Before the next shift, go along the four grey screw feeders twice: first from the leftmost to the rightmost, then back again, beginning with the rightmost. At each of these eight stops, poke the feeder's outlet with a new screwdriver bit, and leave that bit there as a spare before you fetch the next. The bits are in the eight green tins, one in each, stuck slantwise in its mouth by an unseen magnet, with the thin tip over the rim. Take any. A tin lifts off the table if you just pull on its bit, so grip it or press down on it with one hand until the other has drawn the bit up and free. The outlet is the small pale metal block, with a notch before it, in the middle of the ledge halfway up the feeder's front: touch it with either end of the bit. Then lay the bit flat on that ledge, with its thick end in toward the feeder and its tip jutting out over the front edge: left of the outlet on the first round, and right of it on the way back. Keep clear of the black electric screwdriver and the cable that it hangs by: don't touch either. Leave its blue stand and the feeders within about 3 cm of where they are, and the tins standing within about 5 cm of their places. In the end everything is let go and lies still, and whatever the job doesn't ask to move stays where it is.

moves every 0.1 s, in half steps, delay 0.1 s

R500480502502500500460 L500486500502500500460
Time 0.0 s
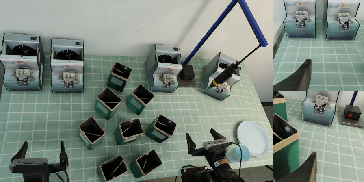C558 R613679314481537591595484526100 L472677290492530595599496510100

R498460502506500501460 L502470502504500501460
R495422503510498502460 L504430503508502501460
R493396503510496502460 L508396503512504502460
R484370501510490502464 L521364506512512500465
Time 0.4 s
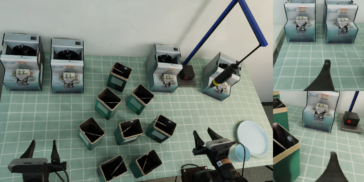C558 R613672314480534592595484526045 L472671290492527596600497509044

R474358498508486503481 L535348506512520498482
R445394487489468502495 L578376509503546496495
R419436476474450500500 L612408509493568495500
R399480461461438493500 L642448502482584499500
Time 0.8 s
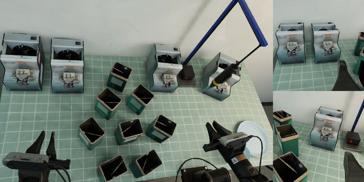C558 R607651313469532589592486537018 L480648290508521597600497493018

R395500452453434490500 L655468494475588502500
R402514445454438482500 L653480483478582508500
R407520440457440481500 L648484476484576513500
R424522445467450480500 L627490471491564515500
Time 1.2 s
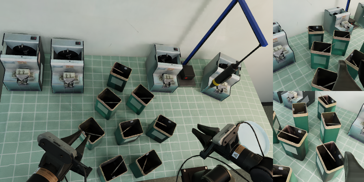C558 R590651306443554562571494570018 L505642289551533579585495447018

R438520449473460479500 L609494470496552513500
R461514467482474485500 L575496478500534510500
R477508482490484488500 L553492489503520507500
R489502492497492493500 L529488497502510502500
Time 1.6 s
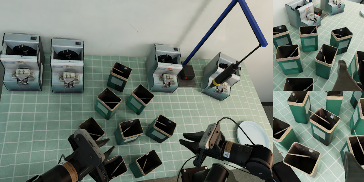C558 R580654298437568539552500585018 L520643284569541560566499425018

R493498495 L516488501
R496498499 L510490502
R499498504 L508492501
R499496504 L508492501
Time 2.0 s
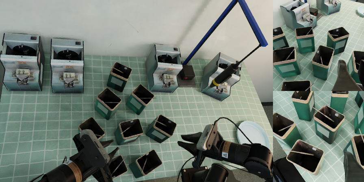C558 R579655297437569536550501587018 L522642284570542558564500423018

R500496502 L508492503
L506494503
L504494501
L502496500
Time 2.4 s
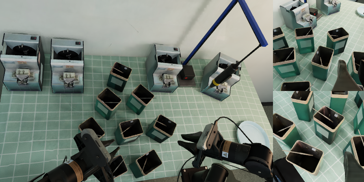C558 R579654297437569536550500587018 L523642284570542558564499423018

L502496500
hold
hold
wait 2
R501504504496506501481 L505504505501502506500
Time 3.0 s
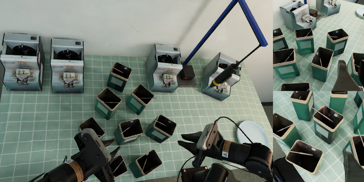C558 R579654297438569536550500586018 L523641284570541558564499423018

R501506508492512501482 L510508510502502511500
R505514519479526503494 L525520522502508527500
R507520528471540505500 L535528532502512539500
R512528538460556507500 L549540545501522553500
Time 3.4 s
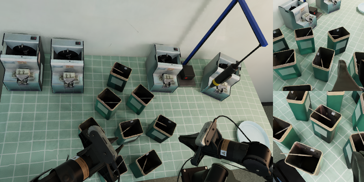C558 R579656299441571537557505582000 L526643287568546556562505421018

R511534540451568512500 L556552552498526560500
R515536545447576515500 L561558557498532562500
R517536545448578518500 L563560557496536560500
R519534544450580520500 L563560557495538552500
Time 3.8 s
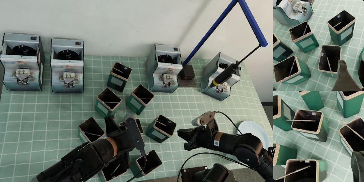C558 R581661306451579538582526551000 L537650296558567547544523413018

R519534544450580522500 L563562557494540548500
R519532544451582524500 L563560557495544542500
R517532543453580525500 L563560557496546538500
R517528541460576524500 L558556552495544530500
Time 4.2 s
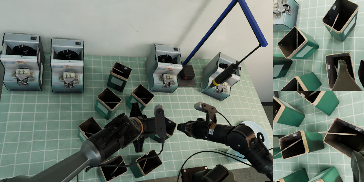C558 R585668313460585535591543501000 L550660307547582533515530406018

R518526539463574524500 L553552547496542524500
R514520535470562521500 L542542538495536517500
R511514532477552518500 L533536530496530513500
R506508523486536514500 L519524517496522510500
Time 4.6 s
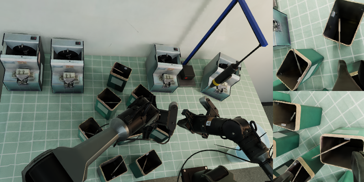C558 R588672318464588531577547457000 L560669317543588522490529405018

R503504519492526511500 L510516510497514506500
R502500512497516508500 L500508500495508503500
R501498508499510506500 L494502497496504501500
R499498506501506504500 L493500495
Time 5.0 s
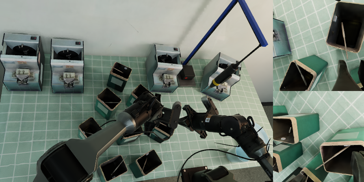C558 R589674320465589530569546445000 L563672319542589519481529406018

R499498506 L493500495
R499498506 L491500494
R499498506 L493500495
L493500495
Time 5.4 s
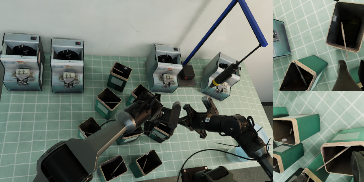C558 R589674320464588531568547444000 L563672319542589518481529406018

L495500495
L496498497
hold
hold
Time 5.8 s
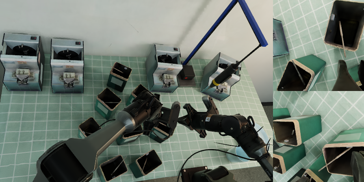C558 R589673321464588532567548443000 L562672319542589517480527406018

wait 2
R502510498 L506508501
R503520496 L510518504
R503530496 L515528507498498500500
R503534496 L521538510
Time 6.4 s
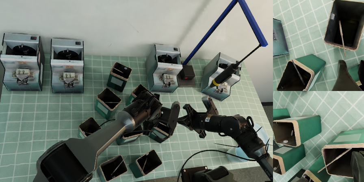C558 R589675321464588532567548443000 L562672319542589517481527406018

R502530498 L521542510
R502526498 L521538510
R502518498 L517528505
R500514498 L516522503
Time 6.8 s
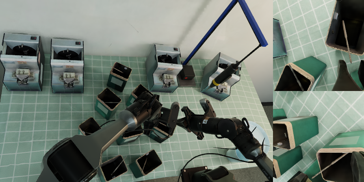C558 R589679321464588532567548443000 L564677321541590517481526405018

R500508498 L512516500
R500506498 L511514498
R500504498 L511512498
R501504496 L511512498
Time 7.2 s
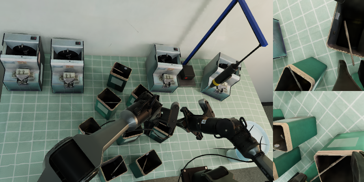C558 R589681321464588531567548443000 L564678321541589517481527405018

R501504496 L511512498
R500504498 L511512498
L509510497
L504506499
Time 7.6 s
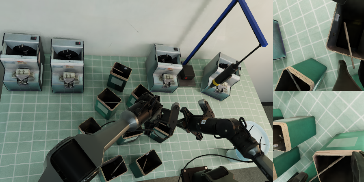C558 R589681321464588531567547443000 L565679321541589517481527405018

hold
hold
hold
R500506498500498500507
R501510496
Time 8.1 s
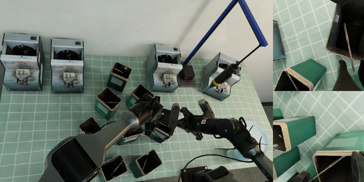C558 R589681321464588531567547443000 L565680321542589517482526405018

R500508498 L500500500500500500495
R503508496 L500500500500500500495
R503508494 L500500500500500500494
R503508494 L500500500500500500495
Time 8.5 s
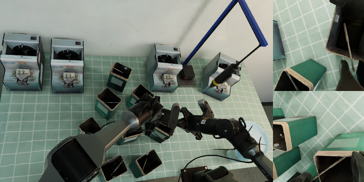C558 R589681321463587532567549444000 L565680321542589517482526405013

R503508494 L500500500500500500495
R503508494 L500500500500500500495
R503508494 L500500500500500500495
R503506494
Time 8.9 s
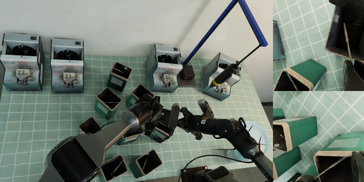C558 R589681321463587532567549444000 L565680321542589517482526405003

R501506492
R501506494
R501506494
R505512485 L500496500
R506518477 L500494500
R506518477 L498488500
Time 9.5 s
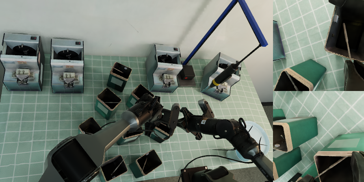C558 R589681321463587533567549444000 L565680321542589517482526405001

R505516481494500497500 L498480500
R505514483492498497500 L498470500
R505512483492498497500 L498458500
R504508487492496497500 L498448500
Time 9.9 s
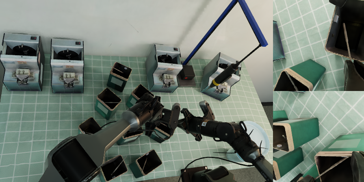C558 R589681321462585536565552445000 L566679320541590516482525405001

R504506490492496497500 L496444501
R501488496492496497500 L494450499
R499472504492496497500 L492456499
R497464504494498497500 L492464501
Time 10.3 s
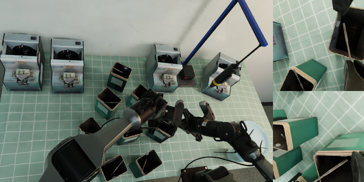C558 R589681320463587533566550444000 L566673320542590515482525405001

R498456512 L494470501
R495460517506502501500 L494476501
R495466519508502503500 L494480501
R495472519508500503500 L494482501
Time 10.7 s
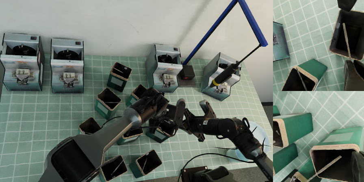C558 R590680318465589528568545442000 L566671320542590515482525405001

R495474519508500503500 L494482501
R493474519510500504500 L494482501
R493474519510500504500 L494484501
R495480515508502503500 L496488501
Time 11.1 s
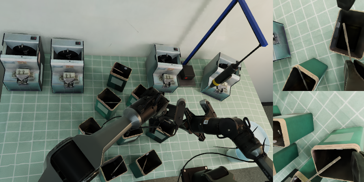C558 R590679319464589528568545443000 L566670320541590516482525405001

R496488511 L498494502
R497494508
R499496506
R499498504
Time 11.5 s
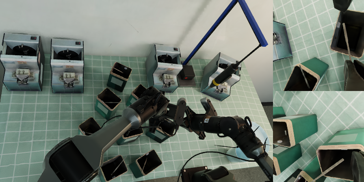C558 R589677320464588530568547443000 L566669320542589517482526405001

hold
hold
hold
hold
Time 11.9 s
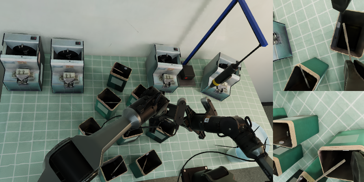C558 R589677321464588531567548443000 L566669320541589517482526405001

hold
R498494498 L493492503500498498500
R496488499 L489482506500496498500
R488484498496498499500 L458476521499482492500
R479482494492496499500 L427476536500466488500
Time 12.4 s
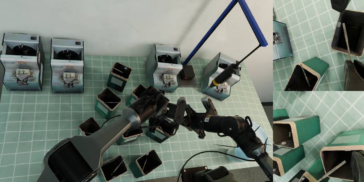C558 R589675321463587532566548443000 L565667321542589517483527405001

R467488488489494496500 L385490554501446480500
R460494487487496496500 L363504564504434474500
R456500486485496493500 L351516564511428471500
R456502486485498493500 L346522561515426470500
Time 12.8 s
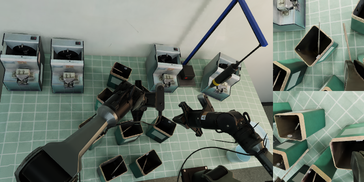C558 R583673321463589527567546442000 L545665329542585531513529405001

R456502486489498494500 L343524555521428471500
R455502488491498492500 L341524550525428474500
R457502489493498493500 L338526544528430476500
R457502489493498493500 L336526537532432479500
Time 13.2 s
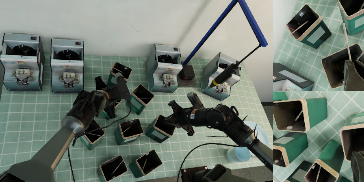C558 R574674320465591521569540440000 L518670337535575556553534422001

R459502489495500493500 L331528526533434485500
R459500489495500491500 L331530518535434488500
R459500489497500491500 L331532504532438493500
R459502489499500492500 L331534494531440497500
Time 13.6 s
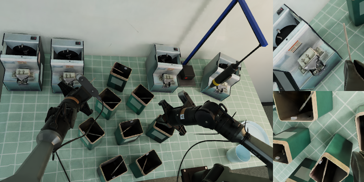C558 R566674319468593519570537439000 L490676340514562577579540453001

R460502487499500492500 L331538480528442503500
R460502487501502492500 L335540470525444506500
R461502489501502492500 L344546462519448507500
R465502490503502492500 L355550455515452507500
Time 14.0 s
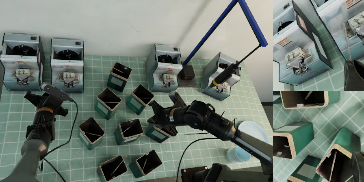C558 R558674317470593520571535439000 L462682336486550585588546487001

R471502491503500492500 L384544456509462506500
R477502492503500494500 L407538460507470507500
R487500494 L438528471503480505500
R495500495 L457522481502486502500
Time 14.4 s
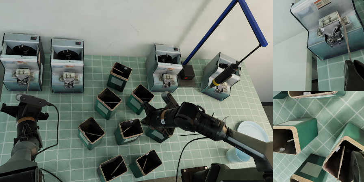C558 R552674316472594521571535439000 L443688330466545583587549509001

L478516488502492502500
R503500496 L491512492
R505500497 L497510493
R504500499 L499510494
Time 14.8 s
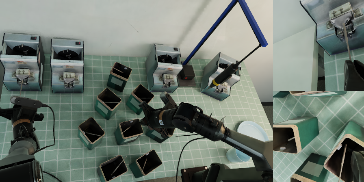C558 R551675316472594522571535439000 L440689329462543582586550513001

R506500499 L499510494
R506498499 L499512494
R506498499 L499510496
R504498499 L498506498
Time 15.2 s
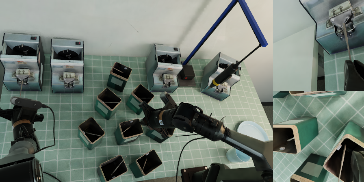C558 R552675316473594522571535439000 L440690328462544582586550513001

hold
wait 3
L497500506
L496500513500498498500
L494500521
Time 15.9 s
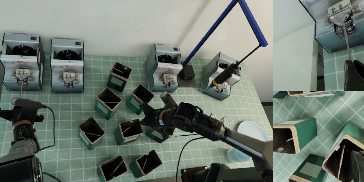C558 R552675315474594522572534439000 L440691328462544581586550513001

L491496529
L493496529
L497498528
L499500528
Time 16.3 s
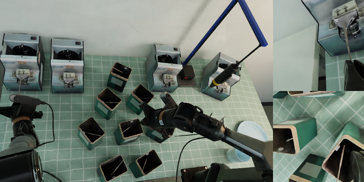C558 R552675315474594522572534439000 L438691331460543581585550515001

L501500529
L502498523
L503498517
L503496505
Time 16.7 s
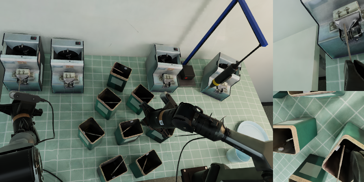C558 R552675315474594522572534439000 L437691333460544580586549516001

L503494494
L488496488
L475496482
L458494485
L449492491
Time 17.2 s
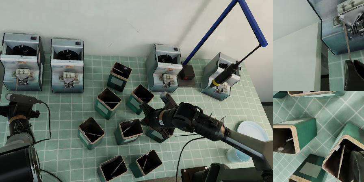C558 R552675315474594522572534439000 L434692331460545580586549515001

L454494508
L461498526
L473504538
L483506542
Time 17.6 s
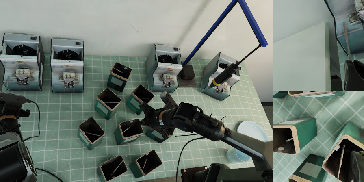C558 R552675315474594522572534439000 L426692332461543581586549515001

L492506537
L495506532
L498504524
L501502518
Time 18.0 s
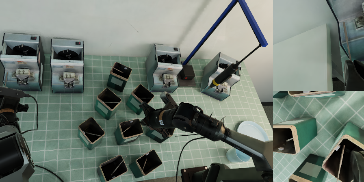C558 R552675315474594522572534439000 L424693337461544581586549515001

L502502512
L503502509
L503500509
L503498509
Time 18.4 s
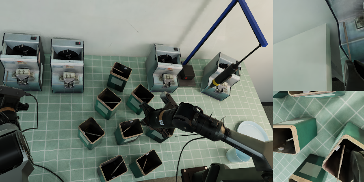C558 R552675315474594522572534439000 L424694338461544581586549515001

L503498509
L503498507
L503498505
hold
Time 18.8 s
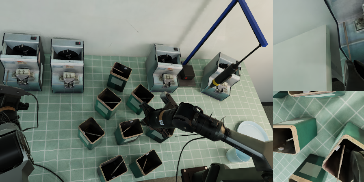C558 R552675315474594522572534439000 L424694338461544581586549515001

hold
hold
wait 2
L500498500500500500516
L500498500500500500516
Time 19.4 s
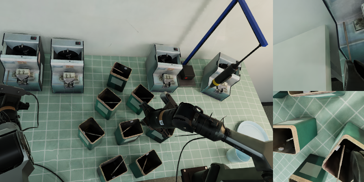C558 R552675315474594522572534439000 L424694339461544581586549514004

L500498500500500500511
hold
hold
hold
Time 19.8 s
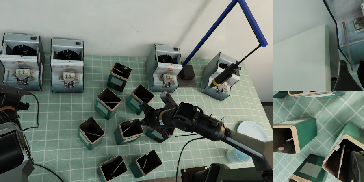C558 R552675315474594522572534439000 L424694339461545581586549514017

L503492492
L509486483
L533466471503504496500
L557452463501506492500
L599438476503512482500
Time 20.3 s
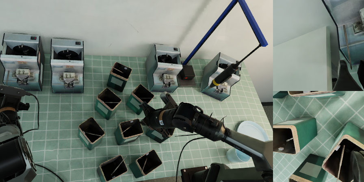C558 R552675315474594522572534439000 L426689336462543582586549515017

L632432490504518474500
L653440495500520465500
L659452492495522461500
L663470481485522457500
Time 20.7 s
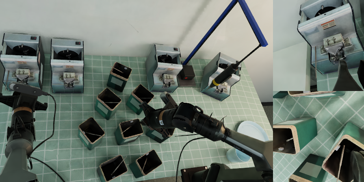C558 R552675315474594522572534439000 L448677336477545586593537505017

L664478475477524456500
L664494463467526458500
L664506455456528460500
L660512442449530465500
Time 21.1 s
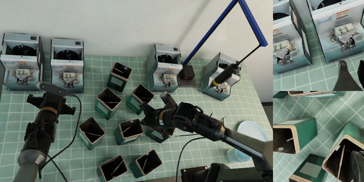C558 R552675315474594522572534439000 L477673332502559581598515487017

L657512433446532471500
L655506421445536477500
L652504414444538482500
L639504412445536489500
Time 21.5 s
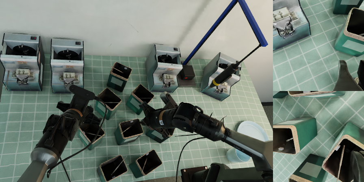C558 R552675315474594522572534439000 L503673321527577558594493466017

L626504412446534493500
L602504424456528497500
L582504435464522498500
L555506452474514500500
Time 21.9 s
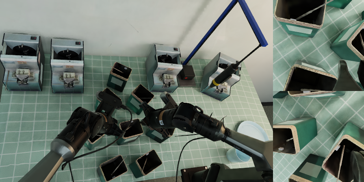C558 R552675315474594522572534439000 L524672308540587530585478452017

L536506468480508501500
L517508483488504502500
L507508493491502503500
L503508496
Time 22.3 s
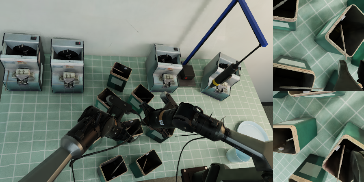C558 R552675315474594522572534439000 L530671303542589520582473449017

L500508498
L500508498
L500508500
L500506500
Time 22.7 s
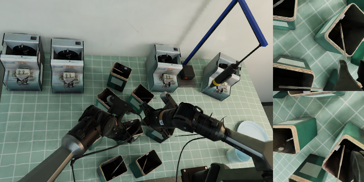C558 R552675315474594522572534439000 L530672303541589519582473449017

hold
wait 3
R500508500 L504510501
R500516498 L510520502500498498500
R500524498502498500500 L517532505
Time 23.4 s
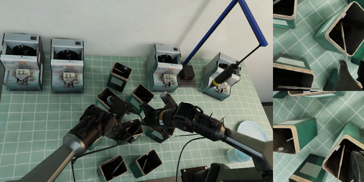C558 R552675315474594522572534439000 L530673303541590518582473450017

R500532500 L521540508
R500532500 L517538507
R498528500 L515532507
R498524500 L509522506
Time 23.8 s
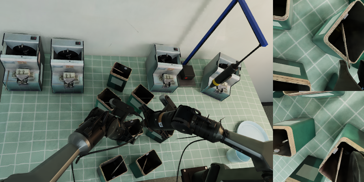C558 R553678315473594522573535440000 L533678303541590517582472450017

R498520502 L507516505
R498516502 L504510503
R500514500 L502506502
R500516500 L500504500
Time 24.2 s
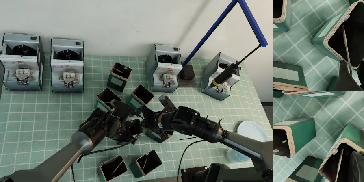C558 R552679315473593523572536441000 L534680304541589518582472450017

R500516500 L500504500
R500514500 L500504502
R500512500
R500508500
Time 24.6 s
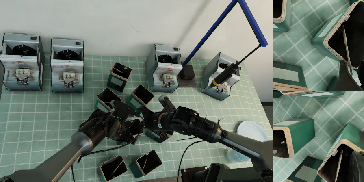C558 R552680315473594522572535441000 L535680304541589518582472450017

R500504500
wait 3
R500506500
R500512500
R500510500 L498500500500500498495
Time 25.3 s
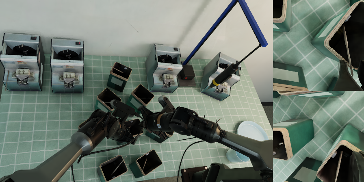C558 R552681315473594522572535440000 L535680304541589518582472450017

R500506500 L500500500500500498495
R500504498 L500500500500500500494
R500504498 L500498502502500500495
R502504498 L498498502502500500495
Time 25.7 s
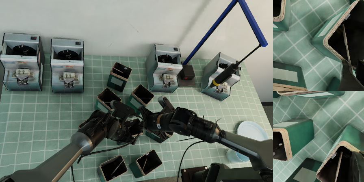C558 R552681315473594523572535441000 L535681303542589518582472451010

R502504498 L498498502502500500495
R500504498 L500498502502500500495
R502504498
R502504498
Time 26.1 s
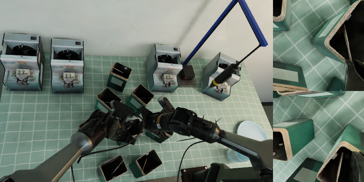C558 R552681316473594523572535441000 L534681304541589518582472451002

R502504498
R507510493 L500496500500500500507
R512514490 L500492500
R510514490 L500486500
R510514490 L500480500
R510514490497500495500 L500468500
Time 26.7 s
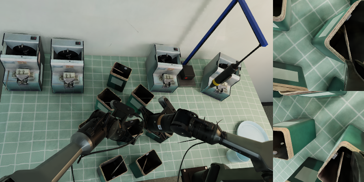C558 R552681315471593524572538441000 L534681304541589518582472451002

R510514490497500495500 L500458500
R510512491495500493500 L500452498
R507508493495500493500 L499454496
R505492497495500493500 L497464493
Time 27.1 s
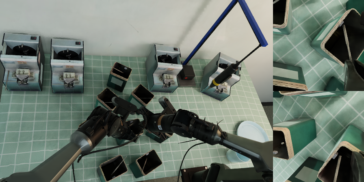C558 R552681315470592525571539441000 L535675305542589519582472450002

R500476500495500493500 L495470493
R498466500 L495478491
R498458502 L497484493
R495466503 L497490493
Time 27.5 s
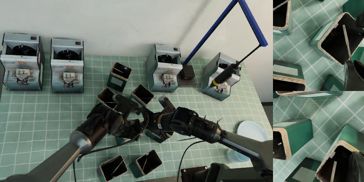C558 R553680315474594522573534440000 L535671304542589519582472451002

R495474503 L497492493
R498480502 L497494493
R495480503 L497494493
R495480503 L497494493
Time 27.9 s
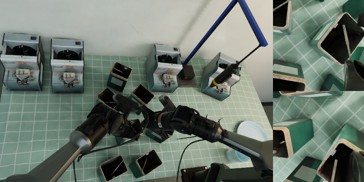C558 R553679315475594522573533440000 L535670304542589519582472451002

R495480503 L499496496
R498484502
R500490502
R500492500
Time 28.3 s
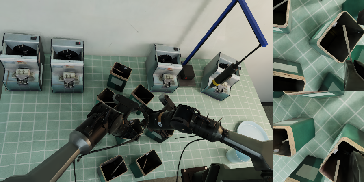C558 R552677315474594522573533440000 L535670304541589518582472451002

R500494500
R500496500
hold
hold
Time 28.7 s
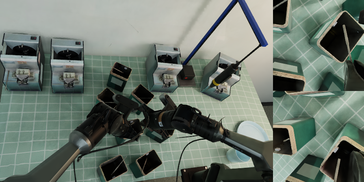C558 R552676315474594522573534441000 L535670304541589518582472451002

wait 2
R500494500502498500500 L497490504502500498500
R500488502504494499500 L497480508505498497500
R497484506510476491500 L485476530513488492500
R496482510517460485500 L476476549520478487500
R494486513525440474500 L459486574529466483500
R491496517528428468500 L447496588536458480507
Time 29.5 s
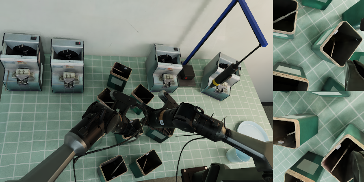C558 R552673316474594523581535453000 L533666308544585527584471454000

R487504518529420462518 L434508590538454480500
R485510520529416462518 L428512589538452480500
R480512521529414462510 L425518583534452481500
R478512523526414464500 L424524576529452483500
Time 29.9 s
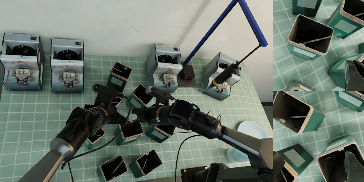C558 R549672319478594527597523498017 L523667322542573554591471469000

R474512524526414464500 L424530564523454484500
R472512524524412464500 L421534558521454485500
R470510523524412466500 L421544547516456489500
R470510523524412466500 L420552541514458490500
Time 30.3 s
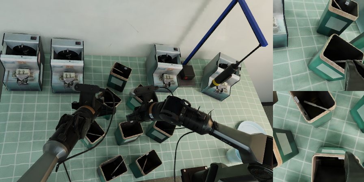C558 R545672323480593530589504546017 L511671331532561572593466488000

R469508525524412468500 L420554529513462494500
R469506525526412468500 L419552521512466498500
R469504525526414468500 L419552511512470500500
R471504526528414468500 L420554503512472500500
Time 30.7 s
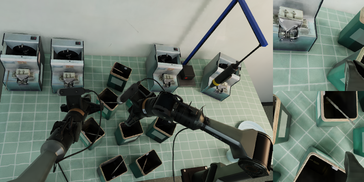C558 R540672326480593532555484582017 L499679336519555582593463503000

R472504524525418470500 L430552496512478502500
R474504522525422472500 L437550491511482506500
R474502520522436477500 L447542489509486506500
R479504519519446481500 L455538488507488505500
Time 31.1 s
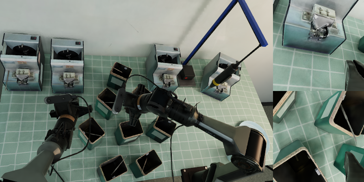C558 R536671329479592534510468594017 L489686335508550586592464513000

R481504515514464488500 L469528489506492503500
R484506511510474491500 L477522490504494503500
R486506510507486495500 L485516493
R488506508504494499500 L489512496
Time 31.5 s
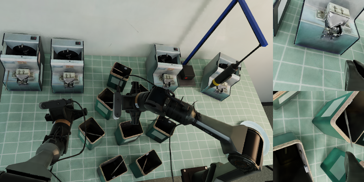C558 R534671331478591535488462592017 L484690334504547588592465515000

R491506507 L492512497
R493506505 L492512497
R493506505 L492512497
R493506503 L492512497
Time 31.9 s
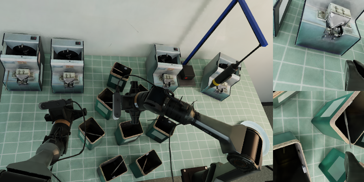C558 R534671331478591535486461591017 L484690334503547588592465515000

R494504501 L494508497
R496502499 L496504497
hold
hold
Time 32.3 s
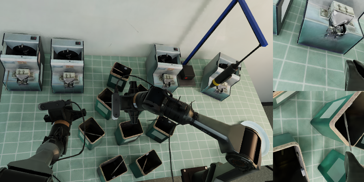C558 R533672332478591536486460591017 L483691333503547588592465516000

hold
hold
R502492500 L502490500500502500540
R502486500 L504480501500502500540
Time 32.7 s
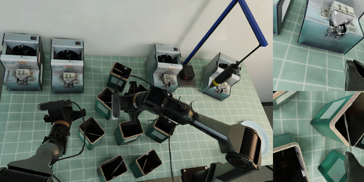C558 R533672332478591536486460591017 L483691333502547588592465516006

R516472499495506503500 L528458501498514502540
R533462495491512507500 L554436505499524504540
R563456488483526515500 L593426500494542509540
R586452486480540523500 L627428491491556515536
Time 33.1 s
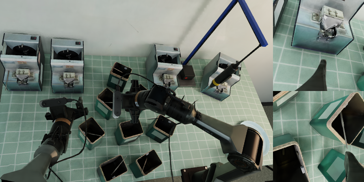C558 R534668331476590535490462592017 L488685334508548587593466510071

R609458482475550528500 L646446474482562521520
R619466478473556530500 L650462463476560524507
R624468474476560532500 L638480450470546523500
R585478478484542524500 L596486459476526520500
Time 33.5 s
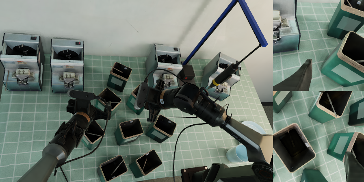C558 R551661330471590533521473594017 L511678330531558575595475481098

R583478479487542526500 L592488457474514522500
R593476479491546531500 L596486447473502528500
R610470476492558537500 L607480433470494531500
R608470476496560538500 L593476431479478531500
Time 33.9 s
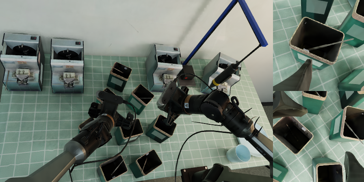C558 R566656327466587536548483586017 L529675322530573562595484473098

R604474475500558538500 L576476434489468531500
R587480478503550533500 L549492449498462522500
R570484479503542529500 L528506466504460515500
R547490486503528521500 L509512481503466509500
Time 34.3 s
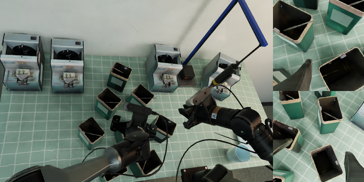C558 R583651323463580548575495566017 L543673313510579560599497487098

R532494489502518514500 L501512492503474505500
R515498492501510508500 L496502497504484503500
R507500495501504504500 L496496497502492502500
R503502496 L496492497
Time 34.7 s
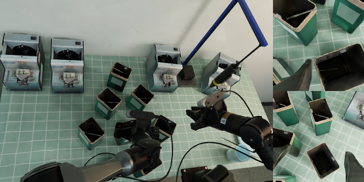C558 R588650322463577552581499558017 L544676311501579561600499499098

R503502496 L496490497
R503502496 L496490497
R503502496 L496492497
R503502496 L498492498
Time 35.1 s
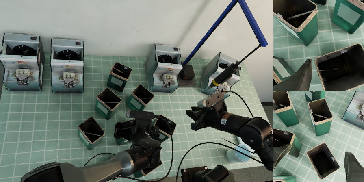C558 R588650322463576553582500558017 L544676311501579561600499500098

L498496498
hold
hold
hold
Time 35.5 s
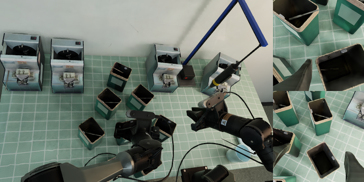C558 R588650322463576553582500557017 L544676311500579562600500501098

L500506498500490500500
L501514494500482500500
L501534496500468498500
L498550498500458500500
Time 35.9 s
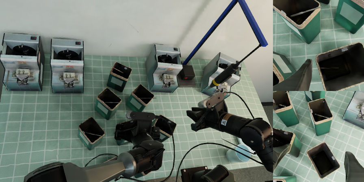C558 R588650322463576553582500557017 L544677310496579561600500506098

L498552502502462500500
L498546502502470500500
L500532502502480498500
L500522502502486498500
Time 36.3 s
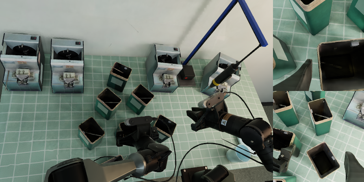C558 R588650322463576553582500558017 L544685310484579560597501525098

L500512502500492500500
L497506504
hold
L498502502
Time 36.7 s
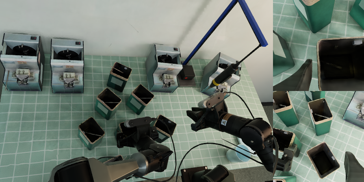C558 R588650322463576553582500558017 L544686310482579559596500528098

L498502502
L498502502
L498504502
L498502502
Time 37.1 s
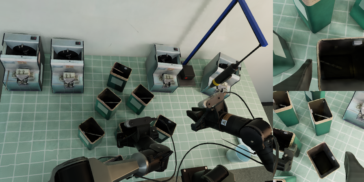C558 R588650322463576553582500558017 L544687310482579559596500529098

hold
hold
hold
L500500500500500498460
L500500500500500498460
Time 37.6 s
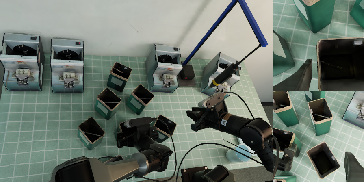C558 R588650322463576553582500558017 L544687310482579559596501529091

L500500500500500498460
L500500500500500500460
L500500500500500500460
L500492500500506500490
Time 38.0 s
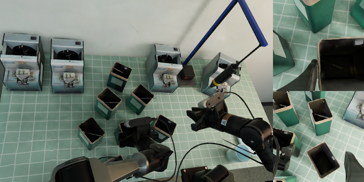C558 R588650322463576553582500558017 L544687310482579559596501529085

L500486500500512500490
L500464500498528500490
L502442500496542499490
L504418503496556497490
L504404503496564497490
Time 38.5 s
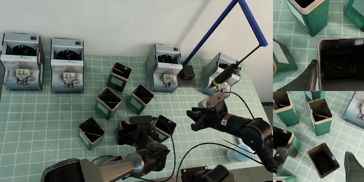C558 R588650322463576553582500558017 L544682310490580559599502515085

L502398502498570498490
L502394500498572498490
L506390501503570496490
L508386499507568495490
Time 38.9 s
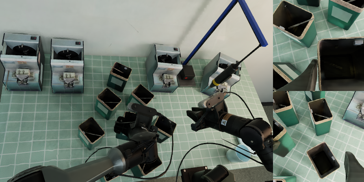C558 R588650322463576553582500558017 L542667310510583556598502479085

L506386503509562493490
L501386504510556491490
L482402513508540489490
L462420520506526489490
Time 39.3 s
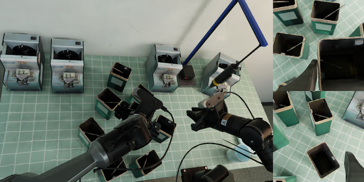C558 R588650322463576553582500558017 L542651311529582550586500449085

L438448530504506489490
L425464538504492489490
L416478539504480489490
L411490536504474490490
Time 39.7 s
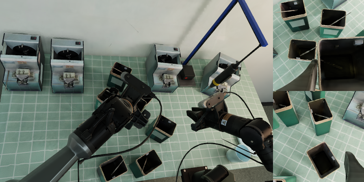C558 R588650322463576553582500558017 L531645317533580549585496448085

L411496532504472490490
L411494532506472491490
L414492530507472493490
L414492528509472493490
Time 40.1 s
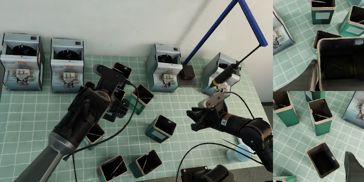C558 R588650322463576553582500558017 L514647322525581553593494465085

L413496524511474496490
L411500521511474498490
L412504520510474500490
L412508518508474501490
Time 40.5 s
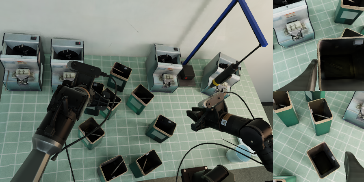C558 R588650322463576553582500558017 L498650325516581556598494481085

L412512516508474501490
L411516513508476503490
L413520510510476504490
L413522510510476504490
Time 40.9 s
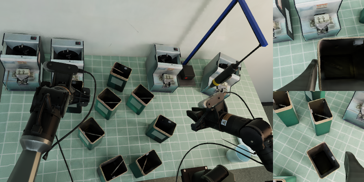C558 R588650322463576553582500558017 L483655326504582557600496498085

L414522508510476504490
L411524509509474506490
L410526507509474506490
L410530507510474504490
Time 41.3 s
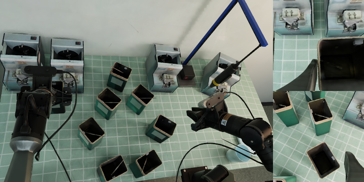C558 R588650322463576553582500558017 L468662326494582557599498513085

L408536507509474506490
L408540505509476506490
L418544502509478506490
L427546502509480506490
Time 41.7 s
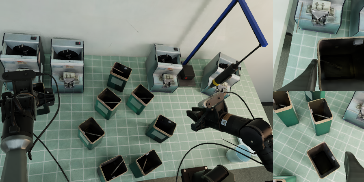C558 R588650322463576553582500558017 L455668325485581556596499528085

L451546504509488506490
L466548506508494503490
L482544511508498503490
L490542512507500505490
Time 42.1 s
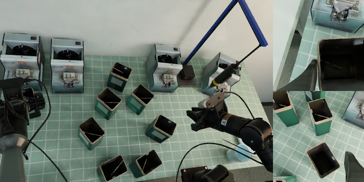C558 R588650322463576553582500558017 L446679323479581555593500537085

L494532513508500503490
L496526511508500503490
L496514511508500503490
L496506511508500503490
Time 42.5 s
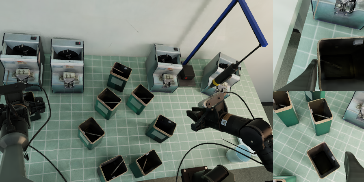C558 R588650322463576553582500558017 L445686323478581555593500537085

L496502511506502503490
L498500510
L499500508
L499500508
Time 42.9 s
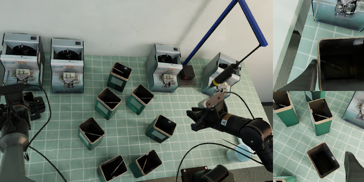C558 R588650322463576553582500558017 L445687323478580556593500538085

L499500508
L499500506
hold
hold
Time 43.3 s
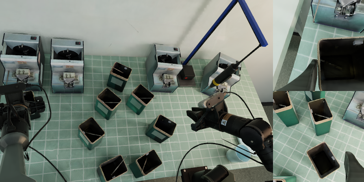C558 R588650322463576553582500558017 L445687324477579557593500537085

hold
hold
hold
L500500500500498498515
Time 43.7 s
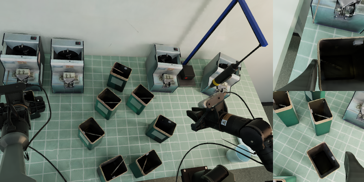C558 R588650322463576553582500558017 L445687324477579558593500536085

L500500500500500500515
L500500500500500500513
hold
hold
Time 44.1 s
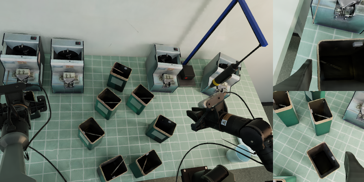C558 R588650322463576553582500558017 L445687325477578558593500537098

hold
L500504498502500500500
L500506498506500501500
L500514498515500505500
L500518500523500508500
L498520502533500512500
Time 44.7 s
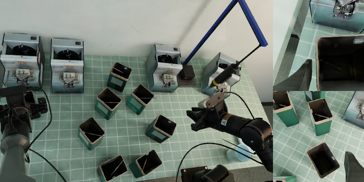C558 R588650322463576553582500558017 L445689324477576561593499536098

L497522504538500513500
L499524504540500513500
L499522504540500515500
L497518504538500517500
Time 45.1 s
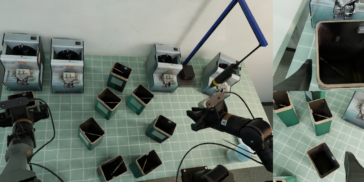C558 R588650322463576553582500558017 L446694324472561574593498536098

L497514504536498516500
L497506504528498513500
L499500504521500510500
L501496504511500506500
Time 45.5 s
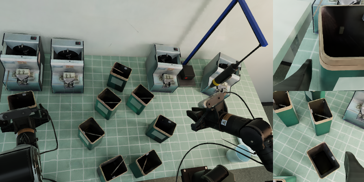C558 R588650322463576553582500558017 L445698324467546583593499537098

L504498503506502503500
L504498501
hold
hold
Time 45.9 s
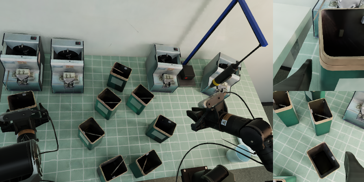C558 R588650322463576553582500558017 L444698324467542584593499537098

hold
L504500501500502500460
L502500500500500500460
L502500500500500500460
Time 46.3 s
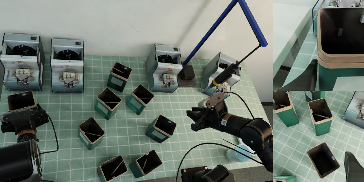C558 R588650322463576553582500558017 L445698324467542584593499537084

L502500500500500500460
L502500502500500500460
hold
L502492502
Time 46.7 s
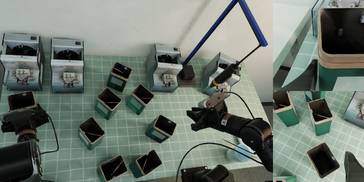C558 R588650322463576553582500558017 L445698324467542585593499537084

L500482502
L505458509501506504490
L507434517505512509490
L517408533512526524490
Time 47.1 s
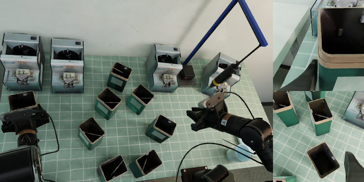C558 R588650322463576553582500558017 L446696324468543584593500536084

L529394545516540539490
L540396549518550552490
L546402550518556560490
L547414544517556566490
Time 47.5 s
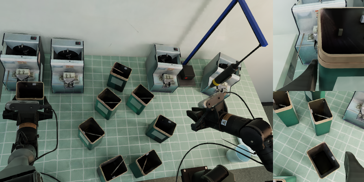C558 R588650322463576553582500558017 L452683331481533592598517514084

L548418539519554568490
L548426530521552570490
L544432526520550572490
L543440519520548572490
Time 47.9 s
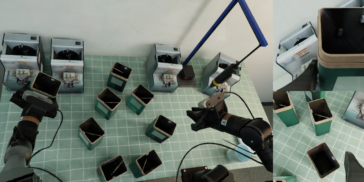C558 R588650322463576553582500558017 L460674336503525597585550485084

L542446515520546574490
L539454511522544575490
L537460508524544575490
L535468506526544575490
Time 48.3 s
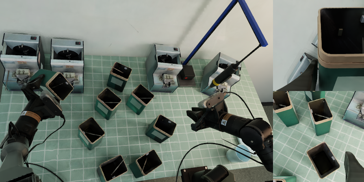C558 R588650322463576553582500558017 L467670338521523595552580470084

L534476504526542575490
L532486501526542573490
L533494499524542573490
L531502499526544571490
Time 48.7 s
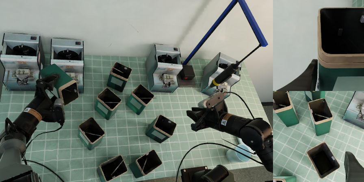C558 R588650322463576553582500558017 L474668338536523590507596473084

L531508497527546569490
L529518495527550565490
L529528495528552564490
L528536493528552560490
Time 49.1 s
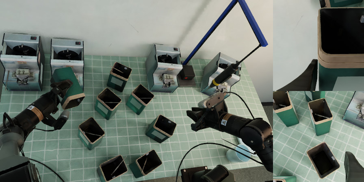C558 R588650322463576553582500558017 L480671337551529581464593489084

L526542492531552558490
L519538493535546555490
L515534496538542553490
L508522499539534547490
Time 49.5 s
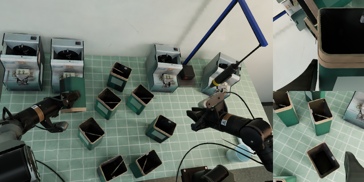C558 R588650322463576553582500558017 L485679335563536569438576517084

L504514503538530541490
L501506504533524534490
L499502506530518527490
L499498506523512520490
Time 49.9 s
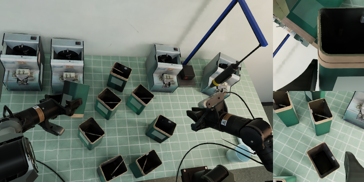C558 R588650322463576553582500558017 L486683334566538565428556540084

L499494506516508513490
L497492506511504506490
L497492506506502503490
L497492506
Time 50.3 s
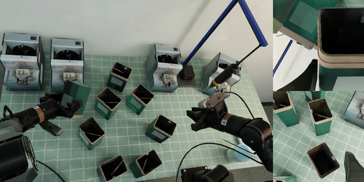C558 R588650322463576553582500558017 L487684334566538565426548547084

L497492506
L497492508
L497492506
L499494504
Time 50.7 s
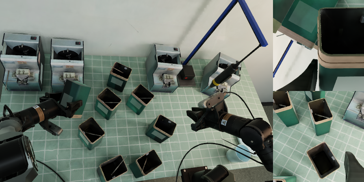C558 R588650322463576553582500558017 L486683335566538565426547548084

hold
hold
hold
hold
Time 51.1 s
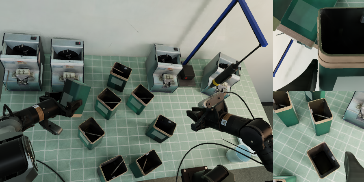C558 R588650322463576553582500558017 L486683335566538565426546548084

L502494512
L504490523
L499502496
L490518464
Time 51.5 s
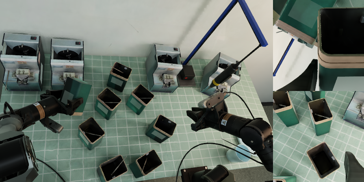C558 R588650322463576553582500558017 L487681337567537565426546549084

L496512487
L504494523
L501498508
L490514474
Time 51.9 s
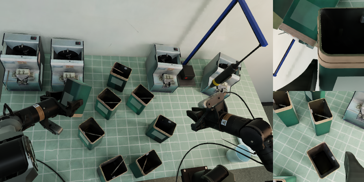C558 R588650322463576553582500558017 L487682336567537564427547550084

L489516480
L496504501
L500496510
L499496508
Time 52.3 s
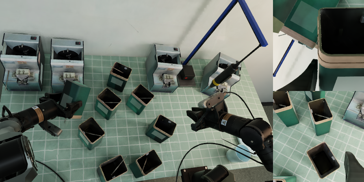C558 R588650322463576553582500558017 L486683334567537564426547549084

L499500504
L497502504
L497502504
L497502504
L497502504
L498502502
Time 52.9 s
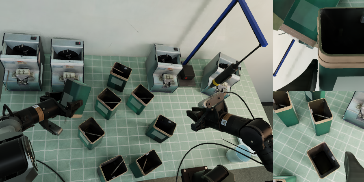C558 R588650322463576553582500558017 L487682335567537564427547549084

hold
hold
hold
hold
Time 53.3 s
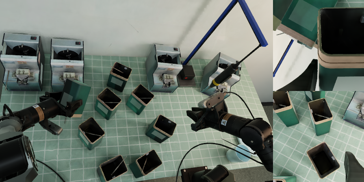C558 R588650322463576553582500558017 L486683335566538565426547548084

hold
L493500503502498500490
L487500504
L476500510502494500490
L467502513502492500490
L457504515502490500490
L453504516502488500490
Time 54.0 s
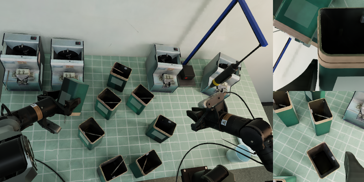C558 R588650322463576553582500558017 L484682336564537567425546547084

L453504516502488500490
L455504515502490500490
L457506513502490502490
L460506509502492502490
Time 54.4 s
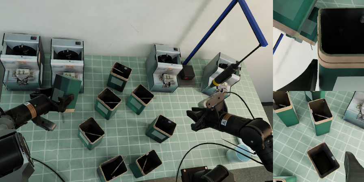C558 R588650322463576553582500558017 L477682339560537571422545542084

L466506506500494500490
L470506507500494500490
L479506505
L484506501
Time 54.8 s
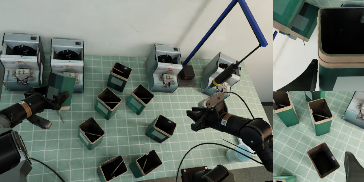C558 R588650322463576553582500558017 L472682340557537574420545540084

L488506500
L492506499
L494506499
L496506499
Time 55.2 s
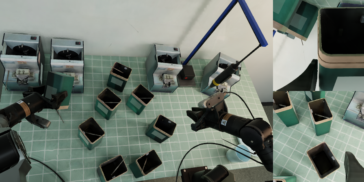C558 R588650322463576553582500558017 L471682341556537574419545539084

L496504497
hold
hold
hold
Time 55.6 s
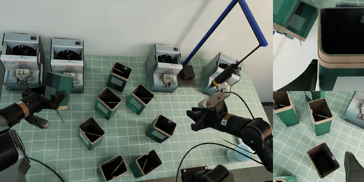C558 R588650322463576553582500558017 L470683341556537574419545538084

hold
hold
hold
hold
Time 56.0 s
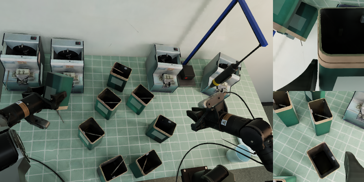C558 R588650322463576553582500558017 L470683340556537574420545539084

L500488502
L500478502
L497452504497494495490
L497428504495490491490
L491416505488474474490
L485420506479460458490
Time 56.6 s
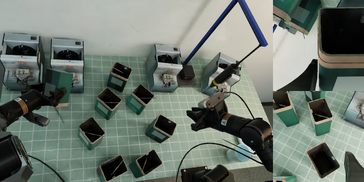C558 R588650322463576553582500558017 L470676341556536575421549536084

L478442508474450441490
L472460509472442428490
L470478507471440422490
L471486505473442420490
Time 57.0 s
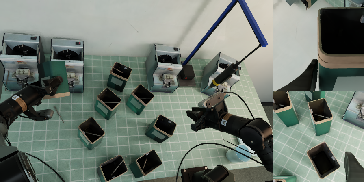C558 R588650322463576553582500558017 L467667342546531583435575509084

L471492501475444419490
L474494500478446417490
L474498496482448416490
L475500494484448414490
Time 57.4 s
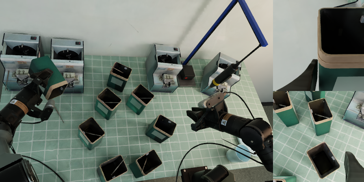C558 R588650322463576553582500558017 L462666342532525591475595482084

L473504489486450413490
L473508489486450413490
L472514485489452411490
L472518483489452411490
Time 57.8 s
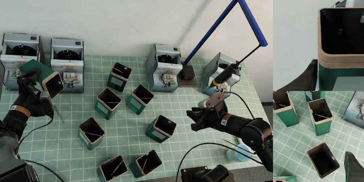C558 R588650322463576553582500558017 L458668341516522596527593474084

L471522479491450411490
L471526477492450414490
L468534472494448414490
L467540470494446414490
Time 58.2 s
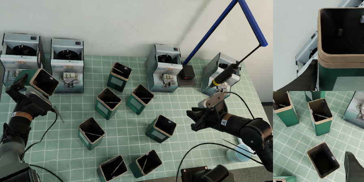C558 R588650322463576553582500558017 L453672338499523597572568484084

L466550464496444416490
L467558458496442418490
L469566454494444426490
L473574455493448432490
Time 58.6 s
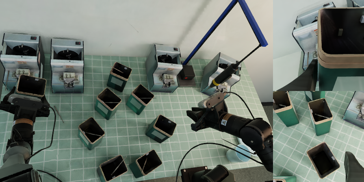C558 R588650322463576553582500558017 L448680332481530594595529510084

L480578460493458448490
L488578463493466460490
L494564475496478475490
L499550484498488486490
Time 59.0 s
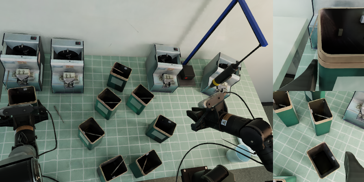C558 R588650322463576553582500558017 L445692326469541586594504533084

L503532492501494494490
L505520495
L505510497
L505504497
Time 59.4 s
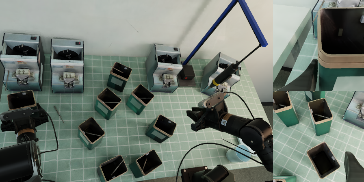C558 R588650322463576553582500558017 L444697325467542584593501536084

L507504497
L507504495
L507504495
L505504497
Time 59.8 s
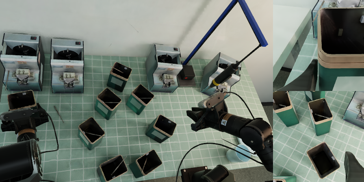C558 R588650322463576553582500558017 L444697325466541585593501537084

L503502496
L502502498
hold
hold
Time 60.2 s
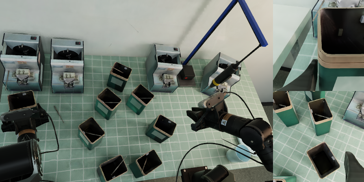C558 R588650322463576553582500558017 L445698325466541585593500537084

L502502498498502498516
L502502498498502498516
L500502498498500500513
hold
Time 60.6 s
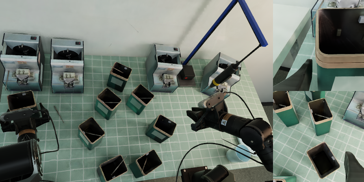C558 R588650322463576553582500558017 L445698325467542585593499537098

hold
hold
L498496500498500500500
L498494500494500497500
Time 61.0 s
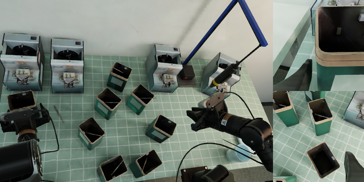C558 R588650322463576553582500558017 L445698324467543584593499537098

L500486502487502494500
L497480506479502490500
L497472508472502487500
L497470506466500486500
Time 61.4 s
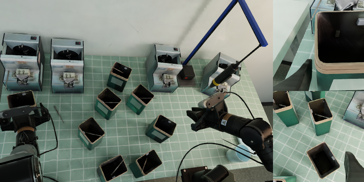C558 R588650322463576553582500558017 L445696324470551581593499536098

L498470502462500485500
L496470499460500485500
L496470497464498488500
L496472497467498488500
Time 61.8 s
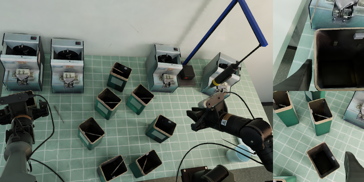C558 R588650322463576553582500558017 L445691325474568568593499536098

L498478500475498492500
L500484502483500493500
L500490502492498497500
L499492504
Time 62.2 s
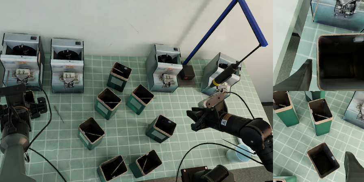C558 R588650322463576553582500558017 L445688324477578558593500537098

L499494506
L499492508
L499492508
L499492508
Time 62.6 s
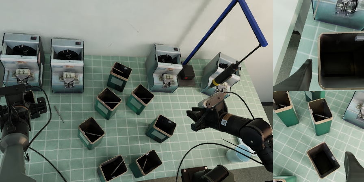C558 R588650322463576553582500558017 L445688323477579556593500537098

L499494506
L499498504
hold
hold
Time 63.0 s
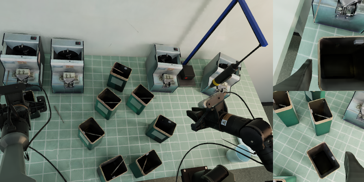C558 R588650322463576553582500558017 L445687324477579557593500537098

hold
L500500500500500500460
L500500500500500500460
L500500500500500500460
L502500500500500500460
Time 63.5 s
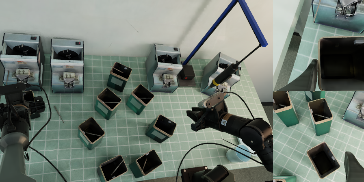C558 R588650322463576553582500558017 L445687324477579557593500537084

L500500500500500500460
L500492502
L500484502
L500460502
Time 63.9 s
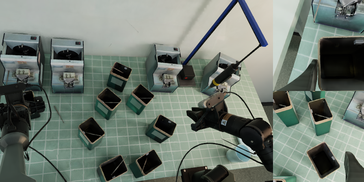C558 R588650322463576553582500558017 L445687324477579557593500537084

L499438504
L507414505504504501490
L515402507504504499490
L535404508504510499490
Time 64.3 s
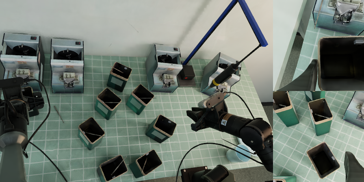C558 R588650322463576553582500558017 L445678325477580556593501536084

L551412509504514499490
L571422510504520499490
L583428510503522496490
L592434509505524497490
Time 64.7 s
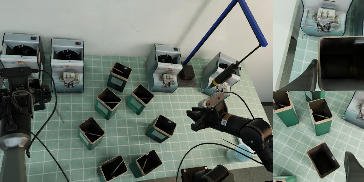C558 R588650322463576553582500558017 L454665327483580558596500527084

L594438506505524497490
L597444504505526495490
L597446502505526495490
L597450500507526495490
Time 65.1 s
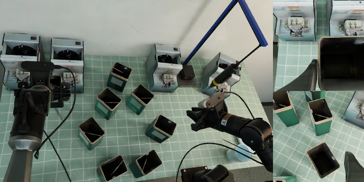C558 R588650322463576553582500558017 L470656328495580560599498511084

L600452499507526493490
L600454497505526493490
L600456495505526493490
L601462489503526492490
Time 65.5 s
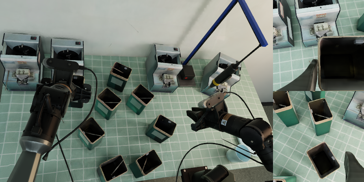C558 R588650322463576553582500558017 L487650328507578562600495494084

L602470487503528494490
L600478482501528496490
L599482480498530500490
L598486474498530502490
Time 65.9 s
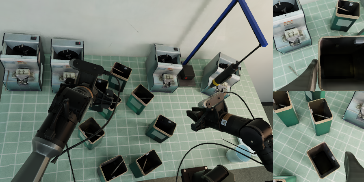C558 R588650322463576553582500558017 L505645325521578560597492477084

L598486472500530502490
L599488468501530504490
L599488468501532504490
L597492464503530507490
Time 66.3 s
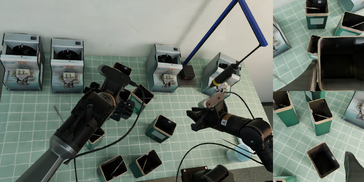C558 R588650322463576553582500558017 L520643320529578555592493461084

L596496461503528507490
L585514464503514507490
L575530466503502507490
L550558480501478504490
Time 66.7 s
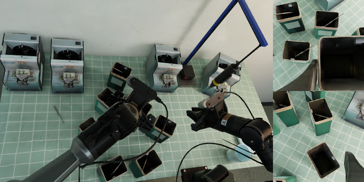C558 R588650322463576553582500558017 L538644312535580549584498445084

L530582493499462504490
L513600504500450500490
L507606509502446498490
L505602509505448497490
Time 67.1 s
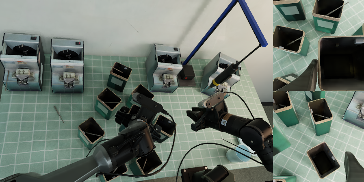C558 R588650322463576553582500558017 L543658309521581554593501463084

L505598509505452497490
L505588507507460497490
L503580505507466497490
L501568504505474497490
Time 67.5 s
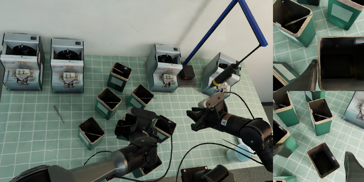C558 R588650322463576553582500558017 L543674310505580559599502489084

L499560504505480497490
L499548504505486497490
L500540502504490499490
L500528502
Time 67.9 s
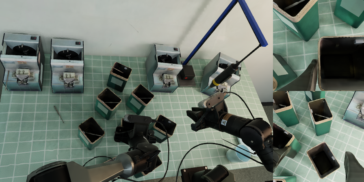C558 R588650322463576553582500558017 L543684310499579561600500500084

L498518502
L498510502
L498506502
L498504502
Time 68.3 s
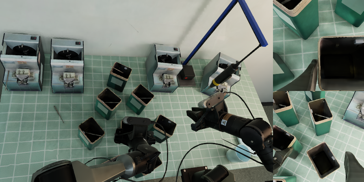C558 R588650322463576553582500558017 L544686310499579562600499502084

L495504503
L495504503
L498504502
L498502502
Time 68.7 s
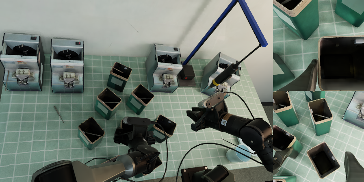C558 R588650322463576553582500558017 L544687310499578562600500502084

hold
hold
hold
L500502500500500500516
L500500500500500500516
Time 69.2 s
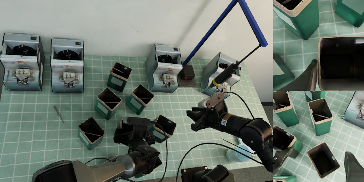C558 R588650322463576553582500558017 L544687310499578562600500502084

L498500502500500500514
L498502500
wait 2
L500488500
L500474500
L500438500498506500500
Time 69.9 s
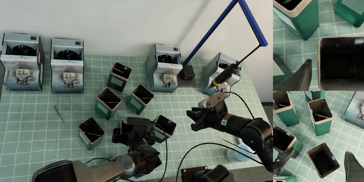C558 R588650322463576553582500558017 L544687310499578562600500501098

L498404500498512500500
L473396514496522501460
L446404529495526503460
L402454550489504506460
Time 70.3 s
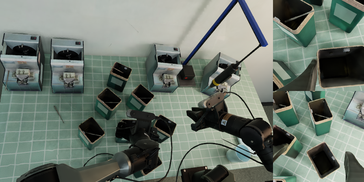C558 R588650322463576553582500558017 L543674312505579561600500492075

L374498564485480506460
L357528565484460501466
L352542560484454499483
L355548544485452495500
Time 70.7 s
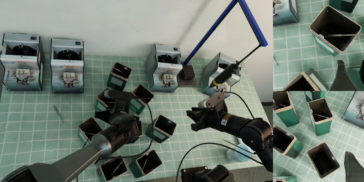C558 R588650322463576553582500558017 L521673322494584554600504505020

L354552534485452491500
L358566514482448487500
L360578501478444484500
L379588486476448484500
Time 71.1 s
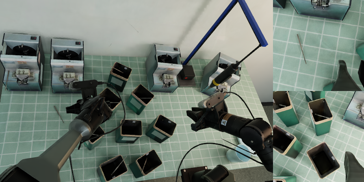C558 R588650322463576553582500558017 L495682328482588543594502535019

L395594476476454484500
L431590478484468487500
L458584485490478490500
L483564493495490493500
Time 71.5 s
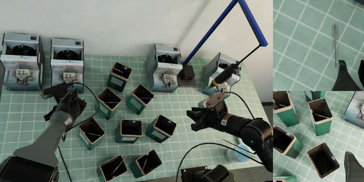C558 R588650322463576553582500558017 L479695324479594528583502556019

L494546497499494494500
L500524500
L500510502
L500504502
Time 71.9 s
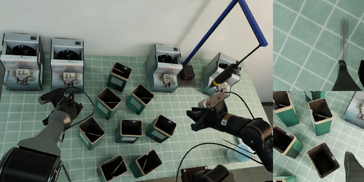C558 R588650322463576553582500558017 L477704323481595525581501559019

hold
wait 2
L500510500
L500516500
L500522498
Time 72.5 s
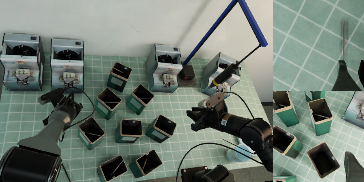C558 R588650322463576553582500558017 L477705323481595525581500559019

L500526498498498500500
L500526498
L500526498
L500520500
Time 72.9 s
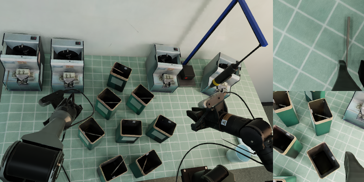C558 R588650322463576553582500558017 L477709323481595524580500560019

L500514500
L500506500
hold
hold
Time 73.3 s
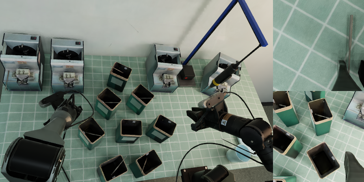C558 R588650322463576553582500558017 L477711323481595524580500560019

hold
L500506500
L500512500
L501516496
L499518492
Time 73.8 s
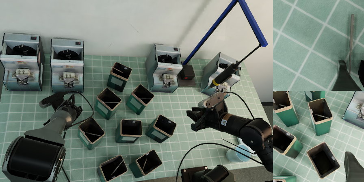C558 R588650322463576553582500558017 L477712323481595524580500560019

L499512494
L501512492
L501512492498500500481
L501512492498500500481
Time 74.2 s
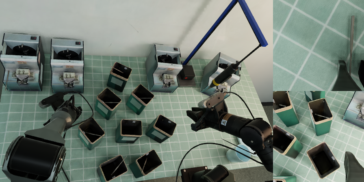C558 R588650322463576553582500558017 L476712323481595526580500560012

L503512492498500500494
L503512492
L504512490
L504512490
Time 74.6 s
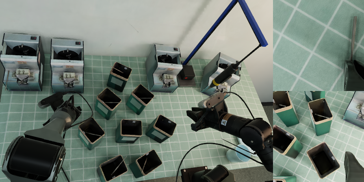C558 R588650322463576553582500558017 L476712323480594526579500561002

L505502495
L507492497
L505478497
L505466497
L504452499
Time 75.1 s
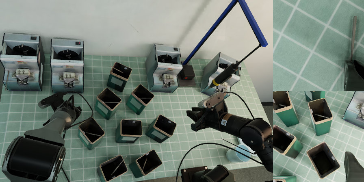C558 R588650322463576553582500558017 L476712323481595525580500561002

L504442503
L504448503
L504456501
L504470501
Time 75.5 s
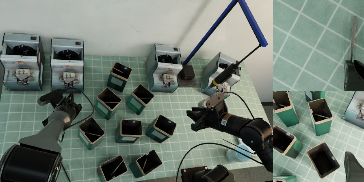C558 R588650322463576553582500558017 L476705323480595525580501561002

L504480501
L504484503
L504486503
L504486503
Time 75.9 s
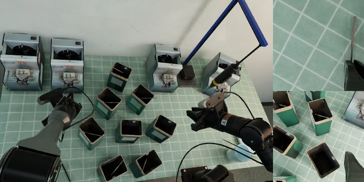C558 R588650322463576553582500558017 L476704322480595524580501561002

L504486503
L504488503
L504492503
L502496500
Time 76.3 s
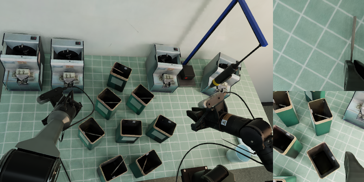C558 R588650322463576553582500558017 L476703323481595525579500561002

hold
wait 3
R489504502499494496500 L502490502
R479508505497488493500 L501478504
R451516512495474483500 L504442515508506499498
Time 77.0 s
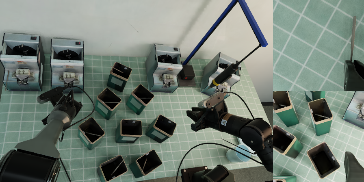C558 R588650322462576553581500558017 L476701323481595525580500561002

R428522518492460474500 L504412525514510500498
R396534525494444463500 L507388540520520499498
R376546528497432455500 L510376546524526502498
R358554527507422448500 L513420543512534502498
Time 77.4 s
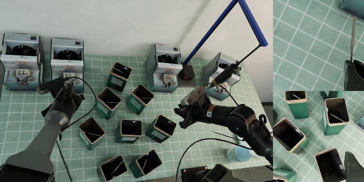C558 R578653324462582543569494572017 L478689327483593532583496556002

R349560527513418445500 L514468535501536504498
R356556524520422451500 L512520524489538504498
R364556524526428456500 L511552520481536505498
R388548517524440464500 L507560517481530505498
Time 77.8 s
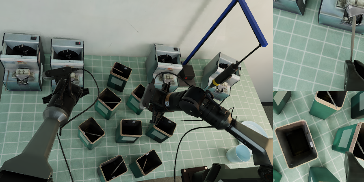C558 R549665329471590531521474594017 L481680333490592538594496535002

R406538515523450469500 L506554515485524504498
R435524511518466479500 L502538514491516503498
R456516507513476484500 L500526514496510501498
R479508505508488491500 L498516514
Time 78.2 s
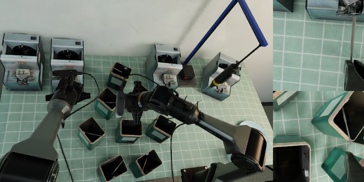C558 R534671331476591535491462592017 L482688334493595530598501522002

R492504501505494495500 L496510511
L496508511
L496508511
L494508509
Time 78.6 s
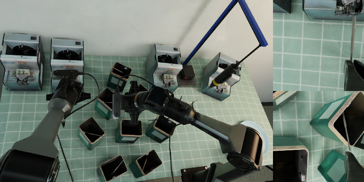C558 R533672332476590536487460591017 L483689334493595530598501520002

L494508509
L497506508
L497504504
hold
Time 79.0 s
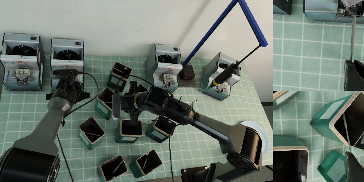C558 R533672332477590536486460591017 L482689335493595530598501521002

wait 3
L499502506
L496504513500502498498
L494504521
L495502528
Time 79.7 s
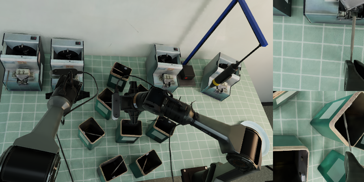C558 R533672332477590536486460591017 L482690336494595530598500520002

L498500526502502498498
L496500524
L496498524
L495498528
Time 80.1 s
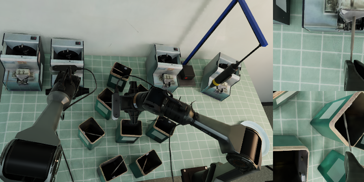C558 R533672332477590536486460591017 L481690341495595531598499520002

L497498520
L497498518
L497500504
L497500491
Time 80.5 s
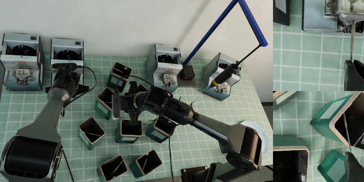C558 R533672332477590536486460591017 L481690341495596529598499520002

L482500485
L467498478
L449494479
L442494486
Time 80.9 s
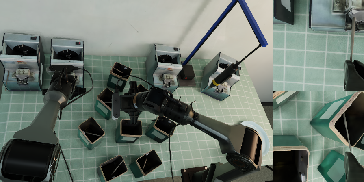C558 R533672332477590536486460591017 L477691339495595530598499520002

L447496501
L459498513
L475500526
L486504536
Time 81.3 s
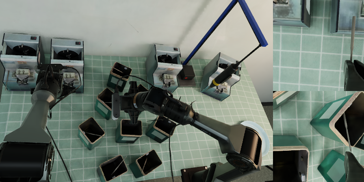C558 R533672332477590536486460591017 L469691340495595531598499520002

L492506533
L495508528
L497506518
L498504510
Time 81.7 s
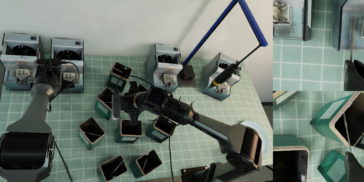C558 R533672332477590536486460591017 L467692346495595532598498519002

hold
hold
hold
hold
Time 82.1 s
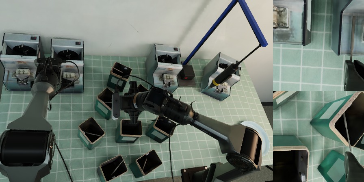C558 R533672332477590536486460591017 L467693347495595532598498519002

hold
hold
L500502498498500502507
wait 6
L498502498500500500516
L498502498500500500516
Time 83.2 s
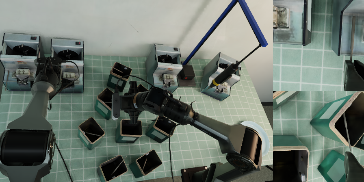C558 R533672332477590536486460591017 L467693347495595531598499519005

L500500500500500500509
L500500500
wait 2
L500492498
L501484496
L502464490
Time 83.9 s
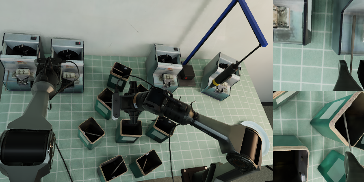C558 R533672332477590536486460591017 L467693346495595531598499519017

L502442488
L504428489
L504424490
L503440492
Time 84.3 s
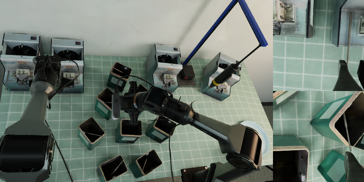C558 R533672332477590536486460591017 L467688344495596529598499520017

L503454494
L502470498
L502478500
L502482502
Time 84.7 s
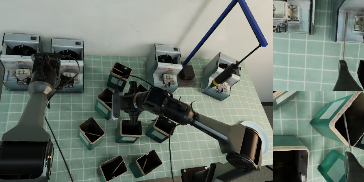C558 R533672332477590536486460591017 L467682343495596529598499520017

L504482503
L504482503
L502486502
L502492502
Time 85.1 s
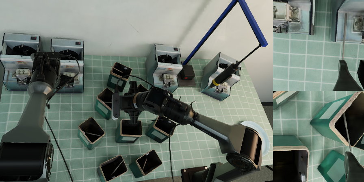C558 R533672332477590536486460591017 L467680343495595530598499520017

hold
hold
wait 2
L512498500501496496495
L524498500502494490495
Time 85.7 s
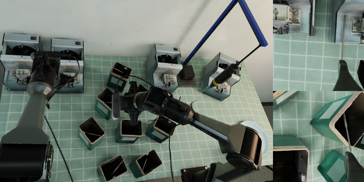C558 R533672332477590536486460591017 L467680343495595531598499520016

L557496501502486478494
L585494502502478466495
L620488500498470453495
L642484500495464444495
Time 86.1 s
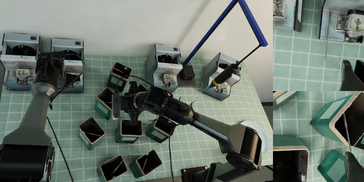C558 R533672332477590536486460591017 L476679344504595532595487527006

L647482496492462442495
L641482493489464443500
L619484492488470453500
L599488490486476463500
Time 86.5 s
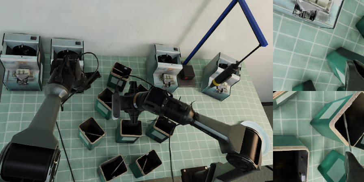C558 R533672332477590536486460591017 L499676343525591531580462546000

L568492493490484474507
L546500494491488482500
L525506496493494491500
L512508498494496497500
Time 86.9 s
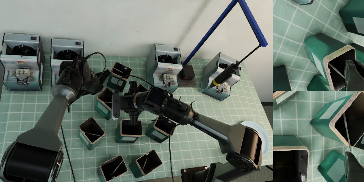C558 R533672332477590536486460591017 L510673342535588530570453554000

L508508499
L506508501
L504510499
L502512498
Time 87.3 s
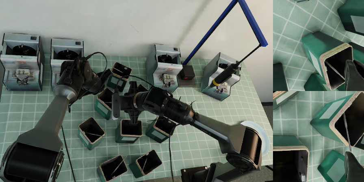C558 R533672332477590536486460591017 L511672342536588531569453555000

L502512498
L500510500
L500506500
hold
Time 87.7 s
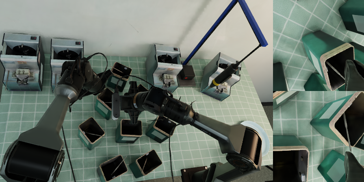C558 R533672332477590536486460591017 L512674342536588530568453556000

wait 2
R497510506 L498508500
R494520509498500498500 L498514498502500498500
R491532515 L500524498
R488536520 L500530500
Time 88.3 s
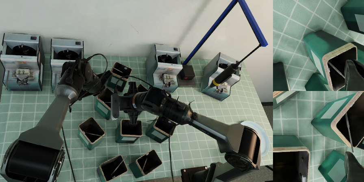C558 R532674332478591535485461591017 L511675342536589528569454557000

R488532520502500500500 L499526504
R493528519 L501524504
R495520515 L501516504
R498514512 L501512504
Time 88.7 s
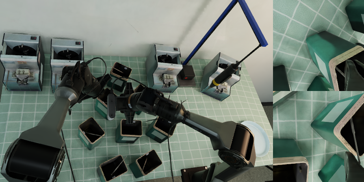C558 R530679334479591535484461591017 L511679341536589529569454556000

R501510508 L501506504
R503508509 L501504504
R503506507 L500504502
R503506507 L502504502
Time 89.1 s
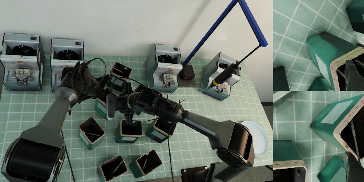C558 R530680334479591536484461590017 L511680341536589529569454556000

R503506507
R503506507
R503504505
R504502503
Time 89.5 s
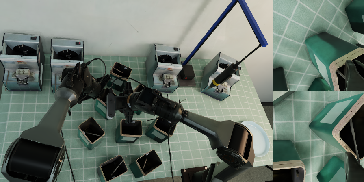C558 R530680335479591536484460590017 L512680342536588530568453556000

hold
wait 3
L498506500
L498512498
R500500500500500500495 L498510498
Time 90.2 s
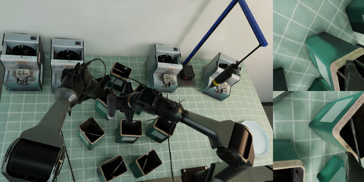C558 R531680335479591536484461591017 L512681342536588530568453556000

R500500500500500500495 L500506498
R500498500500500500494 L498506498
R500500500500500500495 L498506498
R500500500500500500495 L496506497
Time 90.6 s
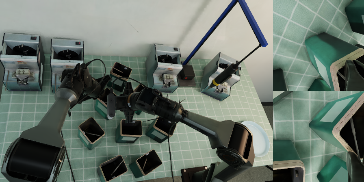C558 R531680335479591536484461591010 L512681342537588531568452556000

R500500500500500500495 L499506496
R500500500500500500495 L498506498
L498506498
L498506498
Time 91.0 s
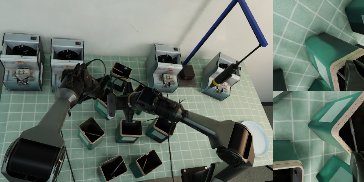C558 R530680335479591536485460590002 L512681342537588531568452556000

L498504498
R500500498498500500507 L498504498
R500498498 L498514488
R500494498 L499522480
R500488498 L499522482
R500482498 L499520482
R500470498 L499520484493502503500
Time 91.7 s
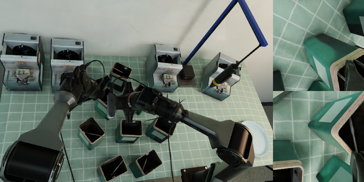C558 R530680335479591536485460590002 L512681342537586534566449555000

R500460500 L499520482491502503500
R498452500 L498516486491502503500
R498448500 L500512488491502503500
R500452500 L499494494491504503500
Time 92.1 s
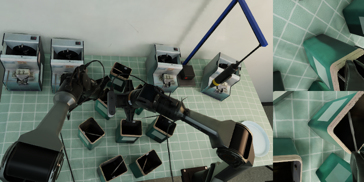C558 R531676335480592535485462591002 L512681342537586535566449555000

R500458498 L500474502491504503500
R500468498 L500466502491502503500
R500474498 L500460502
R498480500 L501464504
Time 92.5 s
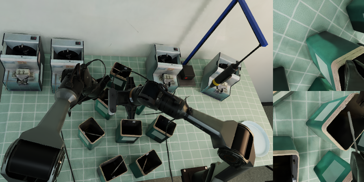C558 R531672335480592535485462591002 L512680341536588529568453556000

R498482500 L501472506
R498482500 L501476504
R498484500 L501476506
R498484500 L501478506
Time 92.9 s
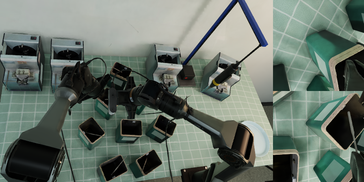C558 R531671335480592535485462591002 L512679341536589528568454557000

R498486500 L501476506
R500492500 L501482504
L502486502
L500490500
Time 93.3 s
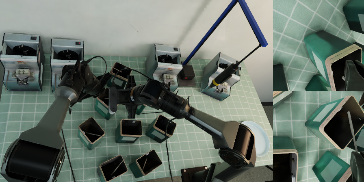C558 R530669335479591535485461591002 L512677342536589529568453557000

L500494500
L500496500
hold
hold
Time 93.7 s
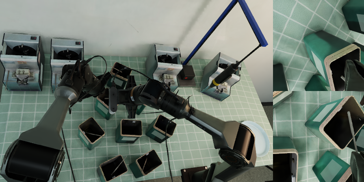C558 R530669335479591535485461591002 L512676342536588530568453556000

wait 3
R503492507502504502500 L502492500
R506482511504506503500 L502484502502502500500
R522484540509522516500 L509476510504504501500
R537488569516538525500 L514470514506506501500
R560504599521554544500 L525474518506508499500
R572520616525562559500 L537482520504512499500
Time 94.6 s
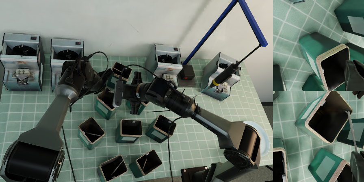C558 R535667342476587543501456590002 L513671344537587532569451553000

R579524609518560572500 L547496520502514498500
R577520598515556580500 L556508518499514496500
R574514575506548584500 L563516513497516495500
R573512559499544589500 L567520511495516493500
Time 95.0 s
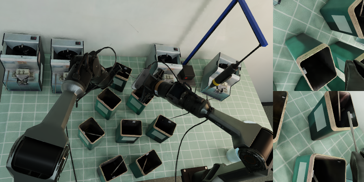C558 R550672359466572561549458577002 L519669348540586533571449548000

R575516535491538590500 L572520508495518493500
R578522519485536591500 L572520506495518491500
R574530492474534591500 L570520506495516491500
R572536472469530588500 L568520507497516491500
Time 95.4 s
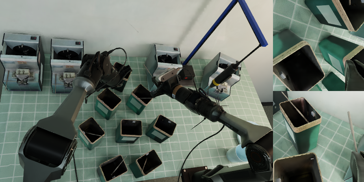C558 R566677366453555569580493560002 L529670350545584529573446542000

R567542454463530585500 L564518507497514493500
R564542448460532582500 L562518506499514494500
R558540447459532576500 L556516505499512494500
R551540448460532570500 L550516504499510494500
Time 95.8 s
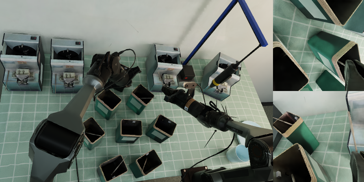C558 R579683360445545570583542537002 L538672351550583526574444537000

R540536456464526559500 L540514505499508496500
R533534463470522548500 L534514504499508496500
R519524473478516533500 L528512503500506498500
R510518479484510524500 L522512500
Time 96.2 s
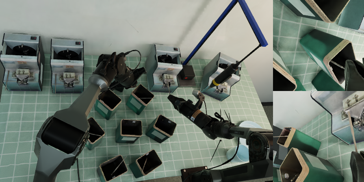C558 R587688354444541572569571513002 L543672352552582525574442534000

R502514486489504514500 L516512499
R499510492492502509500 L512510500
R497510491495500505500 L510510502
R495510493 L508512501
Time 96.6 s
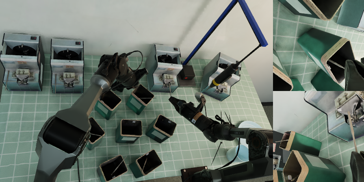C558 R589689352444540573565576507002 L545672352553582524575442533000

R495510491 L508512501
R495508493 L508510501
R497506493 L506506501
R497504495 L504500503
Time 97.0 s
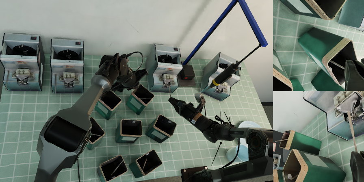C558 R588690352444541572564577506002 L545674352552582523575443533000

R498504498
hold
hold
hold
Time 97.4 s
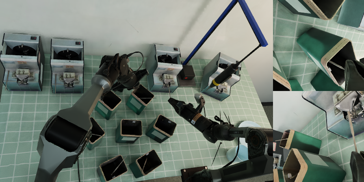C558 R588690351444541572563577506002 L546674352553582523575442533000

hold
R501500508
R502502514500498498500
R500502524
R499498532
R499498532
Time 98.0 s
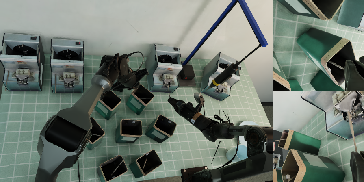C558 R588691353443541571563577506002 L546674352553582523575442533000

R499500530500498498500
R499502530
R499500530
R500500522
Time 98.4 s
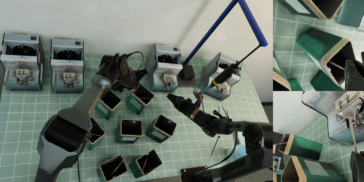C558 R587691357442540571563577508002 L546674352553582523575442533000

R503500517
R503498505
R503498492
R486498487
R471496481
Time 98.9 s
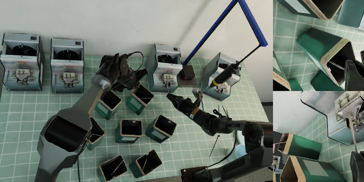C558 R587691357442541570563577507002 L546674352553582523575442533000

R453494488
R444494495
R452498510
R461500524
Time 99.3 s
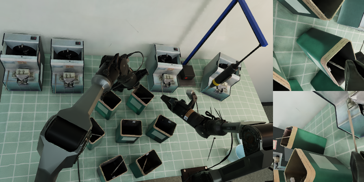C558 R580691354441541570563577507002 L546674352553582523575442533000

R477502541
R486504546
R493506539
R494508534
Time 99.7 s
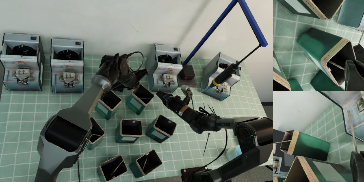C558 R575692360442541571564577508002 L546674352553582523575442533000

R498506524
R497504516
R498502510
R501502508
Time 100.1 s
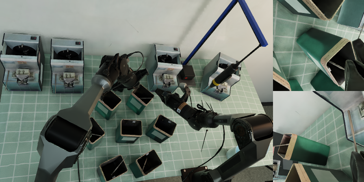C558 R574693362442541571564577508002 L546674352553582523575442533000

R501500508
R501498508
R501498508
R501500506
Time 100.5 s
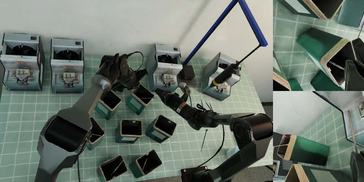C558 R574693363442541571564577507002 L546674352553582523575442533000

R501500504
hold
hold
hold
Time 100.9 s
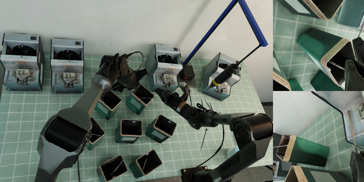C558 R574693363443542571564576507002 L546674352553582523575442533000

hold
R500500500502500502516
R500500500502500502516
R500498500502500502510
R498496500
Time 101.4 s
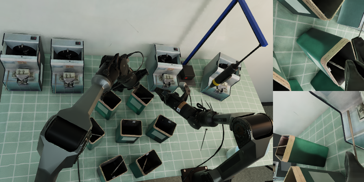C558 R574694364443542571564576507017 L546674352553582523575442533000

hold
hold
R506494491
R513488482
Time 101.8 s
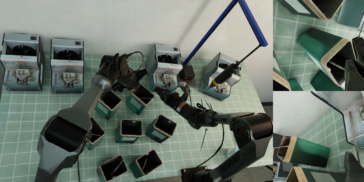C558 R574693364442541571564577508017 L546674352553582523575442533000

R521468471508496487500
R524446464516490474500
R516434468532482453500
R506432475541476436500
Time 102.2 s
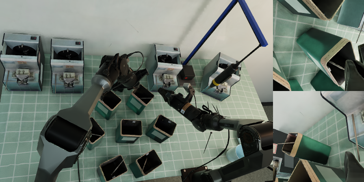C558 R577687360443540572568571515017 L546674352553582523575442533000

R497436479548472423500
R489436482548470419500
R485438483545468416500
R483442483541468416500
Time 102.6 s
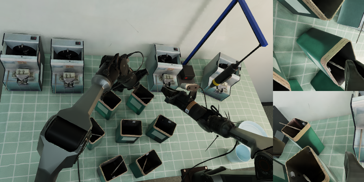C558 R576676357447543573585532542017 L546674352553582523575442533000

R484454477533468414500
R484466473525466413500
R487482467515466413500
R492490466509466412500
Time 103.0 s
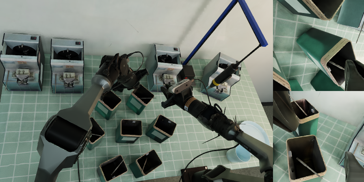C558 R572669354455554572577482561017 L546674352553582523575442533000

R492498462503462411500
R493500460499462413500
R491504460496460414500
R489514460492458414500
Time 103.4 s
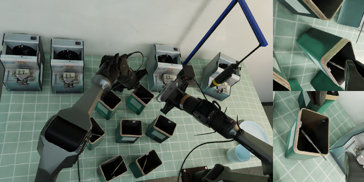C558 R569668348469570565543450575017 L546674352553582523575442533000

R490516464492458417500
R492516466491460421500
R494514473491468434500
R496512477493474444500
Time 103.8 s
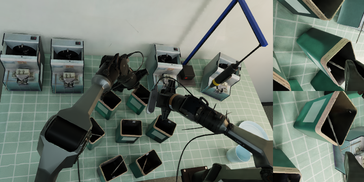C558 R566670343488582556499443582017 L546674352553582523575442533000

R501508484495482461500
R502506488497488471500
R505502495499494484500
R505498497500498490500
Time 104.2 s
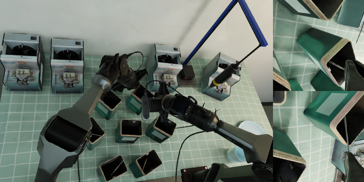C558 R565672340499585553478448583017 L546674352553582523575442533000

R505496497
R505496497
R505498497
R505498497
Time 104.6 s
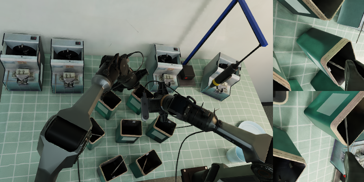C558 R564672340499585553476448582017 L546674352553582523575442533000

R504498499
hold
hold
hold
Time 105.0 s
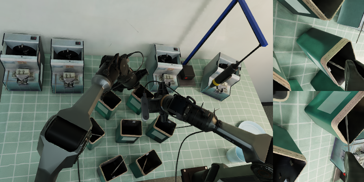C558 R565672340501585553476449582017 L546674352553582523575442533000

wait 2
R501508506 L500508500
R502518512500502500500 L500514500500500498500
R505530521500504498500 L500524498
R506538525 L500532498
R506536525 L500530498
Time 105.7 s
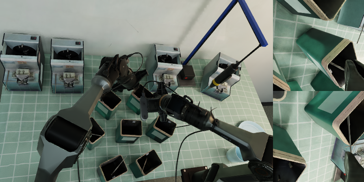C558 R565674341503585553476449583017 L546676352554581524574441532000

R505534521 L500526498
R504524515 L498520498
R503518509 L498514498
R503512505 L498510498
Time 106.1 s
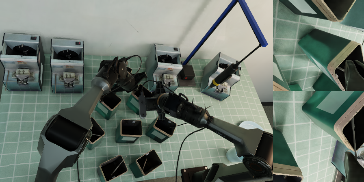C558 R566678344503585553476449583017 L546679352554581524574441532000

R502508502 L500508498
R504508503 L500508498
R504506503 L498508498
R502506500 L498506498
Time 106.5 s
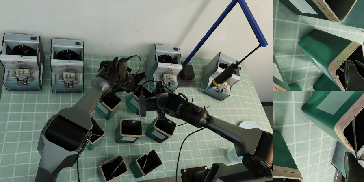C558 R566679345503585553476449583017 L546679352554581524574441532000

L498506498
hold
hold
hold
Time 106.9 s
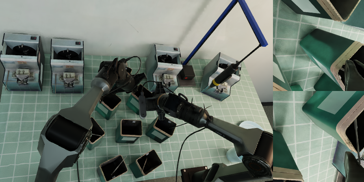C558 R566680345503585553476449583017 L546680351554581523574441532000

hold
L500506500
L500512498
R500500500500500498495 L500510498
R500500500500500498495 L500506500
R500500500498500500494 L498506498
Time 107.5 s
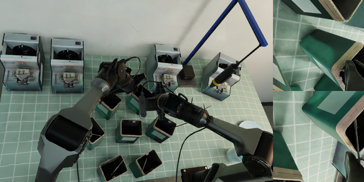C558 R566680345503585553476449583015 L546681352554581524574441532000

R500498500498500500495 L498506498
R500498500500500500495 L498506498
R500498500500500500495 L498506498
R500498500500500500495 L498506498
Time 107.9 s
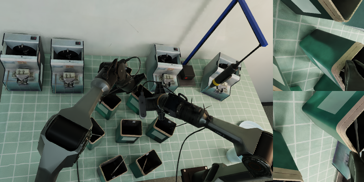C558 R566680345503585553476449583004 L546681352554580524574441532000

L498506498
L498504498
L498504498
L498504498
R500498498500500500507 L495516491
R500494500 L495528483
R500488500 L497526483
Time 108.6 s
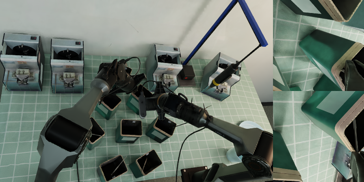C558 R566680345503585553476449583002 L546681352555580525573440532000

R500482500 L496524485
R500470500 L498524488493502503500
R500460500 L498524486493504503500
R500452500 L498520489493504503500
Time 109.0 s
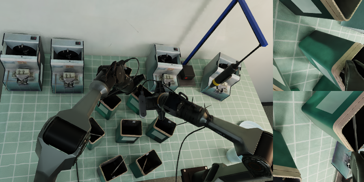C558 R566678345503585552476450583002 L546681351555578528572438531000

R500448500 L499516492493504505500
R502454500 L500492498493502503500
R502460500 L499472504493502503500
R500470500 L500464502493502503500
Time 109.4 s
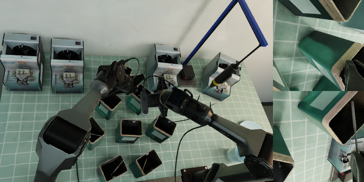C558 R565672345503585552476450583002 L546681351555579527573439531000

R500476500 L500458502
R500482500 L503460505
R500484500 L505464509
R500484500 L505470509505500497500
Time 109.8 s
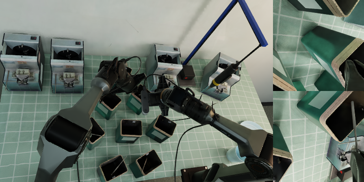C558 R566671345504585552475450583002 L546679350553582522575442533000

R500486500 L505472509505500497500
R500488500 L505472509507500497500
R500492502 L505472509507498497500
L503478507
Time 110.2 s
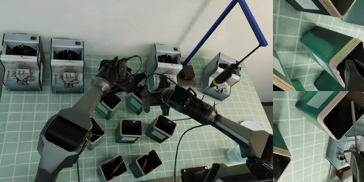C558 R566669345503585553476449583002 L546678351553582522575442533000

L501482504
L499486504
L500488502
L500490502
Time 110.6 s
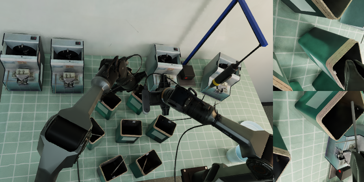C558 R565669345502585553476449583002 L546677351554581523574442533000

L500492500
L502496500
hold
hold
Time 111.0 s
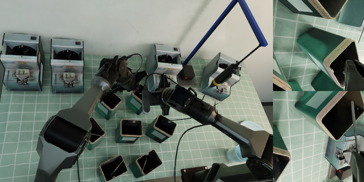C558 R565669345503585553476449583002 L546676351554581524574441532000

hold
R504496501498504502500 L498496502
R506490501497508504500 L498492500
R516492501489522514500 L493488495498500500500
R528498501482538525500 L488488490496498499500
R540508501471556538500 L481490483494498499500
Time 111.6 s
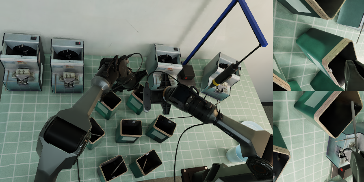C558 R567667345503586550483451585002 L546675351554580524574441532000

R547518498466568545500 L475496478492496499500
R547522496463574549500 L470504473490496500500
R544524493463576551500 L471508469490494500500
R543526487461578552500 L469508466490494498500
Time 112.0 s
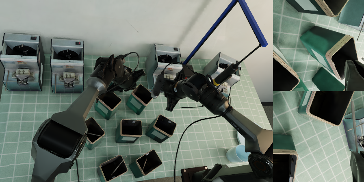C558 R575669346498594534527468591002 L542672349553581525573441535000

R543528483459578552500 L469508466490494498500
R544526477457576552500 L467508466490492496500
R543524471455572551500 L463508465492492497500
R546528453452566555500 L456508460494490497500
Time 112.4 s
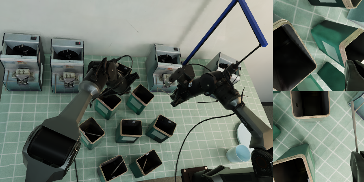C558 R584672344482597518569499573002 L536673344553582523572443540000

R549530439452560559500 L450506457496488499500
R553534428456548566500 L438506449496486499500
R554536422464538571500 L429506441498484500500
R567536452484540570500 L425506439500482500500
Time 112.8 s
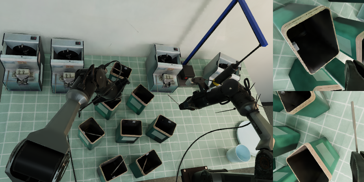C558 R594677335455589505583539540002 L527673336551582525569444546000

R579534487499548565500 L429506439502482500500
R604532532512560551500 L436506445502482500500
R624534557515570541500 L444508450502484500500
R636532572517572531500 L451510455504484501500
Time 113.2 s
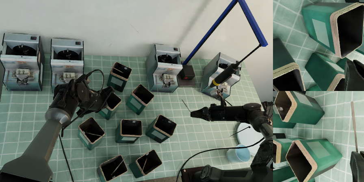C558 R610683334432570522574566516002 L515672326547583531564444552000

R643532577518574523500 L456510460504486501500
R642530575518570515500 L463510467504488501500
R636526572516566511500 L467510470504490501500
R617520564515554507500 L473508477504492501500
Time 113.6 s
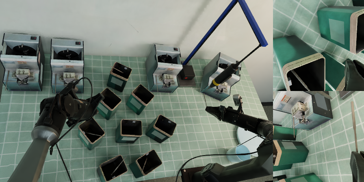C558 R633687346440558555567574494002 L508673319544582537560443556000

R600516555513546506500 L479508480502492500500
R571512538510532504500 L486508487
R548512526506524503500 L491508490
R526510515502514502500 L495508495
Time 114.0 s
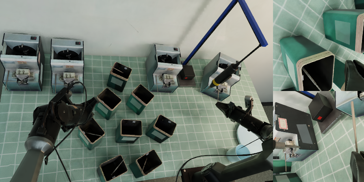C558 R648689354454553571563576484002 L505673316542581540559442557000

R515510507500508502500 L497508495
R510508504 L498508498
R508508501 L498508498
R506510501 L500508498
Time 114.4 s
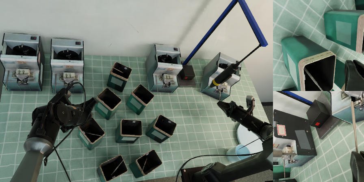C558 R650689355456552573563576483002 L504673316542581541558442557000

R506510501 L500508498
R504508501 L500506498
R502504500
hold
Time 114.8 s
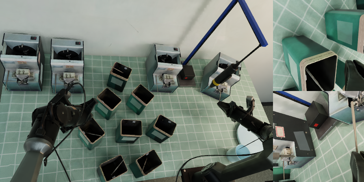C558 R650690356457552573562577482002 L504673316542582540558442557000

hold
hold
R503502507
R506504513
R510504522
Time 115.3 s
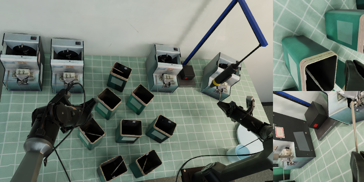C558 R651690356457552573561577481002 L504673316542581540558442557000

R509502528
R507500528
R504498527500498502500
R504496527
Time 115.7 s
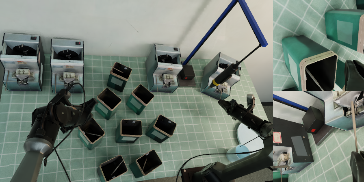C558 R653691359457553574562576481002 L504673316542581540558442557000

R504496527
R499496518
R499496516
R495494505
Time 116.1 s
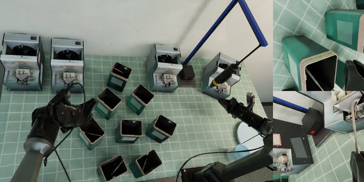C558 R654692361456553573561577481002 L504673316542581540558442557000

R489492494
R472492495
R456492497
R442492506
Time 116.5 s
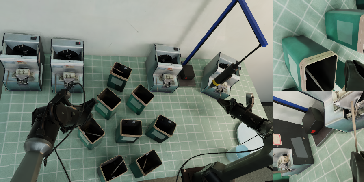C558 R652692361456553573560577480002 L504673316542581540558442557000

R436492518
R448494530
R463498536
R483498540
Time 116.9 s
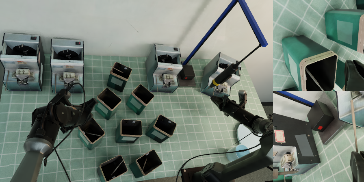C558 R644692363456553573561577480002 L504673316542581540558442557000

R497500542
R504504537
R505504533
R500502522
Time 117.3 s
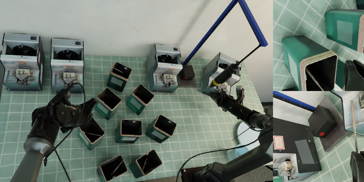C558 R643693369457553573561577481002 L504673316542581540558442557000

R497500516
R496498510
R497498508
R495498505
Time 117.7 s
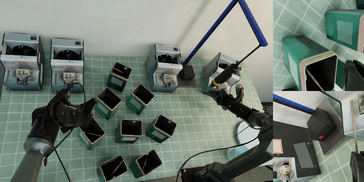C558 R644694371457553573561577481002 L504673316542581540558442557000

R495498505
R495498505
R495498505
R495498503
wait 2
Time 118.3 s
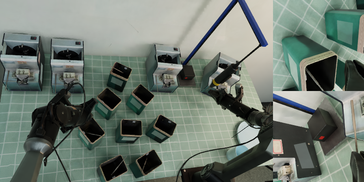C558 R643694372456553573561577481002 L504673316542581540558442557000

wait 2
R500498500502500500516
R500498500502500500516
R500498500502500500510
hold
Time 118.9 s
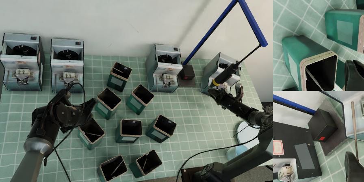C558 R643693372457552573561577481016 L504673316542581540558442557000

hold
hold
hold
R504494490
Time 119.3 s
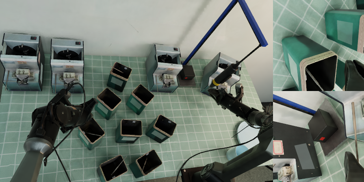C558 R643693372457552573561577481017 L504673316542581540558442557000

R507486481
R501464456498494500500
R493442432498490500500
R458430402494480497500
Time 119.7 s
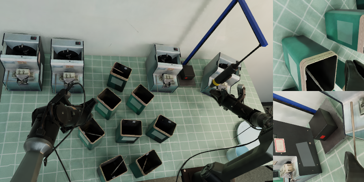C558 R644690369456552573562577482017 L504673316542581540558442557000

R426430384490474496500
R394446373483466493500
R380462372479462492500
R366478378473454489500
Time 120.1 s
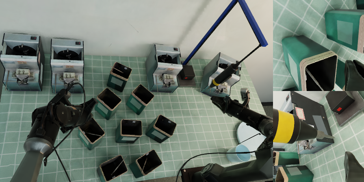C558 R633679352448557564566574489017 L504673316542581540558442557000

R358488383471446489500
R353490398470436485500
R355490409471430481500
R358486425476428476500
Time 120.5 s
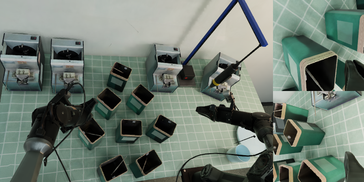C558 R608675334435568535573568502017 L504673316542581540558442557000

R366482439482428475500
R371482448493430472500
R374484452497432469500
R374492454505436468500
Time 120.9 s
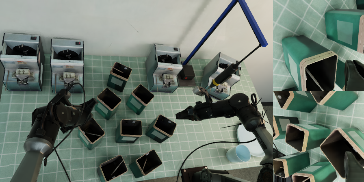C558 R584672323438578500575559531017 L504673316542581540558442557000

R372498456514440468500
R367502457528444468500
R362502463539446472500
R356502464552448478500
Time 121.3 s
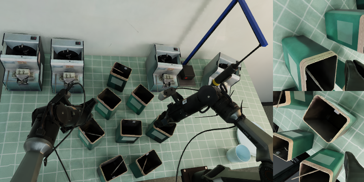C558 R562671313457589484565543563017 L504673316542581540558442557000

R348502462560448484500
R352500461564452493500
R356498462565456499500
R379494469556464503500
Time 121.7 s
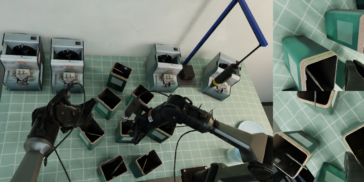C558 R538673304470595500542514590017 L504673316542581540558442557000

R397490474550470506500
R427490486535482508500
R446488493527488509500
R467490503515496509500
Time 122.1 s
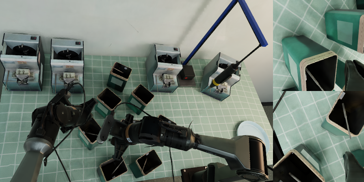C558 R524673298469594516525492597017 L504673316542581540558442557000

R477490506509498508500
R485490508505500509500
R485490506505500507500
R487490506505502507500
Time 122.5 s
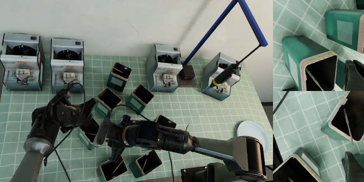C558 R522673298468593520522487597017 L504673316542581540558442557000

R487492506503502507500
R489492504503502507500
R491494503
R496498501
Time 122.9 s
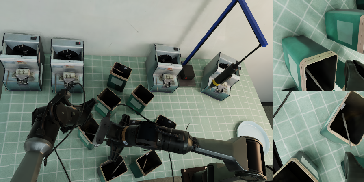C558 R520672298465591521523486596017 L504673316542581540558442557000

hold
hold
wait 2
R497510504 L500508500
R491520507 L498516498502498500500
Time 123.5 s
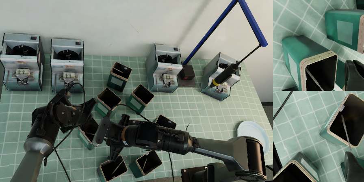C558 R520672298465591522524486596017 L504674316542581540558442557000

R487532508498498498500 L498524498
R488540512 L498528500
R490538510 L500524502
R492534511 L500522502
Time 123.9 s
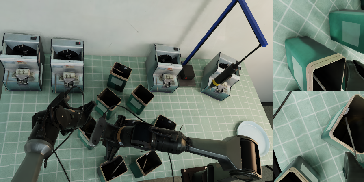C558 R517676299464591521523486596017 L504678315541581541557442558000

R497526508 L500514502
R501520506 L500508502
R505514505
R507512505
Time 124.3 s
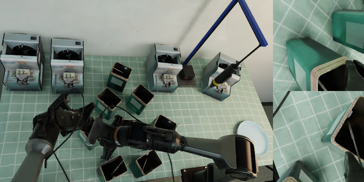C558 R515679300464591521522486597017 L504680315542581541558442557000

R508510503
R510510504
R510510504
R508508503
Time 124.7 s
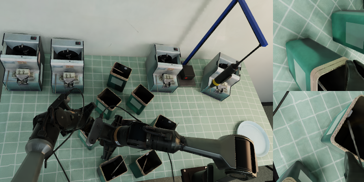C558 R516680300464591521522486596017 L504680315541581541558442557000

R504504501
hold
hold
hold
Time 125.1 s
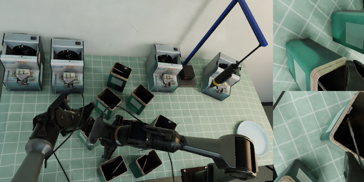C558 R517680300465591521523487596017 L504680315541581541558441557000

hold
L500506498
L500512498
R500500500500500500495 L500510498
R500500500500500500495 L502506500
R500500500500500500494 L500506498
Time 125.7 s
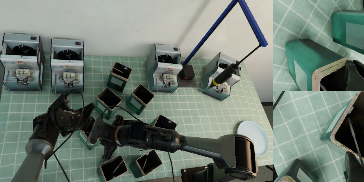C558 R517681300465591521523487597015 L504681315542581542557441557000

R500500500500500500495 L501506496
R500500500500500500495 L501506496
R500500500500500500495 L501506496
R500500500500500500495 L500506498
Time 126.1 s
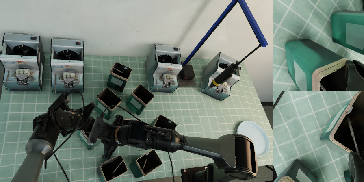C558 R517680300465591521523487596004 L504681316542580542557441557000

L498506498
L498504498
L498504498
R500496500500500500507 L502512488
R500494500 L504518478
R500488500 L501516480
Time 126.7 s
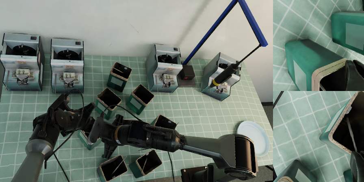C558 R517680301465591521523487596002 L504681316542580543557440557000

R500480500 L501516482
R500468500 L503516482494504499500
R502458500 L503516482494504501500
R500450500 L501512484494504501500
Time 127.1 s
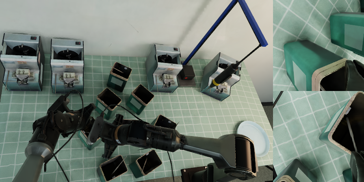C558 R517679301466592521523487596002 L504681316541579545556439556000

R502446500 L500510488494504501500
R502450500 L501492494494504501500
R502456498 L500476500494504501500
R502466498 L500468502494504501500
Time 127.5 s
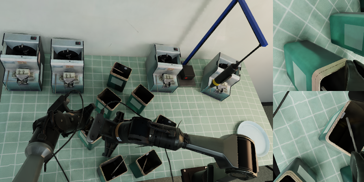C558 R516674301466592521523487596002 L504681315541580544557439556000

R502472498 L502460502
R502476498 L501464504
R502480498 L501472504
R502480498 L502476502
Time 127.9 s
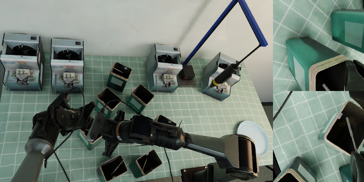C558 R516672301466592521523487596002 L504679315541582540558442558000

R500480498 L502478502
R500482500 L501478504
R500484500 L501478504
R500490498 L501480504
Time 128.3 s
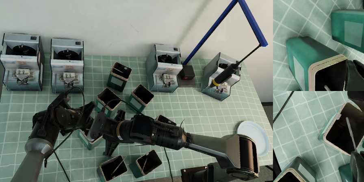C558 R516671301466592521523487596002 L504678315541582540558442558000

R500496498 L500486502
L500492500
L500496500
hold
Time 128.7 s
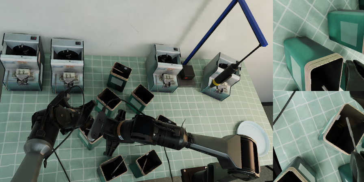C558 R517670301465591521523487596002 L504676315542581541558441557000

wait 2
R503492505 L500492500
R509482508500504502500 L500486500
R533476530495512507500 L500478498503498505500
R556474552491522515500 L501474494505496509500
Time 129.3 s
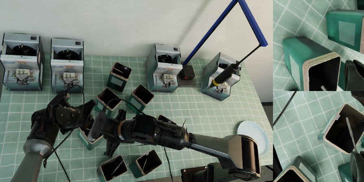C558 R517668301465591521524487596002 L504674316542581542558441557000

R588488582492534521500 L506476489506494511500
R603504599495542530500 L511478486506496513500
R614516608503548533500 L515484480506496511500
R615520609508550536500 L517486481507498509500
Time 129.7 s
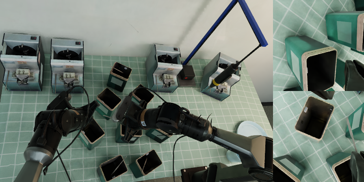C558 R530665311460589523539493592002 L504671314536582544560443557000

R618522607516550535500 L521492473505498507500
R618522605521550534500 L524498468501500506500
R623524600525548531500 L525506460497502506500
R630524595530546529500 L524512453495502507500
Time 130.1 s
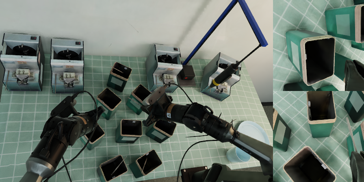C558 R553669330454577544567498574002 L508668309531583546562445556000

R636526582528546527500 L521518445491504507500
R640530572528546525500 L520522441489502506500
R642536559522548524500 L518522440489502504500
R644542547516550523500 L518522440489502504500
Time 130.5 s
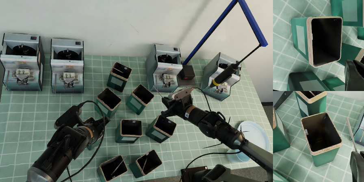C558 R577674343459563566585500552002 L512670300530585543565449557000

R648546535510554522500 L518520442489502502500
R650548525507556521500 L515518446489502502500
R653550518503558519500 L515516448492500501500
R654554512499558518500 L515516450492500499500
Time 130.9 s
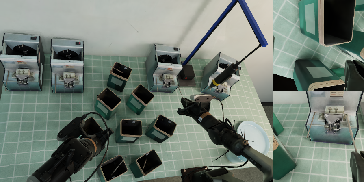C558 R602681349477555580597508522002 L515671292530587539565452559000

R656550510499558516500 L515514450492500499500
R655542510502556514500 L514514452492500497500
R646532514504548511500 L512514453492500497500
R637522517507540505500 L509514457492500497500
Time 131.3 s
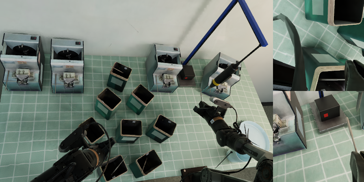C558 R629688352501554584598516488002 L518672284532588536564452560000

R612512521508526501500 L508514463494502499500
R593502526509518497500 L505512468
R563500523509508497500 L502512478
R542500517506504499500 L501510484496502501500
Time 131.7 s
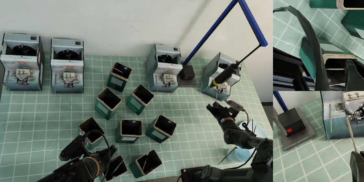C558 R648690355515551585595517473002 L519672279534588534563452562000

R521502510 L498510489
R510504504 L497510491
R504506503 L499510494
R502506502 L499510494
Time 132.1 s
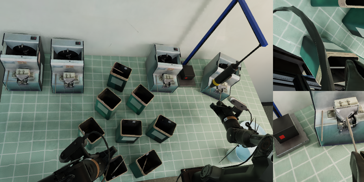C558 R651689356517549585594517472002 L519672278534588534562452562000

R502504502 L499510494
R502504502 L499510494
L499506496
L500504498
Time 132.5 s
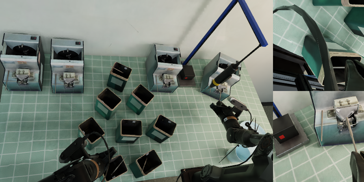C558 R651690357517549586594517472002 L519673277533588533563453562000

hold
hold
hold
R503500507
R506502513
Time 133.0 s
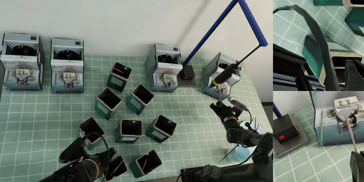C558 R652690357516549586594518472002 L519673277533588533563453562000

R508502522498500500500
R510504526
R508506524
R507508519
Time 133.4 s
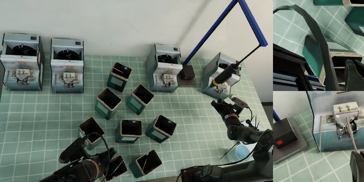C558 R654689361517548586594517472002 L519673277533588533563453562000

R503508519
R505506521
R503504517
R503500517
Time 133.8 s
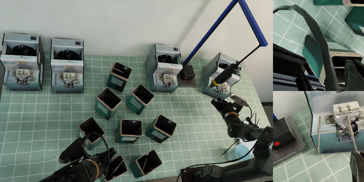C558 R654691362516550585594517472002 L519673277533588533563453562000

R501492504
R499488492
R511488482
R525488474
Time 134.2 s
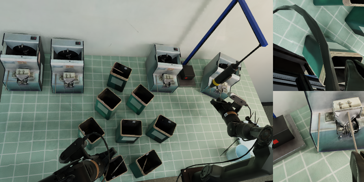C558 R655692362516551584594517472002 L519673277533588533563453562000

R539492474
R546496477
R543500495
R538502513
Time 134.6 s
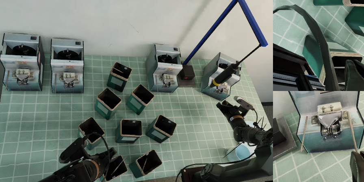C558 R662691359517550585594517471002 L519673277533588533563453562000

R528506527
R519506534
R513506533
R507508528
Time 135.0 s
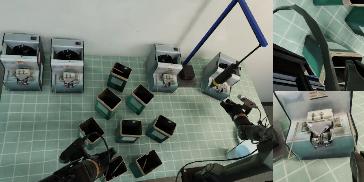C558 R667692363516549586595517472002 L519673277533588533563453562000

R503508519
R502508511
R501506506
R500506502
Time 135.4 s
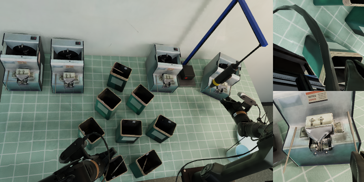C558 R668692366516549586594518472002 L519673277533588533563453562000

R498504502
R498504500
R498504500
R498504500
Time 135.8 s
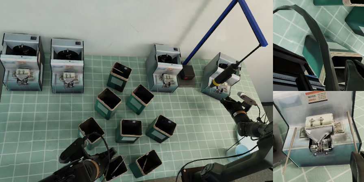C558 R668693366516549586594518472002 L519673277533588533563453562000

R500504500
hold
hold
hold
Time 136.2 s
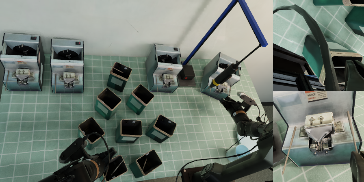C558 R668693366516549585594518472002 L519673277533588533563453562000

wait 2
R500500500496500499500
R498500498492498501500
R498500498487498504500
R496498497485496506500
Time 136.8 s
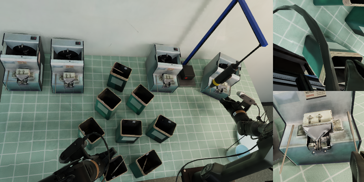C558 R668694366516552584594517471002 L519673277533588533563453562000

R496494497485496504500
R497494495485496504500
R497496495489498502500
R497496495492498501500
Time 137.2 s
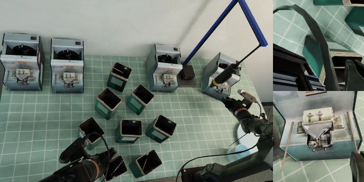C558 R668694366513559580594518471002 L519673277533588533563453562000

R497496495
R497496495
R497496495
R496496497
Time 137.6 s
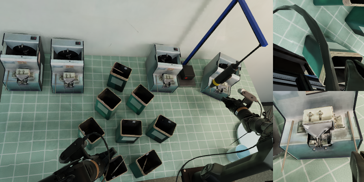C558 R668694366513561578594517472002 L519673277533588533563453562000

R498498498
hold
hold
hold
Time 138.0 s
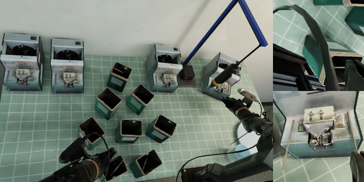C558 R667693366513561578595516472002 L519673277533588533563453562000

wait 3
R498500500500500502516
R498500500500500502516
R500500500502500500509
hold
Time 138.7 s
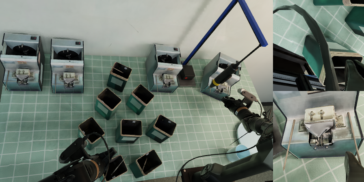C558 R667694366512562578594517472017 L519673277533588533563453562000

hold
hold
R496494497
R497488491
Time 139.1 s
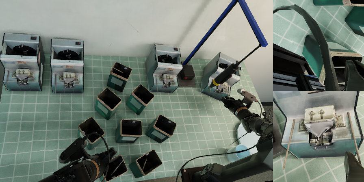C558 R667694366512561578595517472017 L519673277533588533563453562000

R495472479
R495460467
R496458463
R498462461
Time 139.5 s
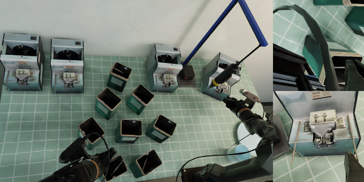C558 R666688363512560579595517473017 L519673277533588533563453562000

R499474469
R502484476496502501500
R502494486
R503498492
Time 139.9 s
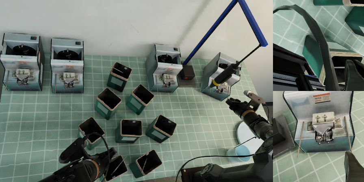C558 R665684358511561579595517473017 L519673277533588533563453562000

R507498497
R507498497
R507498497
R509498497
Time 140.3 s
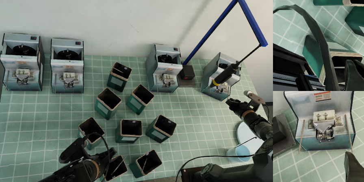C558 R665684358511561578595517473017 L519673277533588533563453562000

R507498497
R506500499
R504500501
R504500501
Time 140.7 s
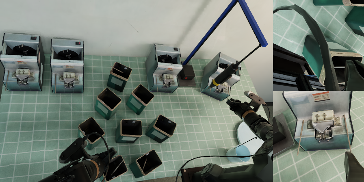C558 R665684357511561578595517473017 L519673277533588533563453562000

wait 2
R496498497499498494500
R491496492496494487500
R472496483493484472500
R454498474487476459500
R435500467481464442500
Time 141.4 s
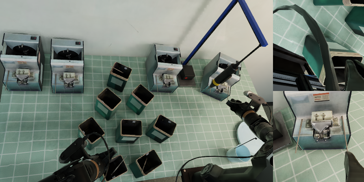C558 R665682357514561578596511474017 L519673277533588533563453562000

R425498463479458432500
R421498464480450426500
R418498468480448426500
R415496475482444428500
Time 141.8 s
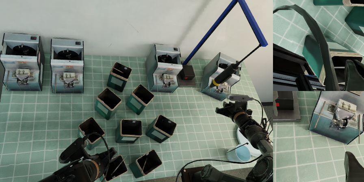C558 R652680351519562576595469501017 L519673277533588533563453562000

R412494479483442430500
R407492484485440433500
R403490488485436433500
R393488488485432435500
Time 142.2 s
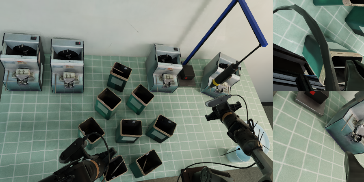C558 R636677349517561578570437534017 L519673277533588533563453562000

R385490487484432438500
R373486485483430442500
R365480481483430446500
R360480466478428450500
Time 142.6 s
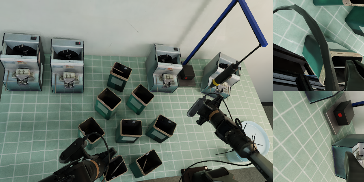C558 R616675347507563577525424560017 L519673277533588533563453562000

R356484453472426453500
R355496433465426458500
R356504419460426461500
R360510401457426468500
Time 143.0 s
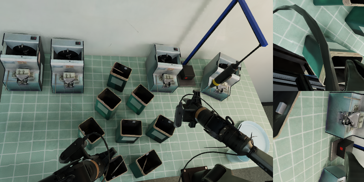C558 R592671340493573568479433571017 L519673277533588533563453562000

R366512390456426474500
R374514379454426482500
R378514372451426488500
R383514365452428494500
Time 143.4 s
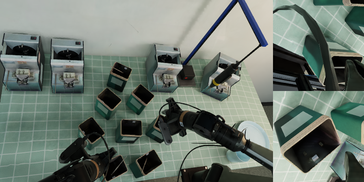C558 R570671322480588542443454568017 L519673277533588533563453562000

R386512359452428498500
R397508363455436503500
R404506370456442507500
R421504389462452508500
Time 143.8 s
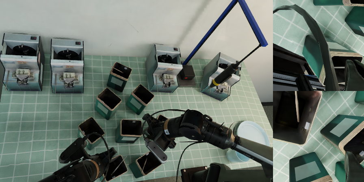C558 R552672301469595509420469551017 L519673277533588533563453562000

R435504406468460509500
R454504433477474506500
R468504452483482505500
R482504473491490503500
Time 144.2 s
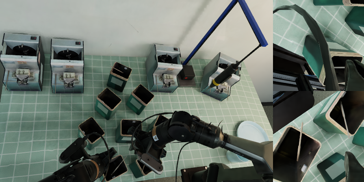C558 R542671288464592487413471539017 L519673277533588533563453562000

R491506484496494499500
R494508489
R495508491
R495508493
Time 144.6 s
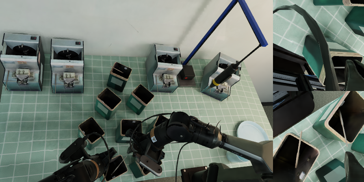C558 R540671286463592485412471538017 L519673277533588533563453562000

R497508495
R497506495
R499502496
hold
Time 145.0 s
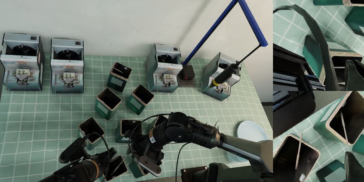C558 R540672285464592484412472538017 L519673277533588533563453562000

hold
hold
R496512497 L500508498
R493522493 L500516498
R490534490500500498500 L501524496
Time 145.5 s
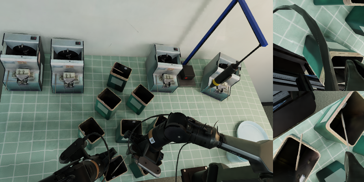C558 R540672284465592483411473537017 L519674277533589532564454562000

R488542490 L500528498
R487540494 L500526500
R488536498 L500522502
R492526501 L499514504
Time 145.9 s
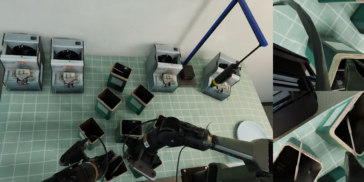C558 R538678282466593483410474536017 L519678276534588532563453562000

R494518499 L499508504
R498512500 L499502504
R500508500
R500506502
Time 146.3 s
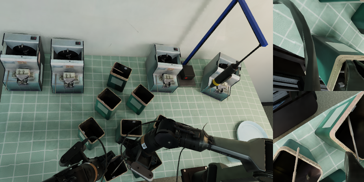C558 R537680282466593483411474536017 L519680276535588532563453562000

R500506502
R500506502
R502504502
R502502500
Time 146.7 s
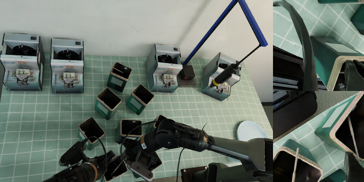C558 R537680282466593483411474537017 L519679276534588533563452562000

R500502500
hold
hold
hold
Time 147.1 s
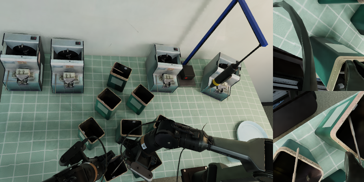C558 R537681282466593484411474537017 L519679276534588533563452561000

hold
L500506500
L498512498
R500500500500500498495 L498512498
R500500500500500498495 L498508500
R500500500500500500494
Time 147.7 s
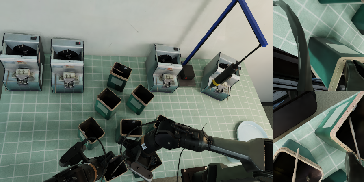C558 R537681282466593483411474537014 L519681276535588533563452561000

R502498502502498500495
R502498502502498500495
R500498502502498500495
R500498502500498500495
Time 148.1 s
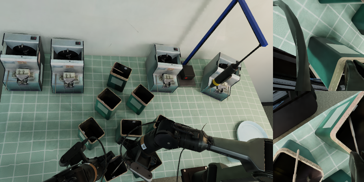C558 R537681282466593483411474537004 L519681276535588533563452561000

hold
hold
hold
R500496502502500500507 L493508495
R500494500 L488514490
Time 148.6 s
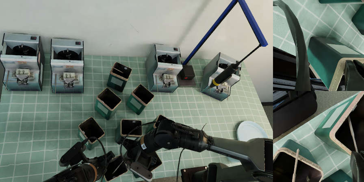C558 R537681282466593484411474537002 L519681276535588533563452561000

R500486500 L488512490
R500480500 L488512490
R500470500 L488512490
R500460500 L488512490
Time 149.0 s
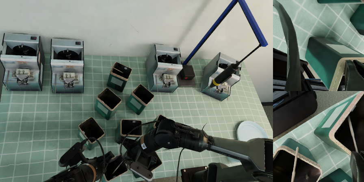C558 R537680283466593484410474536002 L519681276536587534562450561000

R500454500 L489508492
R502452498 L491506494
R505460497 L496490497
R505466497 L502472502
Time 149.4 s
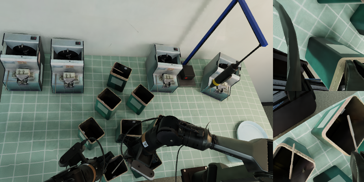C558 R536674283466593484410473536002 L519681276536587534562450561000

R505476497 L502464502
R505482497 L506458503
R505486497 L506470501
R503488496 L504482501
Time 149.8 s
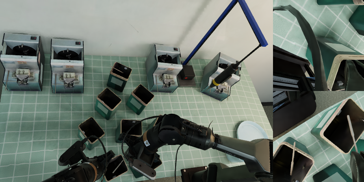C558 R536671283466593484410474536002 L519677276534588533563453561000

R502490498 L504488501
R502490498 L506488501
R503490496 L506488501
R502492498 L506488501
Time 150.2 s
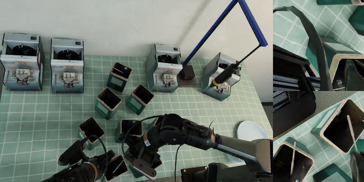C558 R537671283466593484411474536002 L519677276533588533563453561000

R500496498 L504490501
L502494500
hold
hold
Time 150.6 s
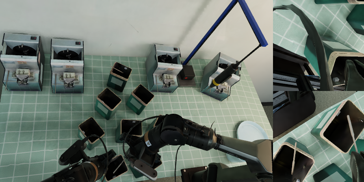C558 R537670283466593484411473537002 L519675276534588533563452561000

hold
R501490504500502502500 L502494500502500500500
R501482508498506502500 L502488500
R507480532497526506500 L510484500502506500500
R509480552496544510500 L516482499504514503500
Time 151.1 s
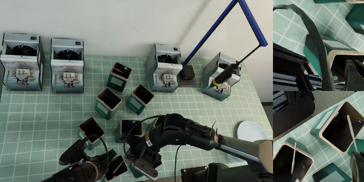C558 R537668283465592485412473538002 L520674276535588533563452561000

R517492580493566515500 L525486496505522505500
R520504597492578521500 L529492495507528505500
R523512605490586525500 L534496494507530505518
R524512608491588529500 L536498494505530505518
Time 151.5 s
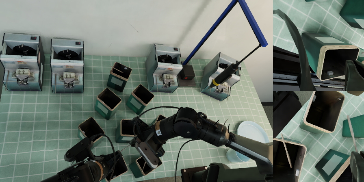C558 R540666295454589496432468567002 L523672276536588532571452552003

R525510604490588535500 L540498493506530503510
R527506602489586539500 L542498493508528501500
R529504602489584543500 L541496495508528499500
R534502601488584545500 L541496497508528499500
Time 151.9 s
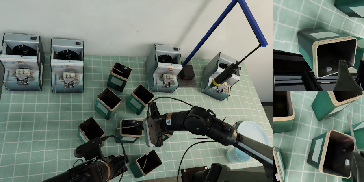C558 R545668311443580517477465591002 L528672275537589528580454540017

R540502600488584545500 L543496495508528501500
R546502599488584547500 L544496493508528501500
R555504596490584547500 L544496493508528501500
R561508595490582547500 L541500495508530501500
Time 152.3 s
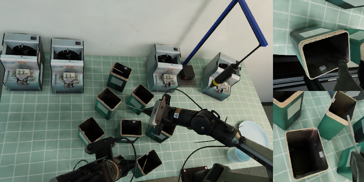C558 R552669326439568540528472592002 L533673274538589525586457526017

R571518593490582547500 L544496493510530500500
R578524588490582547500 L544496491510530500500
R592540582488584545500 L546496492510530500500
R598556577487586542500 L546496492510532502500
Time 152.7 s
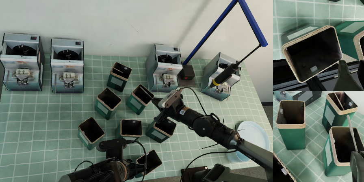C558 R563671340446557562571490570002 L539673273539589522590458510017

R603572564486582536500 L546494492510532502500
R604578554487576530500 L544494489508532501500
R597574539490564523500 L538494490508526499500
R585568526491554515500 L534494492506522499500
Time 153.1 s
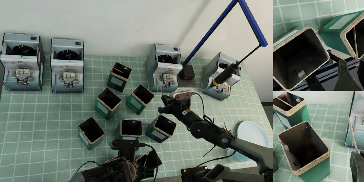C558 R578682349466554577594511533002 L545673272540590519592460493017

R562552515494538509500 L526494492504516499500
R547540510497528504500 L519494495505512497500
R532524505498516500500 L513496494503506496500
R522516504500510498500 L509496495
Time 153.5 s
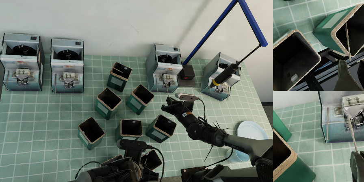C558 R586689352479555581597518514002 L548672272541589518591461485017

R518512503501506496500 L509496497
R516512503 L509496497
R514512500 L509496497
R514512500 L508498499
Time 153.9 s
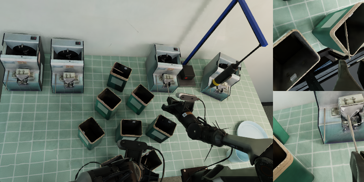C558 R587689352480555581598518512002 L548672271541589517591461484017

R512510500 L506498501
R508506501
R504502501
hold
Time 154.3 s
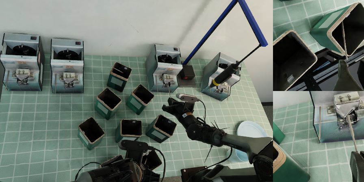C558 R589690352482555581598517510002 L549672271543589518590460483017

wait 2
R501500508
R500502514
R498502524498498500500
R493498531
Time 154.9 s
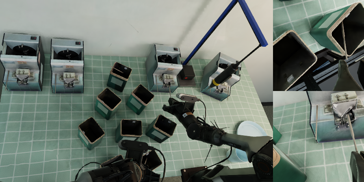C558 R590691353483556581598516509002 L549672271543589518590460483017

R489496531
R487498526
R487498526
R489496527
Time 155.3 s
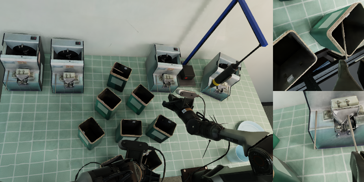C558 R590691357483556581598515510002 L549672271543589518590460483017

R491496519
R491494515
R493492503
R497490491
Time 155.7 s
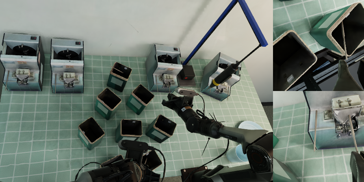C558 R589692358483557580598515510002 L549672271543589518590460483017

R512490490
R529490487
R543490497
R550490504
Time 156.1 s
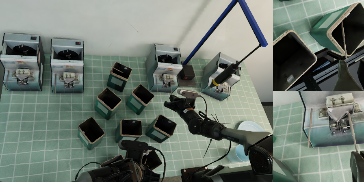C558 R592692357483558580598515510002 L549672271543589518590460483017

R540492517
R526496527
R510500534
R499502540
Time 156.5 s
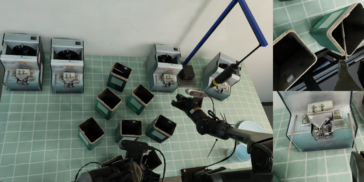C558 R600692360483556581598516509002 L549672271543589518590460483017

R494504537
R492504533
R494502523
R495498517
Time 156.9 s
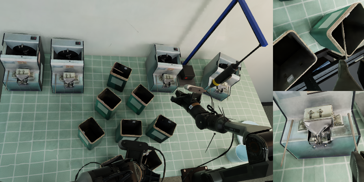C558 R600694365482557581598516510002 L549672271543589518590460483017

R496496511
R496496510
R497496508
R497494508
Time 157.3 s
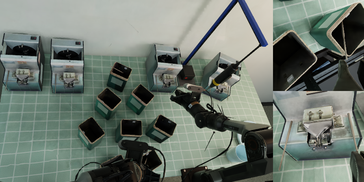C558 R600694366482557580598516510002 L549672271543589518590460483017

R497494508
R497496508
R497496506
R498498502
hold
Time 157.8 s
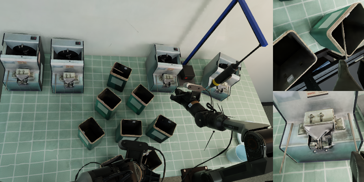C558 R599693367482556581598517510002 L549672271543589518590460483017

hold
hold
R500500500500500500516
R500500500500500500516
R500500500500500500509
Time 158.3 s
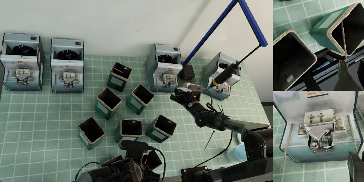C558 R599694367482556581598517510012 L549672271543589518590460483017

hold
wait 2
R501492492
R503486484
R500464464500496498500
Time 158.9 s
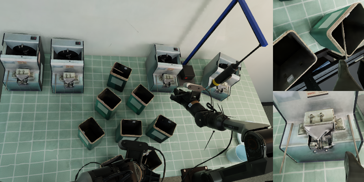C558 R599693367482556581598517510017 L549672271543589518590460483017

R499448443501494494500
R476432417502478486500
R452424399502464476500
R429434380500446474495
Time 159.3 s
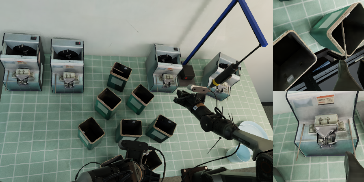C558 R598683358479555581598513517017 L549672271543589518590460483017

R414448370496436475495
R413474370490432478494
R439492405490448486495
R437494404490440488495
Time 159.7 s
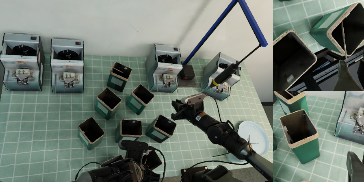C558 R584674339461561569587501549010 L549672271543589518590460483017

R429492393489430492495
R418490375488416490495
R425496368492408488500
R435498367494408489500
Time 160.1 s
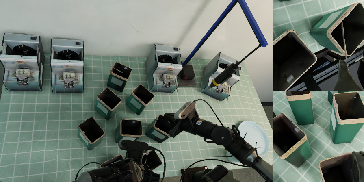C558 R573674322442568545562501578000 L549672271543589518590460483017

R450496376499410494500
R459494384499416496507
R472494402500428498500
R478494417500440500500
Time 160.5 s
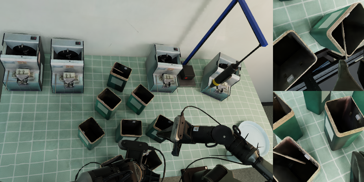C558 R565674303432572513518500598000 L549672271543589518590460483017

R486496441500458502500
R489496458498470502500
R492496474498484502500
R495496483498492502500
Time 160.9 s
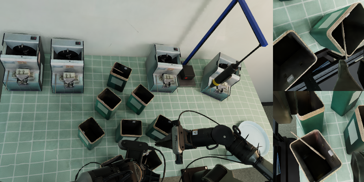C558 R563672295430572499497498600000 L549672271543589518590460483017

R496498489
R495500491
R495500493
R497500493
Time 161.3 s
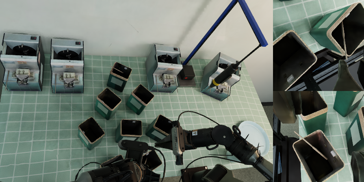C558 R563672295430572498495498600000 L549672271543589518590460483017

R497498493
R497500495
R498500498
hold
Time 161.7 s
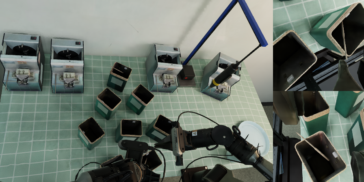C558 R563672294430571497494499600000 L549672271543589518590460483017

hold
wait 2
R502510498 L506510501
R503520496500498500500 L512520500
R505532497 L518530501
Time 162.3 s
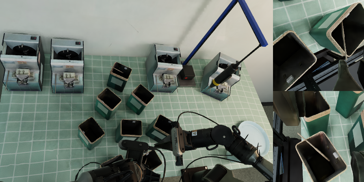C558 R563672293429571496493499600000 L550672271543589518590460483017

R505540497500498498500 L518538503
R504538499 L513538504500500500500
R504534503 L511534504
R503526505 L506526503
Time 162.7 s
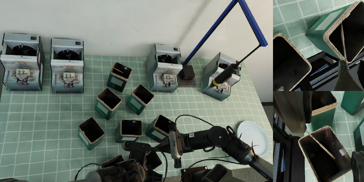C558 R563677292430571493490500600000 L554677272544588517590459483017

R503518505 L502518502
R503512505 L498512500
R504510503 L496508499
R504510503 L496506499
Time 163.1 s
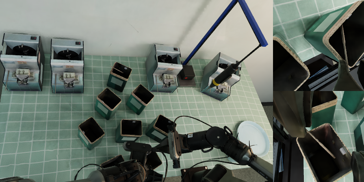C558 R563679292430571494490499600000 L555679272544588517589458483017

R506508503 L494506499
R506508503 L494508499
R504506503 L496506499
R502504502
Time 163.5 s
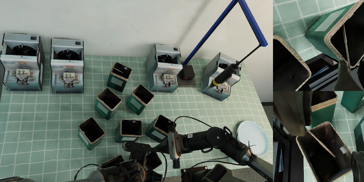C558 R563679292430571494491499600000 L554680272544588517590459483017

hold
hold
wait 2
R500506498
R502512498
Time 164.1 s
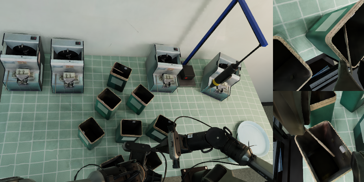C558 R563680292430571495492499600000 L554680272543588517590459483017

R502510498 L500500500500500500495
R500504500 L500500500500500500495
L500500500500500500494
L500500500500500500495
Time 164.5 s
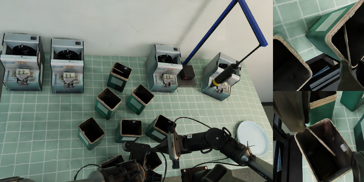C558 R563681292430571495491498600000 L554680272543588517590459483012

L500500500500500500495
L500500500500500500495
L500500500500500500495
hold
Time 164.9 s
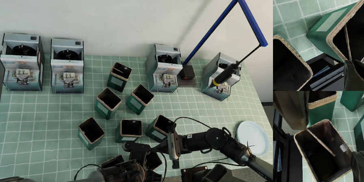C558 R563681292430571495491498600000 L554680272543588517590459483002

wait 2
R505508493 L500496500500500500507
R510514488 L500494500
R510514488 L500488500
R510514490 L500480500
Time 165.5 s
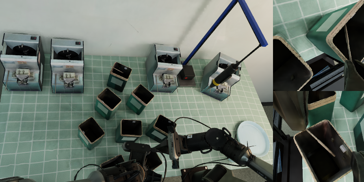C558 R563681292429570496493499600000 L554680272543588518590459483002

R510514490 L500468500
R510514490 L500460500
R508510491 L500452500
R507508493 L496450499
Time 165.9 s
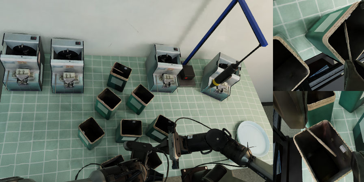C558 R563681292428570496493498600000 L555677272542589517590460483002

R504492499 L494454497
R499474504 L494460497
R499466504 L496470497
R498460502 L496476497
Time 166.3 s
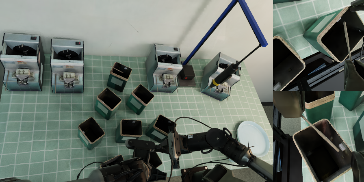C558 R564680293430572496493499600000 L555672273542589518590460484002

R496468497 L496482497
R496478497 L496484497
R496482497 L496484497
R496482497 L496484497
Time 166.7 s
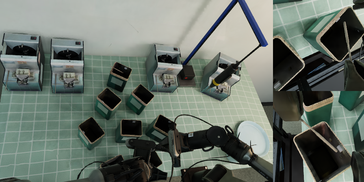C558 R564679293432573495493501600000 L554671273542589518590460484002

R496482497 L496488497
R496482497 L498494498
R498484498
R498490498
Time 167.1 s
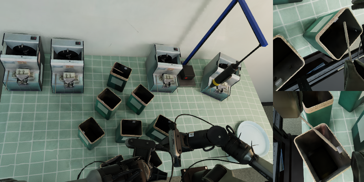C558 R563677293431572495493500600000 L554670272543589518590460483002

R498496498
hold
hold
hold
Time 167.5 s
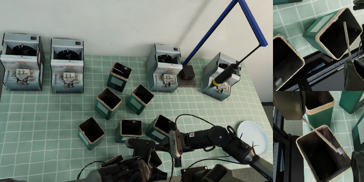C558 R563676293431572495492500600000 L554669272543589518590460483002

hold
R499492506 L497490506
R498484510 L494480511502498498500
R490476535502504498500 L476478545507486495500
R482472558502506498500 L459482576512476492500
R473474587503510496500 L434496615520466489500
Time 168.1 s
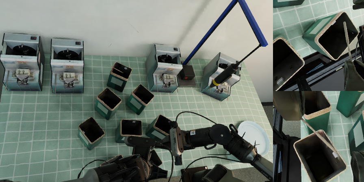C558 R562672295430571497492497600000 L553666275544587520590458486002

R470484606501512494500 L418510638528462489500
R467492612499512496500 L406518648538462488500
R467500612496510497500 L402518650542464489500
R466504608494508499500 L394518646546468492500
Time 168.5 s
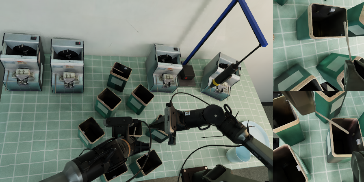C558 R556669312431572502498496600000 L539668296543580541588453499002

R462506603494506501500 L391516642549470496500
R458508602491504505500 L383518630549474498500
R454510604491504507500 L378520621549476500500
R451512611492504511500 L369536604544478501500
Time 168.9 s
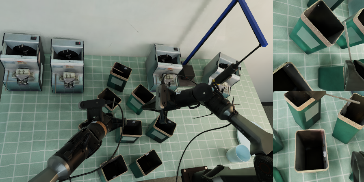C558 R549669330431572502501498600000 L520671319535565568587450503002

R449514619496504513500 L365552589538478500500
R451514622497504516500 L370570559528480493500
R455514620499504516500 L380576537519482485500
R463512601500504514500 L407572513510484477500
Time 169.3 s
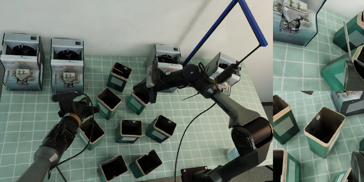C558 R540671349426567503504500600000 L497679333524550583586449506002

R470510584500502512500 L427564498505484472500
R480510557500502510500 L453546492502488476500
R487508540499502508500 L469534491499492482500
R496508522 L485520493500496488500
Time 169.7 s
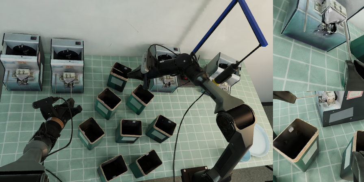C558 R535672362422562505505499600000 L485688334522544587578439512002

R500506512 L495514493499498492500
R503508507 L501512494
R503508507 L501510494
R503508507 L501512494
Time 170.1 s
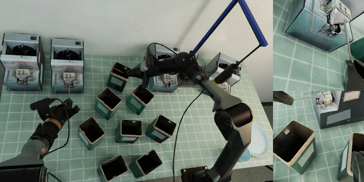C558 R534672364421561505506499600000 L484689334522543588576436512002

R503508505 L501510494
R503506505 L499508494
R502504502 L498504498
hold
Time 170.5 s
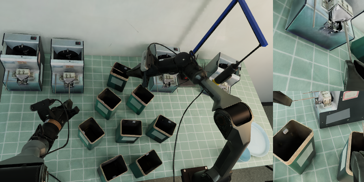C558 R535672365421561505506500600000 L484690333522543587575436513002

hold
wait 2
L499502506
L498502514
L494500521
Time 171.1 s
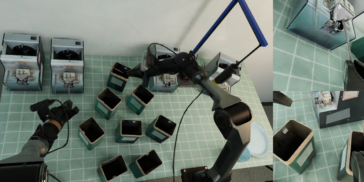C558 R535673365421561505506500600000 L484691333522544587575435514002

L493496529
L495494532
L495496528
L495496528
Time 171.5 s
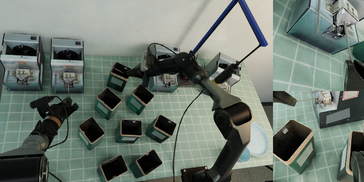C558 R535673365421561505506500600000 L483691337522544587574435514002

L495496530
L496496522
L497494516
L499492506
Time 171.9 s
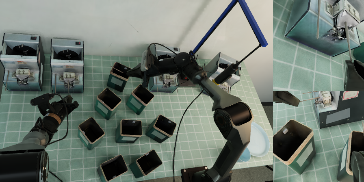C558 R535673365421561505506500600000 L483692339523544587575435514002

L503490494
L519490493
L534492492
L549492500
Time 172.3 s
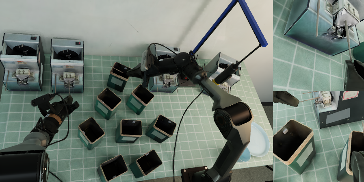C558 R535673365421561505506500600000 L484692338523544587574434514002

L556494507
L543496521
L531498534
L515500543502498502500
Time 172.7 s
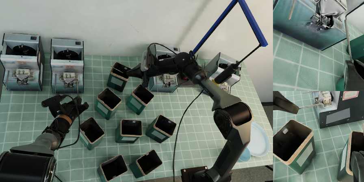C558 R535673365421561505506500600000 L492691339522543587574434514002

L507506544
L502506537
L501506531
L498504522
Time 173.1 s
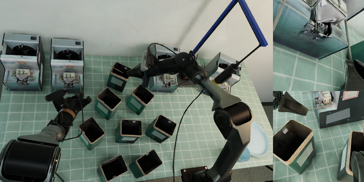C558 R535673365421561505506500600000 L493693346522543588574434514002

L499504516
L500502510
L501500506
L501498506
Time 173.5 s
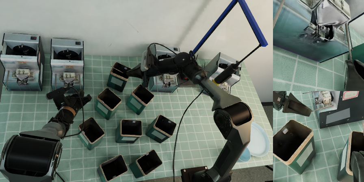C558 R535673365421561505506500600000 L493694348521543588574434514002

L501498506
L501498504
hold
hold
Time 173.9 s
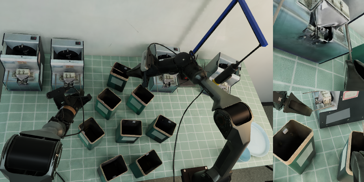C558 R535673365421561505506500600000 L493693348521543588574434514002

hold
hold
hold
L500498500500500500516
L500498500500500500516
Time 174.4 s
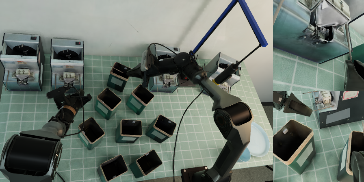C558 R535673365421561505506500600000 L493694348521544587575435514005

L500498500500500500509
hold
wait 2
L498492489
L495484481
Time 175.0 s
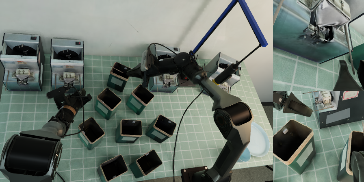C558 R535673365421561505506500600000 L493694348521544587575435514017

L486464475505504517500
L480448474507508532500
L478436498510516559500
L482430521511520579500
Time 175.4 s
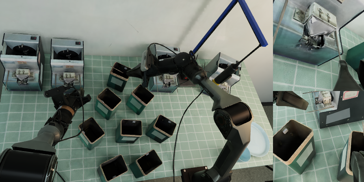C558 R535673365421561505506500600000 L491687346520543588582443509017

L491430543509528591500
L502432551507532592500
L518444548497540587500
L529456543492546584500
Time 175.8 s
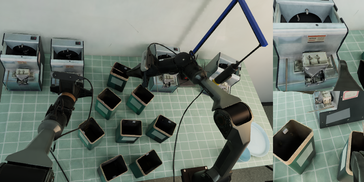C558 R535673365421561505506500600000 L489676353513546588599490491017

L538474539483554576500
L544494538475558575500
L552512531472566568500
L556522526471570562500
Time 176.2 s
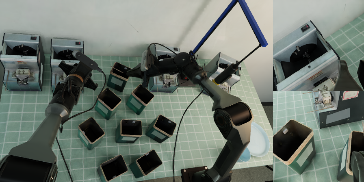C558 R535673365421561505506500600000 L493669361514559580586532461017

L559522522474576556500
L561518521479580553500
L562514517485584550500
L563510513490586547500
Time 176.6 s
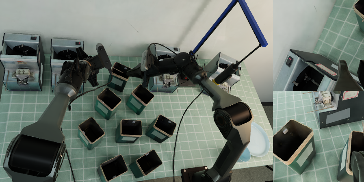C558 R535673365421561505506500600000 L501671367523574563547548426017

L561510510495582542500
L558508508498580536500
L550508504500568526500
L542508501499556520500
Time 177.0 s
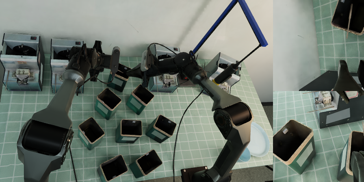C558 R535673365421561505506500600000 L508671370530582549497553415017

L535508498498540512500
L527508496499528508500
L521508495498514502500
L517506495496506499500
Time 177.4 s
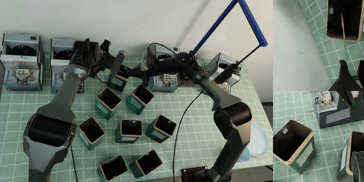C558 R535673365421561505506500600000 L512671371533584543474552419017

L515506494
L515506494
L513508494
L511506496
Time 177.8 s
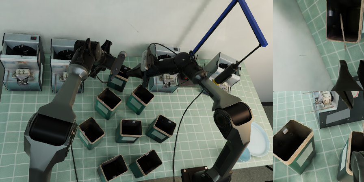C558 R535673365421561505506500600000 L513671371533584542472552419017

L507504497
L504502499
hold
hold
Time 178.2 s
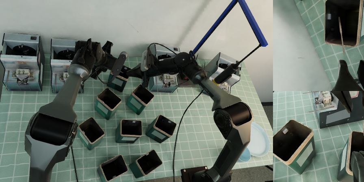C558 R535673365421561505506500600000 L514672371534585541472551418017

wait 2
R502508500 L503508505
R502518498500498500500 L509516510
R504528499 L513526516
R506536501500498498500 L517532521
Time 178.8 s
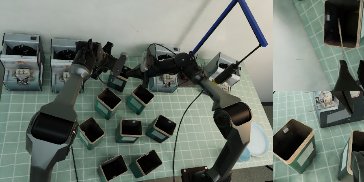C558 R535674364421561504505500600000 L514674371534585540472550418017

R506534503 L514528523
R505528505 L511522520
R503520507 L505512517
R503514509 L504504515
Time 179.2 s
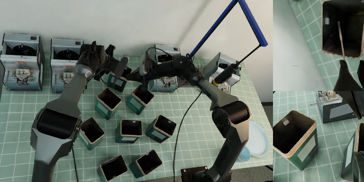C558 R535679363421562502503501600000 L517679373534586539472549417017

R503508509 L502498511
R503504507 L501494508
R503504507 L501494508
R503504507 L499494508
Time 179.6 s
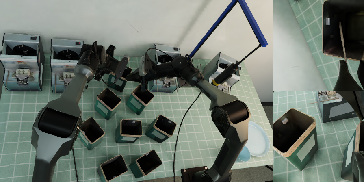C558 R535679363421561502503501600000 L517680373534585539472549417017

R503504507 L499496508
R503504507 L499498506
R501502504 L499498504
hold
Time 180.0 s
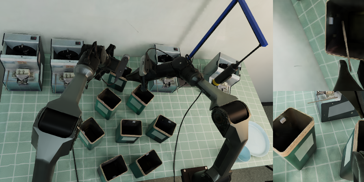C558 R535680364421562503504500600000 L517679374534585541473550418017

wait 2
R500506500
R502512500
R502512500 L500500500500500498495
R502508500 L500500500500500498495
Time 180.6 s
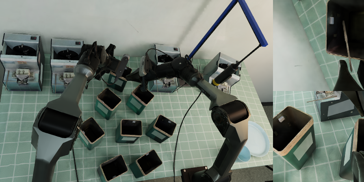C558 R536681364421561504504500600000 L517679374534585541473551418016

R502506500 L500500500500500498494
R502506500 L498502498500500500495
R502506500 L496502497500500500495
R500504500 L496502497500500500495
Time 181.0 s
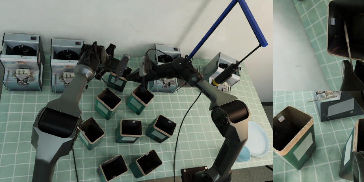C558 R536681364421561504504500600000 L518679375535584541473551418006

R500504500 L498498500500500500495
R500504500
R500504500
hold
R504516501 L500496498498500500507
R510526504 L500494498
R508524503 L500488498
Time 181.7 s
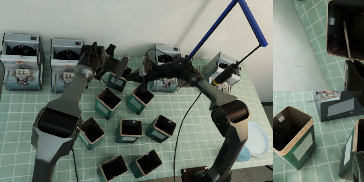C558 R536681364421561504504500600000 L518679375535584541473551418001

R508524501 L500482498
R508524501 L500470498
R508524501 L500460500
R506518499 L498456500
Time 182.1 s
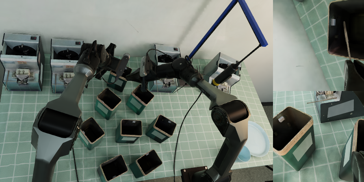C558 R536681364420560504504499600000 L518677374535584540473550418001

R506514499 L498452502
R503492496 L496460499
R499472496 L496464499
R499464496 L496476499
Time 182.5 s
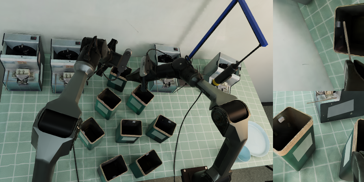C558 R536681364420560504505500600000 L518671374536584540473550418001

R498458498 L496480501
R497458495 L496486501
R495460493504496503500 L496488501
R493460493503496505500 L496492501
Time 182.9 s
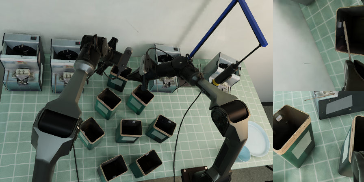C558 R537681365423563504506502600000 L518670374536584540473550418001

R493460493505496505500 L496492501
R493460493505496505500 L495490503
R493460493505496505500 L495492503
R493464495503496505500 L498492502
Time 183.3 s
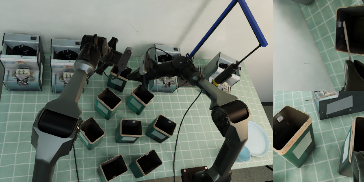C558 R537680365423563503506502600000 L518670374536585540473550418001

R495476495 L498496502
R496490497
hold
hold
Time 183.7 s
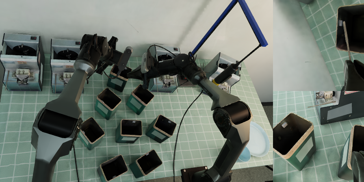C558 R536676365421562503504500600000 L518669374535584540473550418001

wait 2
R500492500 L496490501502502500500
R500486500 L491480505504502499500
R500478498 L458478519515498492500
R503472496 L427480534527492486500
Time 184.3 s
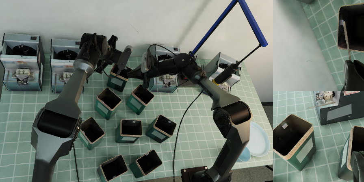C558 R536675365421562503504501600000 L517667375535584542473552419001

R503474496502500500540 L391490544534470477500
R503478496502500500540 L370500549538450470500
R503484496500500500526 L370500535533432463500
R503488496500500500507 L379494520527424458500
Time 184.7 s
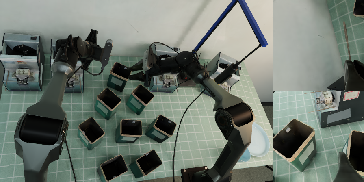C558 R536671364421561503504500600036 L499666380536571561495566425001

R502488498 L391488500522418455500
R502488498 L395486484516416452500
R502488498 L395490462515416448500
R503488496 L390492445515416448500
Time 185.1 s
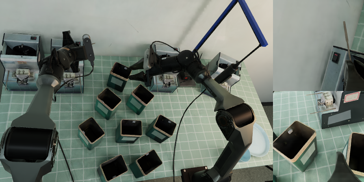C558 R536669364421561503504500600039 L482664379519557580541569441001

R503488496 L388500416514422454500
R502488498 L388506396513426458500
R502490498 L394524381511436469500
R504490499 L398540373510442475500
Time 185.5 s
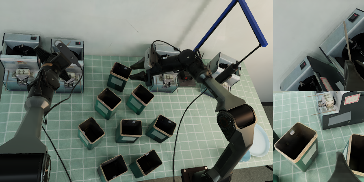C558 R536667363421561503504500600039 L466664364496550587576558470001

R504490499 L403562376507448485500
R504490499 L410576383503454492500
R504490501 L420584397503460496500
R504492501 L427588406502464498500
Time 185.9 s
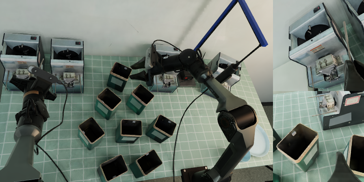C558 R537666362421561503504500600039 L451675343475550583586550495001

R504494503 L442576425502472500500
R504494503 L453566439502478500500
R504496503 L468552460502484500500
R504496503 L478540472502490500500
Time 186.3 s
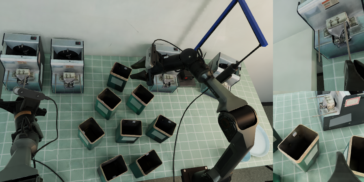C558 R537665362421561503504500600039 L442686331463550578587549510001

R504498503 L488524486
R504498503 L493516493
R504498503 L497512495
L497512493
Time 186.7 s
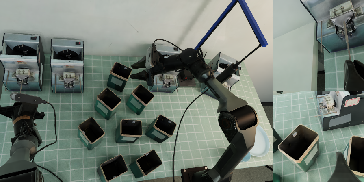C558 R537665362421561503504500600039 L440688329461549578586549513001

L497514493
L497514493
L497510495
L498506498
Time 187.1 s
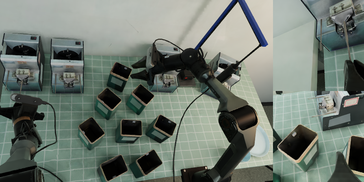C558 R537664363421561503504500600039 L440689328460549577586549513001

hold
hold
hold
hold
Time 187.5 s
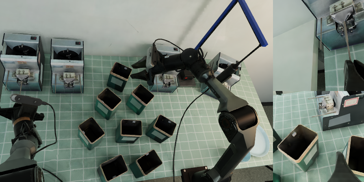C558 R537664363421561503504500600039 L440690328460549577586549513001

L499502506
L496502513
L494502521
L493496531
L495494532
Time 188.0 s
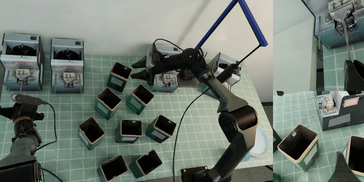C558 R537664363421561503504500600039 L439691329460550577586549512001

L495494530
L495494530
L495492532
L498492524
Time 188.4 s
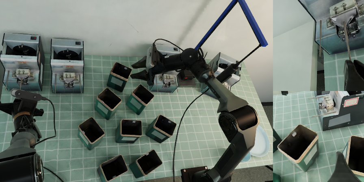C558 R537664363421561503504500600039 L438692333460550577586549513001

L502494514
L508492503
L509492493
L526492490
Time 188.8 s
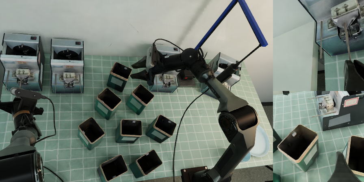C558 R537664363421561503504500600039 L437692333459550576586549513001

L540492489
L553490501
L557488510
L547490522
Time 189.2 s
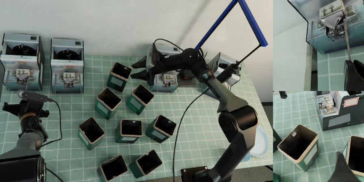C558 R537664363421561503504500600039 L444692332461551577586549512001

L533492530
L515494541
L504498547
L501500543
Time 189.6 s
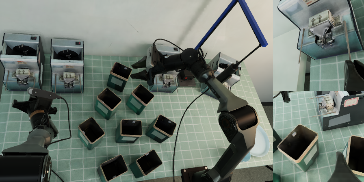C558 R537664363421561503504500600039 L449692337460550577586550513001

L500500536
L502500525
L501498518
L502498512
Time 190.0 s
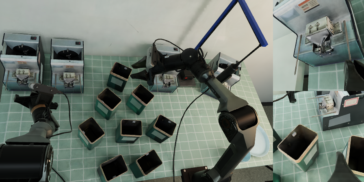C558 R537664363421561503504500600039 L448693341459550577586550513002

L502498511
L503498509
L503498507
L505496507
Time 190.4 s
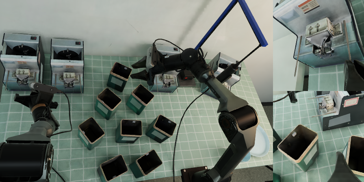C558 R537664363421561503504500600039 L448693342459549577586550513002

L505496507
L503498505
L504498503
L504500501
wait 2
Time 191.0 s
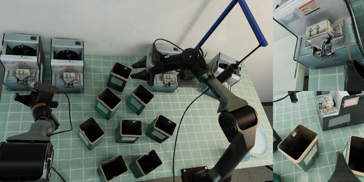C558 R537664363421561503504500600039 L448693342459549577586550513002

hold
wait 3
L500498500500498498516
L500500500500498498516
L500500500500500498510
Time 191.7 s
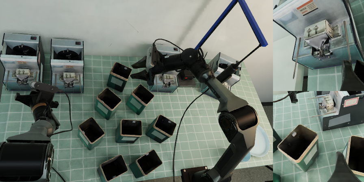C558 R537664363421561503504500600039 L449693342460549577586550513012

hold
hold
hold
L501490494
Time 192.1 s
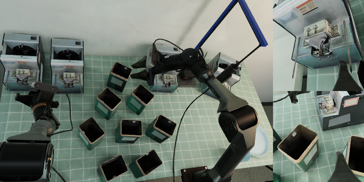C558 R537664363421561503504500600039 L449694342460550577586549513017

L502484488502498502500
L506462475501496504500
L507444461499494508500
L515432448497494506540
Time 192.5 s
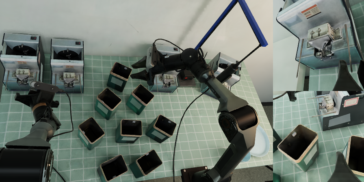C558 R537664363421561503504500600039 L449689341459548577585550515017

L522428441495496503540
L528442444494500497537
L529456450495504495518
L524474464495506495507
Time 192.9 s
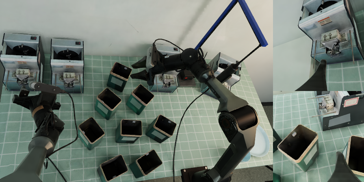C558 R537664363421561503504500600039 L453676333456547577584551517065

L521486473495506495500
L513498484496504497500
L510504491
L507504495
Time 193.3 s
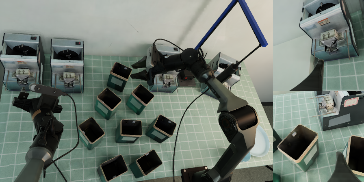C558 R537664363421561503504500600039 L455673330459549577586549515069

L505504495
L503504494
L503504494
L503504496
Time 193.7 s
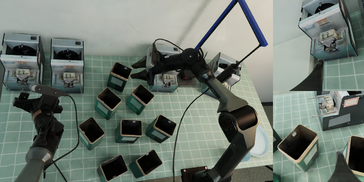C558 R537664363421561503504500600039 L456673330459549577586549514069

hold
hold
hold
hold
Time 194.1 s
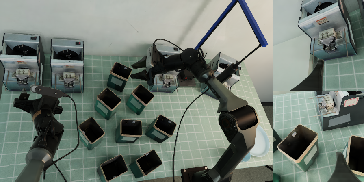C558 R537664363421561503504500600039 L456673329459549577586549514069

hold
hold
hold
hold
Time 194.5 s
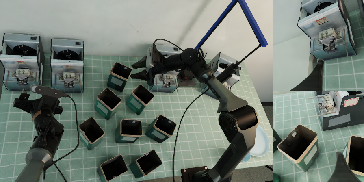C558 R537664363421561503504500600039 L456673329459549577586549514069

hold
hold
hold
hold
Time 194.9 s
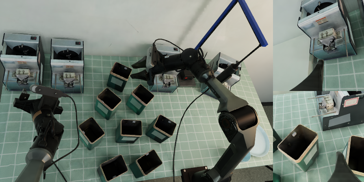C558 R537664363421561503504500600039 L456673329459549577586549514069

hold
hold
hold
hold
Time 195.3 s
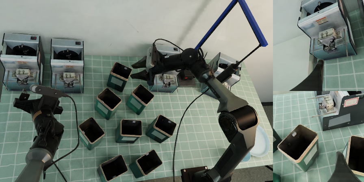C558 R537664363421561503504500600039 L456673329459549577586549514069

done
